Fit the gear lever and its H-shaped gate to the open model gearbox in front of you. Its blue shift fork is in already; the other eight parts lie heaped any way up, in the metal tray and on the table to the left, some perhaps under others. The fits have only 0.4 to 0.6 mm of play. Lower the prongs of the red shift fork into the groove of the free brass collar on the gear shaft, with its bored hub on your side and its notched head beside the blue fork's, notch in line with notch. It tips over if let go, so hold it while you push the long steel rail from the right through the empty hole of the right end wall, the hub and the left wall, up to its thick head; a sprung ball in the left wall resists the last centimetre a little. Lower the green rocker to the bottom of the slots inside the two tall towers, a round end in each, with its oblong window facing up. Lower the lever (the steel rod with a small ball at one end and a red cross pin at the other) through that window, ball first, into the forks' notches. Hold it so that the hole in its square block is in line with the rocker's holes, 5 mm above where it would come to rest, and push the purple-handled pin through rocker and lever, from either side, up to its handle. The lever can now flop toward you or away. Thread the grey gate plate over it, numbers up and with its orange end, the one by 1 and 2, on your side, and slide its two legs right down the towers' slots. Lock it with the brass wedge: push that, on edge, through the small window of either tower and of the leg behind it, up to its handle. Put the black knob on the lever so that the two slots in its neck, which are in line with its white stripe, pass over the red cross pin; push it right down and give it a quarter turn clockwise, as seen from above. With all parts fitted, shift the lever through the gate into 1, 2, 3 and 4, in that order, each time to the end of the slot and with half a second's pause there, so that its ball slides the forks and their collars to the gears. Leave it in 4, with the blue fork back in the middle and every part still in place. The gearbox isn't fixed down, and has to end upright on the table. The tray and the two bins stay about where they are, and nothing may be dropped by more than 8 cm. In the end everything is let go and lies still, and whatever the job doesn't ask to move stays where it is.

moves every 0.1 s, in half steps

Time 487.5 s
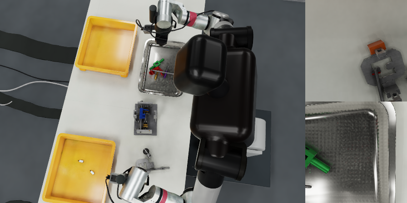C573 R516809430500600500524500597048e577760421 L479806247493600506516495599049e541764222

R498498488 L505498507
R498494476500498500500 L512498514498500498500
R497494470e503482518 L515498520e495484481
R497496482e506472527 L510498513e494476473
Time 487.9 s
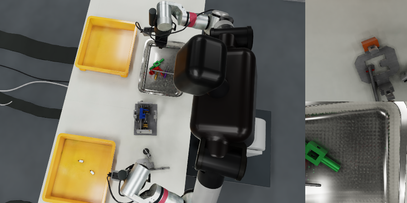C573 R515809426500600500524500597048e577759422 L481806250493600506515495599049e541763221

R500496486502496498500 L509498509
R499494478 L514498514497500496500
R495494470500496500500e499480518 L515496518e489480481
R495494470e500472524 L513496520e486472474
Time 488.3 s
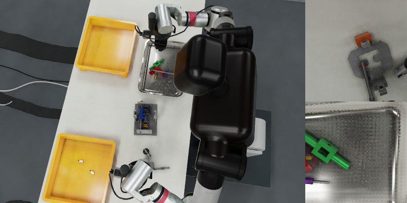C573 R514807421500600500522500598048e577756425 L484805253495600505515496599049e539760218

R500494474500496500500 L514496514496502499500
R499496482 L512498512
R499496480500498500500e495476521 L508496515e485478482
R498494474500496500500e492468526 L511496517e484470478
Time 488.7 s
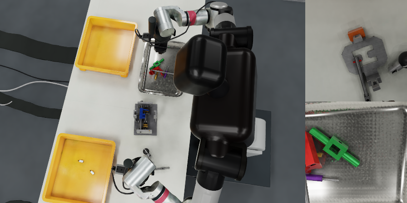C573 R514807416500600500520500598048e576752428 L486805256496600504515497599049e537756215

R498492474 L512496514498502498500
R496494474 L513496518
R496494474500496500500e485476519 L513496518498500498500e480478489
R497496480e486466524 L510498515e477468481
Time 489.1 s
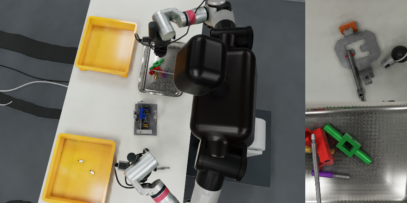C573 R514805411500600500518500598048e574749431 L489804260497600503514498599049e535753213

R498494484 L507496509
R497494482 L508498511498500498500
R497494480e484474517 L508498513e478476491
R497496482500498500500e483464521 L508498513e476466486
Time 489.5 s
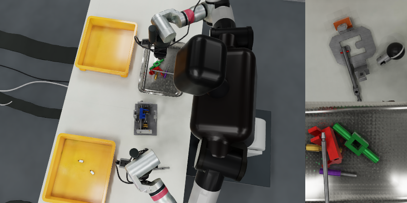C573 R513804408500600500518500598048e572745433 L491804262498600502514499599049e531749211

R498496488 L507496507
R498496488 L505498509
R498496488500498500500e487480510 L505498509500500498500e479474493
R498498488e486474514 L505498509e476466490
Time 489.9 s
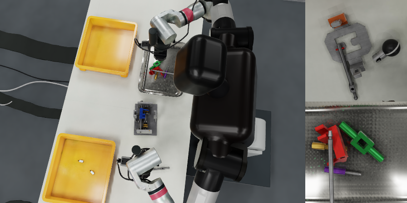C573 R513804405501600500516500599048e569741435 L492803264499600502514499599049e528746210

R497496492 L502496502
R497498492 L503498504
R499498492 L503500504
R501498492500498500500e491480509 L505500505e481474495
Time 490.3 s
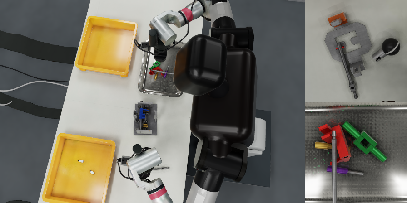C573 R513804403501600500516500599048e568740436 L493803265499600501514499599049e527743209

R499498492e489476510 L505498505e477468493
R497498496 L502496502498502498500
R497498494 L503498504
R499498494 L501500504
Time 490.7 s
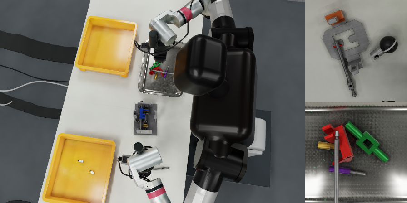C573 R513803403500600500515500599048e566737437 L493803265499600501515499599049e524739208

R499498494 L503500504e488484498
R499498494e493486505 L503500504e486480498
R499498494e491482507 L500498500
R499498496 L503500504
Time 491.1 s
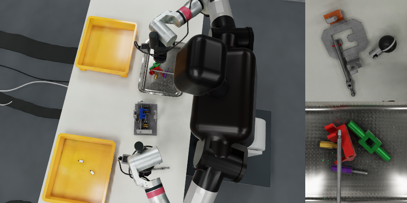C573 R513803402501600500515500599048e565735438 L494803266500600501514499599049e522737208

R499498494 L503500504
R499498494500498502500 L503500504
R499498494 L503498506e488488502
R499500494 L503498506e486486502
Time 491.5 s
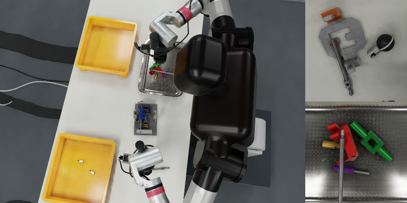C573 R513803401500600500514500599048e565735438 L494803267500600501514499599049e522737208

R499500496
Re492490503
Re492488503
hold
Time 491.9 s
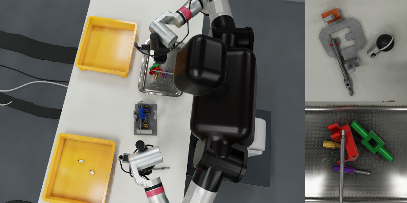C573 R513803400500600500514500599048e564735438 L494802267500600501514499599049e521736208

hold
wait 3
R509522493498504490500e493520491
R537568474493510471500e485562470
R563600450491512455500e480592450
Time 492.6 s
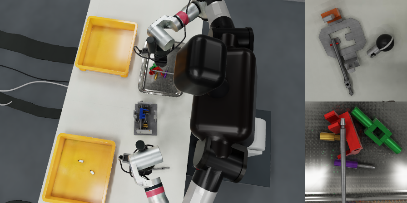C573 R518811397513599498519500598048e562741435 L494802267500600501514499599049e521736208

R559582448492506461500e481576452
R526538470495500483500e490536475
R503508493
hold
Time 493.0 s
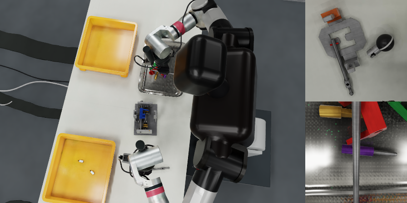C573 R523819392525597495520500598048e560749430 L494802267500600501514499599049e521736208

hold
hold
R504512499500500500478
R506524499500500500478
R510530497500500498487
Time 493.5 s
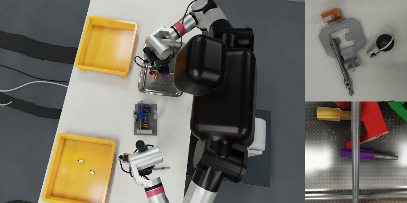C573 R523822392525597495520500598028e560750429 L494802267500600501514499599049e521736208

R508520499e495490507
R508522499e493488509
R506524501
R508524499
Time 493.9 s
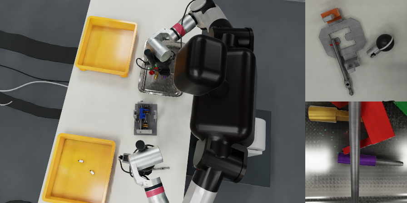C573 R524826392525597495520500598027e560749429 L494802267500600501514499599049e521736208

R510526497
R512530498
R510520498
R508518499
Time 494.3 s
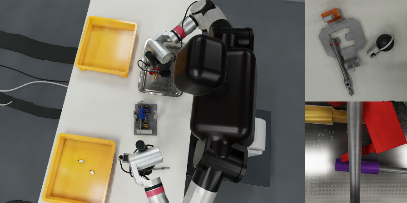C573 R526830391525597495520500598027e561751428 L494802267500600501514499599049e521736208

R506520499
R508520497
R506516497
R506512499
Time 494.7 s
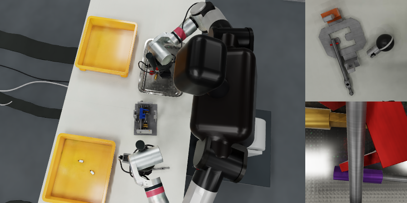C573 R526834391525597495520500598027e561752427 L494802267500600501514499599049e521736208

R506510499
R506508499
R504506499
R504504499
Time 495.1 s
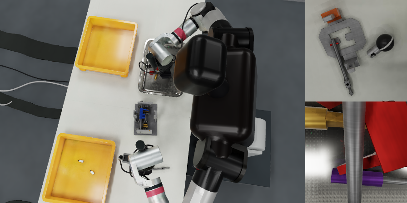C573 R527835391526597495520500598027e561753427 L494802267500600501514499599049e521736208

R502504500
R502502500500500500473
R502502500500500500473
R502502500500500500486
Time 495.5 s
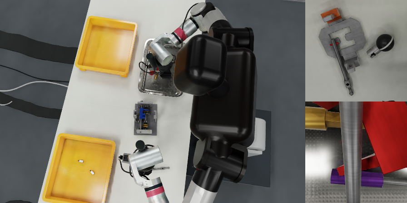C573 R527835391526597495520500598008e561753427 L494802267500600501514499599049e521736208

R502502500500500500493
R502500500500500500493
R502500500500500500493
R502496500
R500492500
R500484500
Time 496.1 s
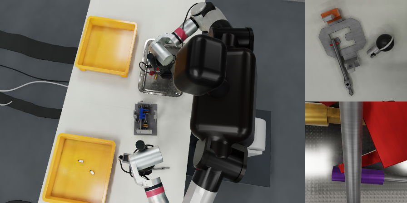C573 R527834391526597495520500598008e562752428 L494802267500600501514499599049e521736208

R498476500
R498466502
R498458502
R498444502
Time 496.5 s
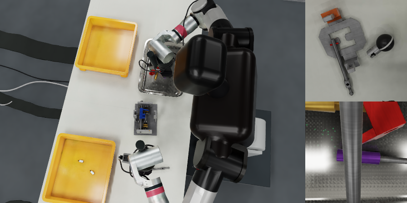C573 R527827391526596495520500598008e561749430 L494802267500600501514499599049e521736208

R498434502
R496458503e491470518
R494486503e491482509
R498498502
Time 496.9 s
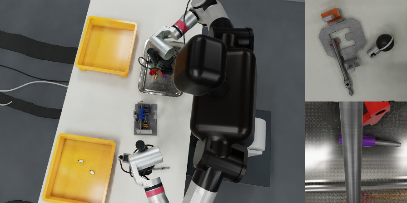C573 R527820391526596495520500598008e561745432 L494802267500600501514499599049e521736208

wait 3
R499500504e500498502
R497506519500498498493e501492504
R498512541499496496493e501486508
R497518561499496494493e502480512
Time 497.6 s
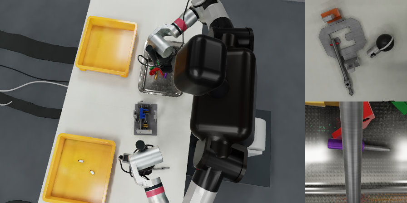C573 R527822396528596495518500598008e561743434 L494802267500600501514499599049e521736208

R498520579499496494493e502476514
R496520594499496494493e502472514
R498518608e502470516
R498512616500498498493e502466516
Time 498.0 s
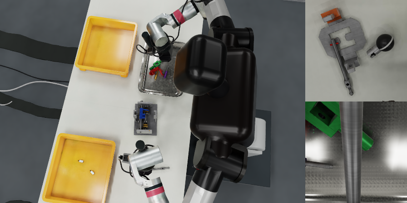C573 R526826415531595494514502599008e561737436 L494802267500600501514499599049e521736208

R498506622502498500493e502466514
R497500624503500504493e502466514
R496492618503500506493e502468512
R499488609505500507493e503472510
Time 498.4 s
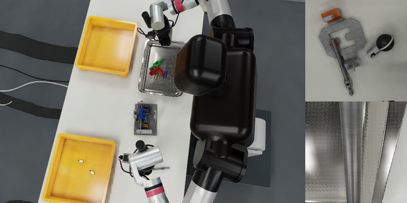C573 R525826439528596495512501599008e562731439 L494802267500600501514499599049e521736208

R500486593505500507493e503476508
R503486572505500505493e501482506
R503490544e501488504
R501496518e500496500
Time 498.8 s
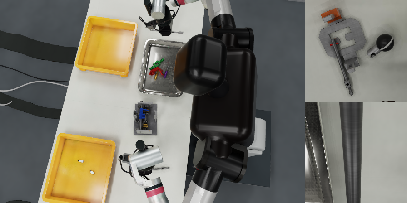C573 R526823452525597498512499599008e562728440 L494802267500600501514499599049e521736208

R499500504
hold
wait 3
R506524501e499516496
R518572499e496546484
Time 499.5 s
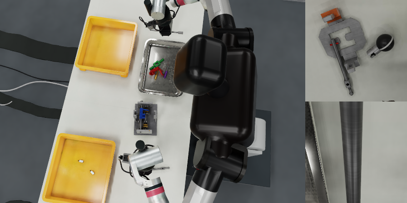C573 R526827452525597498512499599008e562729439 L494802267500600501514499599049e521736208

R523586494e495552481
R517548493e498530488
R502510500
hold
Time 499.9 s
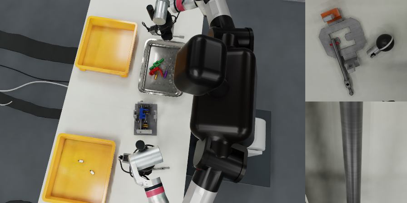C573 R529836452525597498512499599008e561736437 L494802267500600501514499599049e521736208

hold
hold
R500510500
R500518500
R498520498
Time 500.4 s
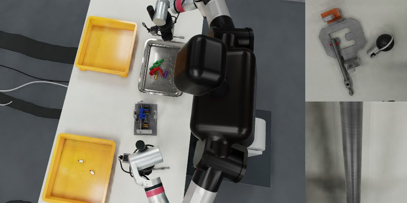C573 R529838452525597498512499599008e561737437 L494802267500600501514499599049e521736208

R498516498
R498512498
R498510498
R498508498
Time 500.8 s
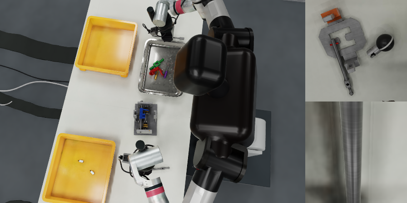C573 R529840452525597498512499599008e560739436 L494802267500600501514499599049e521736208

R498506498
R498504500
R498504500
hold
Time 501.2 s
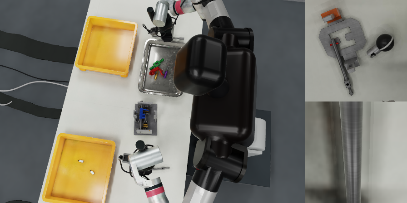C573 R529841452525597498512499599008e560740435 L494802267500600501514499599049e521736208

hold
R498502498500500500514
R498502498500500500512
R498502498500498500509
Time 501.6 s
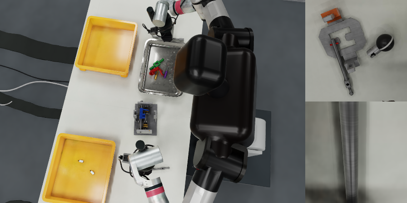C573 R529841452525597498512499599018e559740435 L494802267500600501514499599049e521736208

R499502496
R499502496
R499502496
R497496496
R497492494
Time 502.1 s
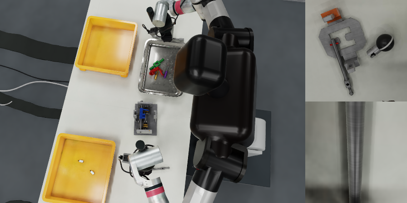C573 R528840452525597498511499599018e559739435 L494802267500600501514499599049e521736208

R494478499
R494468501
R490456503
R488450502
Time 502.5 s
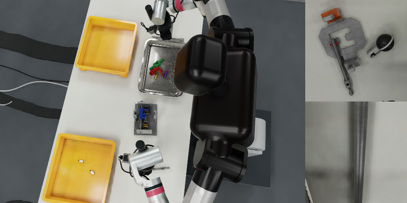C573 R527834451525597498511499599018e560735437 L494802267500600501514499599049e521736208

R486442504
R484438502
R490462503
R496488503
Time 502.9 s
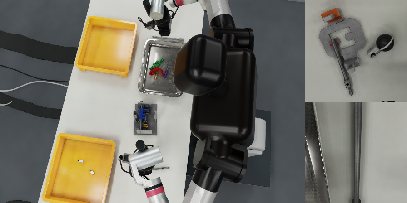C573 R524825452525597498511499599018e560729439 L494802267500600501514499599049e521736208

hold
hold
R499500492e502500500
R491504469500494500500e500504498
R478508439498486502500e497510496
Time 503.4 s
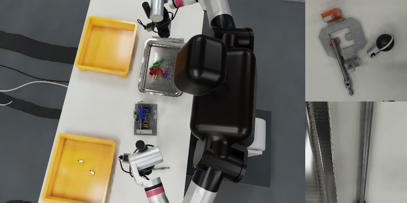C573 R523825448525597499509499600018e560730439 L494802267500600501514499599049e521736208

R470508410497480505500e497518494
R461504389497476509500e495522493
R457496375496474513500e495524491
R456488371496474517500e492524489
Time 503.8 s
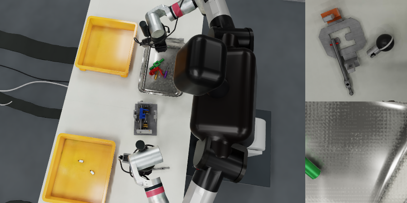C573 R516826425518598501492500600018e559734438 L494802267500600501514499599049e521736208

R457480375497476521500e492524489
R460472383495478523500e492522489
R468470398495484521500e495520491
R476472423496488517500e495516493
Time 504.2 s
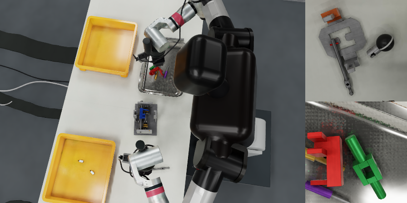C573 R509821403504600500479501598018e558738436 L494802267500600501514499599049e521736208

R485482454498492510500e497510494
R493492481499498504500e500502498
R497496496
hold
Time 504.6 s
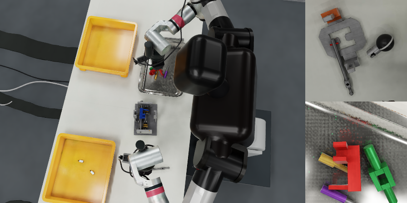C573 R507819399501600499477501597018e558739435 L494802267500600501514499599049e521736208

hold
hold
R500510500498498500516
R500524500496496501516
R502532500496496499510
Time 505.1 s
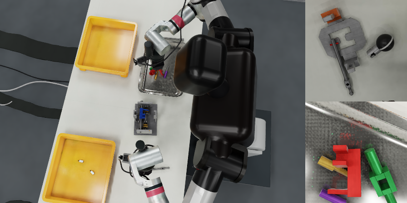C573 R507822399500600497475503597033e558740435 L494802267500600501514499599049e521736208

R504524499
R502522498
R502528498
R502528498
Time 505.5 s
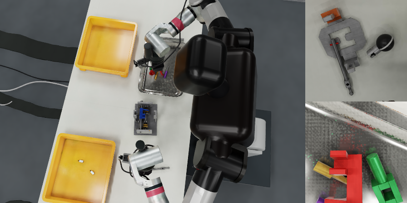C573 R507827399501600497475503597034e558743433 L494802267500600501514499599049e521736208

R502528500
R502530500
R504522499
R504518499
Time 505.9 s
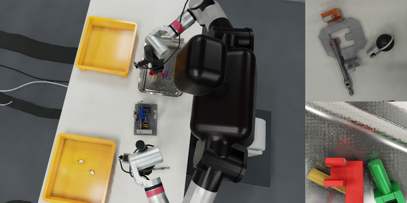C573 R507831399501600497475503597034e558745432 L494802267500600501514499599049e521736208

R500520500
R502520498
R502516498
R500512500
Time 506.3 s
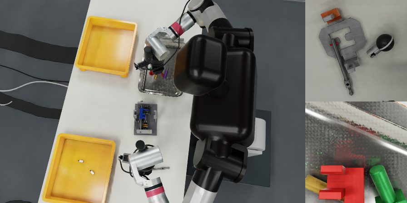C573 R507835399501600497475503597034e558747431 L494802267500600501514499599049e521736208

R500510500
R500508500
R502506500
hold
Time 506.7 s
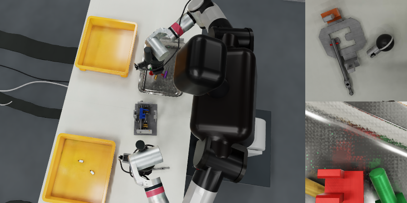C573 R507836399501600497475503597034e558748430 L494802267500600501514499599049e521736208

hold
R502502500500498500466
R502502500500498500466
R500502500500500500480
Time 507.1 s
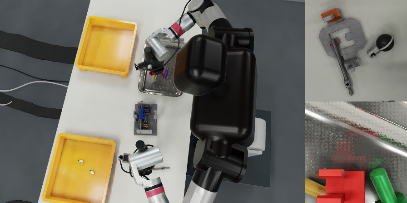C573 R507836399501600497474503597016e558748430 L494802267500600501514499599049e521736208

R500502500500500500485
R500502500500500500485
R500502500500500500485
R500498500
R500494500
R500484500
R500476502
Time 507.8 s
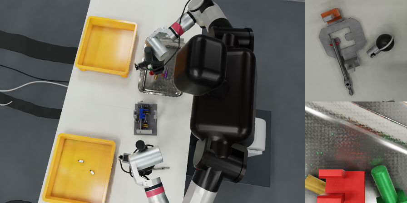C573 R508834398501600497474503596016e558747431 L494802267500600501514499599049e521736208

R498466502
R500458502
R498444502
R498434502
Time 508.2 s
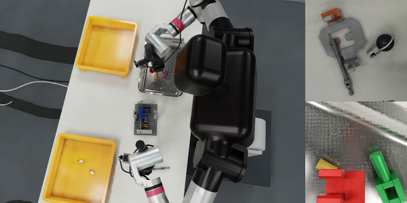C573 R508825398501600497474504597016e558742433 L494802267500600501514499599049e521736208

R496458503
R494484501
hold
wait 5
R500500498e500500500
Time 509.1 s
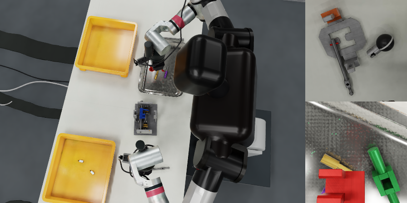C573 R508821398501600497474503597016e558740435 L494802267500600501514499599049e521736208

R503498491500506500490e498502498
R505498483500512498490e495506497
R506500475500514498490e493510493
R507498467500518498490e491514491
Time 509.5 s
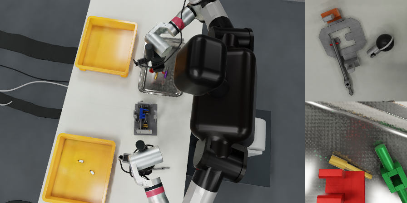C573 R509821395502600497484503599016e557741434 L494802267500600501514499599049e521736208

R510496460502524498490e490516489
R511494454502526498490e488518488
R513494451500528498490e488518486
R513492451500530500490e488518486
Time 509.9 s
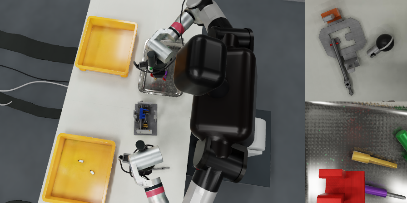C573 R511819386503600497506502600016e555745431 L494802267500600501514499599049e521736208

R513490451502530500490e485518484
R513490451502530500490e483518482
R511488454500530502490e485518484
R509488456500530502490e487516484
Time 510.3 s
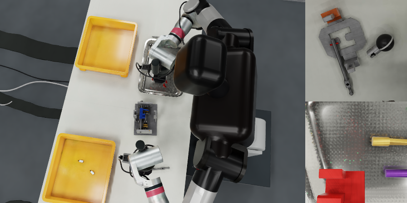C573 R514817377502600498529501596016e552748428 L494802267500600501514499599049e521736208

R508486460500528502490e485516484
R509488464500524502490e488514486
R508488471500520502490e490512487
R506490475500518502490e490510489
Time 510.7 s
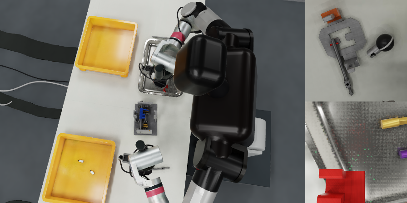C573 R515814370501600499546501589016e550751426 L494802267500600501514499599049e521736208

R503492481500514502490e493506491
R502496490500506502490e495504495
R501500496e500502498
hold
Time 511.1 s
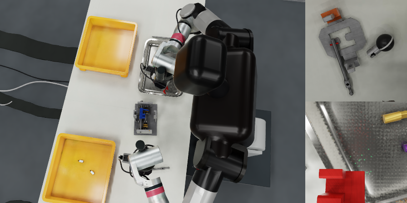C573 R516814369499600499550501587016e549751424 L494802267500600501514499599049e521736208

hold
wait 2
R499504494500504500490e501508494
R499516480498512500490e507526481
R500532464496522503490e518550461
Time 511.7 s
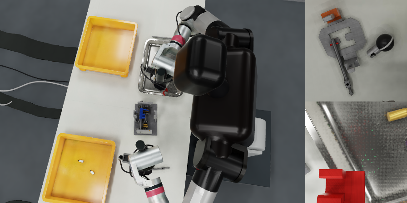C573 R515816366498600498555502583016e550755421 L494802267500600501514499599049e521736208

R504544447496532503490e531570439
R510550434496540503490e540580419
R517550425496548501490e550578403
R524546421497552496490e556570392
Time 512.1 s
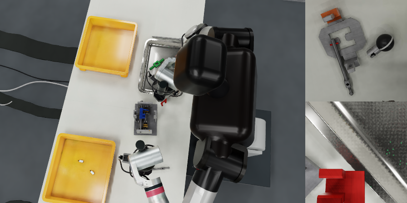C573 R517826353495600498578505563016e558770405 L494802267500600501514499599049e521736208

R531538422499554494490e558558388
R534528430499552494490e554542393
R533520440501544492490e548528406
R528512455501534492490e537516424
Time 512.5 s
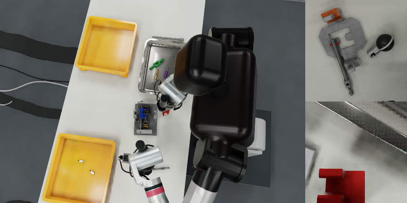C573 R522831340498600500594501533016e568778386 L494802267500600501514499599049e521736208

R516506473501522496490e523508454
R509504491502510498490e509502482
R504502499
hold
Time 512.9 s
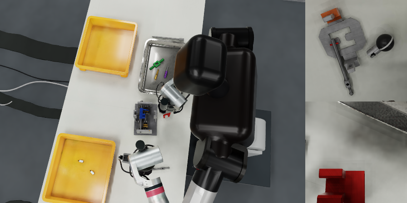C573 R524831338500600501597500526016e570779381 L494802267500600501514499599049e521736208

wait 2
R502510500
R500518500
R500520500e484496525
R500516502e476496530
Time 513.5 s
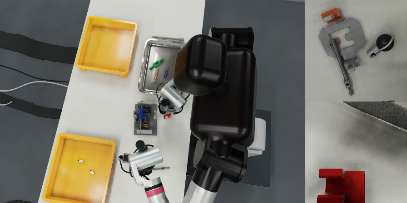C573 R524834338501600501597499525016e569778382 L494802267500600501514499599049e521736208

R497512505
R498510500
R498506500
R498504500e477494522
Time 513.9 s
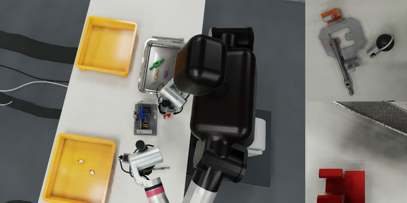C573 R524836338501600501597499526016e567778385 L494802267500600501514499599049e521736208

R498504500e472494527
R494504503
R496502501
hold
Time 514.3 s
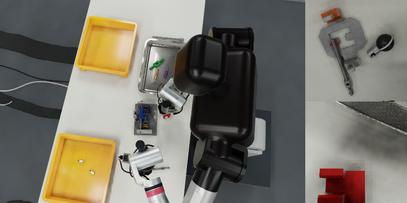C573 R524836338500600501597500526016e564777387 L494802267500600501514499599049e521736208

R498502500500500500514
R498502500500500500512
R500500500500500500510
hold
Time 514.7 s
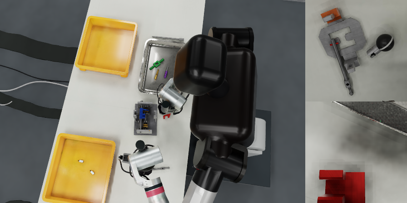C573 R524837338500600501597499526027e564777388 L494802267500600501514499599049e521736208

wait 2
R500494500
R500488500
R500478500e476494518
R498468500e471492523
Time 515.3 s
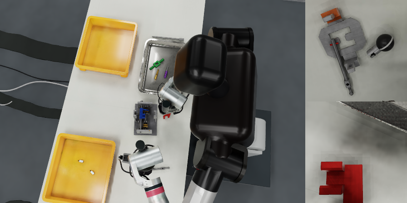C573 R524833338501600501597499525027e561777389 L494802267500600501514499599049e521736208

R496456503
R498450500
R498444498
R498438498e385450556
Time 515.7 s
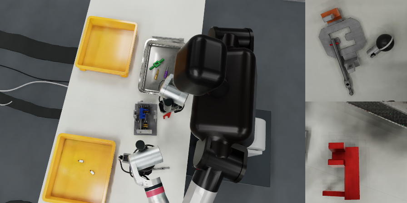C573 R525823337502600500597498524027e553774393 L494802267500600501514499599049e521736208

R491462507503494504500
R492488503
hold
hold
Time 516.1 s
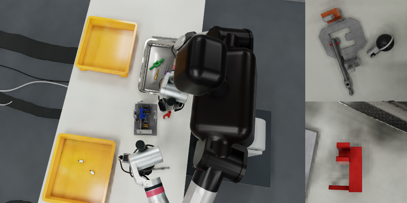C573 R524820338500600501596499526027e546770397 L494802267500600501514499599049e521736208

hold
R503504508497508496500e509500509
R511518535494526489500e531498532
R525532571492552477500e560494560
R536540604493572471500e583484580
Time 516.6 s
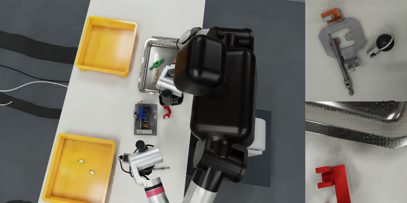C573 R527824347511599495599490501027e553768405 L494802267500600501514499599049e521736208

R542540627497584470500e599468590
R546530643500588472500e603452589
R544518643503584477500e600440582
R539506634507574483500e583434568
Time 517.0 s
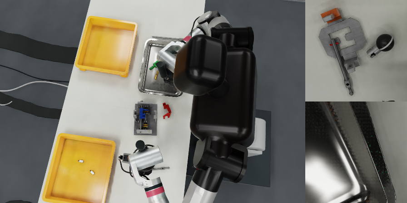C573 R535828373521596483580473446027e571759422 L494802267500600501514499599049e521736208

R531498607508556489500e562442551
R519496568505534495500e537460531
R509498529502514498500e516482512
R503500508
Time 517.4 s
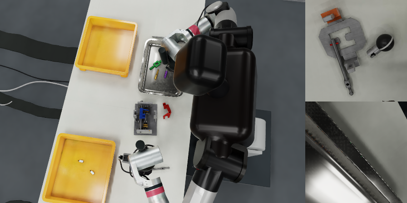C573 R538828385521596482566472430027e579752428 L494802267500600501514499599049e521736208

hold
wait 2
R502504516502508500500e509494503
R509512555506528497500e528478512
R517520609510552497500e550454521
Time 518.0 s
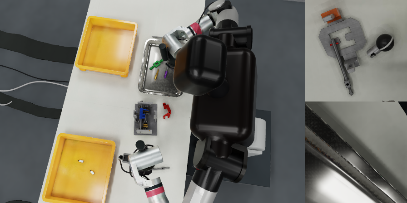C573 R538829392519596480555473421027e583749429 L494802267500600501514499599049e521736208

R525520662516570500500e563432527
R533508701525578504500e567416528
R536488721531576507500e556410524
R532468712532566511500e542414520
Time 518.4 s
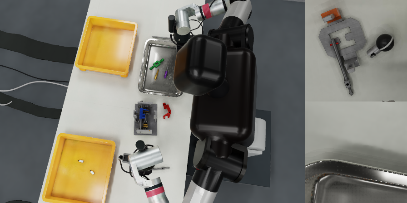C573 R543830432506599490507490401027e594734434 L494802267500600501514499599049e521736208

R523460677528550512500e528428514
R515468611518530509500e513454508
R507486545509512503500e507480503
R505498509
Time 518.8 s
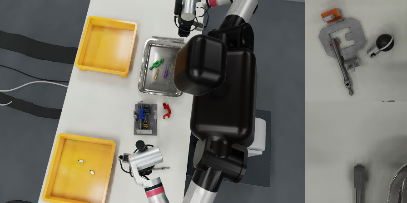C573 R546825451500600501488501401027e597725436 L494802267500600501514499599049e521736208

hold
hold
hold
L502502510500502498500e493508507
L505506536504508497500e485522521
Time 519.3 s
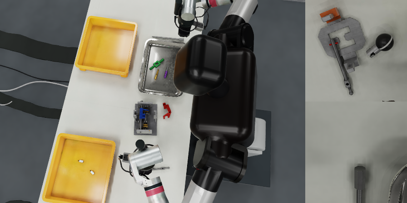C573 R546825451500600501488501401027e597725436 L495803268500600501516499599049e520737210

L509510571511516494500e472540539
L514512605515526492500e459552561
L523508634517536491500e444556585
L534498655517548493500e434552609
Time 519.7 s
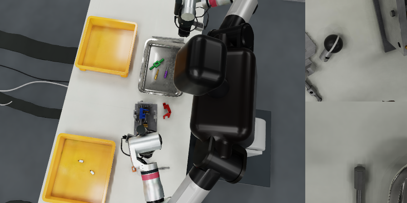C573 R546825451500600501488501401027e597725436 L499805290507599510536488593049e511746223

L545490663514556496500e431542630
L557482661510564498500e432526648
L565476650505570503500e439508657
L570476629500570510500e449490658
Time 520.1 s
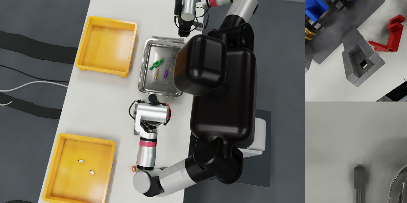C573 R546825451500600501488501401027e597725436 L511801321512599510573484567049e499751251

L569478605496568515500e464478649
L561482580493562517500e480470635
L551486557491552518500e491468613
L538492537492540515500e499474585
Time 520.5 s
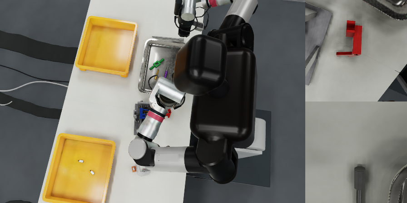C573 R546825451500600501488501401027e597725436 L522798336503600502594496533049e495746276

L521496521496524511500e502484550
L507498509499508506500e501492520
hold
hold
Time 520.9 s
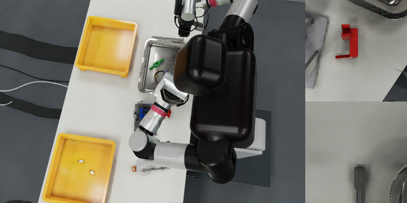C573 R546825451500600501488501401027e597725436 L524798338500600501596500527049e495745281

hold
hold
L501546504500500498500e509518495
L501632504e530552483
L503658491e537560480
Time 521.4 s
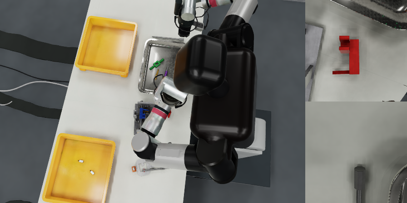C573 R546825451500600501488501401027e597725436 L523814339500600502596500526049e497749279

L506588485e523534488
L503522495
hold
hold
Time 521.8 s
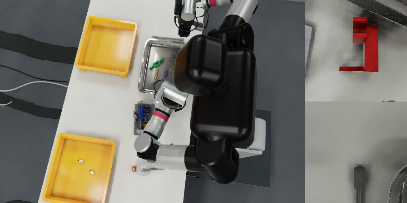C573 R546825451500600501488501401027e597725436 L524820338500600500596500526049e500753278

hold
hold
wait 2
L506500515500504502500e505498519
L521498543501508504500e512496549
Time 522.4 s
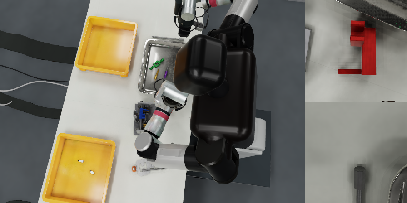C573 R546825451500600501488501401027e597725436 L525821340500600500597500525049e500753280

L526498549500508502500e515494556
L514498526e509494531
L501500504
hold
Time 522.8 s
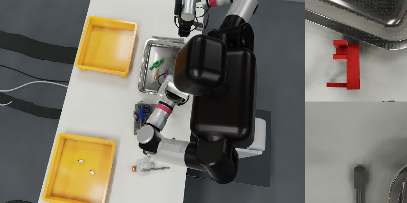C573 R546825451500600501488501401027e597725436 L527820345499600501597501523049e502752286

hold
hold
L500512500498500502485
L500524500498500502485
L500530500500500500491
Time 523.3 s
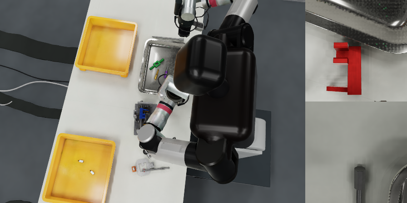C573 R546825451500600501488501401027e597725436 L527823345498600500597502523035e503753287

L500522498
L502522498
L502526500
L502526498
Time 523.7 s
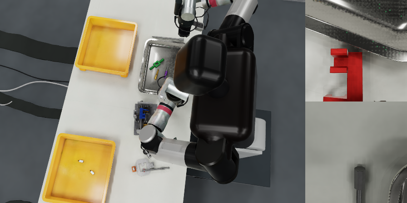C573 R546825451500600501488501401027e597725436 L527828345498600500597502523034e504754286

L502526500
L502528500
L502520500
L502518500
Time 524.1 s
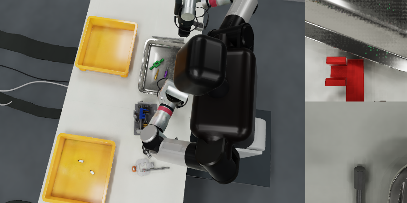C573 R546825451500600501488501401027e597725436 L527833345498600500597502523034e505756286

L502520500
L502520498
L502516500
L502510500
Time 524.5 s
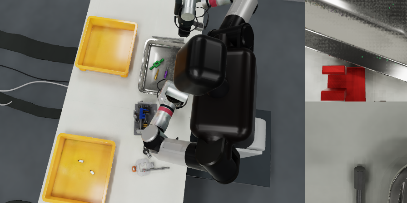C573 R546825451500600501488501401027e597725436 L527836345498600500597502523034e506757286

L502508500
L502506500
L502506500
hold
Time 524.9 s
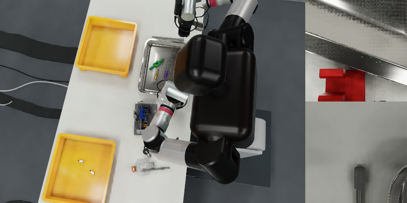C573 R546825451500600501488501401027e597725436 L527837345498600500597501523034e507757286

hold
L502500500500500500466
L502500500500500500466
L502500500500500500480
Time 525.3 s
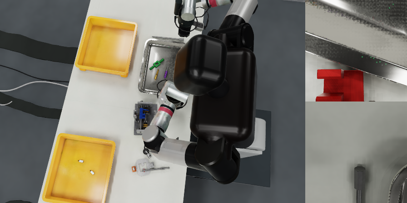C573 R546825451500600501488501401027e597725436 L527837345498600500597502523016e507757286

L500500500500500500485
L500500500500500500485
L502500500500500500485
L502496500
L500492500
L500484500
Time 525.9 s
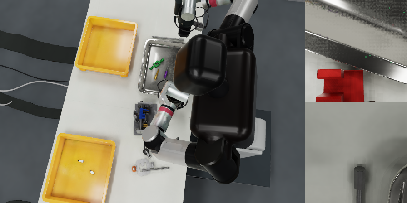C573 R546825451500600501488501401027e597725436 L528836344498600500597502522016e507757286

L496476501
L496466503
L496458503
L496444503
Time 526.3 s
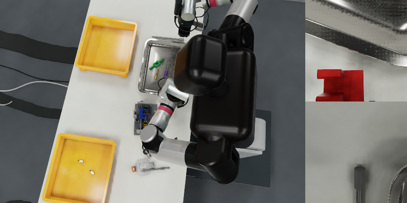C573 R546825451500600501488501401027e597725436 L528829344499600500597501523016e505755286

L496434501
L494456503e480474503
L494484503e488484504
L494498499
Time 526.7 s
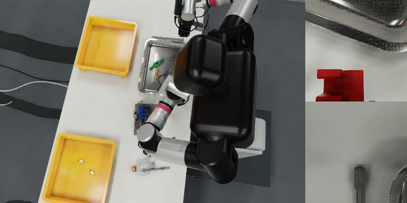C573 R546825451500600501488501401027e597725436 L527822345498600500597501523016e502751287

hold
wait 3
L499494496e495498495
L499476480499498496490e487492480
L494450460501498494490e474484460
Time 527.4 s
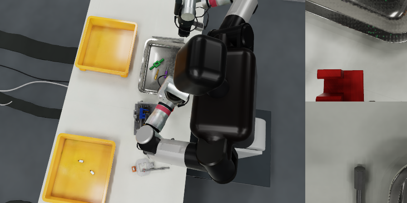C573 R546825451500600501488501401027e597725436 L527819342500600500597500523016e500750284

L487430443501496494490e465476443
L485418429e464470435
L484414420e467466428
L485416415501502504490e471464428
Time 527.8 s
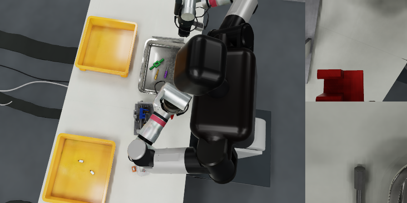C573 R546825451500600501488501401027e597725436 L525802326502600500597498524016e493744271

L486426419501504506490e478464435
L488444435501504506490e484470448
L492466459e491482467
L495486483e496492488
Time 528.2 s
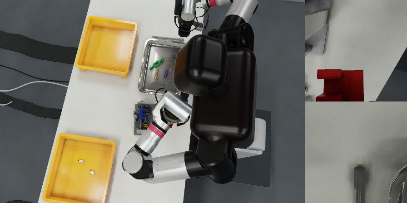C573 R546825451500600501488501401027e597725436 L523793315499600500597501522016e490739262

L497496496
hold
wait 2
L500502502e500500500
L499506504504502497490e500498488
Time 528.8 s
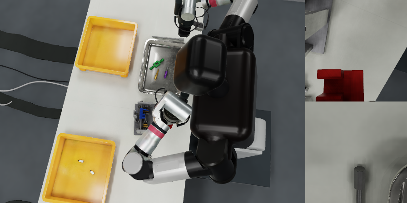C573 R546825451500600501488501401027e597725436 L523792315500600501598500522016e490739260

L495514507509504493490e500494472
L491520509515504490490e501492453
L485522510519506489490e503490443
L477522510523508490490e506486434
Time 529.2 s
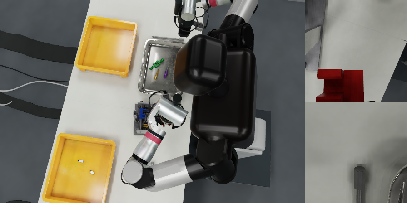C573 R546825451500600501488501401027e597725436 L521796318507599514598491516016e490737251

L467522509525506492490e511482427
L459520508528506496490e515478425
L450514506531508501490e519474424
L445508498531508505490e523472426
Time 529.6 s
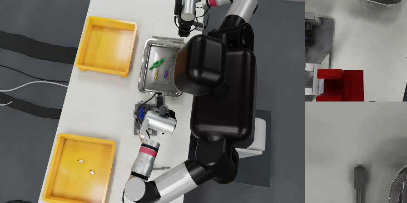C573 R546825451500600501488501401027e597725436 L513798321511593535599487505016e493732237

L442504493528506510490e524470432
L442502489526504514490e525472439
L447498486523506515490e524474448
L455498483516504514490e522478458
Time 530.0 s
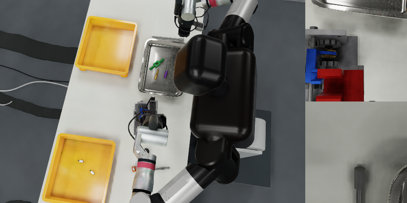C573 R546825451500600501488501401027e597725436 L502797320504586552600496499016e498727226

L465498485512502510490e518482471
L480500489507502507490e511488482
L491502493e505496491
L497502496
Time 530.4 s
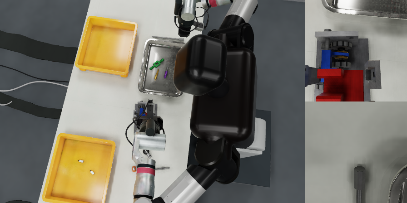C573 R546825451500600501488501401027e597725436 L498797318501583555600501497016e500725222

hold
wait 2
L494528503e503522504
L490588503e514566512
L502638502e527598518
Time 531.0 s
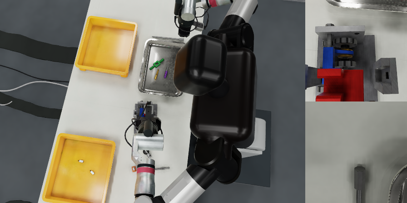C573 R546825451500600501488501401027e597725436 L496808319500583556600502497016e501731223

L516624496e530584514
L518562497e517540507
L508514501
hold
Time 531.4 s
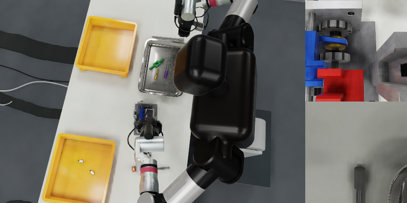C573 R546825451500600501488501401027e597725436 L498819318501583555600501497016e504740225

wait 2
R499510496500500500505
R499522494502502500505
R499530492504502501500
R499522492
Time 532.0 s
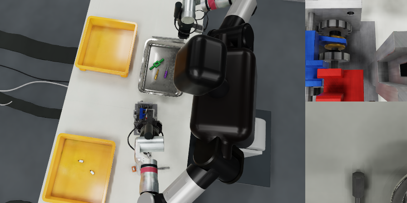C573 R546829450501600503488503401031e597728435 L498819318501583555600501497016e504740225

R499522494
R498526500
R500528500
R498526500
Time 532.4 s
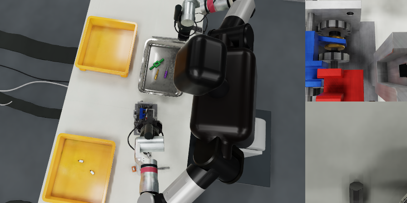C573 R546834450500600503488503401031e596732434 L498819318501583555600501497016e504740225

R498528500
R498520498
R500518498
R498520500
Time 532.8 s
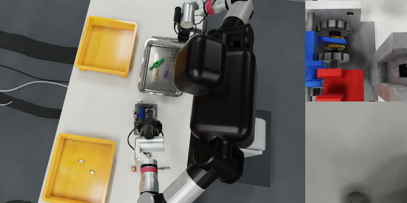C573 R546838450500600503488503401031e595735433 L498819318501583555600501497016e504740225

R500520500
R498516500
R498512500
R498508498
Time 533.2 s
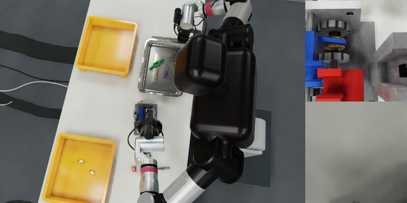C573 R546841450500600503487503401031e594737432 L498819318501583555600501497016e504740225

R498506498
R498506500
hold
hold
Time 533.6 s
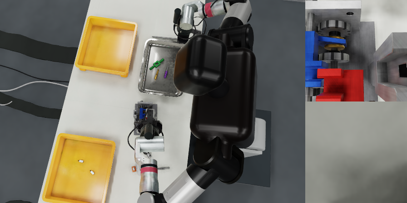C573 R546841450500600503488503401031e594738432 L498819318501583555600501497016e504740225

R500502500500502500469
R500502500500502500469
R500502500500500500481
R500502500500500500487
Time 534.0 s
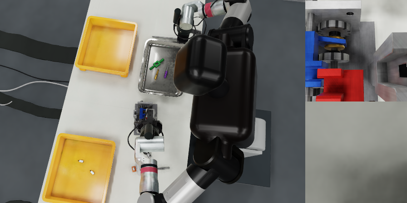C573 R546841450500600503487503401014e594738432 L498819318501583555600501497016e504740225

R502502498500500500487
R502502498500500500487
R502498500
R502494500
R500484500
R498476500
R500466500
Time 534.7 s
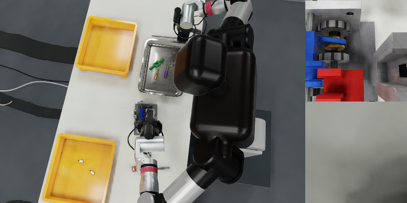C573 R546838450500600503487503401014e595735433 L498819318501583555600501497016e504740225

R502458500
R502444502
R502434502
R503458504
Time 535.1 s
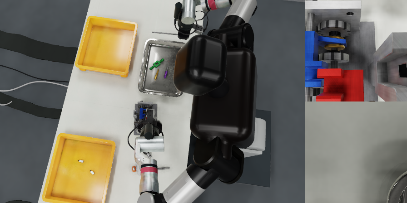C573 R546827450500600503487503401014e597727435 L498819318501583555600501497016e504740225

R503486504
hold
hold
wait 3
R498504486496500501490e500508498
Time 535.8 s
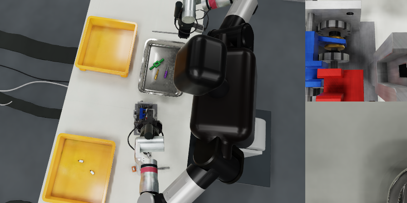C573 R546827449500600503487503401014e597727435 L498819318501583555600501497016e504740225

R490516451484498500490e501530492
R474528399466492503490e499558480
R456530347448486506490e493584469
R437520299433478512490e483604456
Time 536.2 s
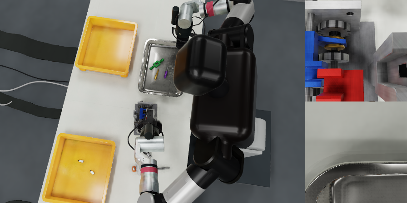C573 R541831426499597474496474403014e596739430 L498819318501583555600501497016e504740225

R415496262422468522490e467614444
R405460239416458531490e449616433
R405422237413450540490e434612423
R418390254416446545490e423598419
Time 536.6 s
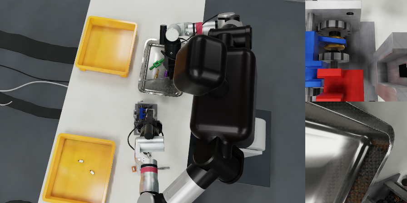C573 R524820374498565424535429439014e587761417 L498819318501583555600501497016e504740225

R435372287422446548490e419580419
R458374330432452547490e424558427
R475396378447464536490e440540440
R489434429469478523490e464522463
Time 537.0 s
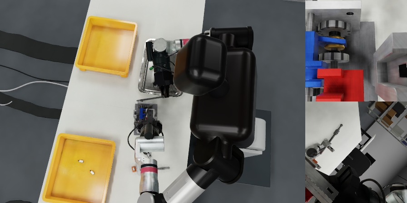C573 R517798344512528405568427487014e574772404 L498819318501583555600501497016e504740225

R496474472487492510490e485508484
R499494492
hold
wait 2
R500500502504496501490e493498507
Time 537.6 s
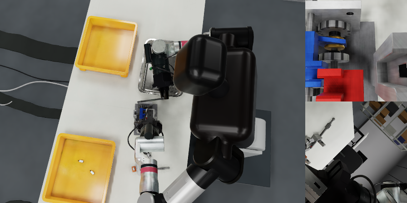C573 R517796341513526404570429491014e572772403 L498819318501583555600501497016e504740225

R498506514518488509490e480488525
R495512533535478519490e463474548
R488514554549468529490e448458567
R479512576560464535490e437440578
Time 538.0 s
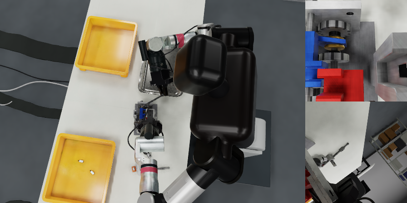C573 R516799350523553418581444486014e565766413 L498819318501583555600501497016e504740225

R470506598569462540490e432422585
R461498613573464541490e434406583
R450484625573466541490e441396576
R449468627571470540490e451390564
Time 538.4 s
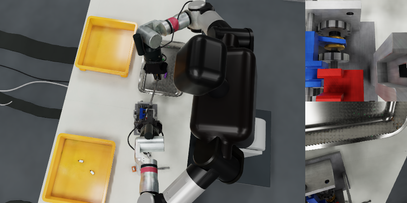C573 R508798373517591461597477488014e553748428 L498819318501583555600501497016e504740225

R450456621564476537490e465394552
R457454604553480530490e479406538
R468458580540486522490e488426526
R481472547524492514490e494454515
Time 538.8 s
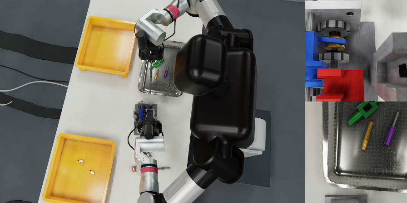C573 R500790392501600495600498497014e549731436 L498819318501583555600501497016e504740225

R493488519509498507490e499482506
R499498504
hold
hold
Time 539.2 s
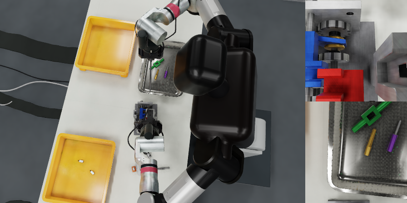C573 R500789393500600498600500497014e549730436 L498819318501583555600501497016e504740225

hold
R494514499e499510496
R486556500498502500490e502536488
R484606498496502501490e509566476
R496644499e517584467
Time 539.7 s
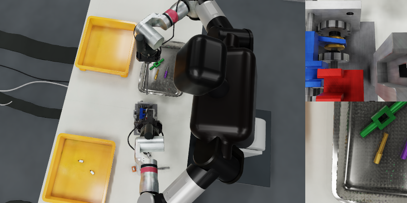C573 R496803394497600497600502496014e550738433 L498819318501583555600501497016e504740225

R512654496e524586462
R526636496501498494490e524574462
R526590496503498495490e516548473
R513538494e508520489
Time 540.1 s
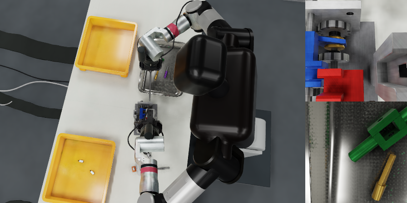C573 R499826393500600498600500497014e554750427 L498819318501583555600501497016e504740225

R504508497
hold
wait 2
L499502504e499502504
L496502513e496508511
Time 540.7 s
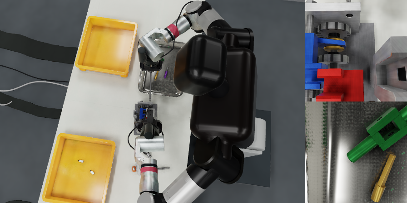C573 R499826393500600498600500497014e554750427 L498819319501583555600501497016e504741225

L494504515e496508513
L495502509e497504509
L496500503
hold
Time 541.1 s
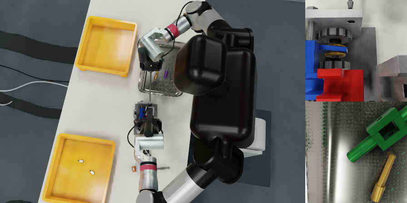C573 R499826393500600498600500497014e554750427 L498820321501583556600501497016e504742227

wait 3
L498504498
L500504498
L502506500
L502506500
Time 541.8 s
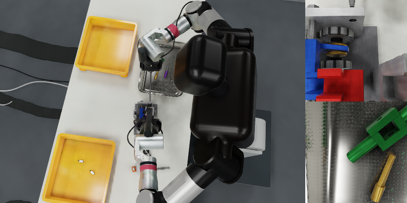C573 R499826393500600498600500497014e554750427 L498820321501583555600501497016e504742227

L502506500
L502506498
L502506500
L502504498
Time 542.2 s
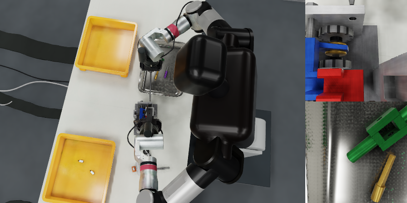C573 R499826393500600498600500497014e554750427 L498821321501583555600501498016e504742227

L502504500
L502504498
L502506498
L502506500
L502506500
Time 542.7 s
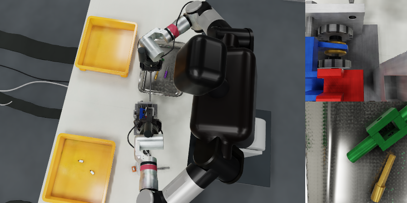C573 R499826393500600498600500497014e554750427 L498822321501583555600501498016e504743227

L502504500
L500506498
L500506498
L500506500
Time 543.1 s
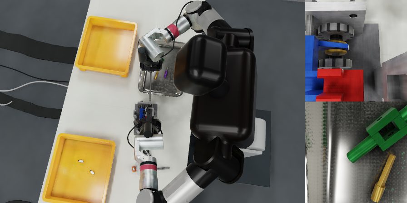C573 R499826393500600498600500497014e554750427 L497823321501583555600501497016e504743228

L502504500
L502504500
L502506500
L502508500
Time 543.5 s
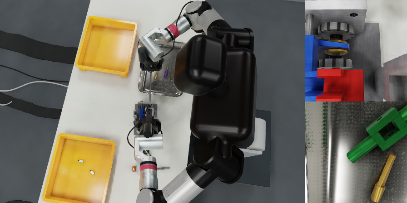C573 R499826393500600498600500497014e554750427 L497823321501583555600501498016e504743228

L502506500
L502506500
L502506500
L502508500
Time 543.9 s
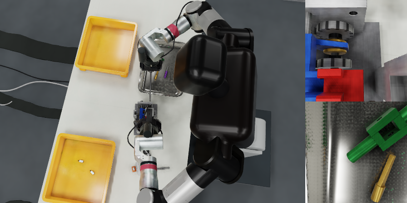C573 R499826393500600498600500497014e554750427 L497824321501583555600501498016e504744228

L502506498
L502504498
L502506498
L500508498
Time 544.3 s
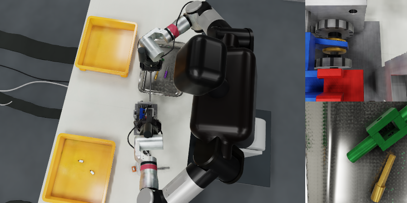C573 R499826393500600498600500497014e554750427 L497825321501583555600501497016e504744228

L502508500
L502506500
L502506500
L500506498
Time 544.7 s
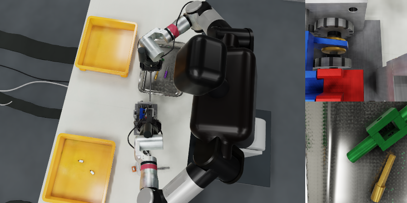C573 R499826393500600498600500497014e554750427 L497826321501583555600501497016e504745229

L502506498
L502504500
hold
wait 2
L500502498e498498500
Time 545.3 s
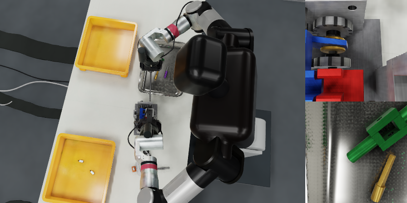C573 R499826393500600498600500497014e554750427 L497827321501583555600501497016e504745229

L500502498500500498490e494496503
Le492494503
Le496496503
hold
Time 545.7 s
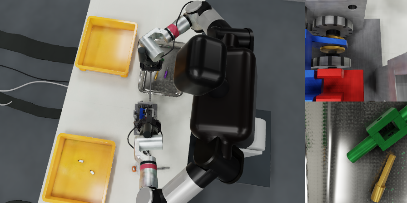C573 R499826393500600498600500497014e554750427 L497827321501583555600500497016e504744229

hold
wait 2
R500500498
R499500496
R501500494
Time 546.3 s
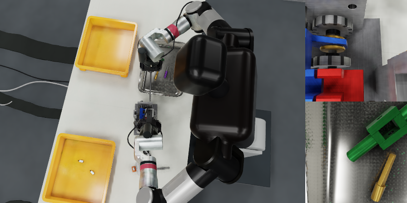C573 R499826393500600498600500497014e554751427 L497827321502583555600500497016e504744229

R501500494
R499498496
R500498498
R497498496
R497498496
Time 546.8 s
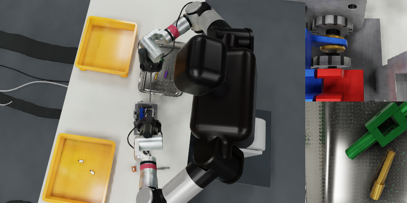C573 R500826392500600498600500497014e554751427 L497827321502583555600500497016e504744229

R497498496
R499500496
R499500496
R499498496
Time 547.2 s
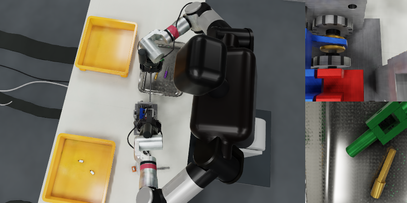C573 R499826392500600498600500497014e553751426 L497827321502583555600500497016e504744229

R499498496
R499500494
R499500494
R499500494
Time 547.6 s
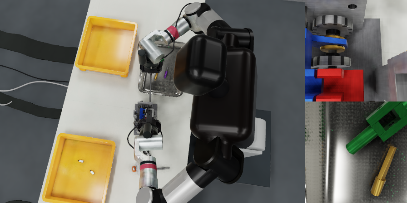C573 R499826391500600498600500497014e553752426 L497827321502583555600500497016e504744229

R499500496
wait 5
R500500498
hold
R498500490
R500500484
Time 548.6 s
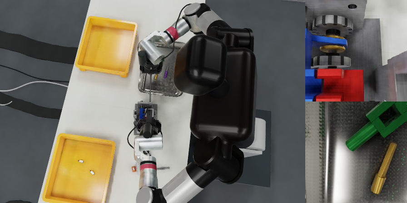C573 R499826389500600498600500497014e553752425 L497827321502583555600500497016e504744229

R499500478
R500500484
R499498482
R499498482
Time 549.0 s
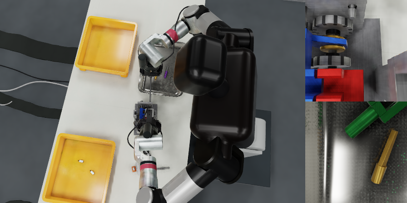C573 R499826386500600498600500497014e551754424 L497827321502583555600500497016e504744229

R499500478
R498500484
R498500484
R499500482
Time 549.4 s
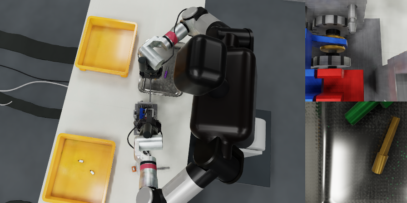C573 R499826382500600498600500497014e550755422 L497827321502583555600500497016e504744229

R499500478
R500500484
R498498484
R499498482
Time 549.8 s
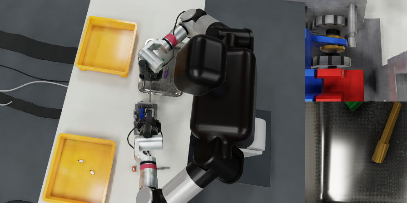C573 R499826379500600498600500497014e549756420 L497827321502583555600500497016e504744229

R499500478
R498500484
R498500484
R499500482
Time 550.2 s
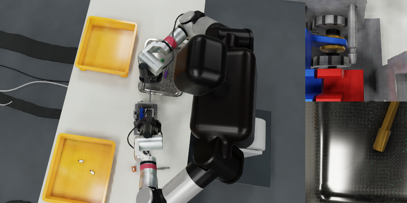C573 R499826375500600498600500497014e548757418 L497827321502583555600500497016e504744229

R499500478
R498500484
R500500484e488494498
R500500484e486494498
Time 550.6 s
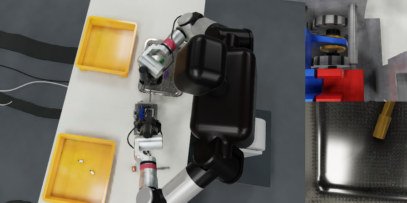C573 R499826372500600499600500497014e546758417 L497827321502583555600500497016e504744229

R497498480
R497498482
R497500482
R499500482
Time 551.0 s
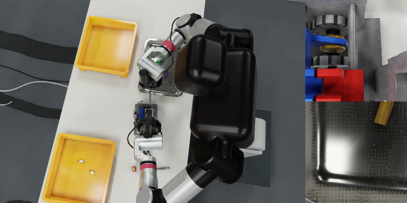C573 R499826368500600498600500497014e544758415 L497827321502583555600500497016e504744229

R499500480
R500500484
R500500484e485494496
R498500484e483494496
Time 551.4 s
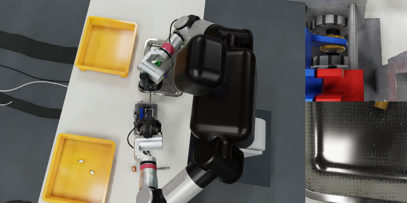C573 R499826365500600498600500497014e542759414 L497827320502583555600500497016e504744229

R498500484
R500500484
R498500484
R498500486
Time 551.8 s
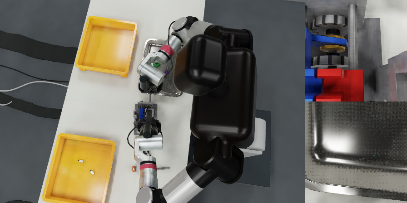C573 R499826361500600498600500497014e540759412 L497827320502583555600500497016e504744229

R498500488
R498500490e488492500
R498500490e486490502
R499500492
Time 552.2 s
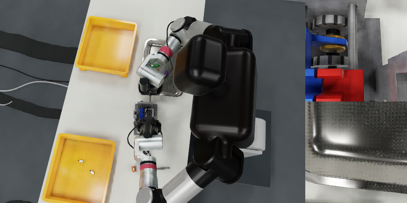C573 R499826359500600498600500497014e538758411 L497827320502583555600500497016e504744229

R499500494
R499500494
R499500494
R499500494
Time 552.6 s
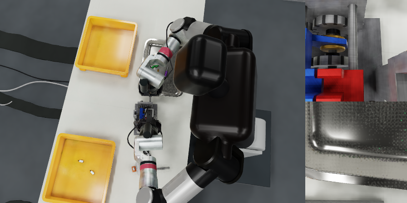C573 R499826358500600498600500497014e538759410 L497827320502583555600500497016e504744229

R499500494
R499500494
R499500496e488490502
R499500496e488488504
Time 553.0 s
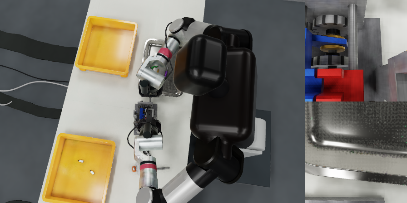C573 R499826357500600498600500497014e537758410 L497827320502583555600500497016e504744229

R498500498
R499500496
R499500494
R499500494
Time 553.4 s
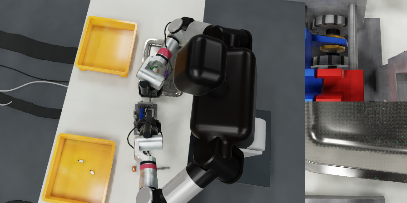C573 R499826356500600498600500497014e536758410 L497827320502583555600500497016e504744229

R499500494
R499500494
hold
hold
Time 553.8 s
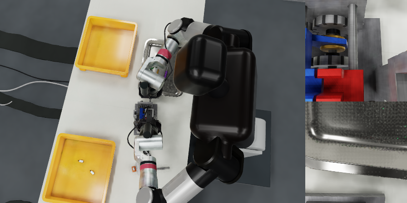C573 R499826355500600498600500497014e535758409 L497827320502583555600500497016e504744229

Re495492505
Re495492505
hold
hold
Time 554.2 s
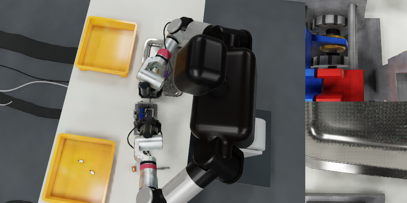C573 R499826355500600498600500497014e535757409 L497827320502583555600500497016e504744229

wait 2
R500500498
R499500496
R499500494
R499500492
R499500494
R499500494
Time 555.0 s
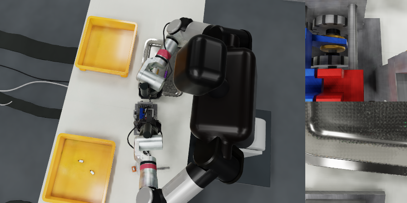C573 R499826354500600498600500497014e534757409 L497827320502583555600500497016e504744229

R499500494
R499500494
R499500494
R499500494e490492500
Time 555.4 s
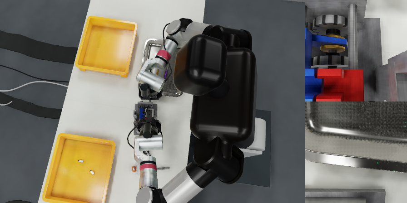C573 R499826353500600498600500497014e534757408 L497827320502583555600500497016e504744229

R499500494e490492502
R497500496
R499500494
R499500494
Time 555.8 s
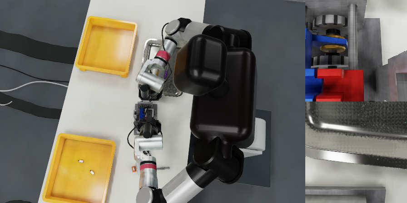C573 R498826352500600498600500497014e532757408 L497827320502583555600500497016e504744229

R499500494
R499500492
R499500492
R498500490
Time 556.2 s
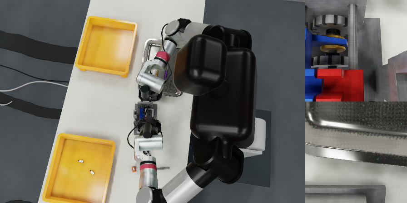C573 R498826351500600498600500497014e532757407 L497827320502583555600500497016e504744229

R499500492
R499500492
R499500492
R499500494
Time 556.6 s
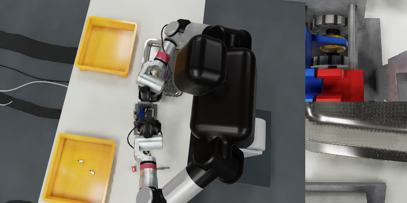C573 R498826350500600498600500497014e532757406 L497827320502583555600500497016e504744229

R499500496
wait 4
R500500498
R499500496
R499500494
R499500494
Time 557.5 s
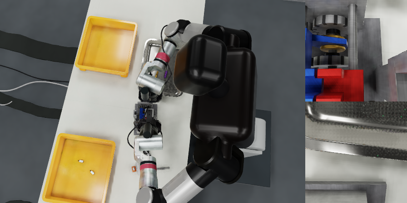C573 R498826350500600499600500497014e532757406 L497827320502583555600500497016e504744229

R499500494
R499500494
R500500498
R500500500
R500500500498500500514 L498500500500500498514
R500500500498500500513 L498500500500500498508
R500500500498500500511 L498500500500500500505
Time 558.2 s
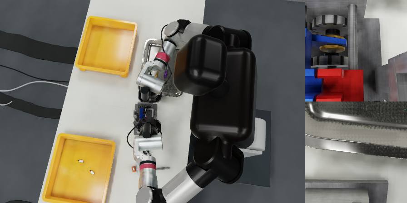C573 R498826350499600498600501497025e532757406 L497827320502583555600499497024e503744229

hold
R504502501
hold
hold
R500494502 L499496496
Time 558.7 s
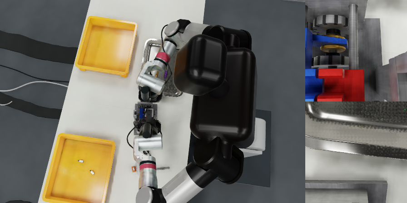C573 R498826350499600497600501497026e532757406 L497827320502583555600499497023e503744229

R500488502 L501490494
R500478500 L500480488
R498472500 L498474484
R496464501e481476511 L495470481
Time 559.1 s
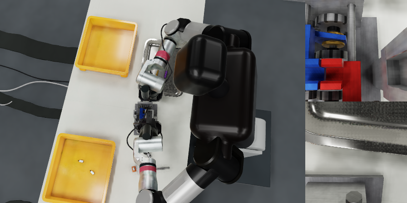C573 R499822350500600497600500497026e531756407 L498823318503583555600499497023e503741226

R498458500e477470512 L497466478
R496458503 L496464476
R498460502 L496464476
R498458500 L497464478
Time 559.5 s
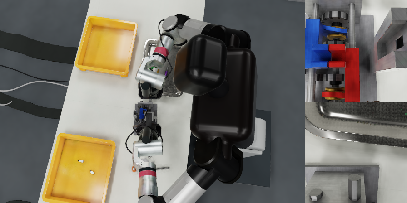C573 R499814350500600498600500497026e528751410 L498816313503583555600499498023e504735222

R498458500 L497464478
R496476501e481472507 L498478486
R496492501e484478504 L497492494
hold
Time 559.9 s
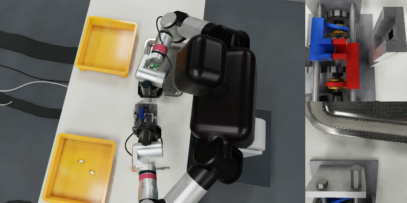C573 R498809350499600497600500497026e526747411 L497813311502583555600499498023e504731219

hold
hold
R500506512500508498500e507500509
R503524548495530495500e534500537
R510548602493554491500e571496570
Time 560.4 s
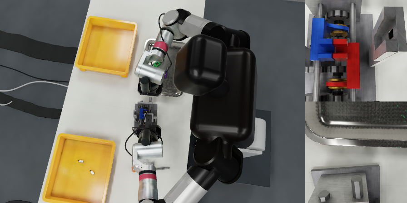C573 R498812356501600494599498483026e531747416 L497813311502583555600499497023e504731219

R521562653497572490500e601484592
R532560685503580491500e616466594
R545546700507578495500e616448585
R550530691512568500500e604436569
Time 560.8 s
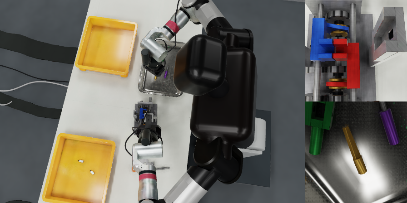C573 R504823392501600495576496435026e551740433 L497813311502583555600499497023e504731219

R547514659512550502500e578438549
R532504600510528500500e547456527
R515500542504512499500e518482509
R503500508
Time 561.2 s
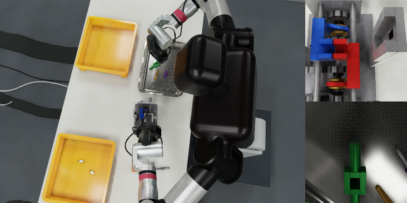C573 R509824409500600500563500422026e560732438 L497813311502583555600499497023e504731219

hold
hold
hold
R500512500500500500520
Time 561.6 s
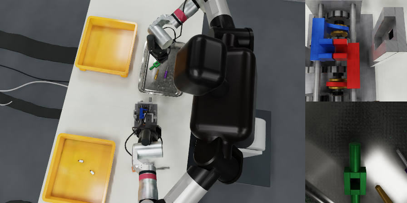C573 R509824410500600500562500422030e560733438 L497813311502583555600499497023e504731219

R500524500500500500520
R502532498500498500512
R502524498
R502522500
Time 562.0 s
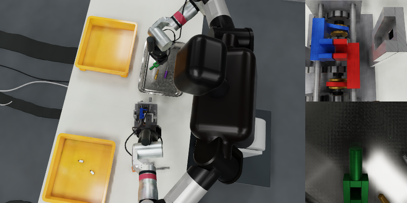C573 R509829410500600500563500422045e560736437 L497813311502583555600499497023e504731219

R502526500
R502528498
R502528498
R502528498
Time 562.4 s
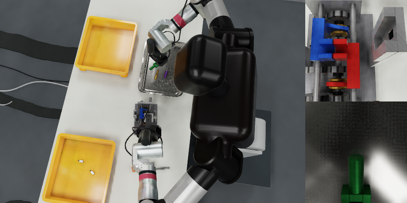C573 R509834410500600500563500422045e560739435 L497813311502583555600499497023e504731219

R500520498
R500518498
R500520498
R500518498
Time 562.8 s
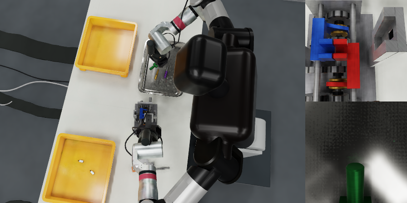C573 R510838410500600500563500422045e560742434 L497813311502583555600499497023e504731219

R500516498
R498512498
R498508498
R498506498
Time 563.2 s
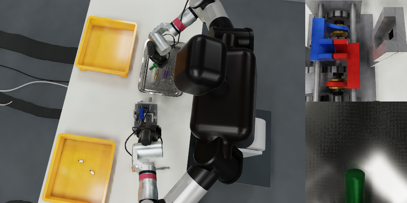C573 R510840410500600500563500422045e559743433 L497813311502583555600499497023e504731219

R498504498
hold
hold
R500500498500500500460
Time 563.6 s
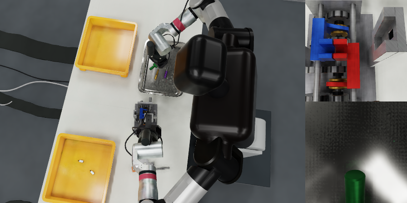C573 R509841410500600500563500422039e559743433 L497813311502583555600499497023e504731219

R500500498500500500460
R500500498500500500468
R500500498500500500473
R500500500500500500473
R500500500500500500473
R500496500
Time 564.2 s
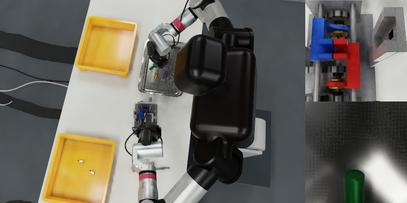C573 R509841410500600500563500422028e559743433 L497813311502583555600499497023e504731219

R500492500
R500484502
R500478502
R498466502
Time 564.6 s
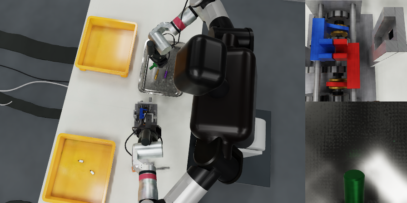C573 R509837409500600500563500422028e559741434 L497813311502583555600499497023e504731219

R500458502
R501446504
R501436504
R501458504
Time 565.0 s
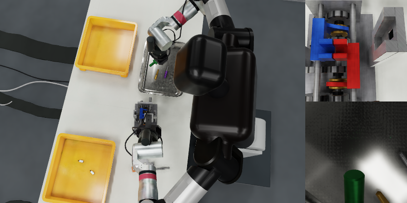C573 R509827409500600500563500422028e560735437 L497813311502583555600499497023e504731219

R501486504
hold
hold
L502502500500498498500e500504500
L506504501497494494500e506512499
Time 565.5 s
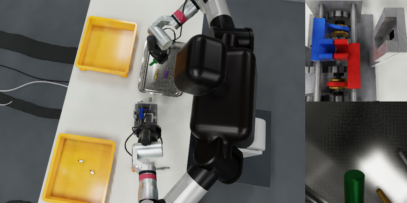C573 R509826410500600500563500422028e560734438 L497813311502584555600498498023e505732219

L512510500494484489500e514526500
L518512501494476485500e522540499
L520514497491468481500e534550495
L517516491491460479500e543556493
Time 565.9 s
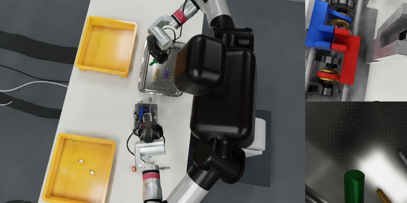C573 R509826410500600500563500422028e560734438 L499815310501587550598488519023e510740219

L513516480488452477500e555558491
L509518464486442476500e565560490
L504520449482434476500e575558490
L505524430480428477500e583552489
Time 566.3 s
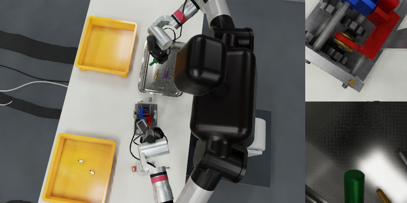C573 R509826410500600500563500422028e560734438 L500819301496592538577479560023e523751217

L507524414478422477500e590544490
L512524397476420477500e592536490
L517520388475422480500e592526492
L526518383473426480500e586518495
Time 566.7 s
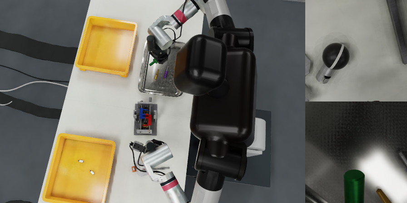C573 R509826410500600500563500422028e560734438 L502823279494598517529485595023e540757215

L534514390475432484500e578512496
L536510403478444487500e566504496
L531506426482458489500e550502498
L520502457489474494500e530502499
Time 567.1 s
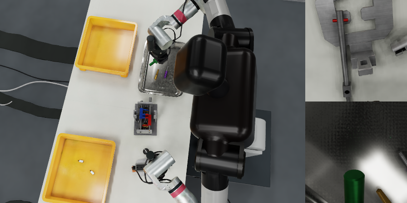C573 R509826410500600500563500422028e560734438 L507824261499600501493499600023e552758214

L510500484498490498500e514500500
L504500497
hold
hold
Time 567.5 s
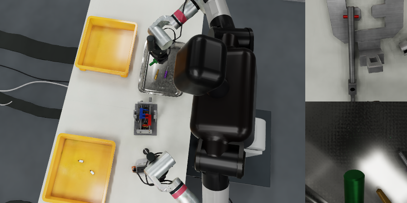C573 R509826410500600500563500422028e560734438 L508824260500600501491499600023e553758214

hold
R495498491500496500490e494502499
R478488465494484501490e481508495
R459474429488466504490e464512487
R444458401484452504490e447514482
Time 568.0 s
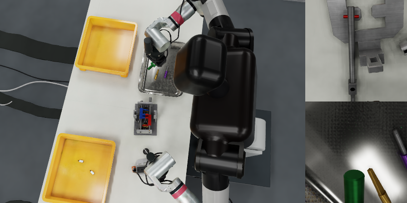C573 R505822401500600495575497434028e555735436 L508824260500600501491499600023e553758214

R439444380483438505490e431512474
R440430370483428509490e420506470
R449422368485424510490e418498464
R463420376487422510490e417492460
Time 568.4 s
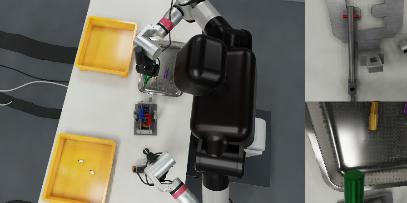C573 R495808376501599484598496480028e540736430 L508824260500600501490499600023e553758214

R473422391491426509490e423486459
R484432411495436509490e434482464
R492446434497450509490e449482469
R496468462499468504490e469488481
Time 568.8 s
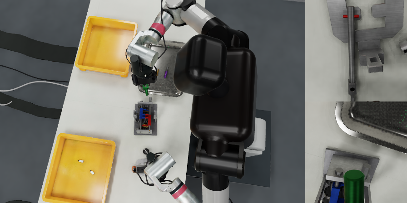C573 R492796360503598481598501521028e529733424 L508824260500600501490499600023e553758214

R498486484500486502490e486494490
R499498496
hold
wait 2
R499500492500496500490e495500495
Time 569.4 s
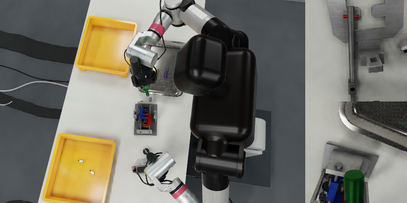C573 R492795358504598482597501525028e526733422 L508824260500600501490499600023e553758214

R496504476498482502490e483502484
R495508456499464504490e469502470
R495510438499448506490e457500454
R493510426500436510490e448496441
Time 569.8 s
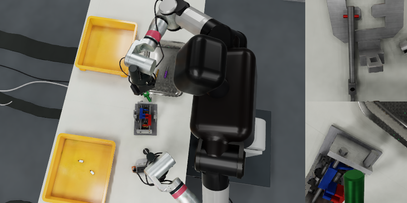C573 R492797349506598483585504553028e520733415 L508824260500600501490499600023e553758214

R494512420502428512490e445492432
R496514420506422511490e443486422
R497514426508420513490e447480417
R496512436510424513490e453474420
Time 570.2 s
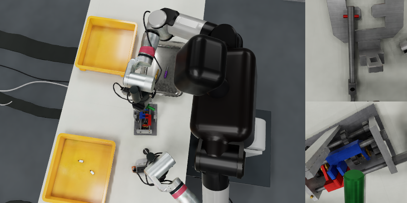C573 R491800334505599490543507590028e510730401 L508824260500600501490499600023e553758214

R494510448512430512490e462474423
R494508458514440512490e472476434
R495506470511456508490e480480448
R495504483507474505490e489486469
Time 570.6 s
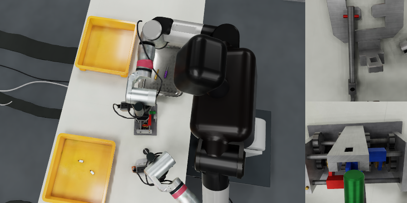C573 R490802327501600500506500600028e504726389 L508824260500600501490499600023e553758214

R497502494503490504490e496494488
hold
hold
hold
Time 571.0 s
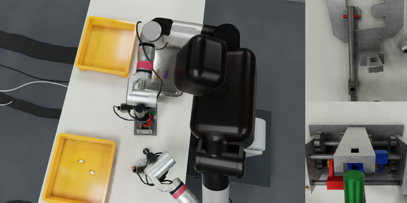C573 R490802326500600500503500600028e504725388 L508824260500600501490499600023e553758214

hold
R496500501501500504490
R494502501499500508490
R498502500499498506490
R500504502
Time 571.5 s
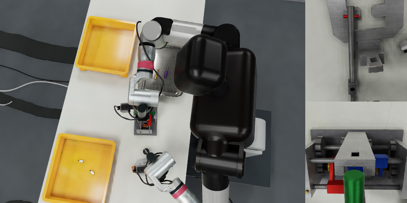C573 R489802326496600500502500600028e504725388 L508824260500600501490499600023e553758214

R500504502
R500504500
R502506500
R502506500
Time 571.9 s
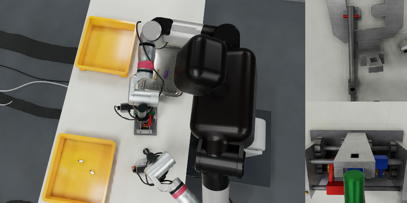C573 R489803327496600500502500600028e504725388 L508824260500600501490499600023e553758214

R502506500
R502504500
R504504499
R504504499
R504504499
R504504499
R504504499
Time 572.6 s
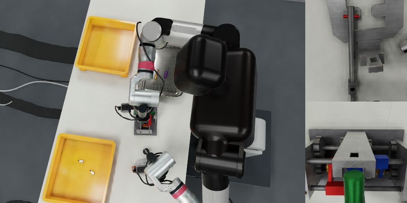C573 R490804327496600500502500600028e504726388 L508824260500600501490499600023e553758214

R502504500
hold
R500504500
R500506500
R500506500502500498490
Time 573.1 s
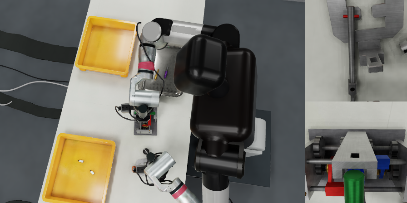C573 R490805326496600500502500600028e504726388 L508824260500600501490499600023e553758214

R500506500501500496490
hold
R500504502499500496490
R500504500499500494490
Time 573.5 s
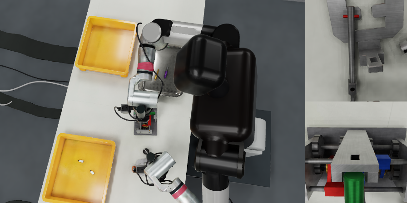C573 R490805326499600500502500600028e504727387 L508824260500600501490499600023e553758214

hold
hold
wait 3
R500502500
R500504500
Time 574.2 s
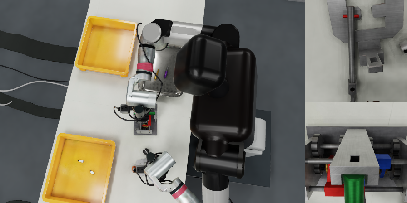C573 R490806326500600500503500600028e504727387 L508824260500600501490499600023e553758214

R500512500
R500520500
R500524500
R500524500
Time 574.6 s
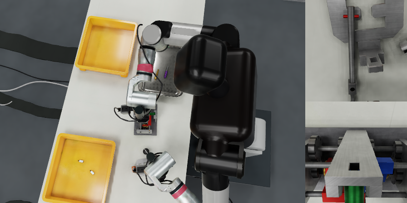C573 R490809326500600500503500600028e505729387 L508824260500600501490499600023e553758214

R500522500
R500518500
R500514500
R500512500
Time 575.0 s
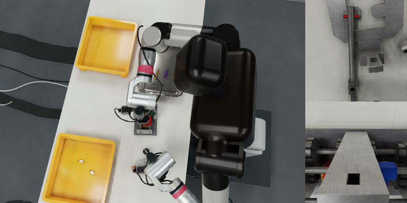C573 R490813326500600500503500600028e505731386 L508824260500600501490499600023e553758214

R500508500
R500506500
R500506500
R500506500
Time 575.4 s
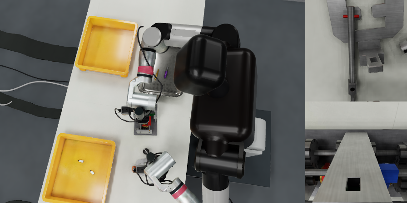C573 R490814326500600500503500600028e505731386 L508824260500600501490499600023e553758214

R500504500500500500514
R500502500500500500512
R500502500500500500510
hold
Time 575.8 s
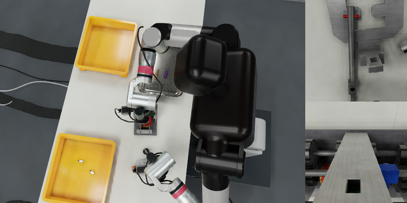C573 R490814326500600500503500600038e505731386 L508824260500600501490499600023e553758214

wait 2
R500494500
R500488500
R500476500
R498470500
R496462501
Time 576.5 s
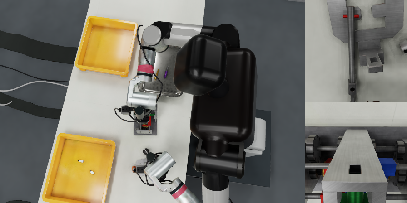C573 R491810326501600500502500600038e505729386 L508824260500600501490499600023e553758214

R496456501
R496454501
R498460500
R498458500
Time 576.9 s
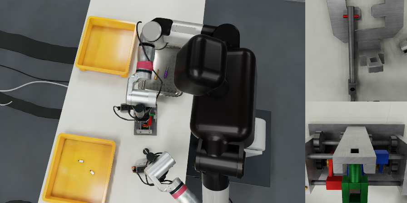C573 R491802327501600500502500600038e504725388 L508824260500600501490499600023e553758214

R498454500
R496470499
R496488499
hold
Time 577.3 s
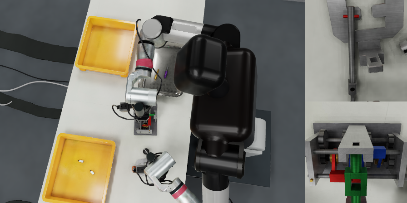C573 R490797326500600500502500600038e504723388 L508824260500600501490499600023e553758214

hold
L502512500
L502524498
L504530497
L502522500
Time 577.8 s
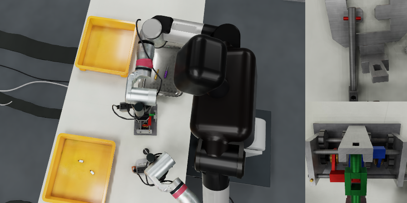C573 R490797326500600500502500600038e504722388 L508829260499600501490499600023e554759215

L502522502
L500526500e494502501
L500526500e494502501
L500524498
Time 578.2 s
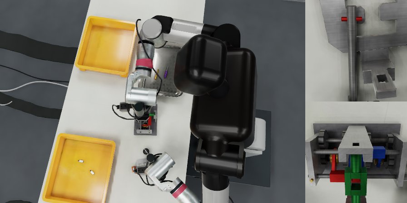C573 R490797326500600500503500600038e504722388 L508834260500600501490499600023e554760215

L500526500
L500520502
L498516500
L498518500
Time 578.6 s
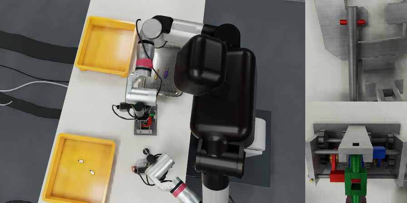C573 R490797326500600500503500600038e504722388 L508838260500600501490499600023e554761216

L498518502
L500516502
L498510502
L500508500
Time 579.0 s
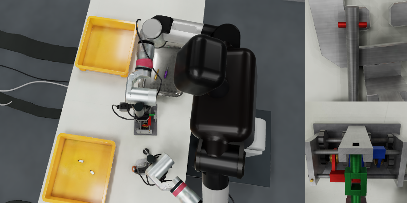C573 R490797326500600500503500600038e504722388 L509841260500600501490499600023e555762217

L498506500
L498504500
hold
hold
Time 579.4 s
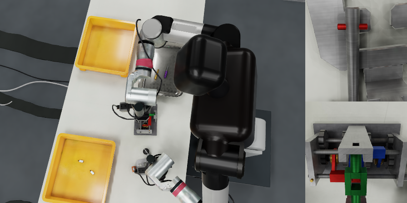C573 R490797326500600500503500600038e504722388 L508841260500600501490499600023e554762218

L500502502498500500477
L500502502498500500477
L500500500500500500489
L500500500500500500493
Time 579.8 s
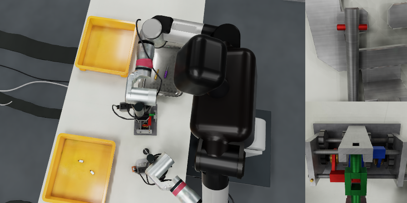C573 R490797326500600500503500600038e504722388 L508841260500600501490499600008e554762218

L500500498500500500493
L500500498500500500493
L500496498
L500492498
L500482500
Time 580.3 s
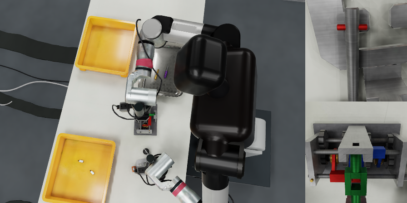C573 R490797326500600500503500600038e504722388 L508840260500600500490500600008e554761217

L500476502
L498466500
L500458500
L498446500
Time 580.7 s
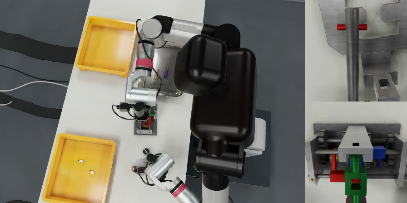C573 R490797326500600500503500600038e504722388 L509833260500600500490500600008e554760216

L500436500
L498458500
L498486500
hold
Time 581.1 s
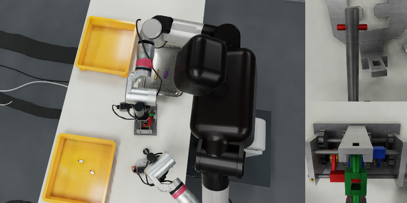C573 R490797326500600500503500600038e504722388 L508827260500600501490499600008e553758214

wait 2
R501502504e500500502
R500508514502492500500e503502510
R500518528504484501500e505506517
R505528544506478501500e508510527
R509534557506472499500e512510537
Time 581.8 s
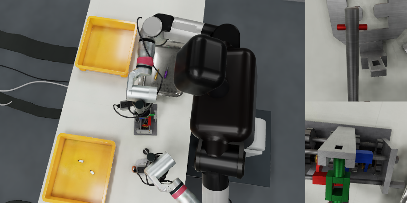C573 R490800333499600503489497599038e505723392 L508826260500600501490499600008e553758214

R510538567508468499500e515512542
R516542576510464497500e519512546
R523544582509458495500e522512549
R527546587511456494500e526512553
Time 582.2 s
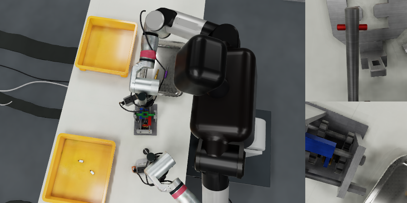C573 R493808348499600509461491592038e509725401 L508826260500600501490499600008e553758214

R536546590511454492500e528512552
R544544590511452490500e533510554
R548542592510452488500e535508553
R554538587508452487500e536506551
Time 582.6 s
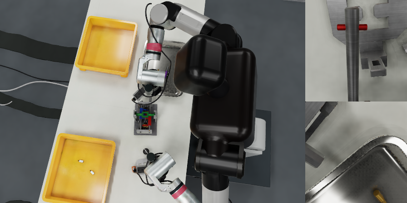C573 R501816366501599517431489571038e515727412 L508826260500600501490499600008e553758214

R557534582508454485500e538504549
R558528576508458485500e537502543
R557524568506460485500e534500539
R556520560504464485500e534498535
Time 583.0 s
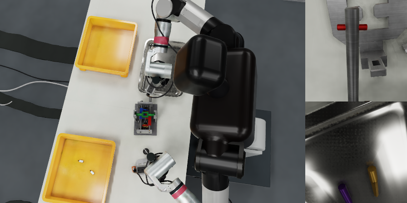C573 R511821381505597522411494546038e522727420 L508826260500600501490499600008e553758214

R550516551502470488500e529498530
R542512538502476490500e524498523
R533508527501482492500e517500516
R523506517501488494500e512500510
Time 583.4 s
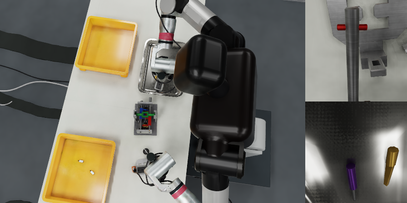C573 R518823388507597525405499531038e526727424 L508826260500600501490499600008e553758214

R511504508e505502505
R506502501
hold
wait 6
L496502499498498502493e498500500
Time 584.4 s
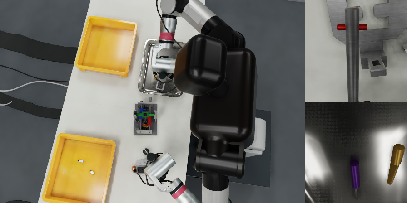C573 R519824389508597525405500530038e526727425 L508826260499600500490500599008e553758214

L483502496495496507493e494502501
L467502495492496513493e486502502
L448500492489492522493e478502501
L434498490488490528493e472500502
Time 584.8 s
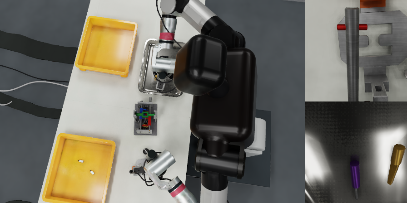C573 R519824389508597525405500530038e526727425 L500826258487599494484504599008e550758214

L420492490487490534493e466500503
L408484492486488541493e462500504
L396474496489490546493e458498506
L391462503492492552493e456496505
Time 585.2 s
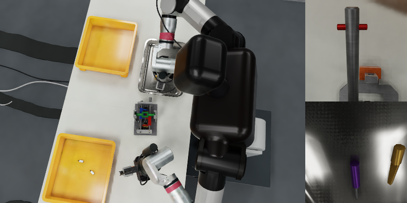C573 R519824389508597525405500530038e526727425 L480822257459589483473506596008e542758215

L390448509494492555493e454494505
L392436519497496557493e455494507
L395426526501500559493e455492507
L404418535505504560493e457488507
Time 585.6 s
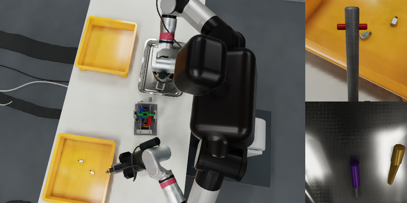C573 R519824389508597525405500530038e526727425 L458808261426564481470493595008e534756216

L415412541507508558493e457486507
L427410550508514553493e458486506
L439412554508516551493e462486506
L455418551509516547493e467486507
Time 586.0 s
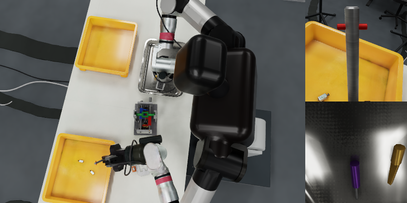C573 R519824389508597525405500530038e526727425 L445789271406532492484477596008e526753217

L467426552510518539493e470486505
L477434546507518533493e476486504
L486448539506516525493e480490503
L492464529505512517493e486492502
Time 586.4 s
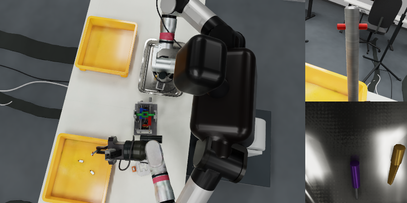C573 R519824389508597525405500530038e526727425 L440777279401511504501469595008e522751218

L496478517502506512493e490496503
L499492506e496498503
hold
hold
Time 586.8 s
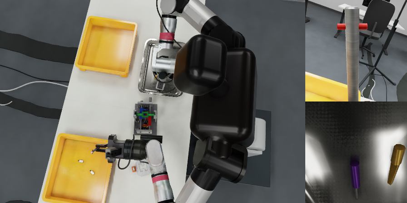C573 R519824389508597525405500530038e526727425 L440775281400507506504468595008e521751218

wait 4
L499498504e498500500
L498492510501504504493e496498501
L497484521504508512493e494498503
L498476529505514517493e490496503
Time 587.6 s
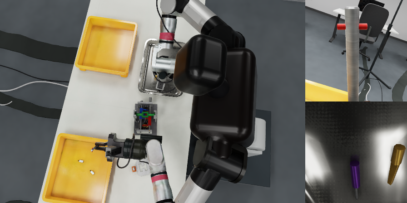C573 R519824389508597525405500530038e526727425 L440772283401501510509467594008e520750218

L500470540505518519493e487496506
L506466550506522523493e485494506
L511464559506528527493e483494509
L519466568506534527493e481494509
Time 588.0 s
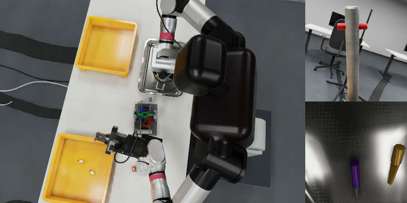C573 R519824389508597525405500530038e526727425 L442765294405482527532466589008e516749220

L530470574504540526493e479492509
L541476581502544524493e477490512
L551484583498548525493e477490512
L561494584495552523493e477488512
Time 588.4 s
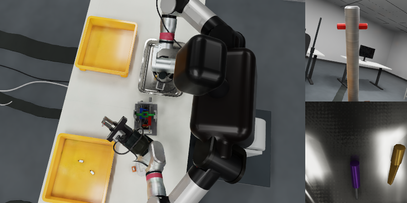C573 R519824389508597525405500530038e526727425 L451760311425466556565474571008e512747222

L571510578491554518493e477488512
L578524573486554514493e477486512
L582538562482554513493e477486512
L583550550479552511493e477486512
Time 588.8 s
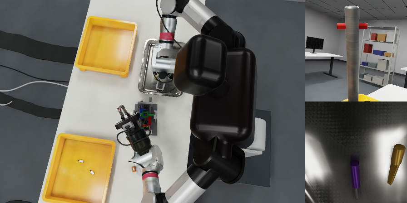C573 R519824389508597525405500530038e526727425 L468766325457467584590487542008e508745225

L578560537475550508493e479486511
L575568527473546506493e481486511
L567570514472540504493e483486511
L559570503472536502493e485488508
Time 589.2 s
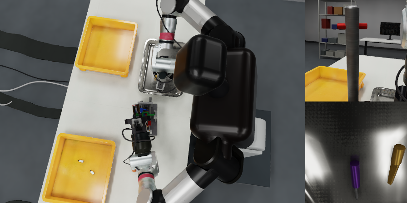C573 R519824389508597525405500530038e526727425 L483780330488484598599496512008e504742227

L548564497474532502493e487488508
L537558490476524504493e489490506
L529550490480518503493e491490505
L521536491484514500493e492494503
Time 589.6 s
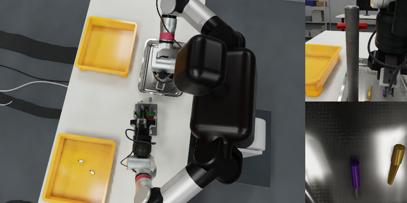C573 R519824389508597525405500530038e526727425 L491791328505500600600497495008e502740228

L511520494490508502493e496496503
L502506498e498498500
hold
hold
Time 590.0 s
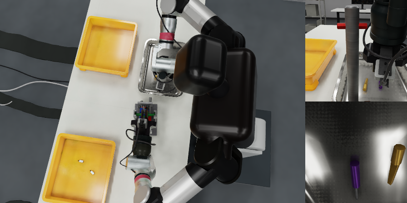C573 R519824389508597525405500530038e527727424 L492793328507503600600498493008e502740228

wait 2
R501512504500498500492
R503524506500496500492
R505528507500494500495
R505520505
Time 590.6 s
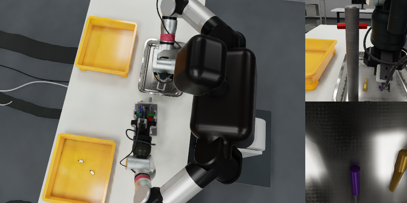C573 R520828390507597525404500527031e527729424 L492793328507503600600498493008e502740228

R503522506
R501526506
R503526506
R503526506e512520502
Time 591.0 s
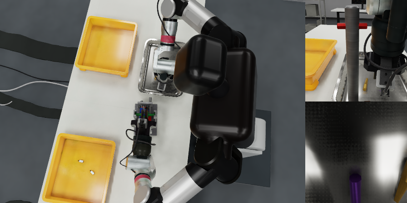C573 R520833391507597525403500526031e528732424 L492793328507503600600498493008e502740228

R501528508e514522502
R501518506
R500516502
R498518502
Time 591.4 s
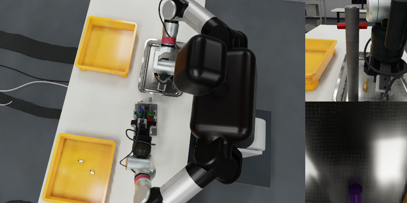C573 R521837392507597525404500526031e529735424 L492793328507503600600498493008e502740228

R501518504
R501514504
R500512502
R500510502
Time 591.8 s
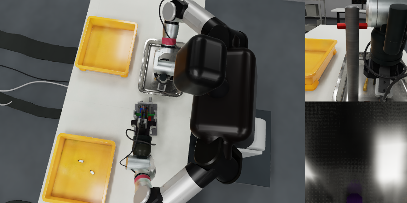C573 R521839393507597525404500526031e530736423 L492793328507503600600498493008e502740228

R500506502
R500504502
hold
hold
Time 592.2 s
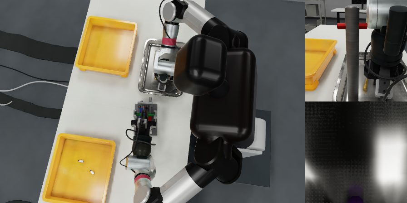C573 R521840393507596525404500526031e530737423 L492793328507503600600498493008e502740228

R498502500500500500469
R498502500500500500469
R500500500500500500482
R500500500500500500490
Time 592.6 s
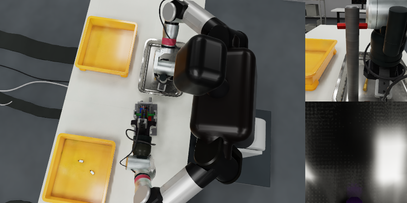C573 R521840393507596525404500526012e530737423 L492793328507503600600498493008e502740228

R500500500500500500490
R500500500500500500490
R500496500
R500492500
R500482500
R496476501e508490511
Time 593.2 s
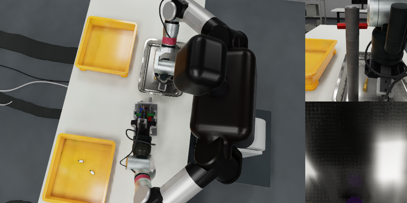C573 R521838393507596525403500526012e530735424 L492793328507503600600498493008e502740228

R494466501e508484513
R498458500
R498444500
R494434501
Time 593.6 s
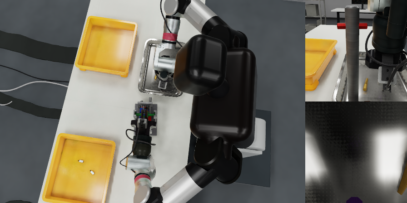C573 R522829393508596525403501526012e531731426 L492793328507503600600498493008e502740228

R494458501
R494486501
R498498500
R496498501
R496498501
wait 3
R496500499500504500490e500500500
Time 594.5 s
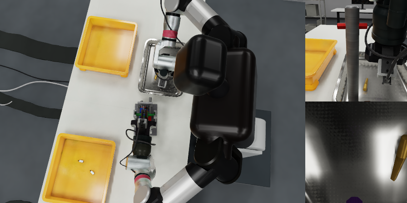C573 R521825393507596525404500527012e531729427 L492793328507503600600498493008e502740228

R482500491498516502490e497506494
R466502477496532503490e492514489
R454504465494550503490e487522482
R443502448490564502490e484528474
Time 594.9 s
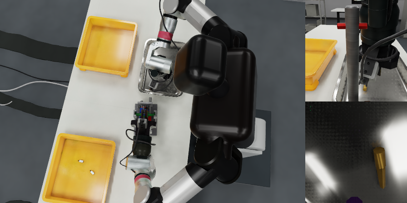C573 R513825387512597520415500553012e529731425 L492793328507503600600498493008e502740228

R437494431486576498490e483534470
R432486415481586493490e483538466
R432476401474594486490e484540462
R432464389468598477490e486540460
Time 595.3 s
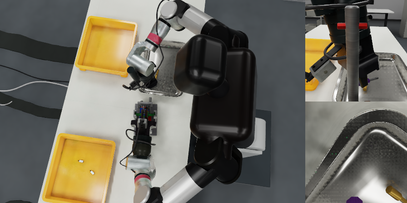C573 R499821370524597493465516592012e526738418 L492793328507503600600498493008e502740228

R433450383463600467490e487540457
R434438385456598462490e492540459
R435428395453592457490e496538462
R438420410450582451490e498534464
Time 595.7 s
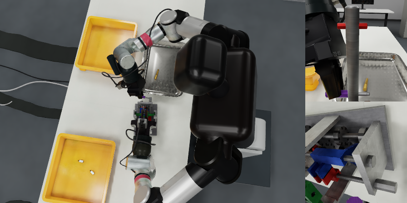C573 R486807347529578445539543581012e524746410 L492793328507503600600498493008e502740228

R438418427450572451490e499530466
R443426446455560454490e501526469
R452438465459548460490e502522473
R464454479469534468490e503518481
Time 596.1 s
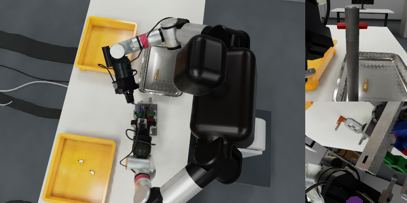C573 R475792337520548415579544543012e524750405 L492793328507503600600498493008e502740228

R480474491481518481490e502510490
R493492495493506493490e501504496
hold
hold
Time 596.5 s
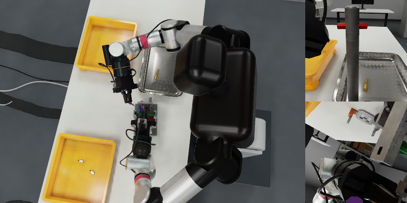C573 R473790336518542411584541536012e524751403 L492793328507503600600498493008e502740228

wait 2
R502502500e505502503
R510504502506502497490e509506507
R520508509513502492490e518510513
R524508514519504491490e523510517
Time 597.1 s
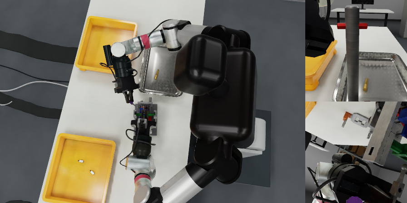C573 R475791337518547414586536538012e526753405 L492793328507503600600498493008e502740228

R527508518523506490490e528512522
R528508522527510492490e532512523
R524508527529514493490e534512525
R521506531528516496490e536512525
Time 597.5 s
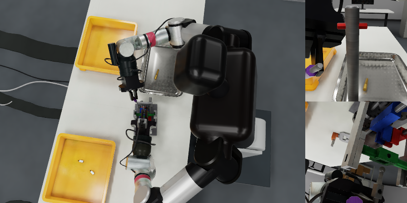C573 R480793341514562423591523536012e532755409 L492793328507503600600498493008e502740228

R517502532526520498490e536510525
R513500530524522500490e534508523
R508498527521520503490e529506518
R506496523514516502490e522504513
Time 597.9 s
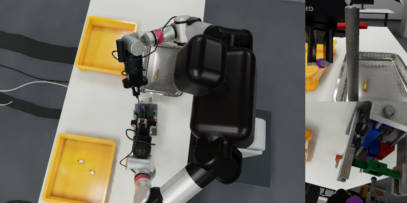C573 R482792347504574433595518525012e538756413 L492793328507503600600498493008e502740228

R504496516508508501490e513502508
R503500508e505500503
hold
hold
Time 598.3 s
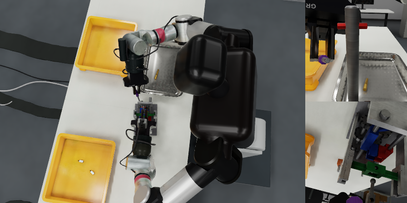C573 R482792348502576435596517523012e539757414 L492793328507503600600498493008e502740228

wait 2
R504508499504502499490e502502498
R514526496513506494490e503508491
R527548490523508488490e501516482
R534562487530512485490e500520474
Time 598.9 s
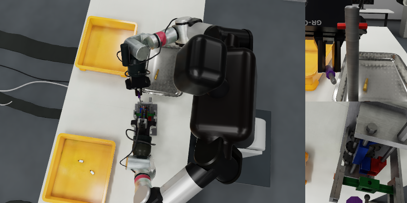C573 R485799348502583445598509519012e540759412 L492793328507503600600498493008e502740228

R536566486534516487490e501524469
R534560485537520490490e503524467
R528550486534522495490e503524467
R522536486526518500490e504520471
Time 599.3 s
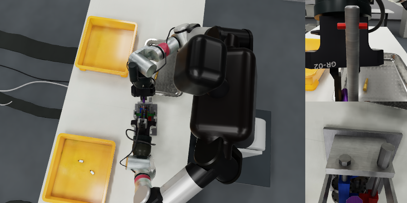C573 R491810346500594467600501504012e540763406 L492793328507503600600498493008e502740228

R516524487520516501490e505516477
R511512490512510502490e502510484
R505504493e501504494
hold
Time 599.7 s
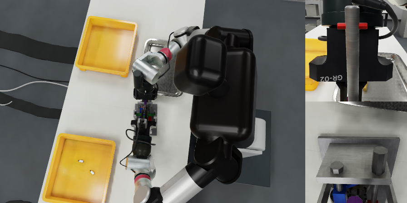C573 R492813345497597475600502498012e541765403 L492793328507503600600498493008e502740228

hold
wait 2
L500506500
L500512500
L502516500
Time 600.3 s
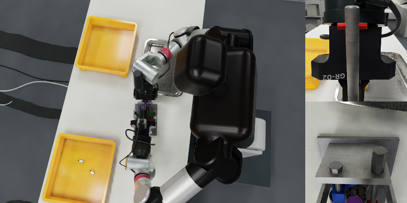C573 R492813345498597475600502498012e541765403 L491794328507503600600498493008e502740229

L504512499
L504510499500498498493
L504510499
L504510499
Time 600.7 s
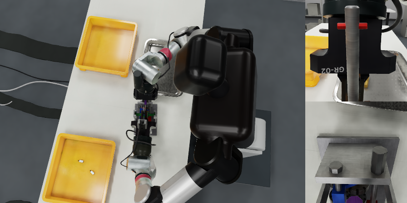C573 R493813345498597475600502498012e541765403 L492796327506503600600498494008e502742229

L502510500
L502508500
L502508500
L504508499
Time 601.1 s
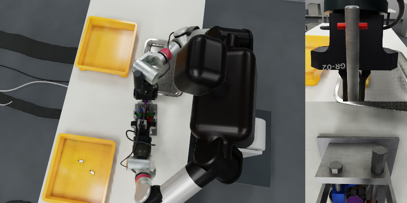C573 R493813345498597475600502498012e541765403 L491798327505503600600498495008e502743230

L504508499
L504508499500498500493
L504508499e510510497
L502506500
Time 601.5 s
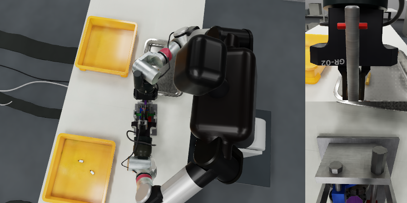C573 R493813345498597475600502498012e541765403 L491799327505503600600498495008e503744230

L502504500
L502506500
L502506502
L502504502
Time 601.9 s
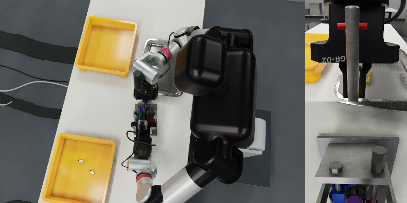C573 R493813345498597475600502498012e541765403 L491800327504503600600498496008e504745230

L504504499
L504506499
L502504500
L502504502
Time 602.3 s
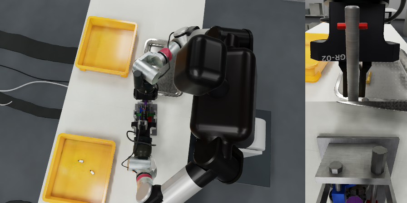C573 R493813345498597475600502498012e541765403 L491800327504503600600498496008e504745230

L504504499
L504502499
L504502499
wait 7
L502502500
L502504500
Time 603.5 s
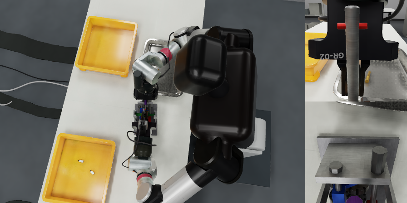C573 R493813345498597475600502498012e541765403 L492801327505503600600498496008e504746231

hold
L500502500
L500504500
L500504500
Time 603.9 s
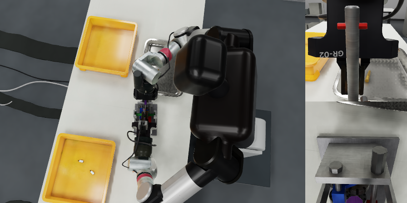C573 R493813345498597475600502498012e541765403 L492802327505503600600498496008e504746231

L500504500
hold
L500504500
L500506500
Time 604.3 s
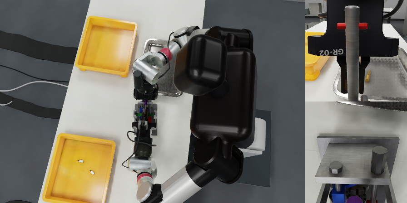C573 R493813345498597475600502498012e541765403 L492802327505503600600498495008e504747231

L498506500
hold
L500504500
L500504500
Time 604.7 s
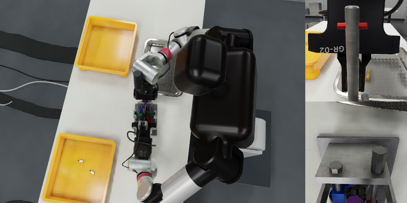C573 R493813345498597475600502498012e541765403 L492803327505503600600498495008e504747232

L500506500
L500506500
L500506500
L500506500
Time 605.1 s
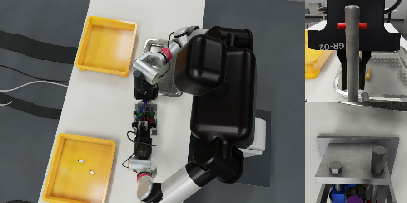C573 R493813345498597475600502498012e541765403 L492804327505503600600498495008e504748232

L500506500
L500506500
L500506500
L500506500
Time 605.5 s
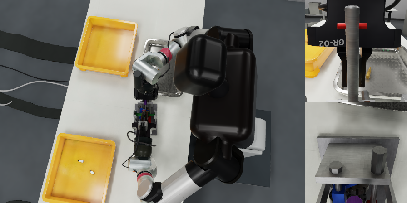C573 R493813345498597475600502498012e541765403 L492805327505503600600498495008e504749233

L500504500
L500504500
hold
hold
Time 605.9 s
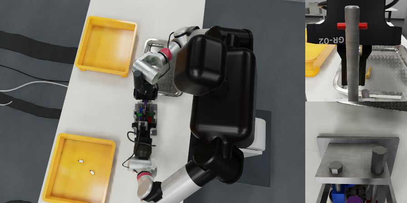C573 R493813345498597475600502498012e541765403 L492806327505503600600498495008e505749233

hold
hold
hold
Le502500498
L502502500e502500498
Le502500498
Le500498498
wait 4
R500500498
R499500496
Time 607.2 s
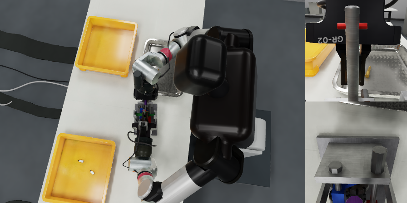C573 R493813344498597475600502498012e541765403 L492806327505503600600498496008e505750233

R499500496
Re486484516
R500500498e483480519
R498500502
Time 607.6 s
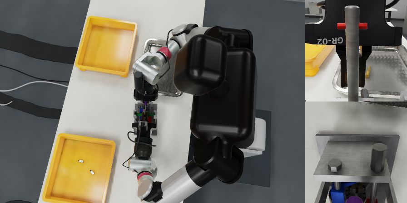C573 R493813344498597474600502498012e539763405 L492806327505503600600498495008e505749233

R500498498
R500500498
R499500496
Re484482515
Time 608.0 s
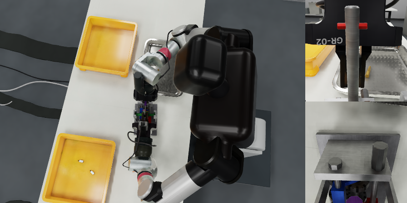C573 R493813343498597474600502498012e539763404 L492806327505503600600498495008e505749233

R499500496e482478517
hold
R502500498
R501500496
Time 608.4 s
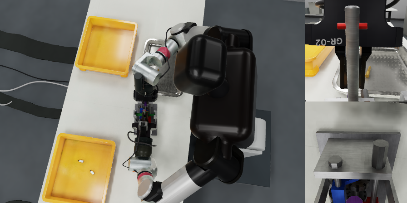C573 R492813343498597475600502498012e537761406 L492806327505503600600498495008e505749233

R501502494
R499502496
Re489486510
Re490486512
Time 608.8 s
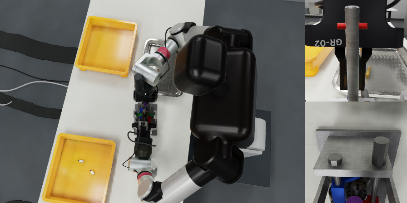C573 R492813342498597475600502498012e536761406 L492806327505503600600498495008e505749233

R500500500
hold
hold
hold
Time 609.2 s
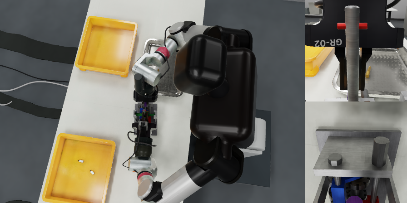C573 R492813342498597475600502498012e536760406 L492806327505503600600498495008e505749233

hold
hold
hold
R502500498
R501500496
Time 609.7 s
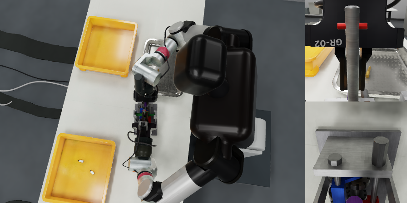C573 R492813342498597475600502498012e535760406 L492806327505503600600498495008e505749233

R501500494
R501500492
R500500490
R500500488
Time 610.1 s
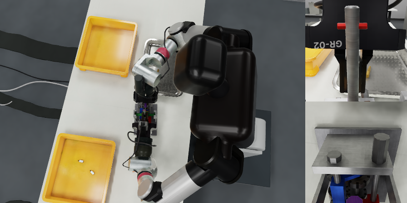C573 R492813341498597475600502498012e535760406 L492806327505503600600498495008e505749233

R501500494e490490503
R499500494e491490505
R499500496
R499500496
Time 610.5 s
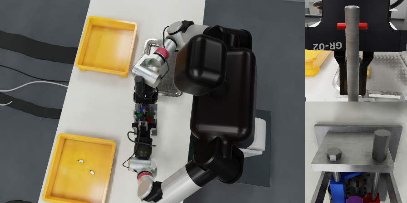C573 R492813340498597475600502498012e534759406 L492806327504503600600498496008e505749233

R501498494
R501498492
R500498490
R500500488
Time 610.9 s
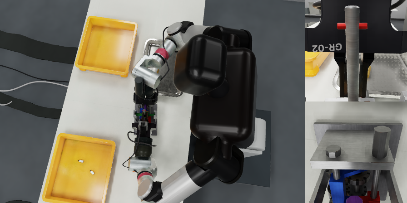C573 R492813339498597475600502498012e533759405 L492806327505503600600498496008e505749233

R499500494
R499498496
R499498496
R501498494
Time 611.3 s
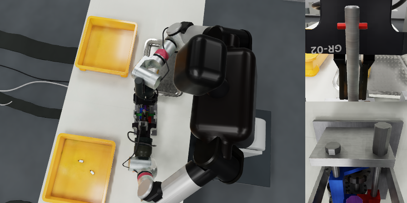C573 R492813338498597475600502498012e533759405 L492806327505503600600498496008e505749233

R501498494
R499500494
R499500492e492492501
R501498492e490492502
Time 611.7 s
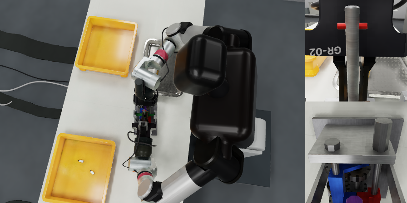C573 R492813337498597475600502498012e532759404 L492806327505503600600498496008e505749233

R499498494
R499500494
R499500492
R501498492
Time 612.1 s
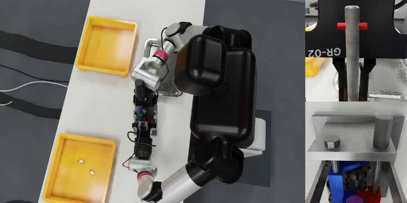C573 R492813336498597475600502498012e531758404 L492806327505503600600498496008e505749233

R501498492
R501500492
R499500494
R499498496
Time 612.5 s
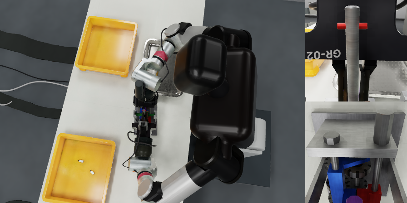C573 R492813335498597475600502498012e531759403 L492806327505503600600498496008e505749233

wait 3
R499500496
R499500496
R499500496
R499500496
R499500496
R499500496
R500500498
R500500500
R500500502
hold
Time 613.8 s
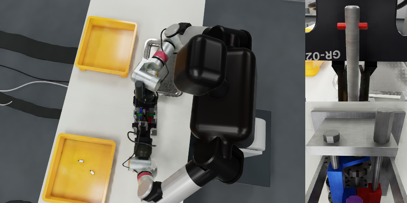C573 R492813335498597475600502498012e531759403 L492806327505503600600498496008e505750233

R500500502498500500514 L500500500500498500514
R500500500498500500510 L500500500500498500512
R500500502500500500507 L498500500500498498509
hold
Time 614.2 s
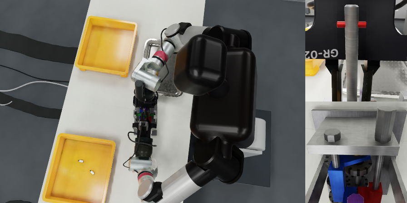C573 R492813335497597474600502498021e531758403 L492806327504503600600498496018e505750233

hold
hold
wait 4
R497466509e493488507
R498402525e479466523
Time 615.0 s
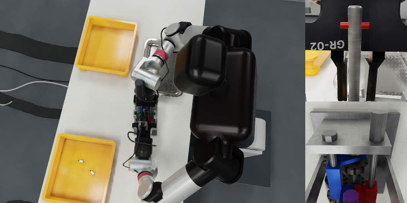C573 R493808336499597475600500498021e531757404 L492806327504503600600497497018e505750233

R494384529e476460528
R492436515e486476514
R499484504
R500498500
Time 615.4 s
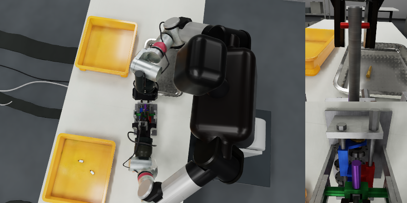C573 R492797339498597474600502498021e528753407 L492806327504503600600497497018e505749233

hold
hold
L497500464e504492483
L493498400e511476456
L494502380e516472449
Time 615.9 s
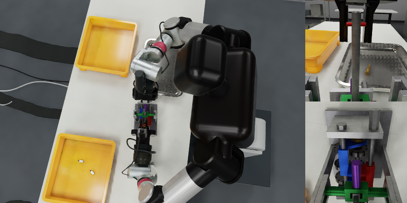C573 R492797339498597474600502498021e528753408 L491805316504502600600498496018e506747229

L497506430e510484472
L502502484
hold
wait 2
L502514475494498501500e508496489
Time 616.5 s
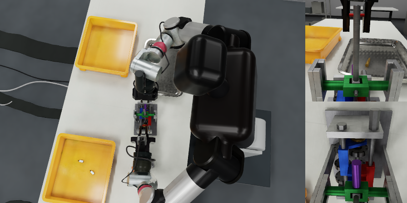C573 R492797339498597474600502498021e528753408 L491806310503504600600498497018e508745224

L505544414480486499500e530486457
L519578333461474498500e559468420
L541588277449470498500e578450403
L561574262443474497500e581434411
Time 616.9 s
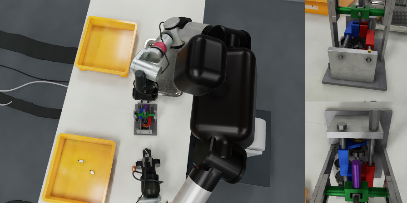C573 R492797339498597474600502498021e528753408 L495820276487531594599499514018e518738211

L567548291449480496500e566430431
L552524363467488495500e541450461
L524508444487496496500e516480485
L504500489
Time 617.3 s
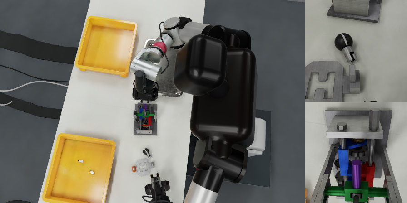C573 R492797339498597474600502498021e528753408 L503825253482549585598500521018e526730203

hold
hold
hold
L497506509498500500507
L495512519498500500507
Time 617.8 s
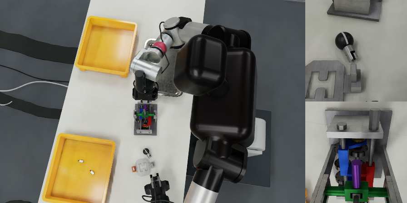C573 R492797339498597474600502498021e528753408 L503826253482550584598500521023e526730203

L494512529
L496510525
L495510523
L494512525
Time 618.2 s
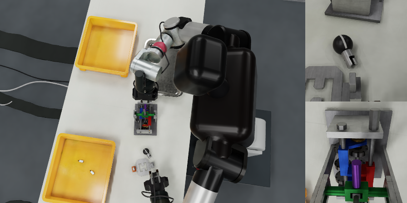C573 R492797339498597474600502498021e528753408 L502828258482550584598500521025e525732205

L494512525
L494512525
L494514527
L493510519
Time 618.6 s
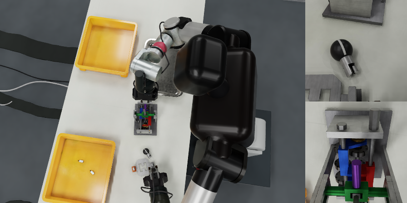C573 R492797339498597474600502498021e528753408 L501830262482550585598500521025e524735206

L495508517
L495510517
L495508519
L496506515
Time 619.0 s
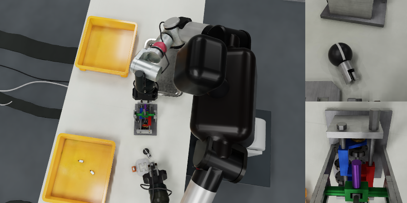C573 R492797339498597474600502498021e528753408 L501832265482550585598500521025e524737207

L496506511
L498504510
L497504509
L497502507
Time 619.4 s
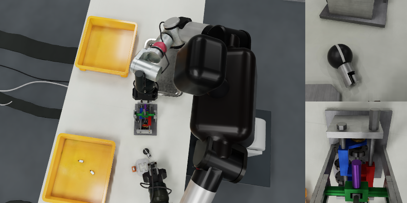C573 R492797339498597474600502498021e528753408 L501833267482550585598500521025e524738208

L497500505
hold
L498500502500500500475
L498500502500500500475
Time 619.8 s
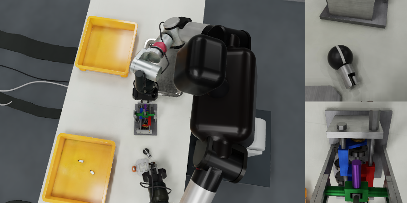C573 R492797339498597474600502498021e528753408 L500833267482550585598500521010e524738208

L498500502502500500487
L500500502502500500493
L500502502500500500493
L502502502500500500493
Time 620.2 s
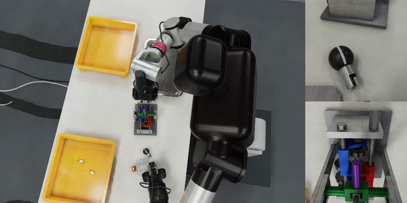C573 R492797339498597474600502498021e528753408 L500833267482550585598500521008e523738208

L502496500
L500492500
L500484500
L500476500
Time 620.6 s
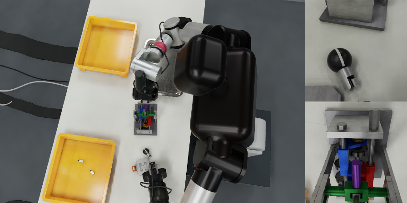C573 R492797339498597474600502498021e528753408 L501831267482550585598499521008e524736207

L498464498
L496456499
L496444499
L496434499
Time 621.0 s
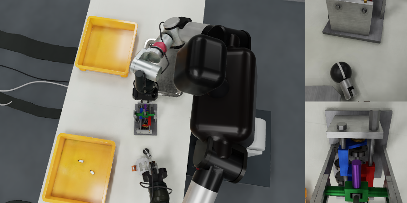C573 R492797339498597474600502498021e528753408 L501822267482550585598499521008e524728204

L496458499
L496484499
hold
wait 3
L498492512506500499493e498502502
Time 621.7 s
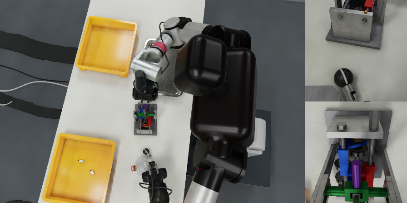C573 R492797339498597474600502498021e528753408 L500818267482549585598500521008e524724203

L494470541520500497493e491510507
L492442580539504490493e482522515
L494412608554510486493e471530523
L500386617566516482493e462534532
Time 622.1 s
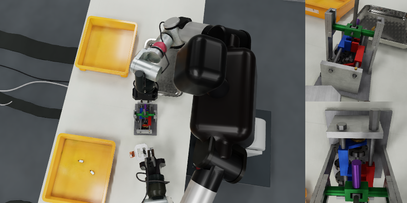C573 R492797339498597474600502498021e528753408 L499803284489522597598485515008e520728206

L507366614571522475493e457534539
L520354602573532473493e452534546
L529352581570540471493e451530550
L535360555564546472493e451524552
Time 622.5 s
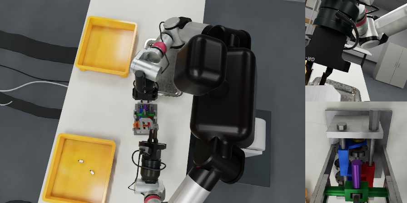C573 R492797339498597474600502498021e528753408 L503773302511470595591465478008e511734215

L535376531555548475493e455516551
L531400516543544479493e463510546
L523428505532536485493e471506537
L514460500519522493493e483504523
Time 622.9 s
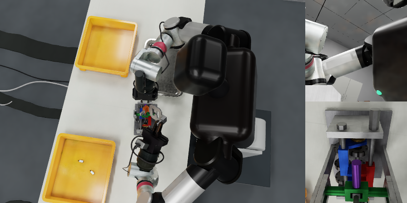C573 R492797339498597474600502498021e528753408 L509754305530442576575465444008e504737223

L506488501506508497493e493500509
hold
hold
hold
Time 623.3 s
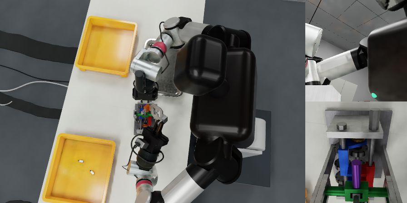C573 R492797339498597474600502498021e528752408 L509753305531441575574465442008e503737224

hold
R497488496498496500500e494494501
R494456487492482503500e482478503
R488410477485466510500e469458509
R491372471480454517500e459438512
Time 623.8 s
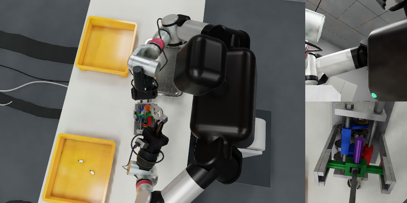C573 R492784336500594467599506515021e524747409 L509753305531441575574465442008e503737224

R505350467479442523500e456424515
R522342470480436525500e459416512
R535348476482438527500e465416511
R542370485486444524500e475424510
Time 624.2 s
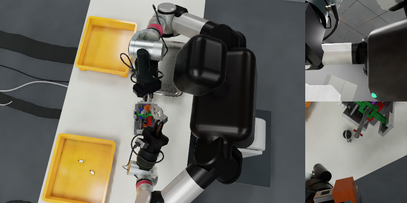C573 R498754330503589454580525554021e516732411 L509753305531441575574465442008e503737224

R541402492491454520500e483438507
R528440496494472513500e490460503
R510474498497490507500e496484503
R502494500
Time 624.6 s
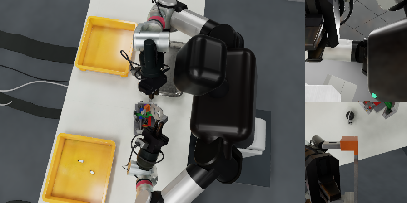C573 R503744330504587452568533565021e514724412 L509753305531441575574465442008e503737224

hold
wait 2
R498518490e499512494
R497560468e499538482
R507594450e502560471
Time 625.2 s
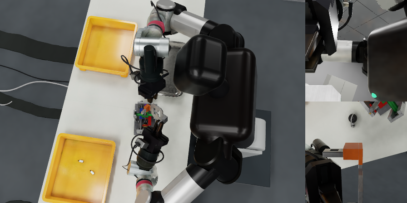C573 R502751325502587451568534565021e514728410 L509753305531441575574465442008e503737224

R516582457e504554475
R513538480e502526488
R505510495
hold
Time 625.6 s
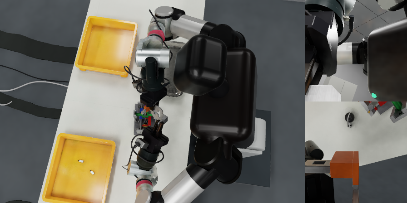C573 R503758321503587452568534565021e514733407 L509753305531441575574465442008e503737224

hold
hold
R500502500500500500480
R500500500500500500480
R500500500500500500491
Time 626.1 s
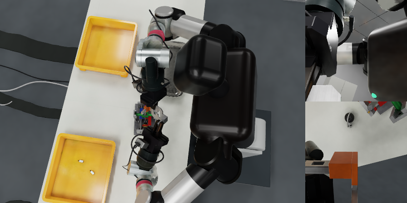C573 R503758322503588452568533565005e514733407 L509753305531441575574465442008e503737224

hold
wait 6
L500500500500500502514
L500500500500500502514
L500500500500500500511
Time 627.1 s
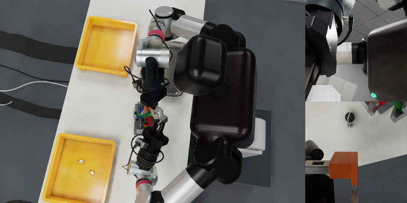C573 R503758321503587451568534565005e514734407 L510753305531441575574465442019e503737224

hold
hold
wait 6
L495506493e500502502
L486522474e501510504
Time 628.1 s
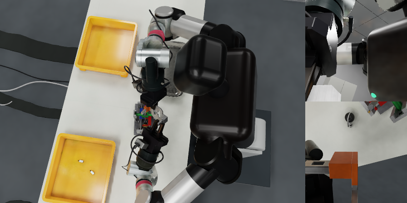C573 R503758321503587452568534565005e514734407 L509754304531441574574465442020e503737224

L477542455e503518510
L477550445e504522512
L482544446e504520512
L490528463e503514508
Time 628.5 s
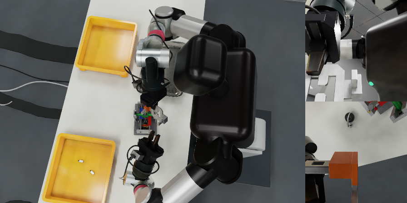C573 R503758321503587452568534565005e514734407 L504762294531441575574465442020e503741226

L498514484e501506504
L500504498
hold
hold
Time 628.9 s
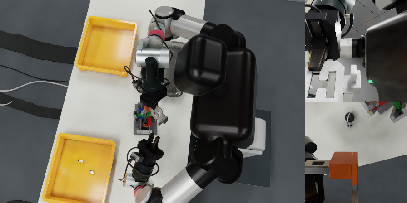C573 R503758321503587452568534565005e515734407 L504763292531441575574465442020e504741227

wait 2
R504504499499504492496e504506501
R512514496491516469496e515524506
R521524491483534440496e530546512
R524530488479550414496e547564515
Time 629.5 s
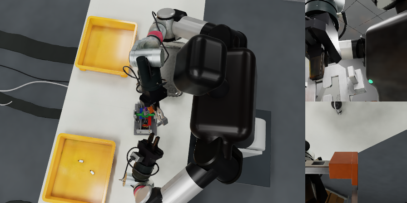C573 R507762320520580443585514550005e519740409 L504763292531441575574465442020e503741227

R521532489474562395496e563576515
R507530493472572381496e579580516
R488532504472578371496e592578516
R470538517471578367496e599570511
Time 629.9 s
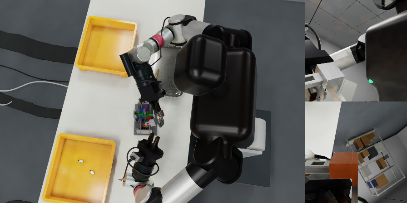C573 R506767320536538414580441507005e535755412 L504763292531441575574465442020e503741227

R457550533474576370496e601560509
R451562548476570382496e596548505
R456566557479560400496e585534503
R468560554482546424496e567524500
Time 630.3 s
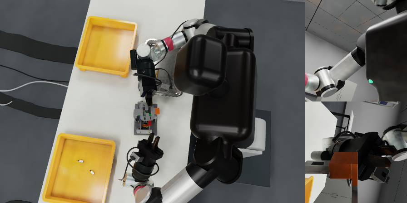C573 R497779329507504400514401497005e552764413 L504763292531441575574465442020e503741227

R481538535489528455496e542514500
R492514513495512483496e516506500
R496500503
hold
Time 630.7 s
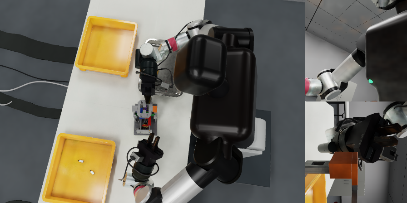C573 R496783332498500400500400500005e557765413 L504763292531441575574465442020e503741227

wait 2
R500500498
R500504498
R500510498
R500514500
R502510500
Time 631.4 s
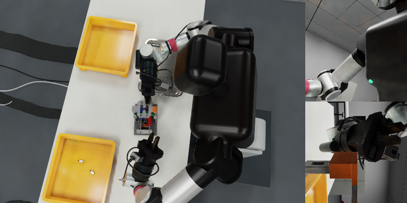C573 R496785332497500400499400500005e557766412 L504763292531441575574465442020e503741227

R500508498
R500508498
R500508498
R502508498
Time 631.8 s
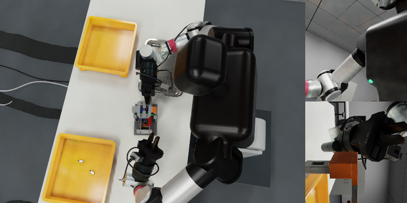C573 R495786332497500400499400500005e556766411 L504763292531441575574465442020e503741227

R502508498
R502508500
R500506500
R500504498
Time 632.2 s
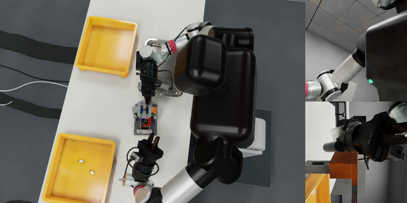C573 R496788332497500400499400500005e556766411 L504763292531441575574465442020e503741227

R500504498
R502504498
R500504498
R500504498
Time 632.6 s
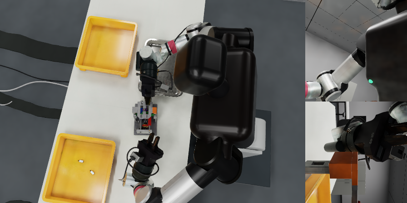C573 R495789332497500400499400500005e556767410 L504763292531441575574465442020e503741227

hold
R502502498
R502504498
R502504498
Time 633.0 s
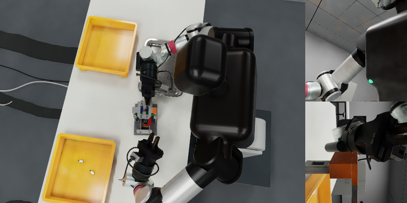C573 R496790332497500400499400500005e556767410 L504763292531441575574465442020e503741227

R500504498
hold
R500502498
R502502498
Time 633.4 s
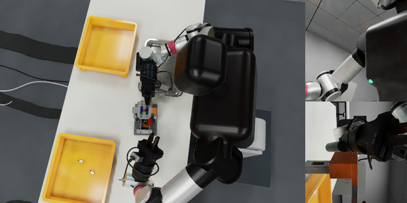C573 R495790332497500400499400500005e556767409 L504763292531441575574465442020e503741227

R502504498
hold
hold
hold
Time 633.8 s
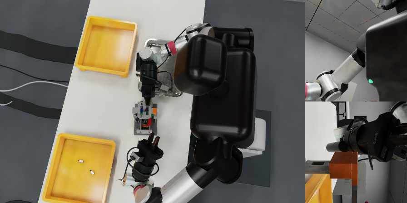C573 R496791332498500400500400500005e556767409 L504763292531441575574465442020e503741227

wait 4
R500500500501500506496
R500502500502500510496
R500502500499500506496
R500502502
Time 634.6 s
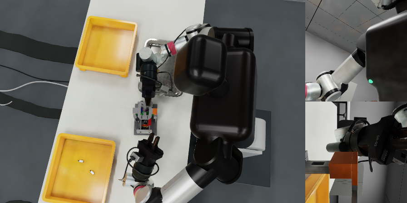C573 R496791332498500400504400500005e555767409 L504763292531441575574465442020e503741227

R498502502
R498502502
hold
R500500500
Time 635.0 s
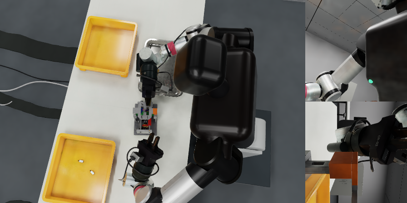C573 R496792332498500400504400500005e555768409 L504763292531441575574465442020e503741227

R500502500
hold
R502502500
hold
R502502500
hold
R502504500
R502504500
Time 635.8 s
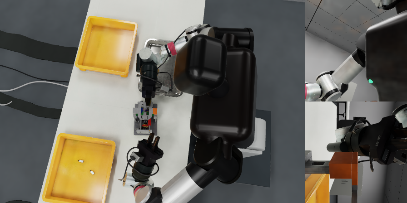C573 R496792332498499400505400500005e555768408 L504763292531441575574465442020e503741227

R502506500
R502506500
R500508500502500498496
R500510500501500496496
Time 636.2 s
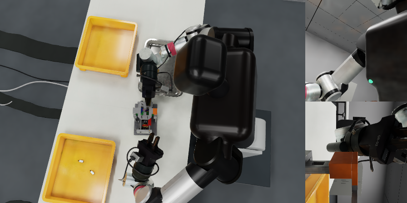C573 R496793332498499400504400501005e555768408 L504763292531441575574465442020e503741227

R500510500
R498504498501500494496
R496502499501500494496
hold
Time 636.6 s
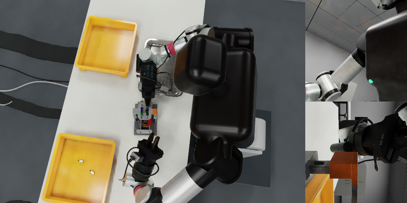C573 R496794332498500400501400500005e555768408 L504763292531441575574465442020e503741227

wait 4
R500502502
R500504502
R500506502
R500508502
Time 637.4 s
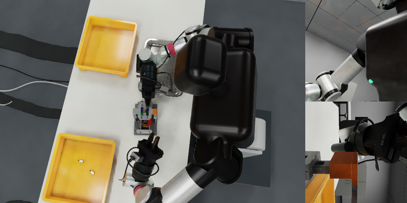C573 R496795332498500400500400500005e554768408 L504763292531441575574465442020e503741227

R500508500
R500506500
R500506500
R500506502
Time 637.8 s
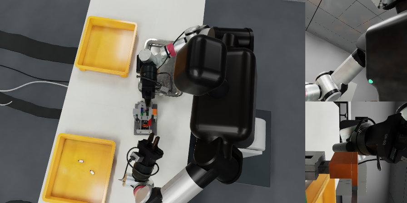C573 R496796332498500400500400500005e554768407 L504763292531441575574465442020e503741227

R500506502
R500506500
R500506500
R500506500
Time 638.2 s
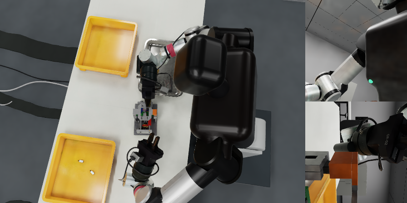C573 R496797332498500400500400500005e554768406 L504763292531441575574465442020e503741227

R500506502
R500506502
R500504500
R500504500
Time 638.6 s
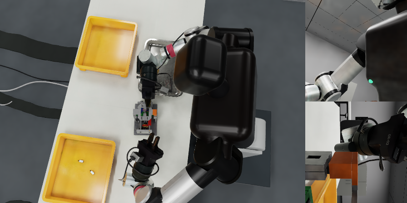C573 R496798332498500400500400500005e554769406 L504763292531441575574465442020e503741227

R500506500
R500506500
R500504500
R500502502500500500514
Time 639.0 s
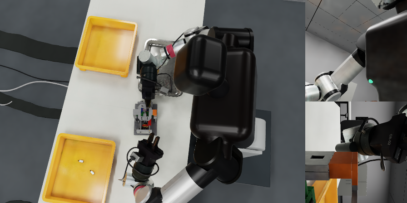C573 R496799332498500400500400500006e553769406 L504763292531441575574465442020e503741227

R500502502500500500510
R500502500500500498507
hold
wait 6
R500502536e498494510
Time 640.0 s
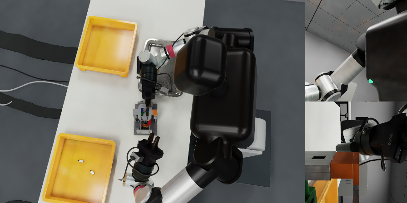C573 R496799333499500400499400500014e553768406 L504763292531441575574465442020e503741227

R501502601e495480533
R498500622e494474539
R496500569e495484523
R498498516
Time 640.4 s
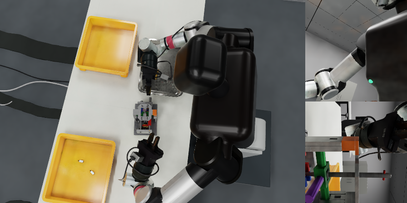C573 R496799349498500400499400500014e552765411 L504763292531441575574465442020e503741227

hold
hold
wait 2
R502504498502498502500e498498500
R509510495511492504500e493494505
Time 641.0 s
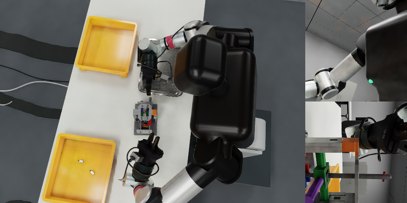C573 R497799349500502400500400498014e552765412 L504763292531441575574465442020e503741227

R519520489521482507500e487488510
R528530488530472510500e480482515
R535540493539466514500e477476520
R539548504547462519500e475470524
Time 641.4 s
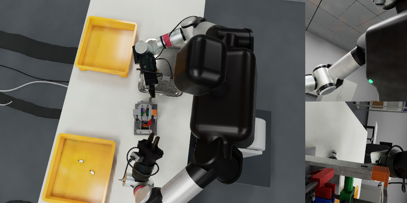C573 R503807347519526405511404476014e548761415 L504763292531441575574465442020e503741227

R539556518554458522500e474464528
R538560535557456526500e470458529
R530558552557454532500e472454531
R522554567556454536500e475452532
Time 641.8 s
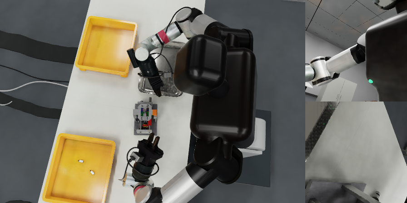C573 R511819355535566433542425448014e543752421 L504763292531441575574465442020e503741227

R510546577554456538500e479448532
R501536585550456539500e480446529
R493524584547458539500e482446529
R486512579540460538500e488446526
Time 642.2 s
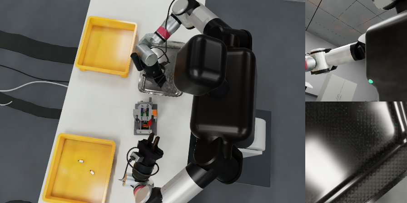C573 R511827372527592472575462446014e539742427 L504763292531441575574465442020e503741227

R485502571534462535500e491448524
R481494562527466532500e495450521
R483490549521468529500e497456519
R485488537516472526500e500462516
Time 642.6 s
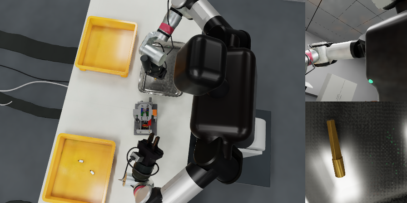C573 R507826384509599494592490462014e538733431 L504763292531441575574465442020e503741227

R490486526513478520500e500470512
R493488517508486513500e501476508
R495492509503492508500e501486506
R497496505e500494502
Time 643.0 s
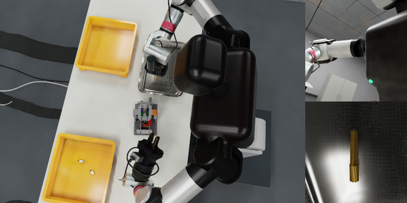C573 R506824387501600500595499470014e539729432 L504763292531441575574465442020e503741227

hold
hold
hold
hold
R498512500500500502516
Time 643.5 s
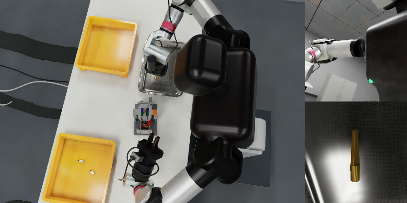C573 R506824387500600500596500470017e539729432 L504763292531441575574465442020e503741227

R500524500500500500516
R504532499500500498510
R504524499
R504524499
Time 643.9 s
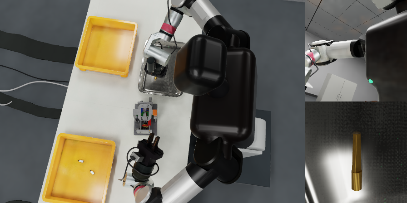C573 R506829387500600500595500470030e538732431 L504763292531441575574465442020e503741227

R502528500
R504528499
R504528499
R504530499
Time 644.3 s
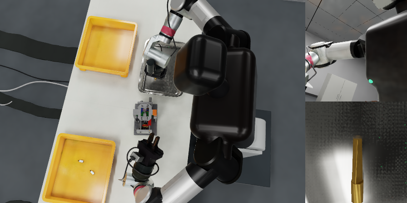C573 R505834387500600500595500470030e538735430 L504763292531441575574465442020e503741227

R504522499
R504518499
R502520500
R504520499
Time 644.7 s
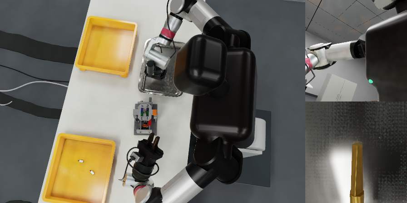C573 R506838387500600500595500470030e538737428 L504763292531441575574465442020e503741227

R504518499
R502514500
R504512499
R502508500
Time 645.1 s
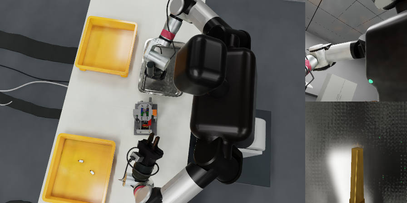C573 R506840387500600500595500470030e538738428 L504763292531441575574465442020e503741227

R504506499
R502504500
R504502499
R504502499500500500471
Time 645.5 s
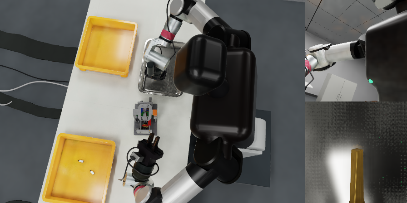C573 R506841387500600500595500470024e538739427 L504763292531441575574465442020e503741227

R504502499500500500471
R502502500500500500483
R502502500500500500490
R500500500500500500490
R500500500500500500490
R500496500
R500492500
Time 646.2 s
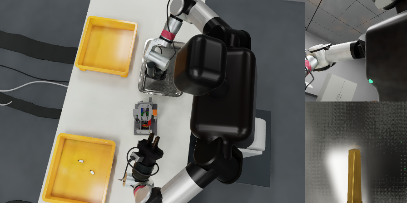C573 R506841387500600500596500471012e538738428 L504763292531441575574465442020e503741227

R500484500
R498476500
R494464501
R494456501
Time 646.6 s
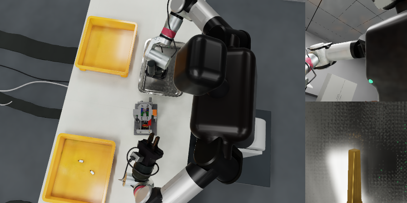C573 R507835387501600500596499471012e538735429 L504763292531441575574465442020e503741227

R494442501
R494432501
R492456501
R492484501
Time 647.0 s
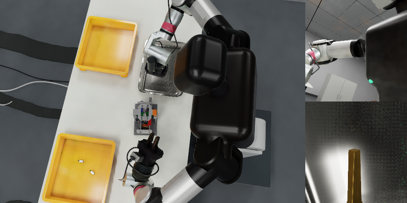C573 R506826387500600500596500471012e539730432 L504763292531441575574465442020e503741227

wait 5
R500500498500498500490e500500500
R499500492496490503490e500498500
R500502484493478505490e498496500
R503502477491468505490e498494502
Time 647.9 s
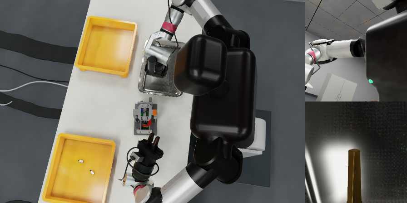C573 R506826384498600496598501481012e538729432 L504763292531441575574465442020e503741227

R503502469489460508490e498492502
R504500461486452512490e498490502
R507496456484446515490e501488504
R513494453482442515490e501486504
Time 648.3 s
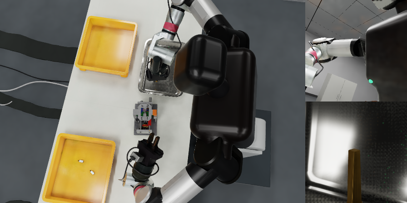C573 R507825376493598483598510517012e538727433 L504763292531441575574465442020e503741227

R516490449480438517490e501486504
R520486448479436521490e501484506
R524482446477436524490e503484506
R530480447479438523490e501484504
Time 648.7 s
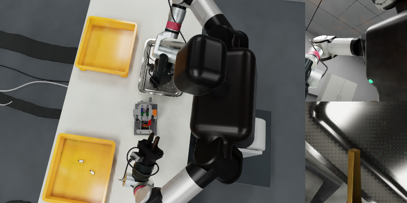C573 R511822364490593464577530556012e539724434 L504763292531441575574465442020e503741227

R534476446478440526490e501486504
R537470448478440528490e503486504
R537468452478446528490e503486504
R535466454478452528490e503486504
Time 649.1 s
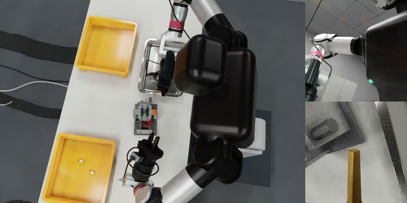C573 R518816353490583445541554574012e539721434 L504763292531441575574465442020e503741227

R534468460480456527490e503488504
R531468467482462525490e503488504
R528470473483468521490e503490504
R525474478487474518490e502492502
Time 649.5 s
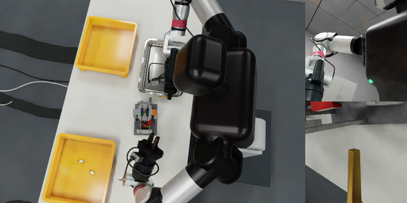C573 R524809347493574433510568573012e539719435 L504763292531441575574465442020e503741227

R518482483490484514490e502496502
R511490490493490507490e500498502
R506496497e500498500
hold
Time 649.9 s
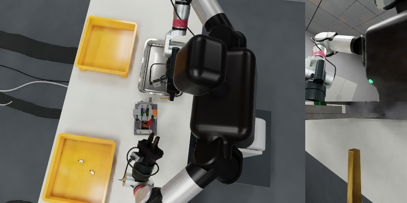C573 R526807345494571429503571571012e539718435 L504763292531441575574465442020e503741227

hold
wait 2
R501502496e500504500
R502504486502498500490e491512493
R501506469502496498490e477518485
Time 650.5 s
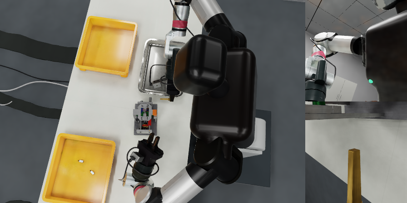C573 R526808343495571430503570571012e538720434 L504763292531441575574465442020e503741227

R501504455502496498490e468524477
R496502448e461526472
R493498442e461528468
R489496441e460526466
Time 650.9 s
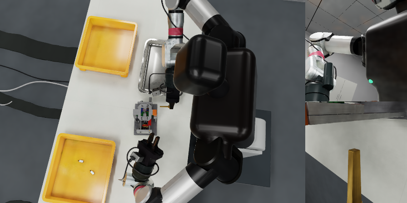C573 R525808333496572431503569572012e531724429 L504763292531441575574465442020e503741227

R487494443498502502490e465522467
R487494453497502505490e471518472
R493494471e483510482
R496498488e493504493
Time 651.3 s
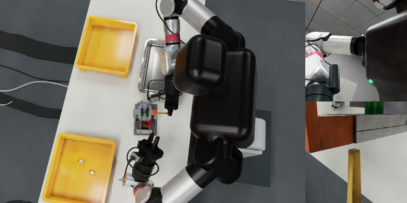C573 R523807325494571430502571571012e526728424 L504763292531441575574465442020e503741227

hold
hold
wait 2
R500502498e504506501
R499504496e504510499
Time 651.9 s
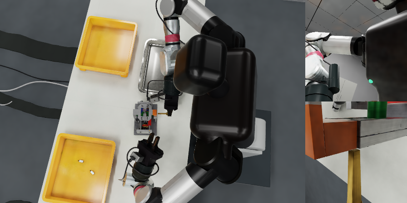C573 R523807325494571430502571571012e526728424 L504763292531441575574465442020e503741227

R501506496e502510498
R502504498e500506498
hold
hold
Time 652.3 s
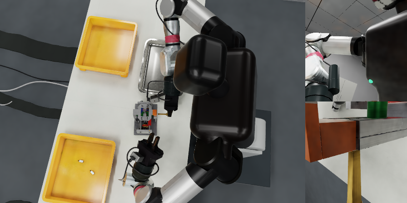C573 R523808325494571430502571571012e526729424 L504763292531441575574465442020e503741227

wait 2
R500502500
R496500501
R496500501
R494500501e507504503
R494500501e509506505
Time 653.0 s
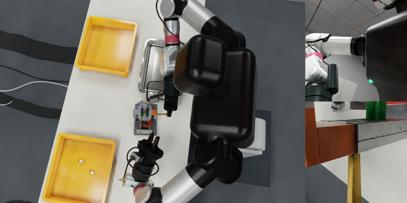C573 R522808325494571430502571571012e527729424 L504763292531441575574465442020e503741227

R494500501
R494500503
R494500501
R494498501
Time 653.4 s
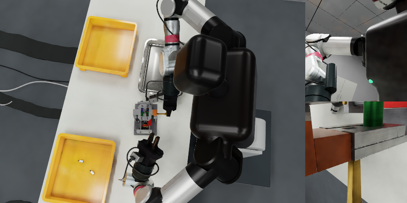C573 R521808325494571430502570571012e527730424 L504763292531441575574465442020e503741227

R496498499
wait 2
R498500498
hold
R498500498
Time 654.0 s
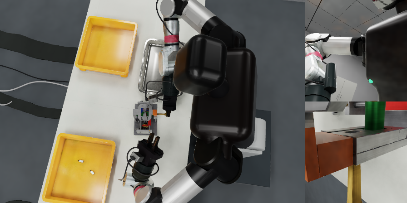C573 R521808325494571430502570571012e527730424 L504763292531441575574465442020e503741227

R498500498
Re507508503
R498498498e509508503
hold
hold
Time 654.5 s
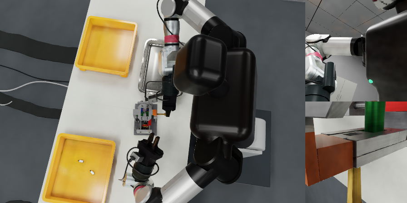C573 R520808325494571430502570571012e527730424 L504763292531441575574465442020e503741227

R496500499
R496500501
R496498501
hold
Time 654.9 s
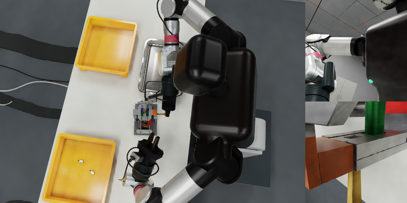C573 R520808325494571430502571571012e527730424 L504763292531441575574465442020e503741227

hold
hold
hold
R498500500
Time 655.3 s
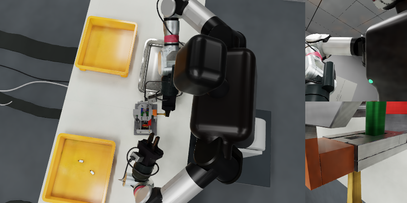C573 R520808325494571430502571571012e527730424 L504763292531441575574465442020e503741227

hold
R496500501
R494500501
R494500501
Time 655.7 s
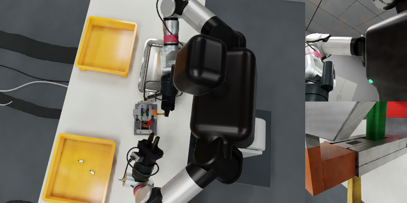C573 R519808325494571430502571571012e527730424 L504763292531441575574465442020e503741227

R496502501e504504501
R496502501e504506501
R494502501
R494500501
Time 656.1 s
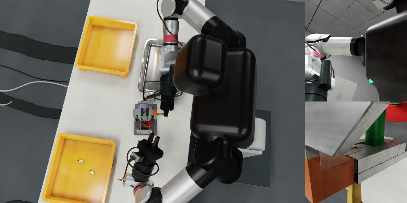C573 R518808325494571429502571571012e527730424 L504763292531441575574465442020e503741227

R496500501
R496502501
R496502501
R496502501
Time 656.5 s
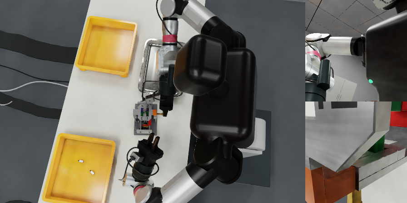C573 R517808325494571429502571571012e527729424 L504763292531441575574465442020e503741227

R496502501
hold
R496502501
hold
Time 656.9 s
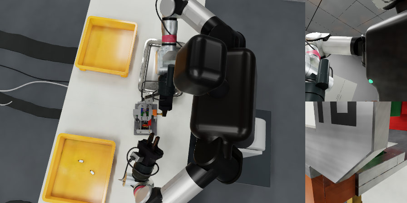C573 R516808325494571429502571571012e526729423 L504763292531441575574465442020e503741227

R496502501
R496502501
R496502501
R496500501
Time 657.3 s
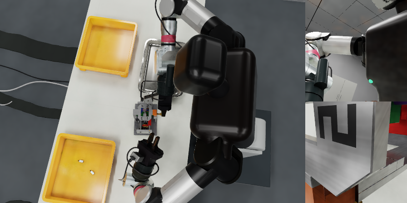C573 R515808325494571429502571571012e525728423 L504763292531441575574465442020e503741227

R496500501
R496502501e504506501
R496502501e504506501
R496502501
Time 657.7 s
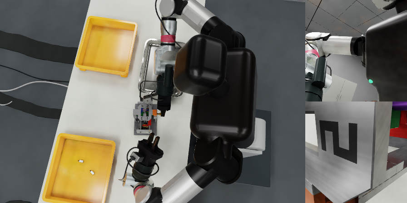C573 R514808325494571430502571571012e525728423 L504763292531441575574465442020e503741227

R494502501
R494502501
hold
R498500500
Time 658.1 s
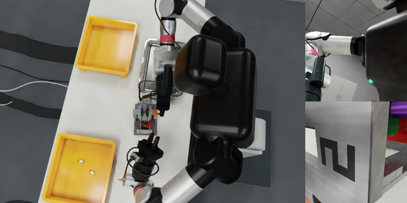C573 R513808325494571429502571571012e525728423 L504763292531441575574465442020e503741227

R496500501
R496502501
R496502501
R496502501
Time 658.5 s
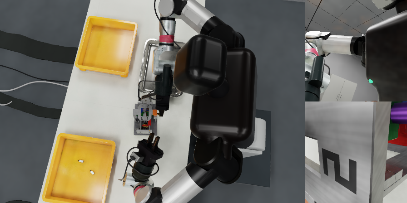C573 R512808325494571429502571571012e524727422 L504763292531441575574465442020e503741227

R496502501
R496502501
R496502501
R496502501
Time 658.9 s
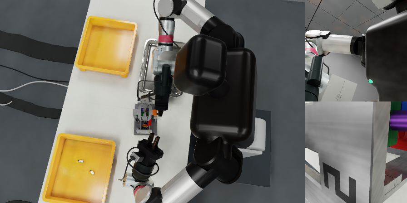C573 R511808325494571429502571571012e524727422 L504763292531441575574465442020e503741227

R496502501e504506501
R496502501e504506501
R494500501
R496500501
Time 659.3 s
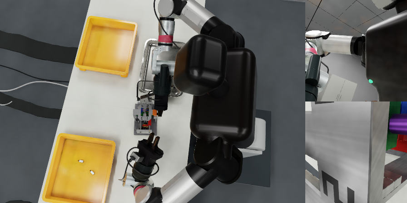C573 R511808325494571429502571571012e524727422 L504763292531441575574465442020e503741227

R496500501
R496502501
R496502501
R496500501
R500500500
hold
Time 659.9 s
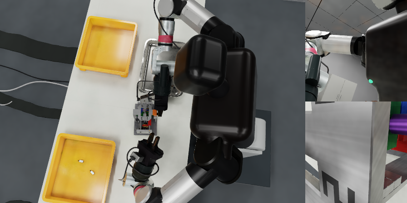C573 R511808325494571430502571571012e524727422 L504763292531441575574465442020e503741227

hold
hold
hold
R500500500500500500514
R500500500500500500508
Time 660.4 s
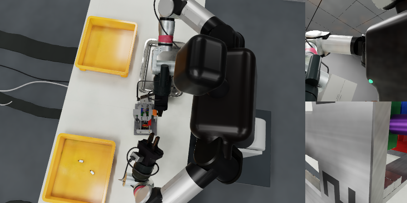C573 R511808325494571430502571571017e524727422 L504763292531441575574465442020e503741227

R500500500500500500505
hold
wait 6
R502488512
R502476524
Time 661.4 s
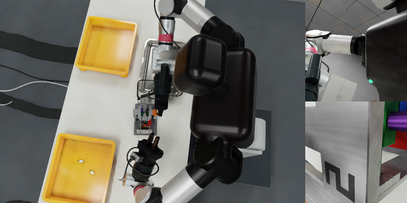C573 R511806326494571430502571571019e524725423 L504763292531441575574465442020e503741227

R499470531
R499470531
R501470530
R501470530
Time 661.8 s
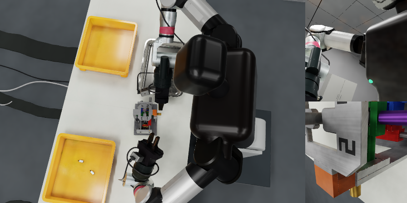C573 R512801332494571429502571571019e526716426 L504763292531441575574465442020e503741227

R501470530
R501470530
R499480518e511474508
R497492507e509498507
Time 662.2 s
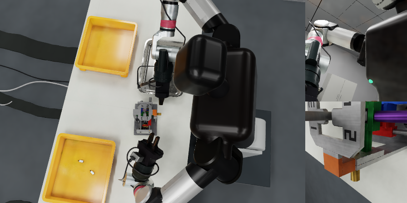C573 R512796337494571430502571571019e527708428 L504763292531441575574465442020e503741227

hold
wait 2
L500502500e500500500
L501504504498498500500e502502498
L502510510494496501500e505502495
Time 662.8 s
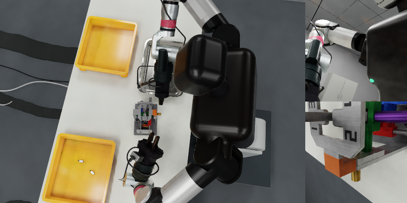C573 R512796337494571430502571571019e528709428 L504764293530442576574464443020e504741226

L502514516492494501500e507502493
L501520520490492500500e509504493
L502524524488490500500e511504490
L502528528486488500500e514504488
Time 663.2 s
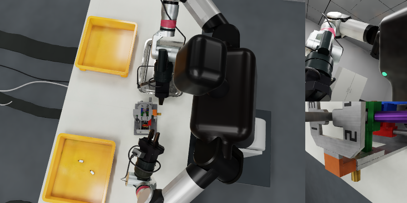C573 R512796337494571430502571571019e528709428 L504768298526449582578460451020e505742225

L503532530484486500500e516504485
L503536530480486501500e518504483
L501538530478486501500e519504481
L499542531478484501500e522504483
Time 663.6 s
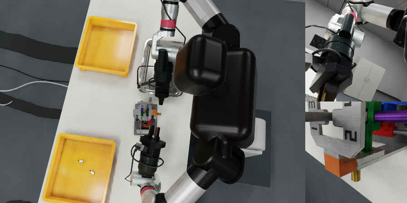C573 R512796337494571430502571571019e528709428 L504776305517462591582455466020e509743222

L499546531476484502500e522504483
L498548529474484500500e523502480
L496550525472484500500e525502478
L495552521470484503500e525500478
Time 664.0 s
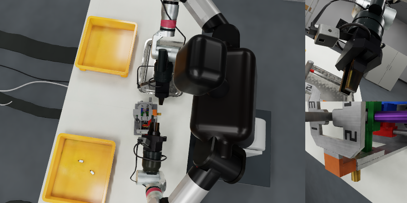C573 R512796337494571430502571571019e528709428 L504787311507482598586451485020e513744218

L492552515468484503500e525498478
L494554511466486503500e527498478
L493556505466486503500e527498478
L491554497466484503500e527496480
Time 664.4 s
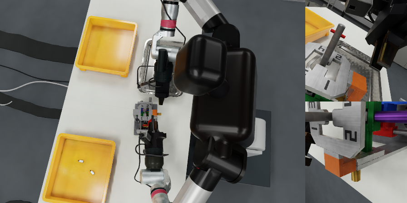C573 R512796337494571430502571571019e528709428 L502799314496507600587452507020e519743214

L493554491464486502500e527494478
L492552485464486502500e527492480
L490550477464486503500e527492480
L491548471464488502500e527490480
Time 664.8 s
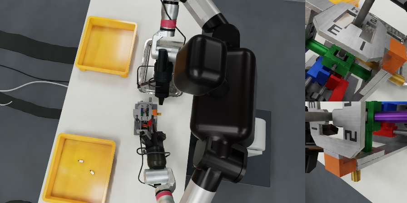C573 R512796337494571430502571571019e528709428 L500810311486533593587458527020e524742210

L493544465462490502500e526490482
L492540459462490504500e524488482
L493536455464490503500e524488482
L495532452466490503500e522488484
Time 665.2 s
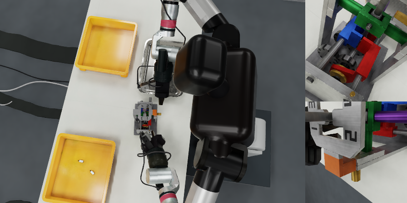C573 R512796337494571430502571571019e528709428 L498819302479556580585470544020e528740207

L496526450466490503500e522488484
L498522448468492501500e520488487
L498518446470492501500e518488487
L498514446470492503500e517488489
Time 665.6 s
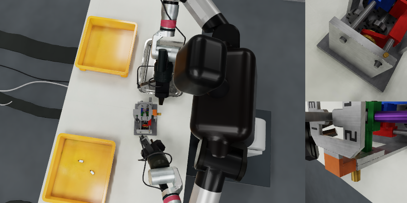C573 R512796337494571430502571571019e528709428 L497823291473573563582483554020e532738204

L500510449472494502500e515488490
L501506453476496502500e513488492
L499504456478496501500e511490492
L500502460480496501500e511492494
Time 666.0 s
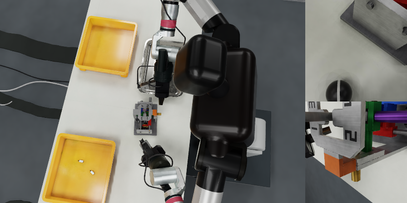C573 R512796337494571430502571571019e528709428 L497825282470582548581494559020e535736202

L501500467484496500500e509492495
L502500473488498500500e505494495
L501500480490498500500e504494497
L500500488494498501500e502496498
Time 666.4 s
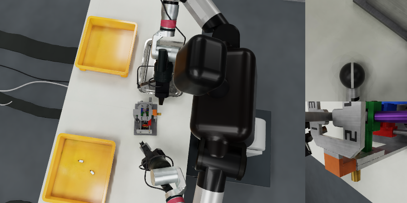C573 R512796337494571430502571571019e528709428 L497825277469586540579500561020e536735202

L501498496e502498500
hold
hold
hold
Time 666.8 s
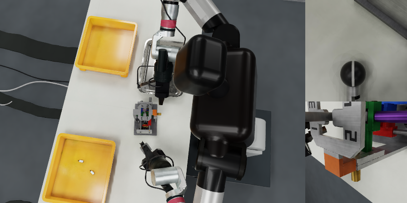C573 R512796337494571430502571571019e528709428 L497825277469586540579500561020e536735202

hold
L495510505500500500528
L491520509500500500528
L492526513500500500516
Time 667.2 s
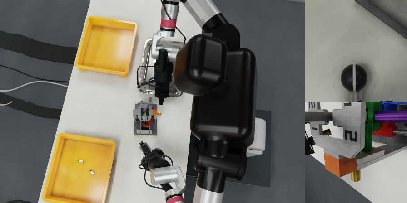C573 R512796337494571430502571571019e528709428 L496827278469586540579500561046e536737203

L493520509
L493520509
L492524511
L494524513
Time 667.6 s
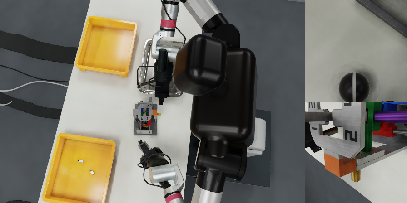C573 R512796337494571430502571571019e528709428 L495832280469586540579500561047e535742205

L494524511e508530515
L492524511e508532515
L495518509
L495516507
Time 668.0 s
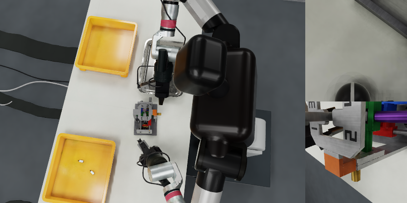C573 R512796337494571430502571571019e528709428 L493836281469586540579500561047e536746207

L493518507
L493516509
L495514509
L497510507
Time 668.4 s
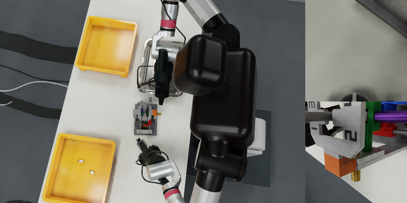C573 R512796337494571430502571571019e528709428 L492838283469586540579500561047e536749209

L499510504
L499506504
L500506502
hold
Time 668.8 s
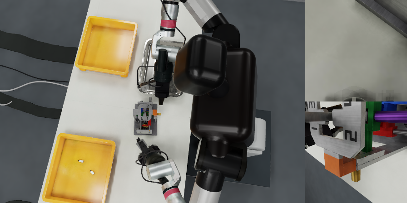C573 R512796337494571430502571571019e528709428 L492839283469586540579500561047e536750210

Le509508503
L500502502500500500460e509506503
L500502500500498498460
L500500500500500498466
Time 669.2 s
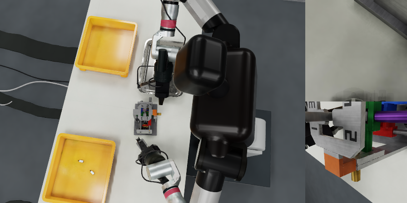C573 R512796337494571430502571571019e528709428 L492839284469586540579500561034e536750210

L500500500500500500467
L500500498500500500467
hold
L500496500
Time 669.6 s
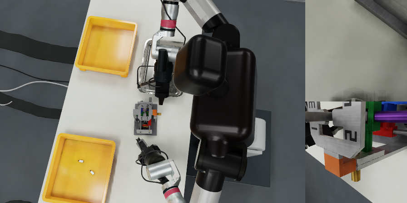C573 R512796337494571430502571571019e528709428 L492839283469586540579500561034e536750210

L500492500
L500484500
L498476502
L498464500
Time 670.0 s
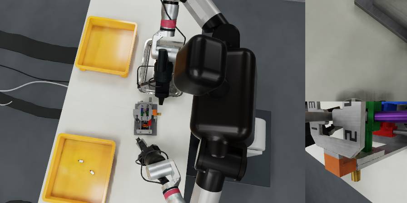C573 R512796337494571430502571571019e528709428 L492836283470587540579500561034e536748209

L500456500
L500444500
L500434502
L498458502
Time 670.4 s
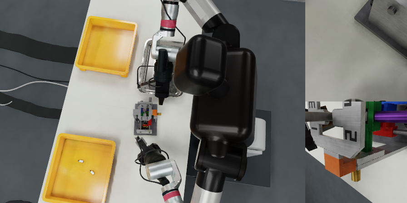C573 R512796337494571430502571571019e528709428 L492826283469586540579500561034e534742205

L498486500
hold
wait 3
R486494504504492512500e502494502
R453474521513476545500e516482512
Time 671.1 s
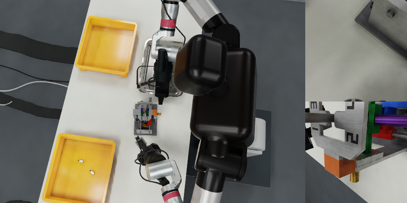C573 R510795338492572431492568573019e529708429 L492825283469586540579500561034e534741205

R409448542526460579500e534468521
R382426559539454597500e542462526
R382418561540462591500e542464524
R416436543530478562500e531476516
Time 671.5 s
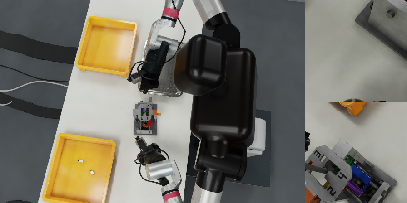C573 R488782349464575444440527575019e536701433 L492825283469586540579500561034e534741205

R465470520512492524500e513490506
R494492503
hold
hold
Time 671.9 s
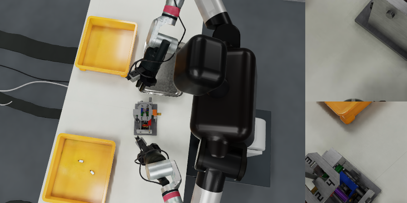C573 R486780351461574446436521574019e537700434 L492825283469586540579500561034e534741205

hold
L503498506502502502490e500500500
L507490521508506501490e502500500
L516478540516512500490e504500499
L519464560527514502490e506500497
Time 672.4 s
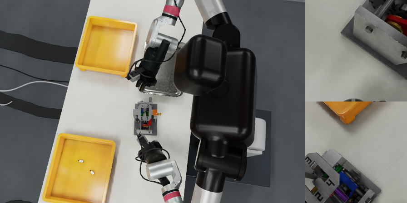C573 R486780351461574446437521574019e537700434 L494821290471582550583495556034e535741205

L521450574535516505490e508498497
L524434579540518508490e508498497
L525416581544518509490e510496497
L522402580549516513490e510496497
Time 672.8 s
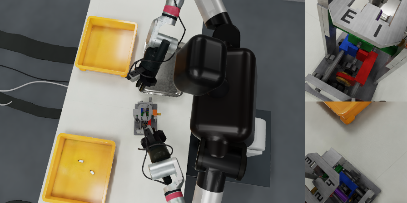C573 R486780351461574446437521574019e537700434 L498805307475561575590485542034e536741204

L515388571551512516490e510496497
L509378559551508518490e511496494
L503372546551502518490e512496496
L497372531550496521490e512496496
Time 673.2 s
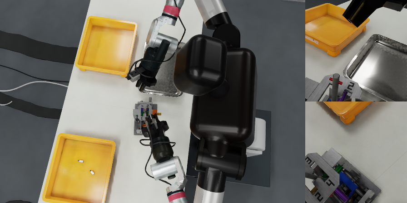C573 R486780351461574446436521574019e537700434 L500779318472524593593484532034e538740203

L490376516548492521490e512498496
L484384502543488518490e510498497
L483398493537486519490e508498497
L484414486533486515490e506498497
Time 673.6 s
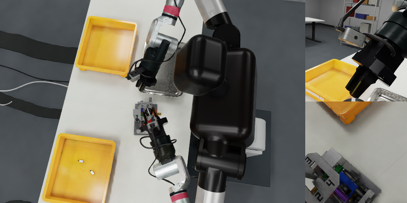C573 R486780351461574446436521574019e537700434 L496756318463491592593487536034e540739203

L485432484526488510490e506498497
L490450485517490507490e506498497
L492472489509492507490e504498497
L497492496e500500500
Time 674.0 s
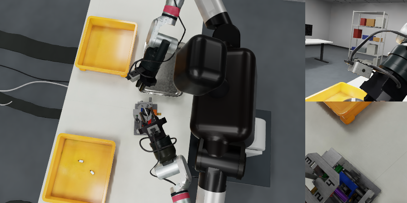C573 R486780351461574446436521574019e537700434 L494746316458478588591488540034e540739202

hold
hold
hold
hold
L498500498e498502500
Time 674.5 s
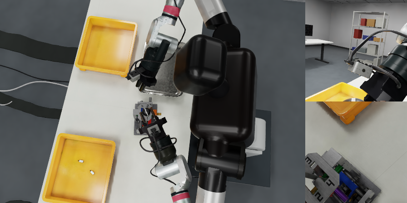C573 R486780351461574446436521574019e537700434 L494747316458478588591488540034e540740203

L488498498506494501490e499512506
L475496494513486504490e500528514
L464498491519478507490e502544524
L458500488522470509490e501556532
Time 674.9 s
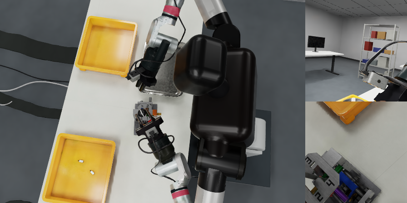C573 R486780351461574446436521574019e537700434 L488746314449468579586487550034e540746206

L454508489523466507490e498564543
L454516489523460505490e496568553
L458526492521456503490e494572564
L465536497518454501490e493572574
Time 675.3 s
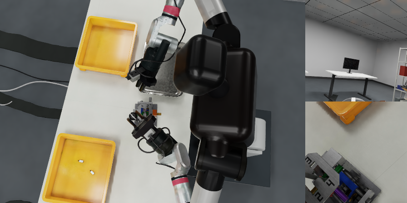C573 R486780351461574446436521574019e537700434 L479750311429455554567481572034e540759217

L475546506514452498490e490568582
L486552516507454493490e488562591
L500554528501456492490e488554595
L511554535497458490490e489548599
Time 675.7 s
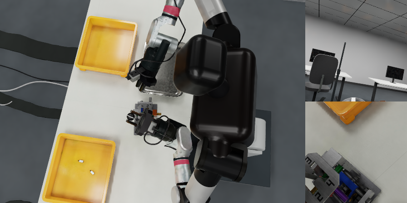C573 R486780351461574446436521574019e537700434 L477761313413457525537477590034e538771235

L523550543492464487490e489538599
L531544546488468488490e490528595
L538536547484472490490e492520590
L539526545484478490490e494514582
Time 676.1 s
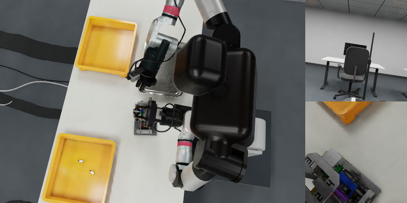C573 R486780351461574446436521574019e537700434 L483769321406466507513485598034e536777254

L538516539485482492490e497508571
L533512531487486494490e499504559
L526508524489490496490e499502545
L515502516494494499490e500500526
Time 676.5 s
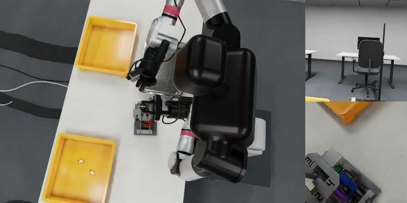C573 R486780351461574446436521574019e537700434 L489772326405470501503494600034e535777264

L505500509e500500512
hold
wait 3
L502502500
L502504500496502501490
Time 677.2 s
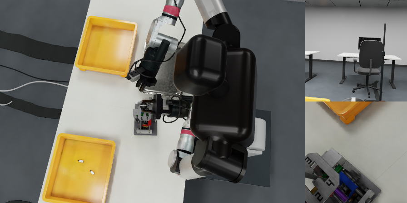C573 R486780351461574446436521574019e537700434 L489772327405470500502495600034e536778265

L500504500
L500506498496500501490e538508486
L500506498496500501490e548510485
L501512494495498497490
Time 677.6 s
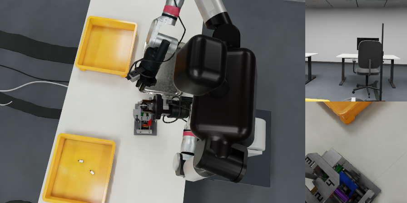C573 R486780351461574446436521574019e537700434 L489773327405469502503497600034e541779263

L499506496496500499490
L500504498
L500504498e531504493
L500504498e538504494
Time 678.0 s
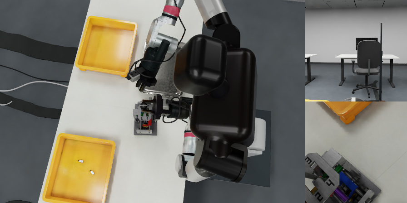C573 R486780351461574446436521574019e537700434 L489773327405469503504499600034e544779262

L501508494
L500504498
L500504500
hold
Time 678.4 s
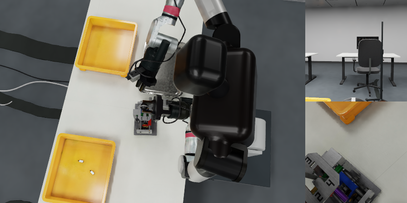C573 R486780351461574446436521574019e537700434 L489774327405470503503499600034e546779262

L500504498e518502499
L500504498e520502499
L500508498
L498508500
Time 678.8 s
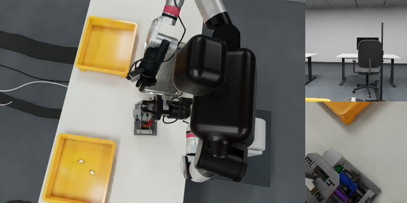C573 R486780351461574446436521574019e537700434 L489774327405469503503498600034e548780262

L500508498
L500500500500500500490
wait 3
L500498500e500500498
L498492498e499500496
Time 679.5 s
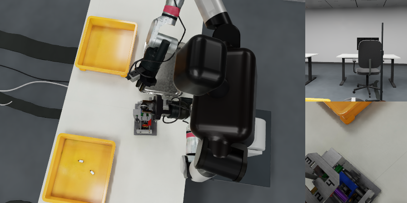C573 R486780351461574446436521574019e537700434 L489774327405469503503498600034e548780263

L498488498e499500494
L498492498e499500496
L500498498
hold
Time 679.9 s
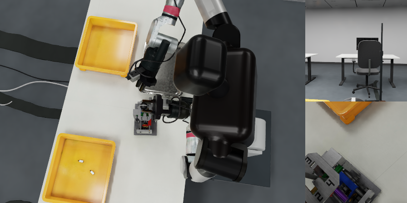C573 R486780351461574446436521574019e537700434 L489773327405469503504498600034e548780262

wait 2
L500502498
L500504498
L500504498
L500504498
L500504498
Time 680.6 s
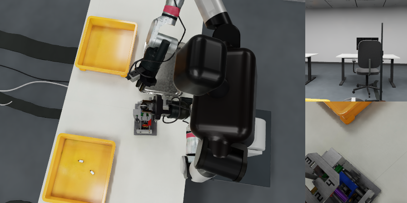C573 R486780351461574446436521574019e537700434 L489774327405469503504498600034e548780262

L500504500
L500504500
L500504500
hold
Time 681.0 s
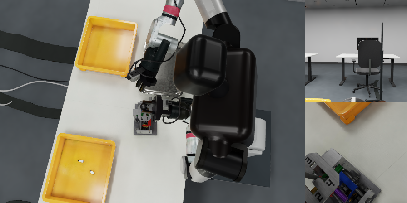C573 R486780351461574446436521574019e537700434 L489774327405469503504499600034e548780262

L500502500
L500504500
L500506502
L498506502
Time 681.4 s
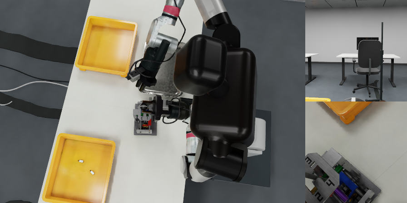C573 R486780351461574446436521574019e537700434 L489775327405469503503499600034e548780262

hold
L500502500e510500500
L500502500e510500500
L500506500
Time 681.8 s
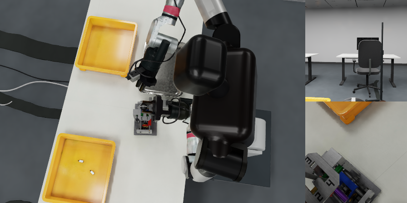C573 R486780351461574446436521574019e537700434 L489776327405469503503499600034e549780263

L500506500
L500506500
L500506500
L500506500
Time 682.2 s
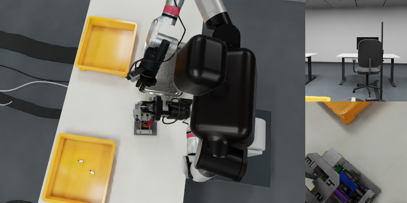C573 R486780351461574446436521574019e537700434 L489777327405469503503499600034e550780263

L500504502
L500504502
hold
L500504500
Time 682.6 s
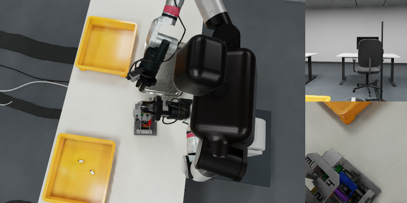C573 R486780351461574446436521574019e537700434 L489778327405469503503499600034e550780263

L500504500
L500504500
L500506500
L500506500
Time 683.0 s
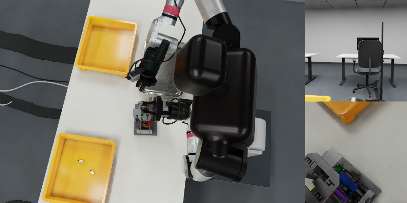C573 R486780351461574446436521574019e537700434 L489778327405469503503498600034e550780263

L498508502
L498510502
L500500500
L500500500500500500490
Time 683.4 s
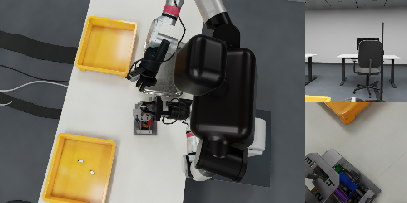C573 R486780351461574446436521574019e537700434 L489778327405468502503498600034e550780264

hold
hold
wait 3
L500498502
L500498502498502498490
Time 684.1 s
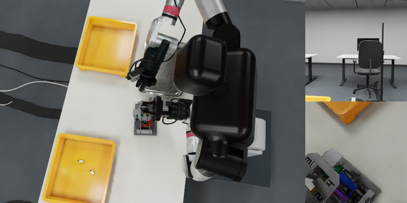C573 R486780351461574446436521574019e537700434 L489778327405468503503498600034e550780264

L500498502497504496490
hold
hold
L500502500
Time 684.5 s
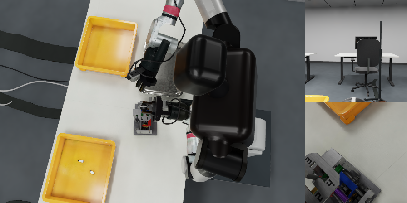C573 R486780351461574446436521574019e537700434 L489778327405469504505499600034e549780263

L500504500
L500506500
L500508500
L500506500
L500506500
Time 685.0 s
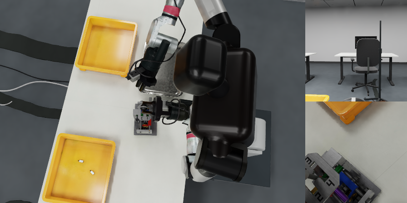C573 R486780351461574446436521574019e537700434 L489779327405469504505499600034e549780263

L500506500
L500506500
L500506500
L500506500
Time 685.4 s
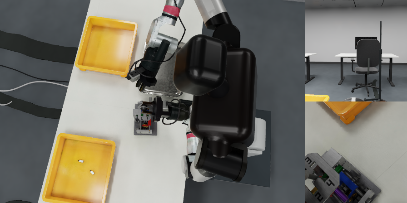C573 R486780351461574446436521574019e537700434 L489779327405469504505499600034e549780263

L500504500
L500504500
L500504500
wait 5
L500500500500514500490
L500500502500528500490
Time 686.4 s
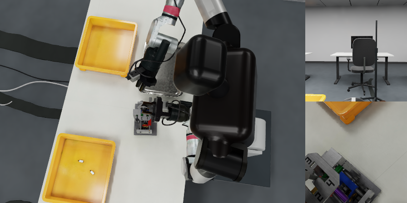C573 R486780351461574446436521574019e537700434 L489780327405470510511499599034e548779259

L500500502500536500490
L498500502500538500490
L500500502500538500490
L500500502498538500490
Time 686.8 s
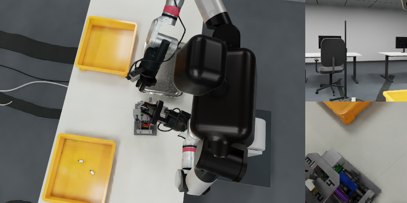C573 R486780351461574446436521574019e537700434 L489780328411469535537499593034e541776246

L500500502498538500490
L500500502500538500490
L500500502500538500490
L503500504498540500490
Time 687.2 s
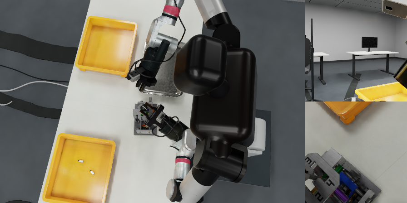C573 R486780351461574446436521574019e537700434 L490780328424470558561498579034e531769235

L503500504498540500490
L502500502498538500490
L502500502498538502490
L502500502498540502490
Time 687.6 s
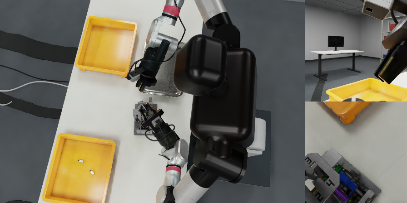C573 R486780351461574446436521574019e537700434 L490780329443470576581497559034e521761229

L503500504498540502490
L503500504498538502490
L502500502498538502490
L502500502498538502490
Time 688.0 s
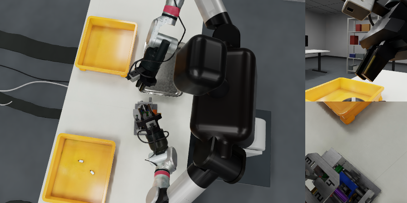C573 R486780351461574446436521574019e537700434 L491780329466469589594497534034e512753228

L502500502498538502490
L502500502498538502490
L502500502500538502490
L502500502500536502490
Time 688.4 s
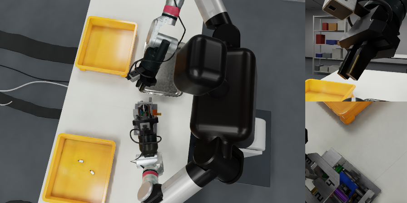C573 R486780351461574446436521574019e537700434 L491780329491469595600496508034e504747231

L505500503499528504490
L505500503499522504490
L504500501500516502490
L502500502500512502490e503506504
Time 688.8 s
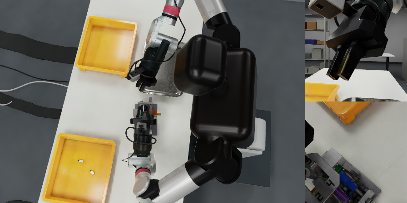C573 R486780351461574446436521574019e537700434 L491780329505469595600497494034e501745235

L502500502500506500490e508508497
hold
hold
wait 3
L512498498500502510490
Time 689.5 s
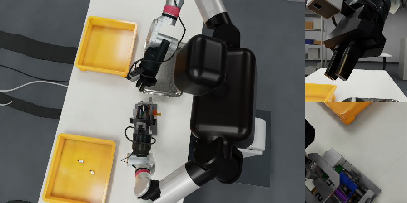C573 R486780351461574446436521574019e537700434 L492780329507469595600498492034e502746235

L522498497501502518490
L526498496501500522490
L526500496504500524490
L522500497503500520490
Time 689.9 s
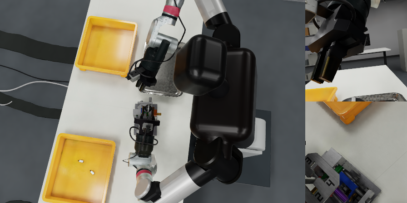C573 R486780351461574446436521574019e537700434 L497780329512470595599514492034e502746233

L518500499503500518490
L514500500502500514490
L508500499501500508490
L502498490511500504490
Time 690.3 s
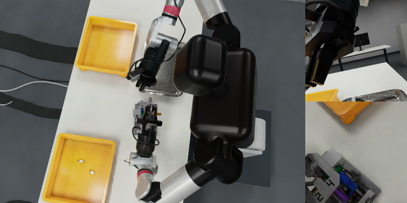C573 R486780351461574446436521574019e537700434 L500781328515469594597522492034e503747234

L499496480518500501490
L498498476522498499490
L498500476524500498490
L500502476524500498490
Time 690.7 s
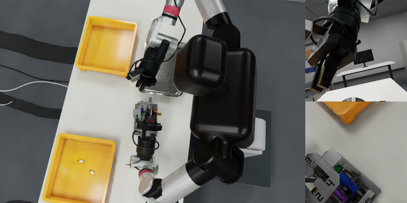C573 R486780351461574446436521574019e537700434 L499781323514455588597522496034e506753237

L499502478524500498490
L499502482518500499490
L498500488514500500490
L499500492510500500490
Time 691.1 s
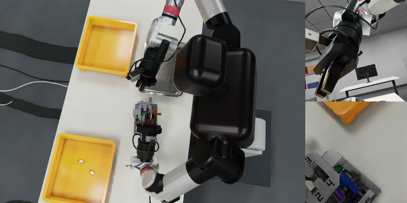C573 R486780351461574446436521574019e537700434 L499781319514445582598522498034e509759242

L499500496508500501490
L497498496e512510500
Le509506495
hold
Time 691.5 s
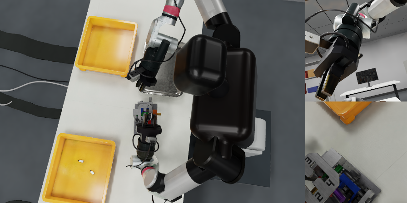C573 R486780351461574446436521574019e537700434 L499781319514443581598522498034e510761243

hold
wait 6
L502498510490500500490
L503496520480500501490
L502494526476500502490
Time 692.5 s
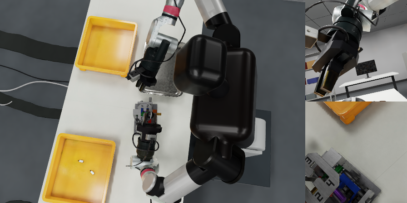C573 R486780351461574446436521574019e537700434 L499781322514451586598522497034e509757239

L502496528474500502490
L504496524480500503490
L503498522482500501490
L504498524480502501490
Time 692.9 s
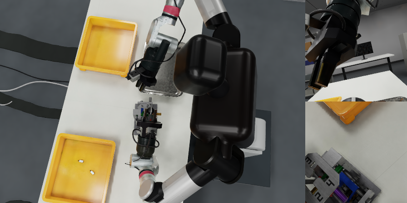C573 R486780351461574446436521574019e537700434 L499781326514465593597522494034e506750233

L504498524480502501490
L502498516486500500490
L502500514488500500490
L502500516488502500490
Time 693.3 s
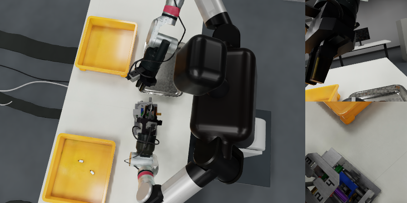C573 R486780351461574446436521574019e537700434 L499781330514476596597522491034e504746231

L503500518488502500490
L504500516488500500490
L504500514490500500490
L503500508
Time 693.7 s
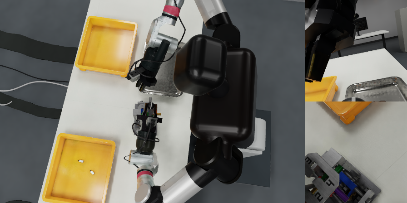C573 R486780351461574446436521574019e537700434 L499781332514483598597521490034e502743230

L503500510494502501490
L504502512492502499490
L502500510492500499490
L503500510494500499490
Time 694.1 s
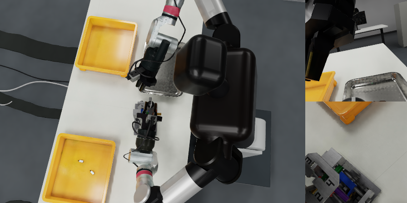C573 R486780351461574446436521574019e537700434 L499782334514488598597520489034e502741229

L503500508494500501490
L503500508494502501490
L503500508
L503500508496500499490
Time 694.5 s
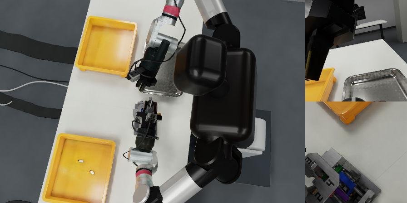C573 R486780351461574446436521574019e537700434 L499782335514492599597520488034e501740229

L503500508
L503500506496500501490
L501500508496502501490
L501500508496502501490
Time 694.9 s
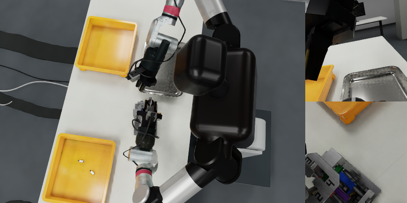C573 R486780351461574446436521574019e537700434 L499782336514495599597520487034e501739229

L503500508496500499490
L505500507494500499490
L503500506
L501500506496502501490
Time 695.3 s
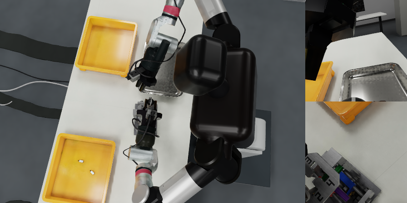C573 R486780351461574446436521574019e537700434 L499782337514498599597519487034e500738229

L503500508
L505500505
L505500503
L505500503
L505500503
L505500503
L505500503
L505500503
L505500503
L505500503
L503500504
L503500504
L505500503
L505500503
L505500503
L505500503
L505496491510500500490
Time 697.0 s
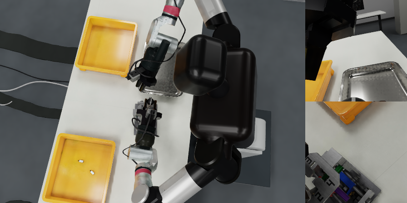C573 R486780351461574446436521574019e537700434 L499782337514498599597520487034e500738229

L505492481520500501490
L504496483516500500490
L502496484518500499490
L500494476524500500490
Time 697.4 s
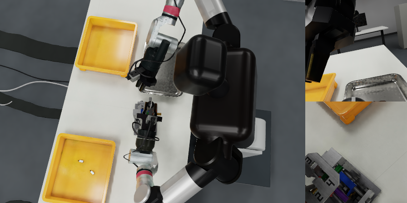C573 R486780351461574446436521574019e537700434 L499781332514484598597521490034e502742230

L503498479520500499490
L503500481520502499490
L503498479522502501490
L502500484518500499490
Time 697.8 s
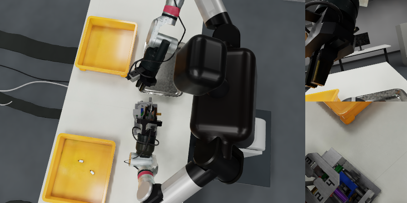C573 R486780351461574446436521574019e537700434 L499780328515469594597523492034e504748232

L502500490512500498490
L501500496
hold
L497500507495500495490
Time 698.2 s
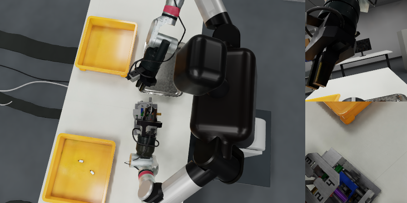C573 R486780351461574446436521574019e537700434 L499781327514466593597522493034e505749233

L492498511491500491490
L481494507493500483490
L474494502498500476490
L484498502500500486490
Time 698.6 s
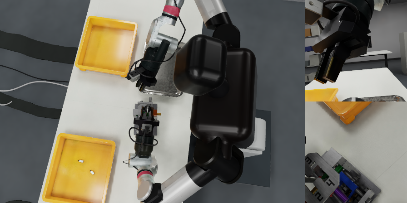C573 R486780351461574446436521574019e537700434 L495780328510468594599509493034e504748232

L484498502500502486490
L478498503501502478490
L476498504499500480490
L478500503499500480490
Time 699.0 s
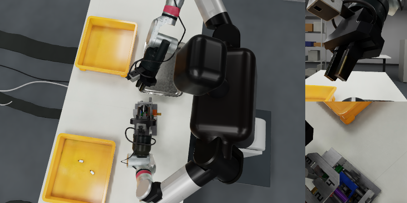C573 R486780351461574446436521574019e537700434 L491780328506468595600495492034e503748234

L474502502500500476490
L478502501501500480490
L482502503500502484490
L480502503499502482490
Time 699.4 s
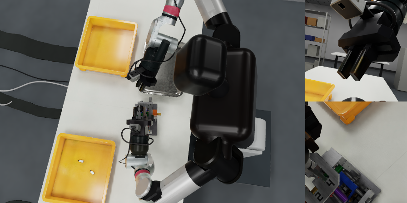C573 R486780351461574446436521574019e537700434 L486780328501468595598480492034e503748235

L484502502500500486490
L492502503501500492490
L497500490512500496490
L501500480522502499490
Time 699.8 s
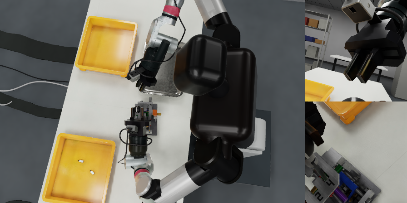C573 R486780351461574446436521574019e537700434 L484780327500463593597476491034e503750237

L502502473526500498490
L502502473526500498490
L502504484516500500490
L502504488514500502490
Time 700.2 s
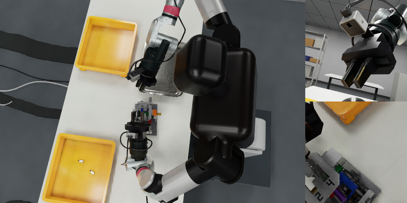C573 R486780351461574446436521574019e537700434 L484781322500449586597477487034e507757243

L501502482518500501490
L502504486516500500490
L501504492512500498490
L502502498
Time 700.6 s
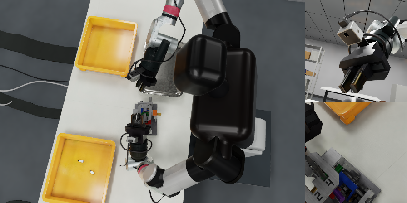C573 R486780351461574446436521574019e537700434 L484781319500441581597479485034e509762248

hold
hold
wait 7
L500498510490500500490
L499496522480500501490
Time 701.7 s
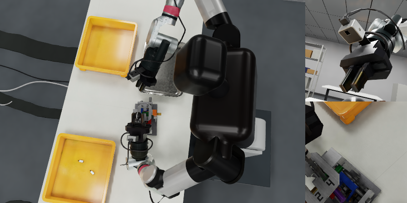C573 R486780351461574446436521574019e537700434 L484781321499444583596478486034e509760246

L500494524474502502490
L500496526474502500490e485460452
L499496520480500499490e490470463
L499498518482500501490
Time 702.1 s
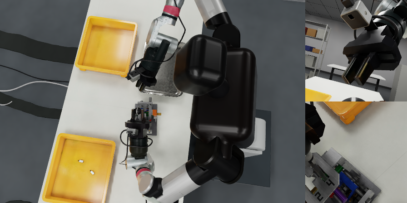C573 R486780351461574446436521574019e537700434 L484781326499459591596475490034e505753238

L499498520480500501490
L499498518480500501490
L500498512486500500490
L500500512488500502490
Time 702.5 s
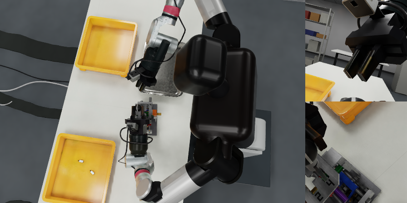C573 R486780351461574446436521574019e537700434 L484781330499470595596475493034e503748234

L500500514486502502490
L500500512486502502490
L500500510488500502490
L500500510490500500490
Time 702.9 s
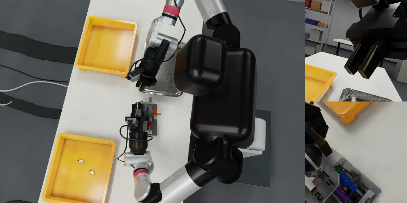C573 R486780351461574446436521574019e537700434 L485781332500479598597475495034e502745233

L499500506494500499490
L499500506494500501490
L499500508492500501490
L499500508492500501490
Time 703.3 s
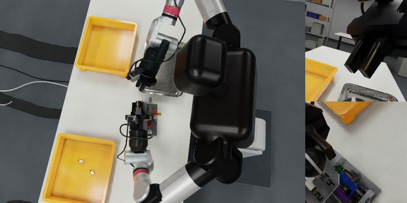C573 R486780351461574446436521574019e537700434 L485781334499484599597474496034e501743232

L499500506492500501490
L499500506494500501490
L499500504494500501490
L499500504
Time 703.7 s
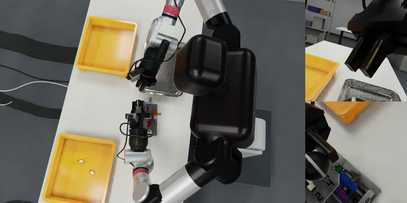C573 R486780351461574446436521574019e537700434 L485782335499488599597475497034e500741231

L499500504496500501490
L499500504494500501490
L499500504
L499500504496500501490
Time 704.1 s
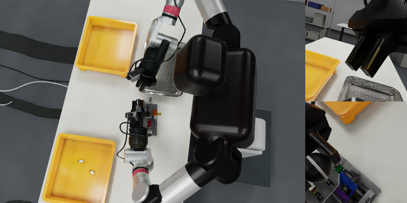C573 R486780351461574446436521574019e537700434 L485782336499491600597475498034e500741231

L499500504494500501490
L501500504
L499500504496500503490
L499500504496502501490
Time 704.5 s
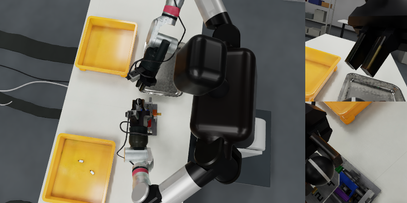C573 R486780351461574446436521574019e537700434 L485782337500494600597475499034e500740231

L499500504496502501490
L499500504494500501490
hold
hold
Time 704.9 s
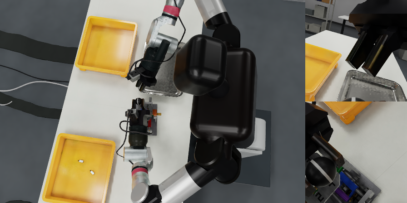C573 R486780351461574446436521574019e537700434 L485783338500497600597475500034e499739231

hold
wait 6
L500498500500500502514
L500498500500500502514
L500498500500500500512
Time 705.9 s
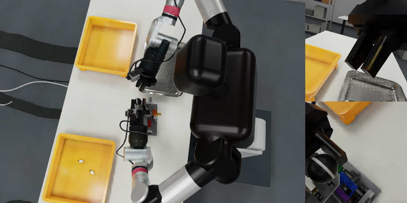C573 R486780351461574446436521574019e537700434 L485782338500497600597476499045e499738231

hold
hold
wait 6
L499504466e504488485
L499506399e511462456
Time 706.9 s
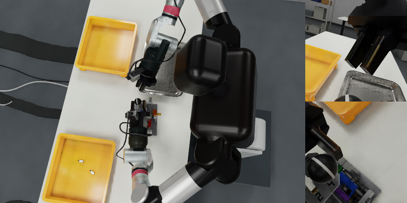C573 R486780351461574446436521574019e537700434 L485782333500496600597475499046e499737229

L500508381e516454447
L498506432e510474470
L500502484
hold
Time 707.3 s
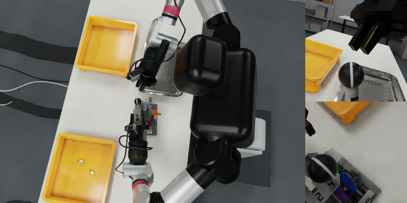C573 R486780351461574446436521574019e537700434 L485783321500497600597476500046e501732223

hold
hold
hold
hold
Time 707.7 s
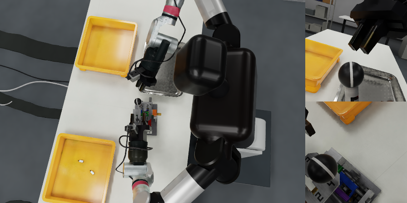C573 R486780351461574446436521574019e537700434 L485783321500497600597476500046e501732223

hold
hold
hold
hold
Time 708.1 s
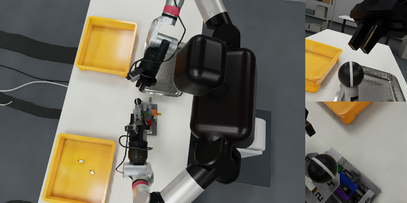C573 R486780351461574446436521574019e537700434 L485783321500497600597476500046e501732223

hold
hold
hold
hold
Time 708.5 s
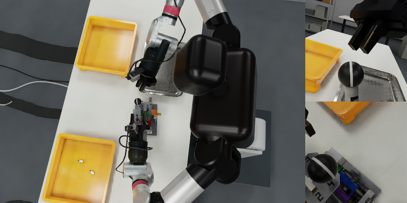C573 R486780351461574446436521574019e537700434 L485783321500497600597476500046e501732223

done
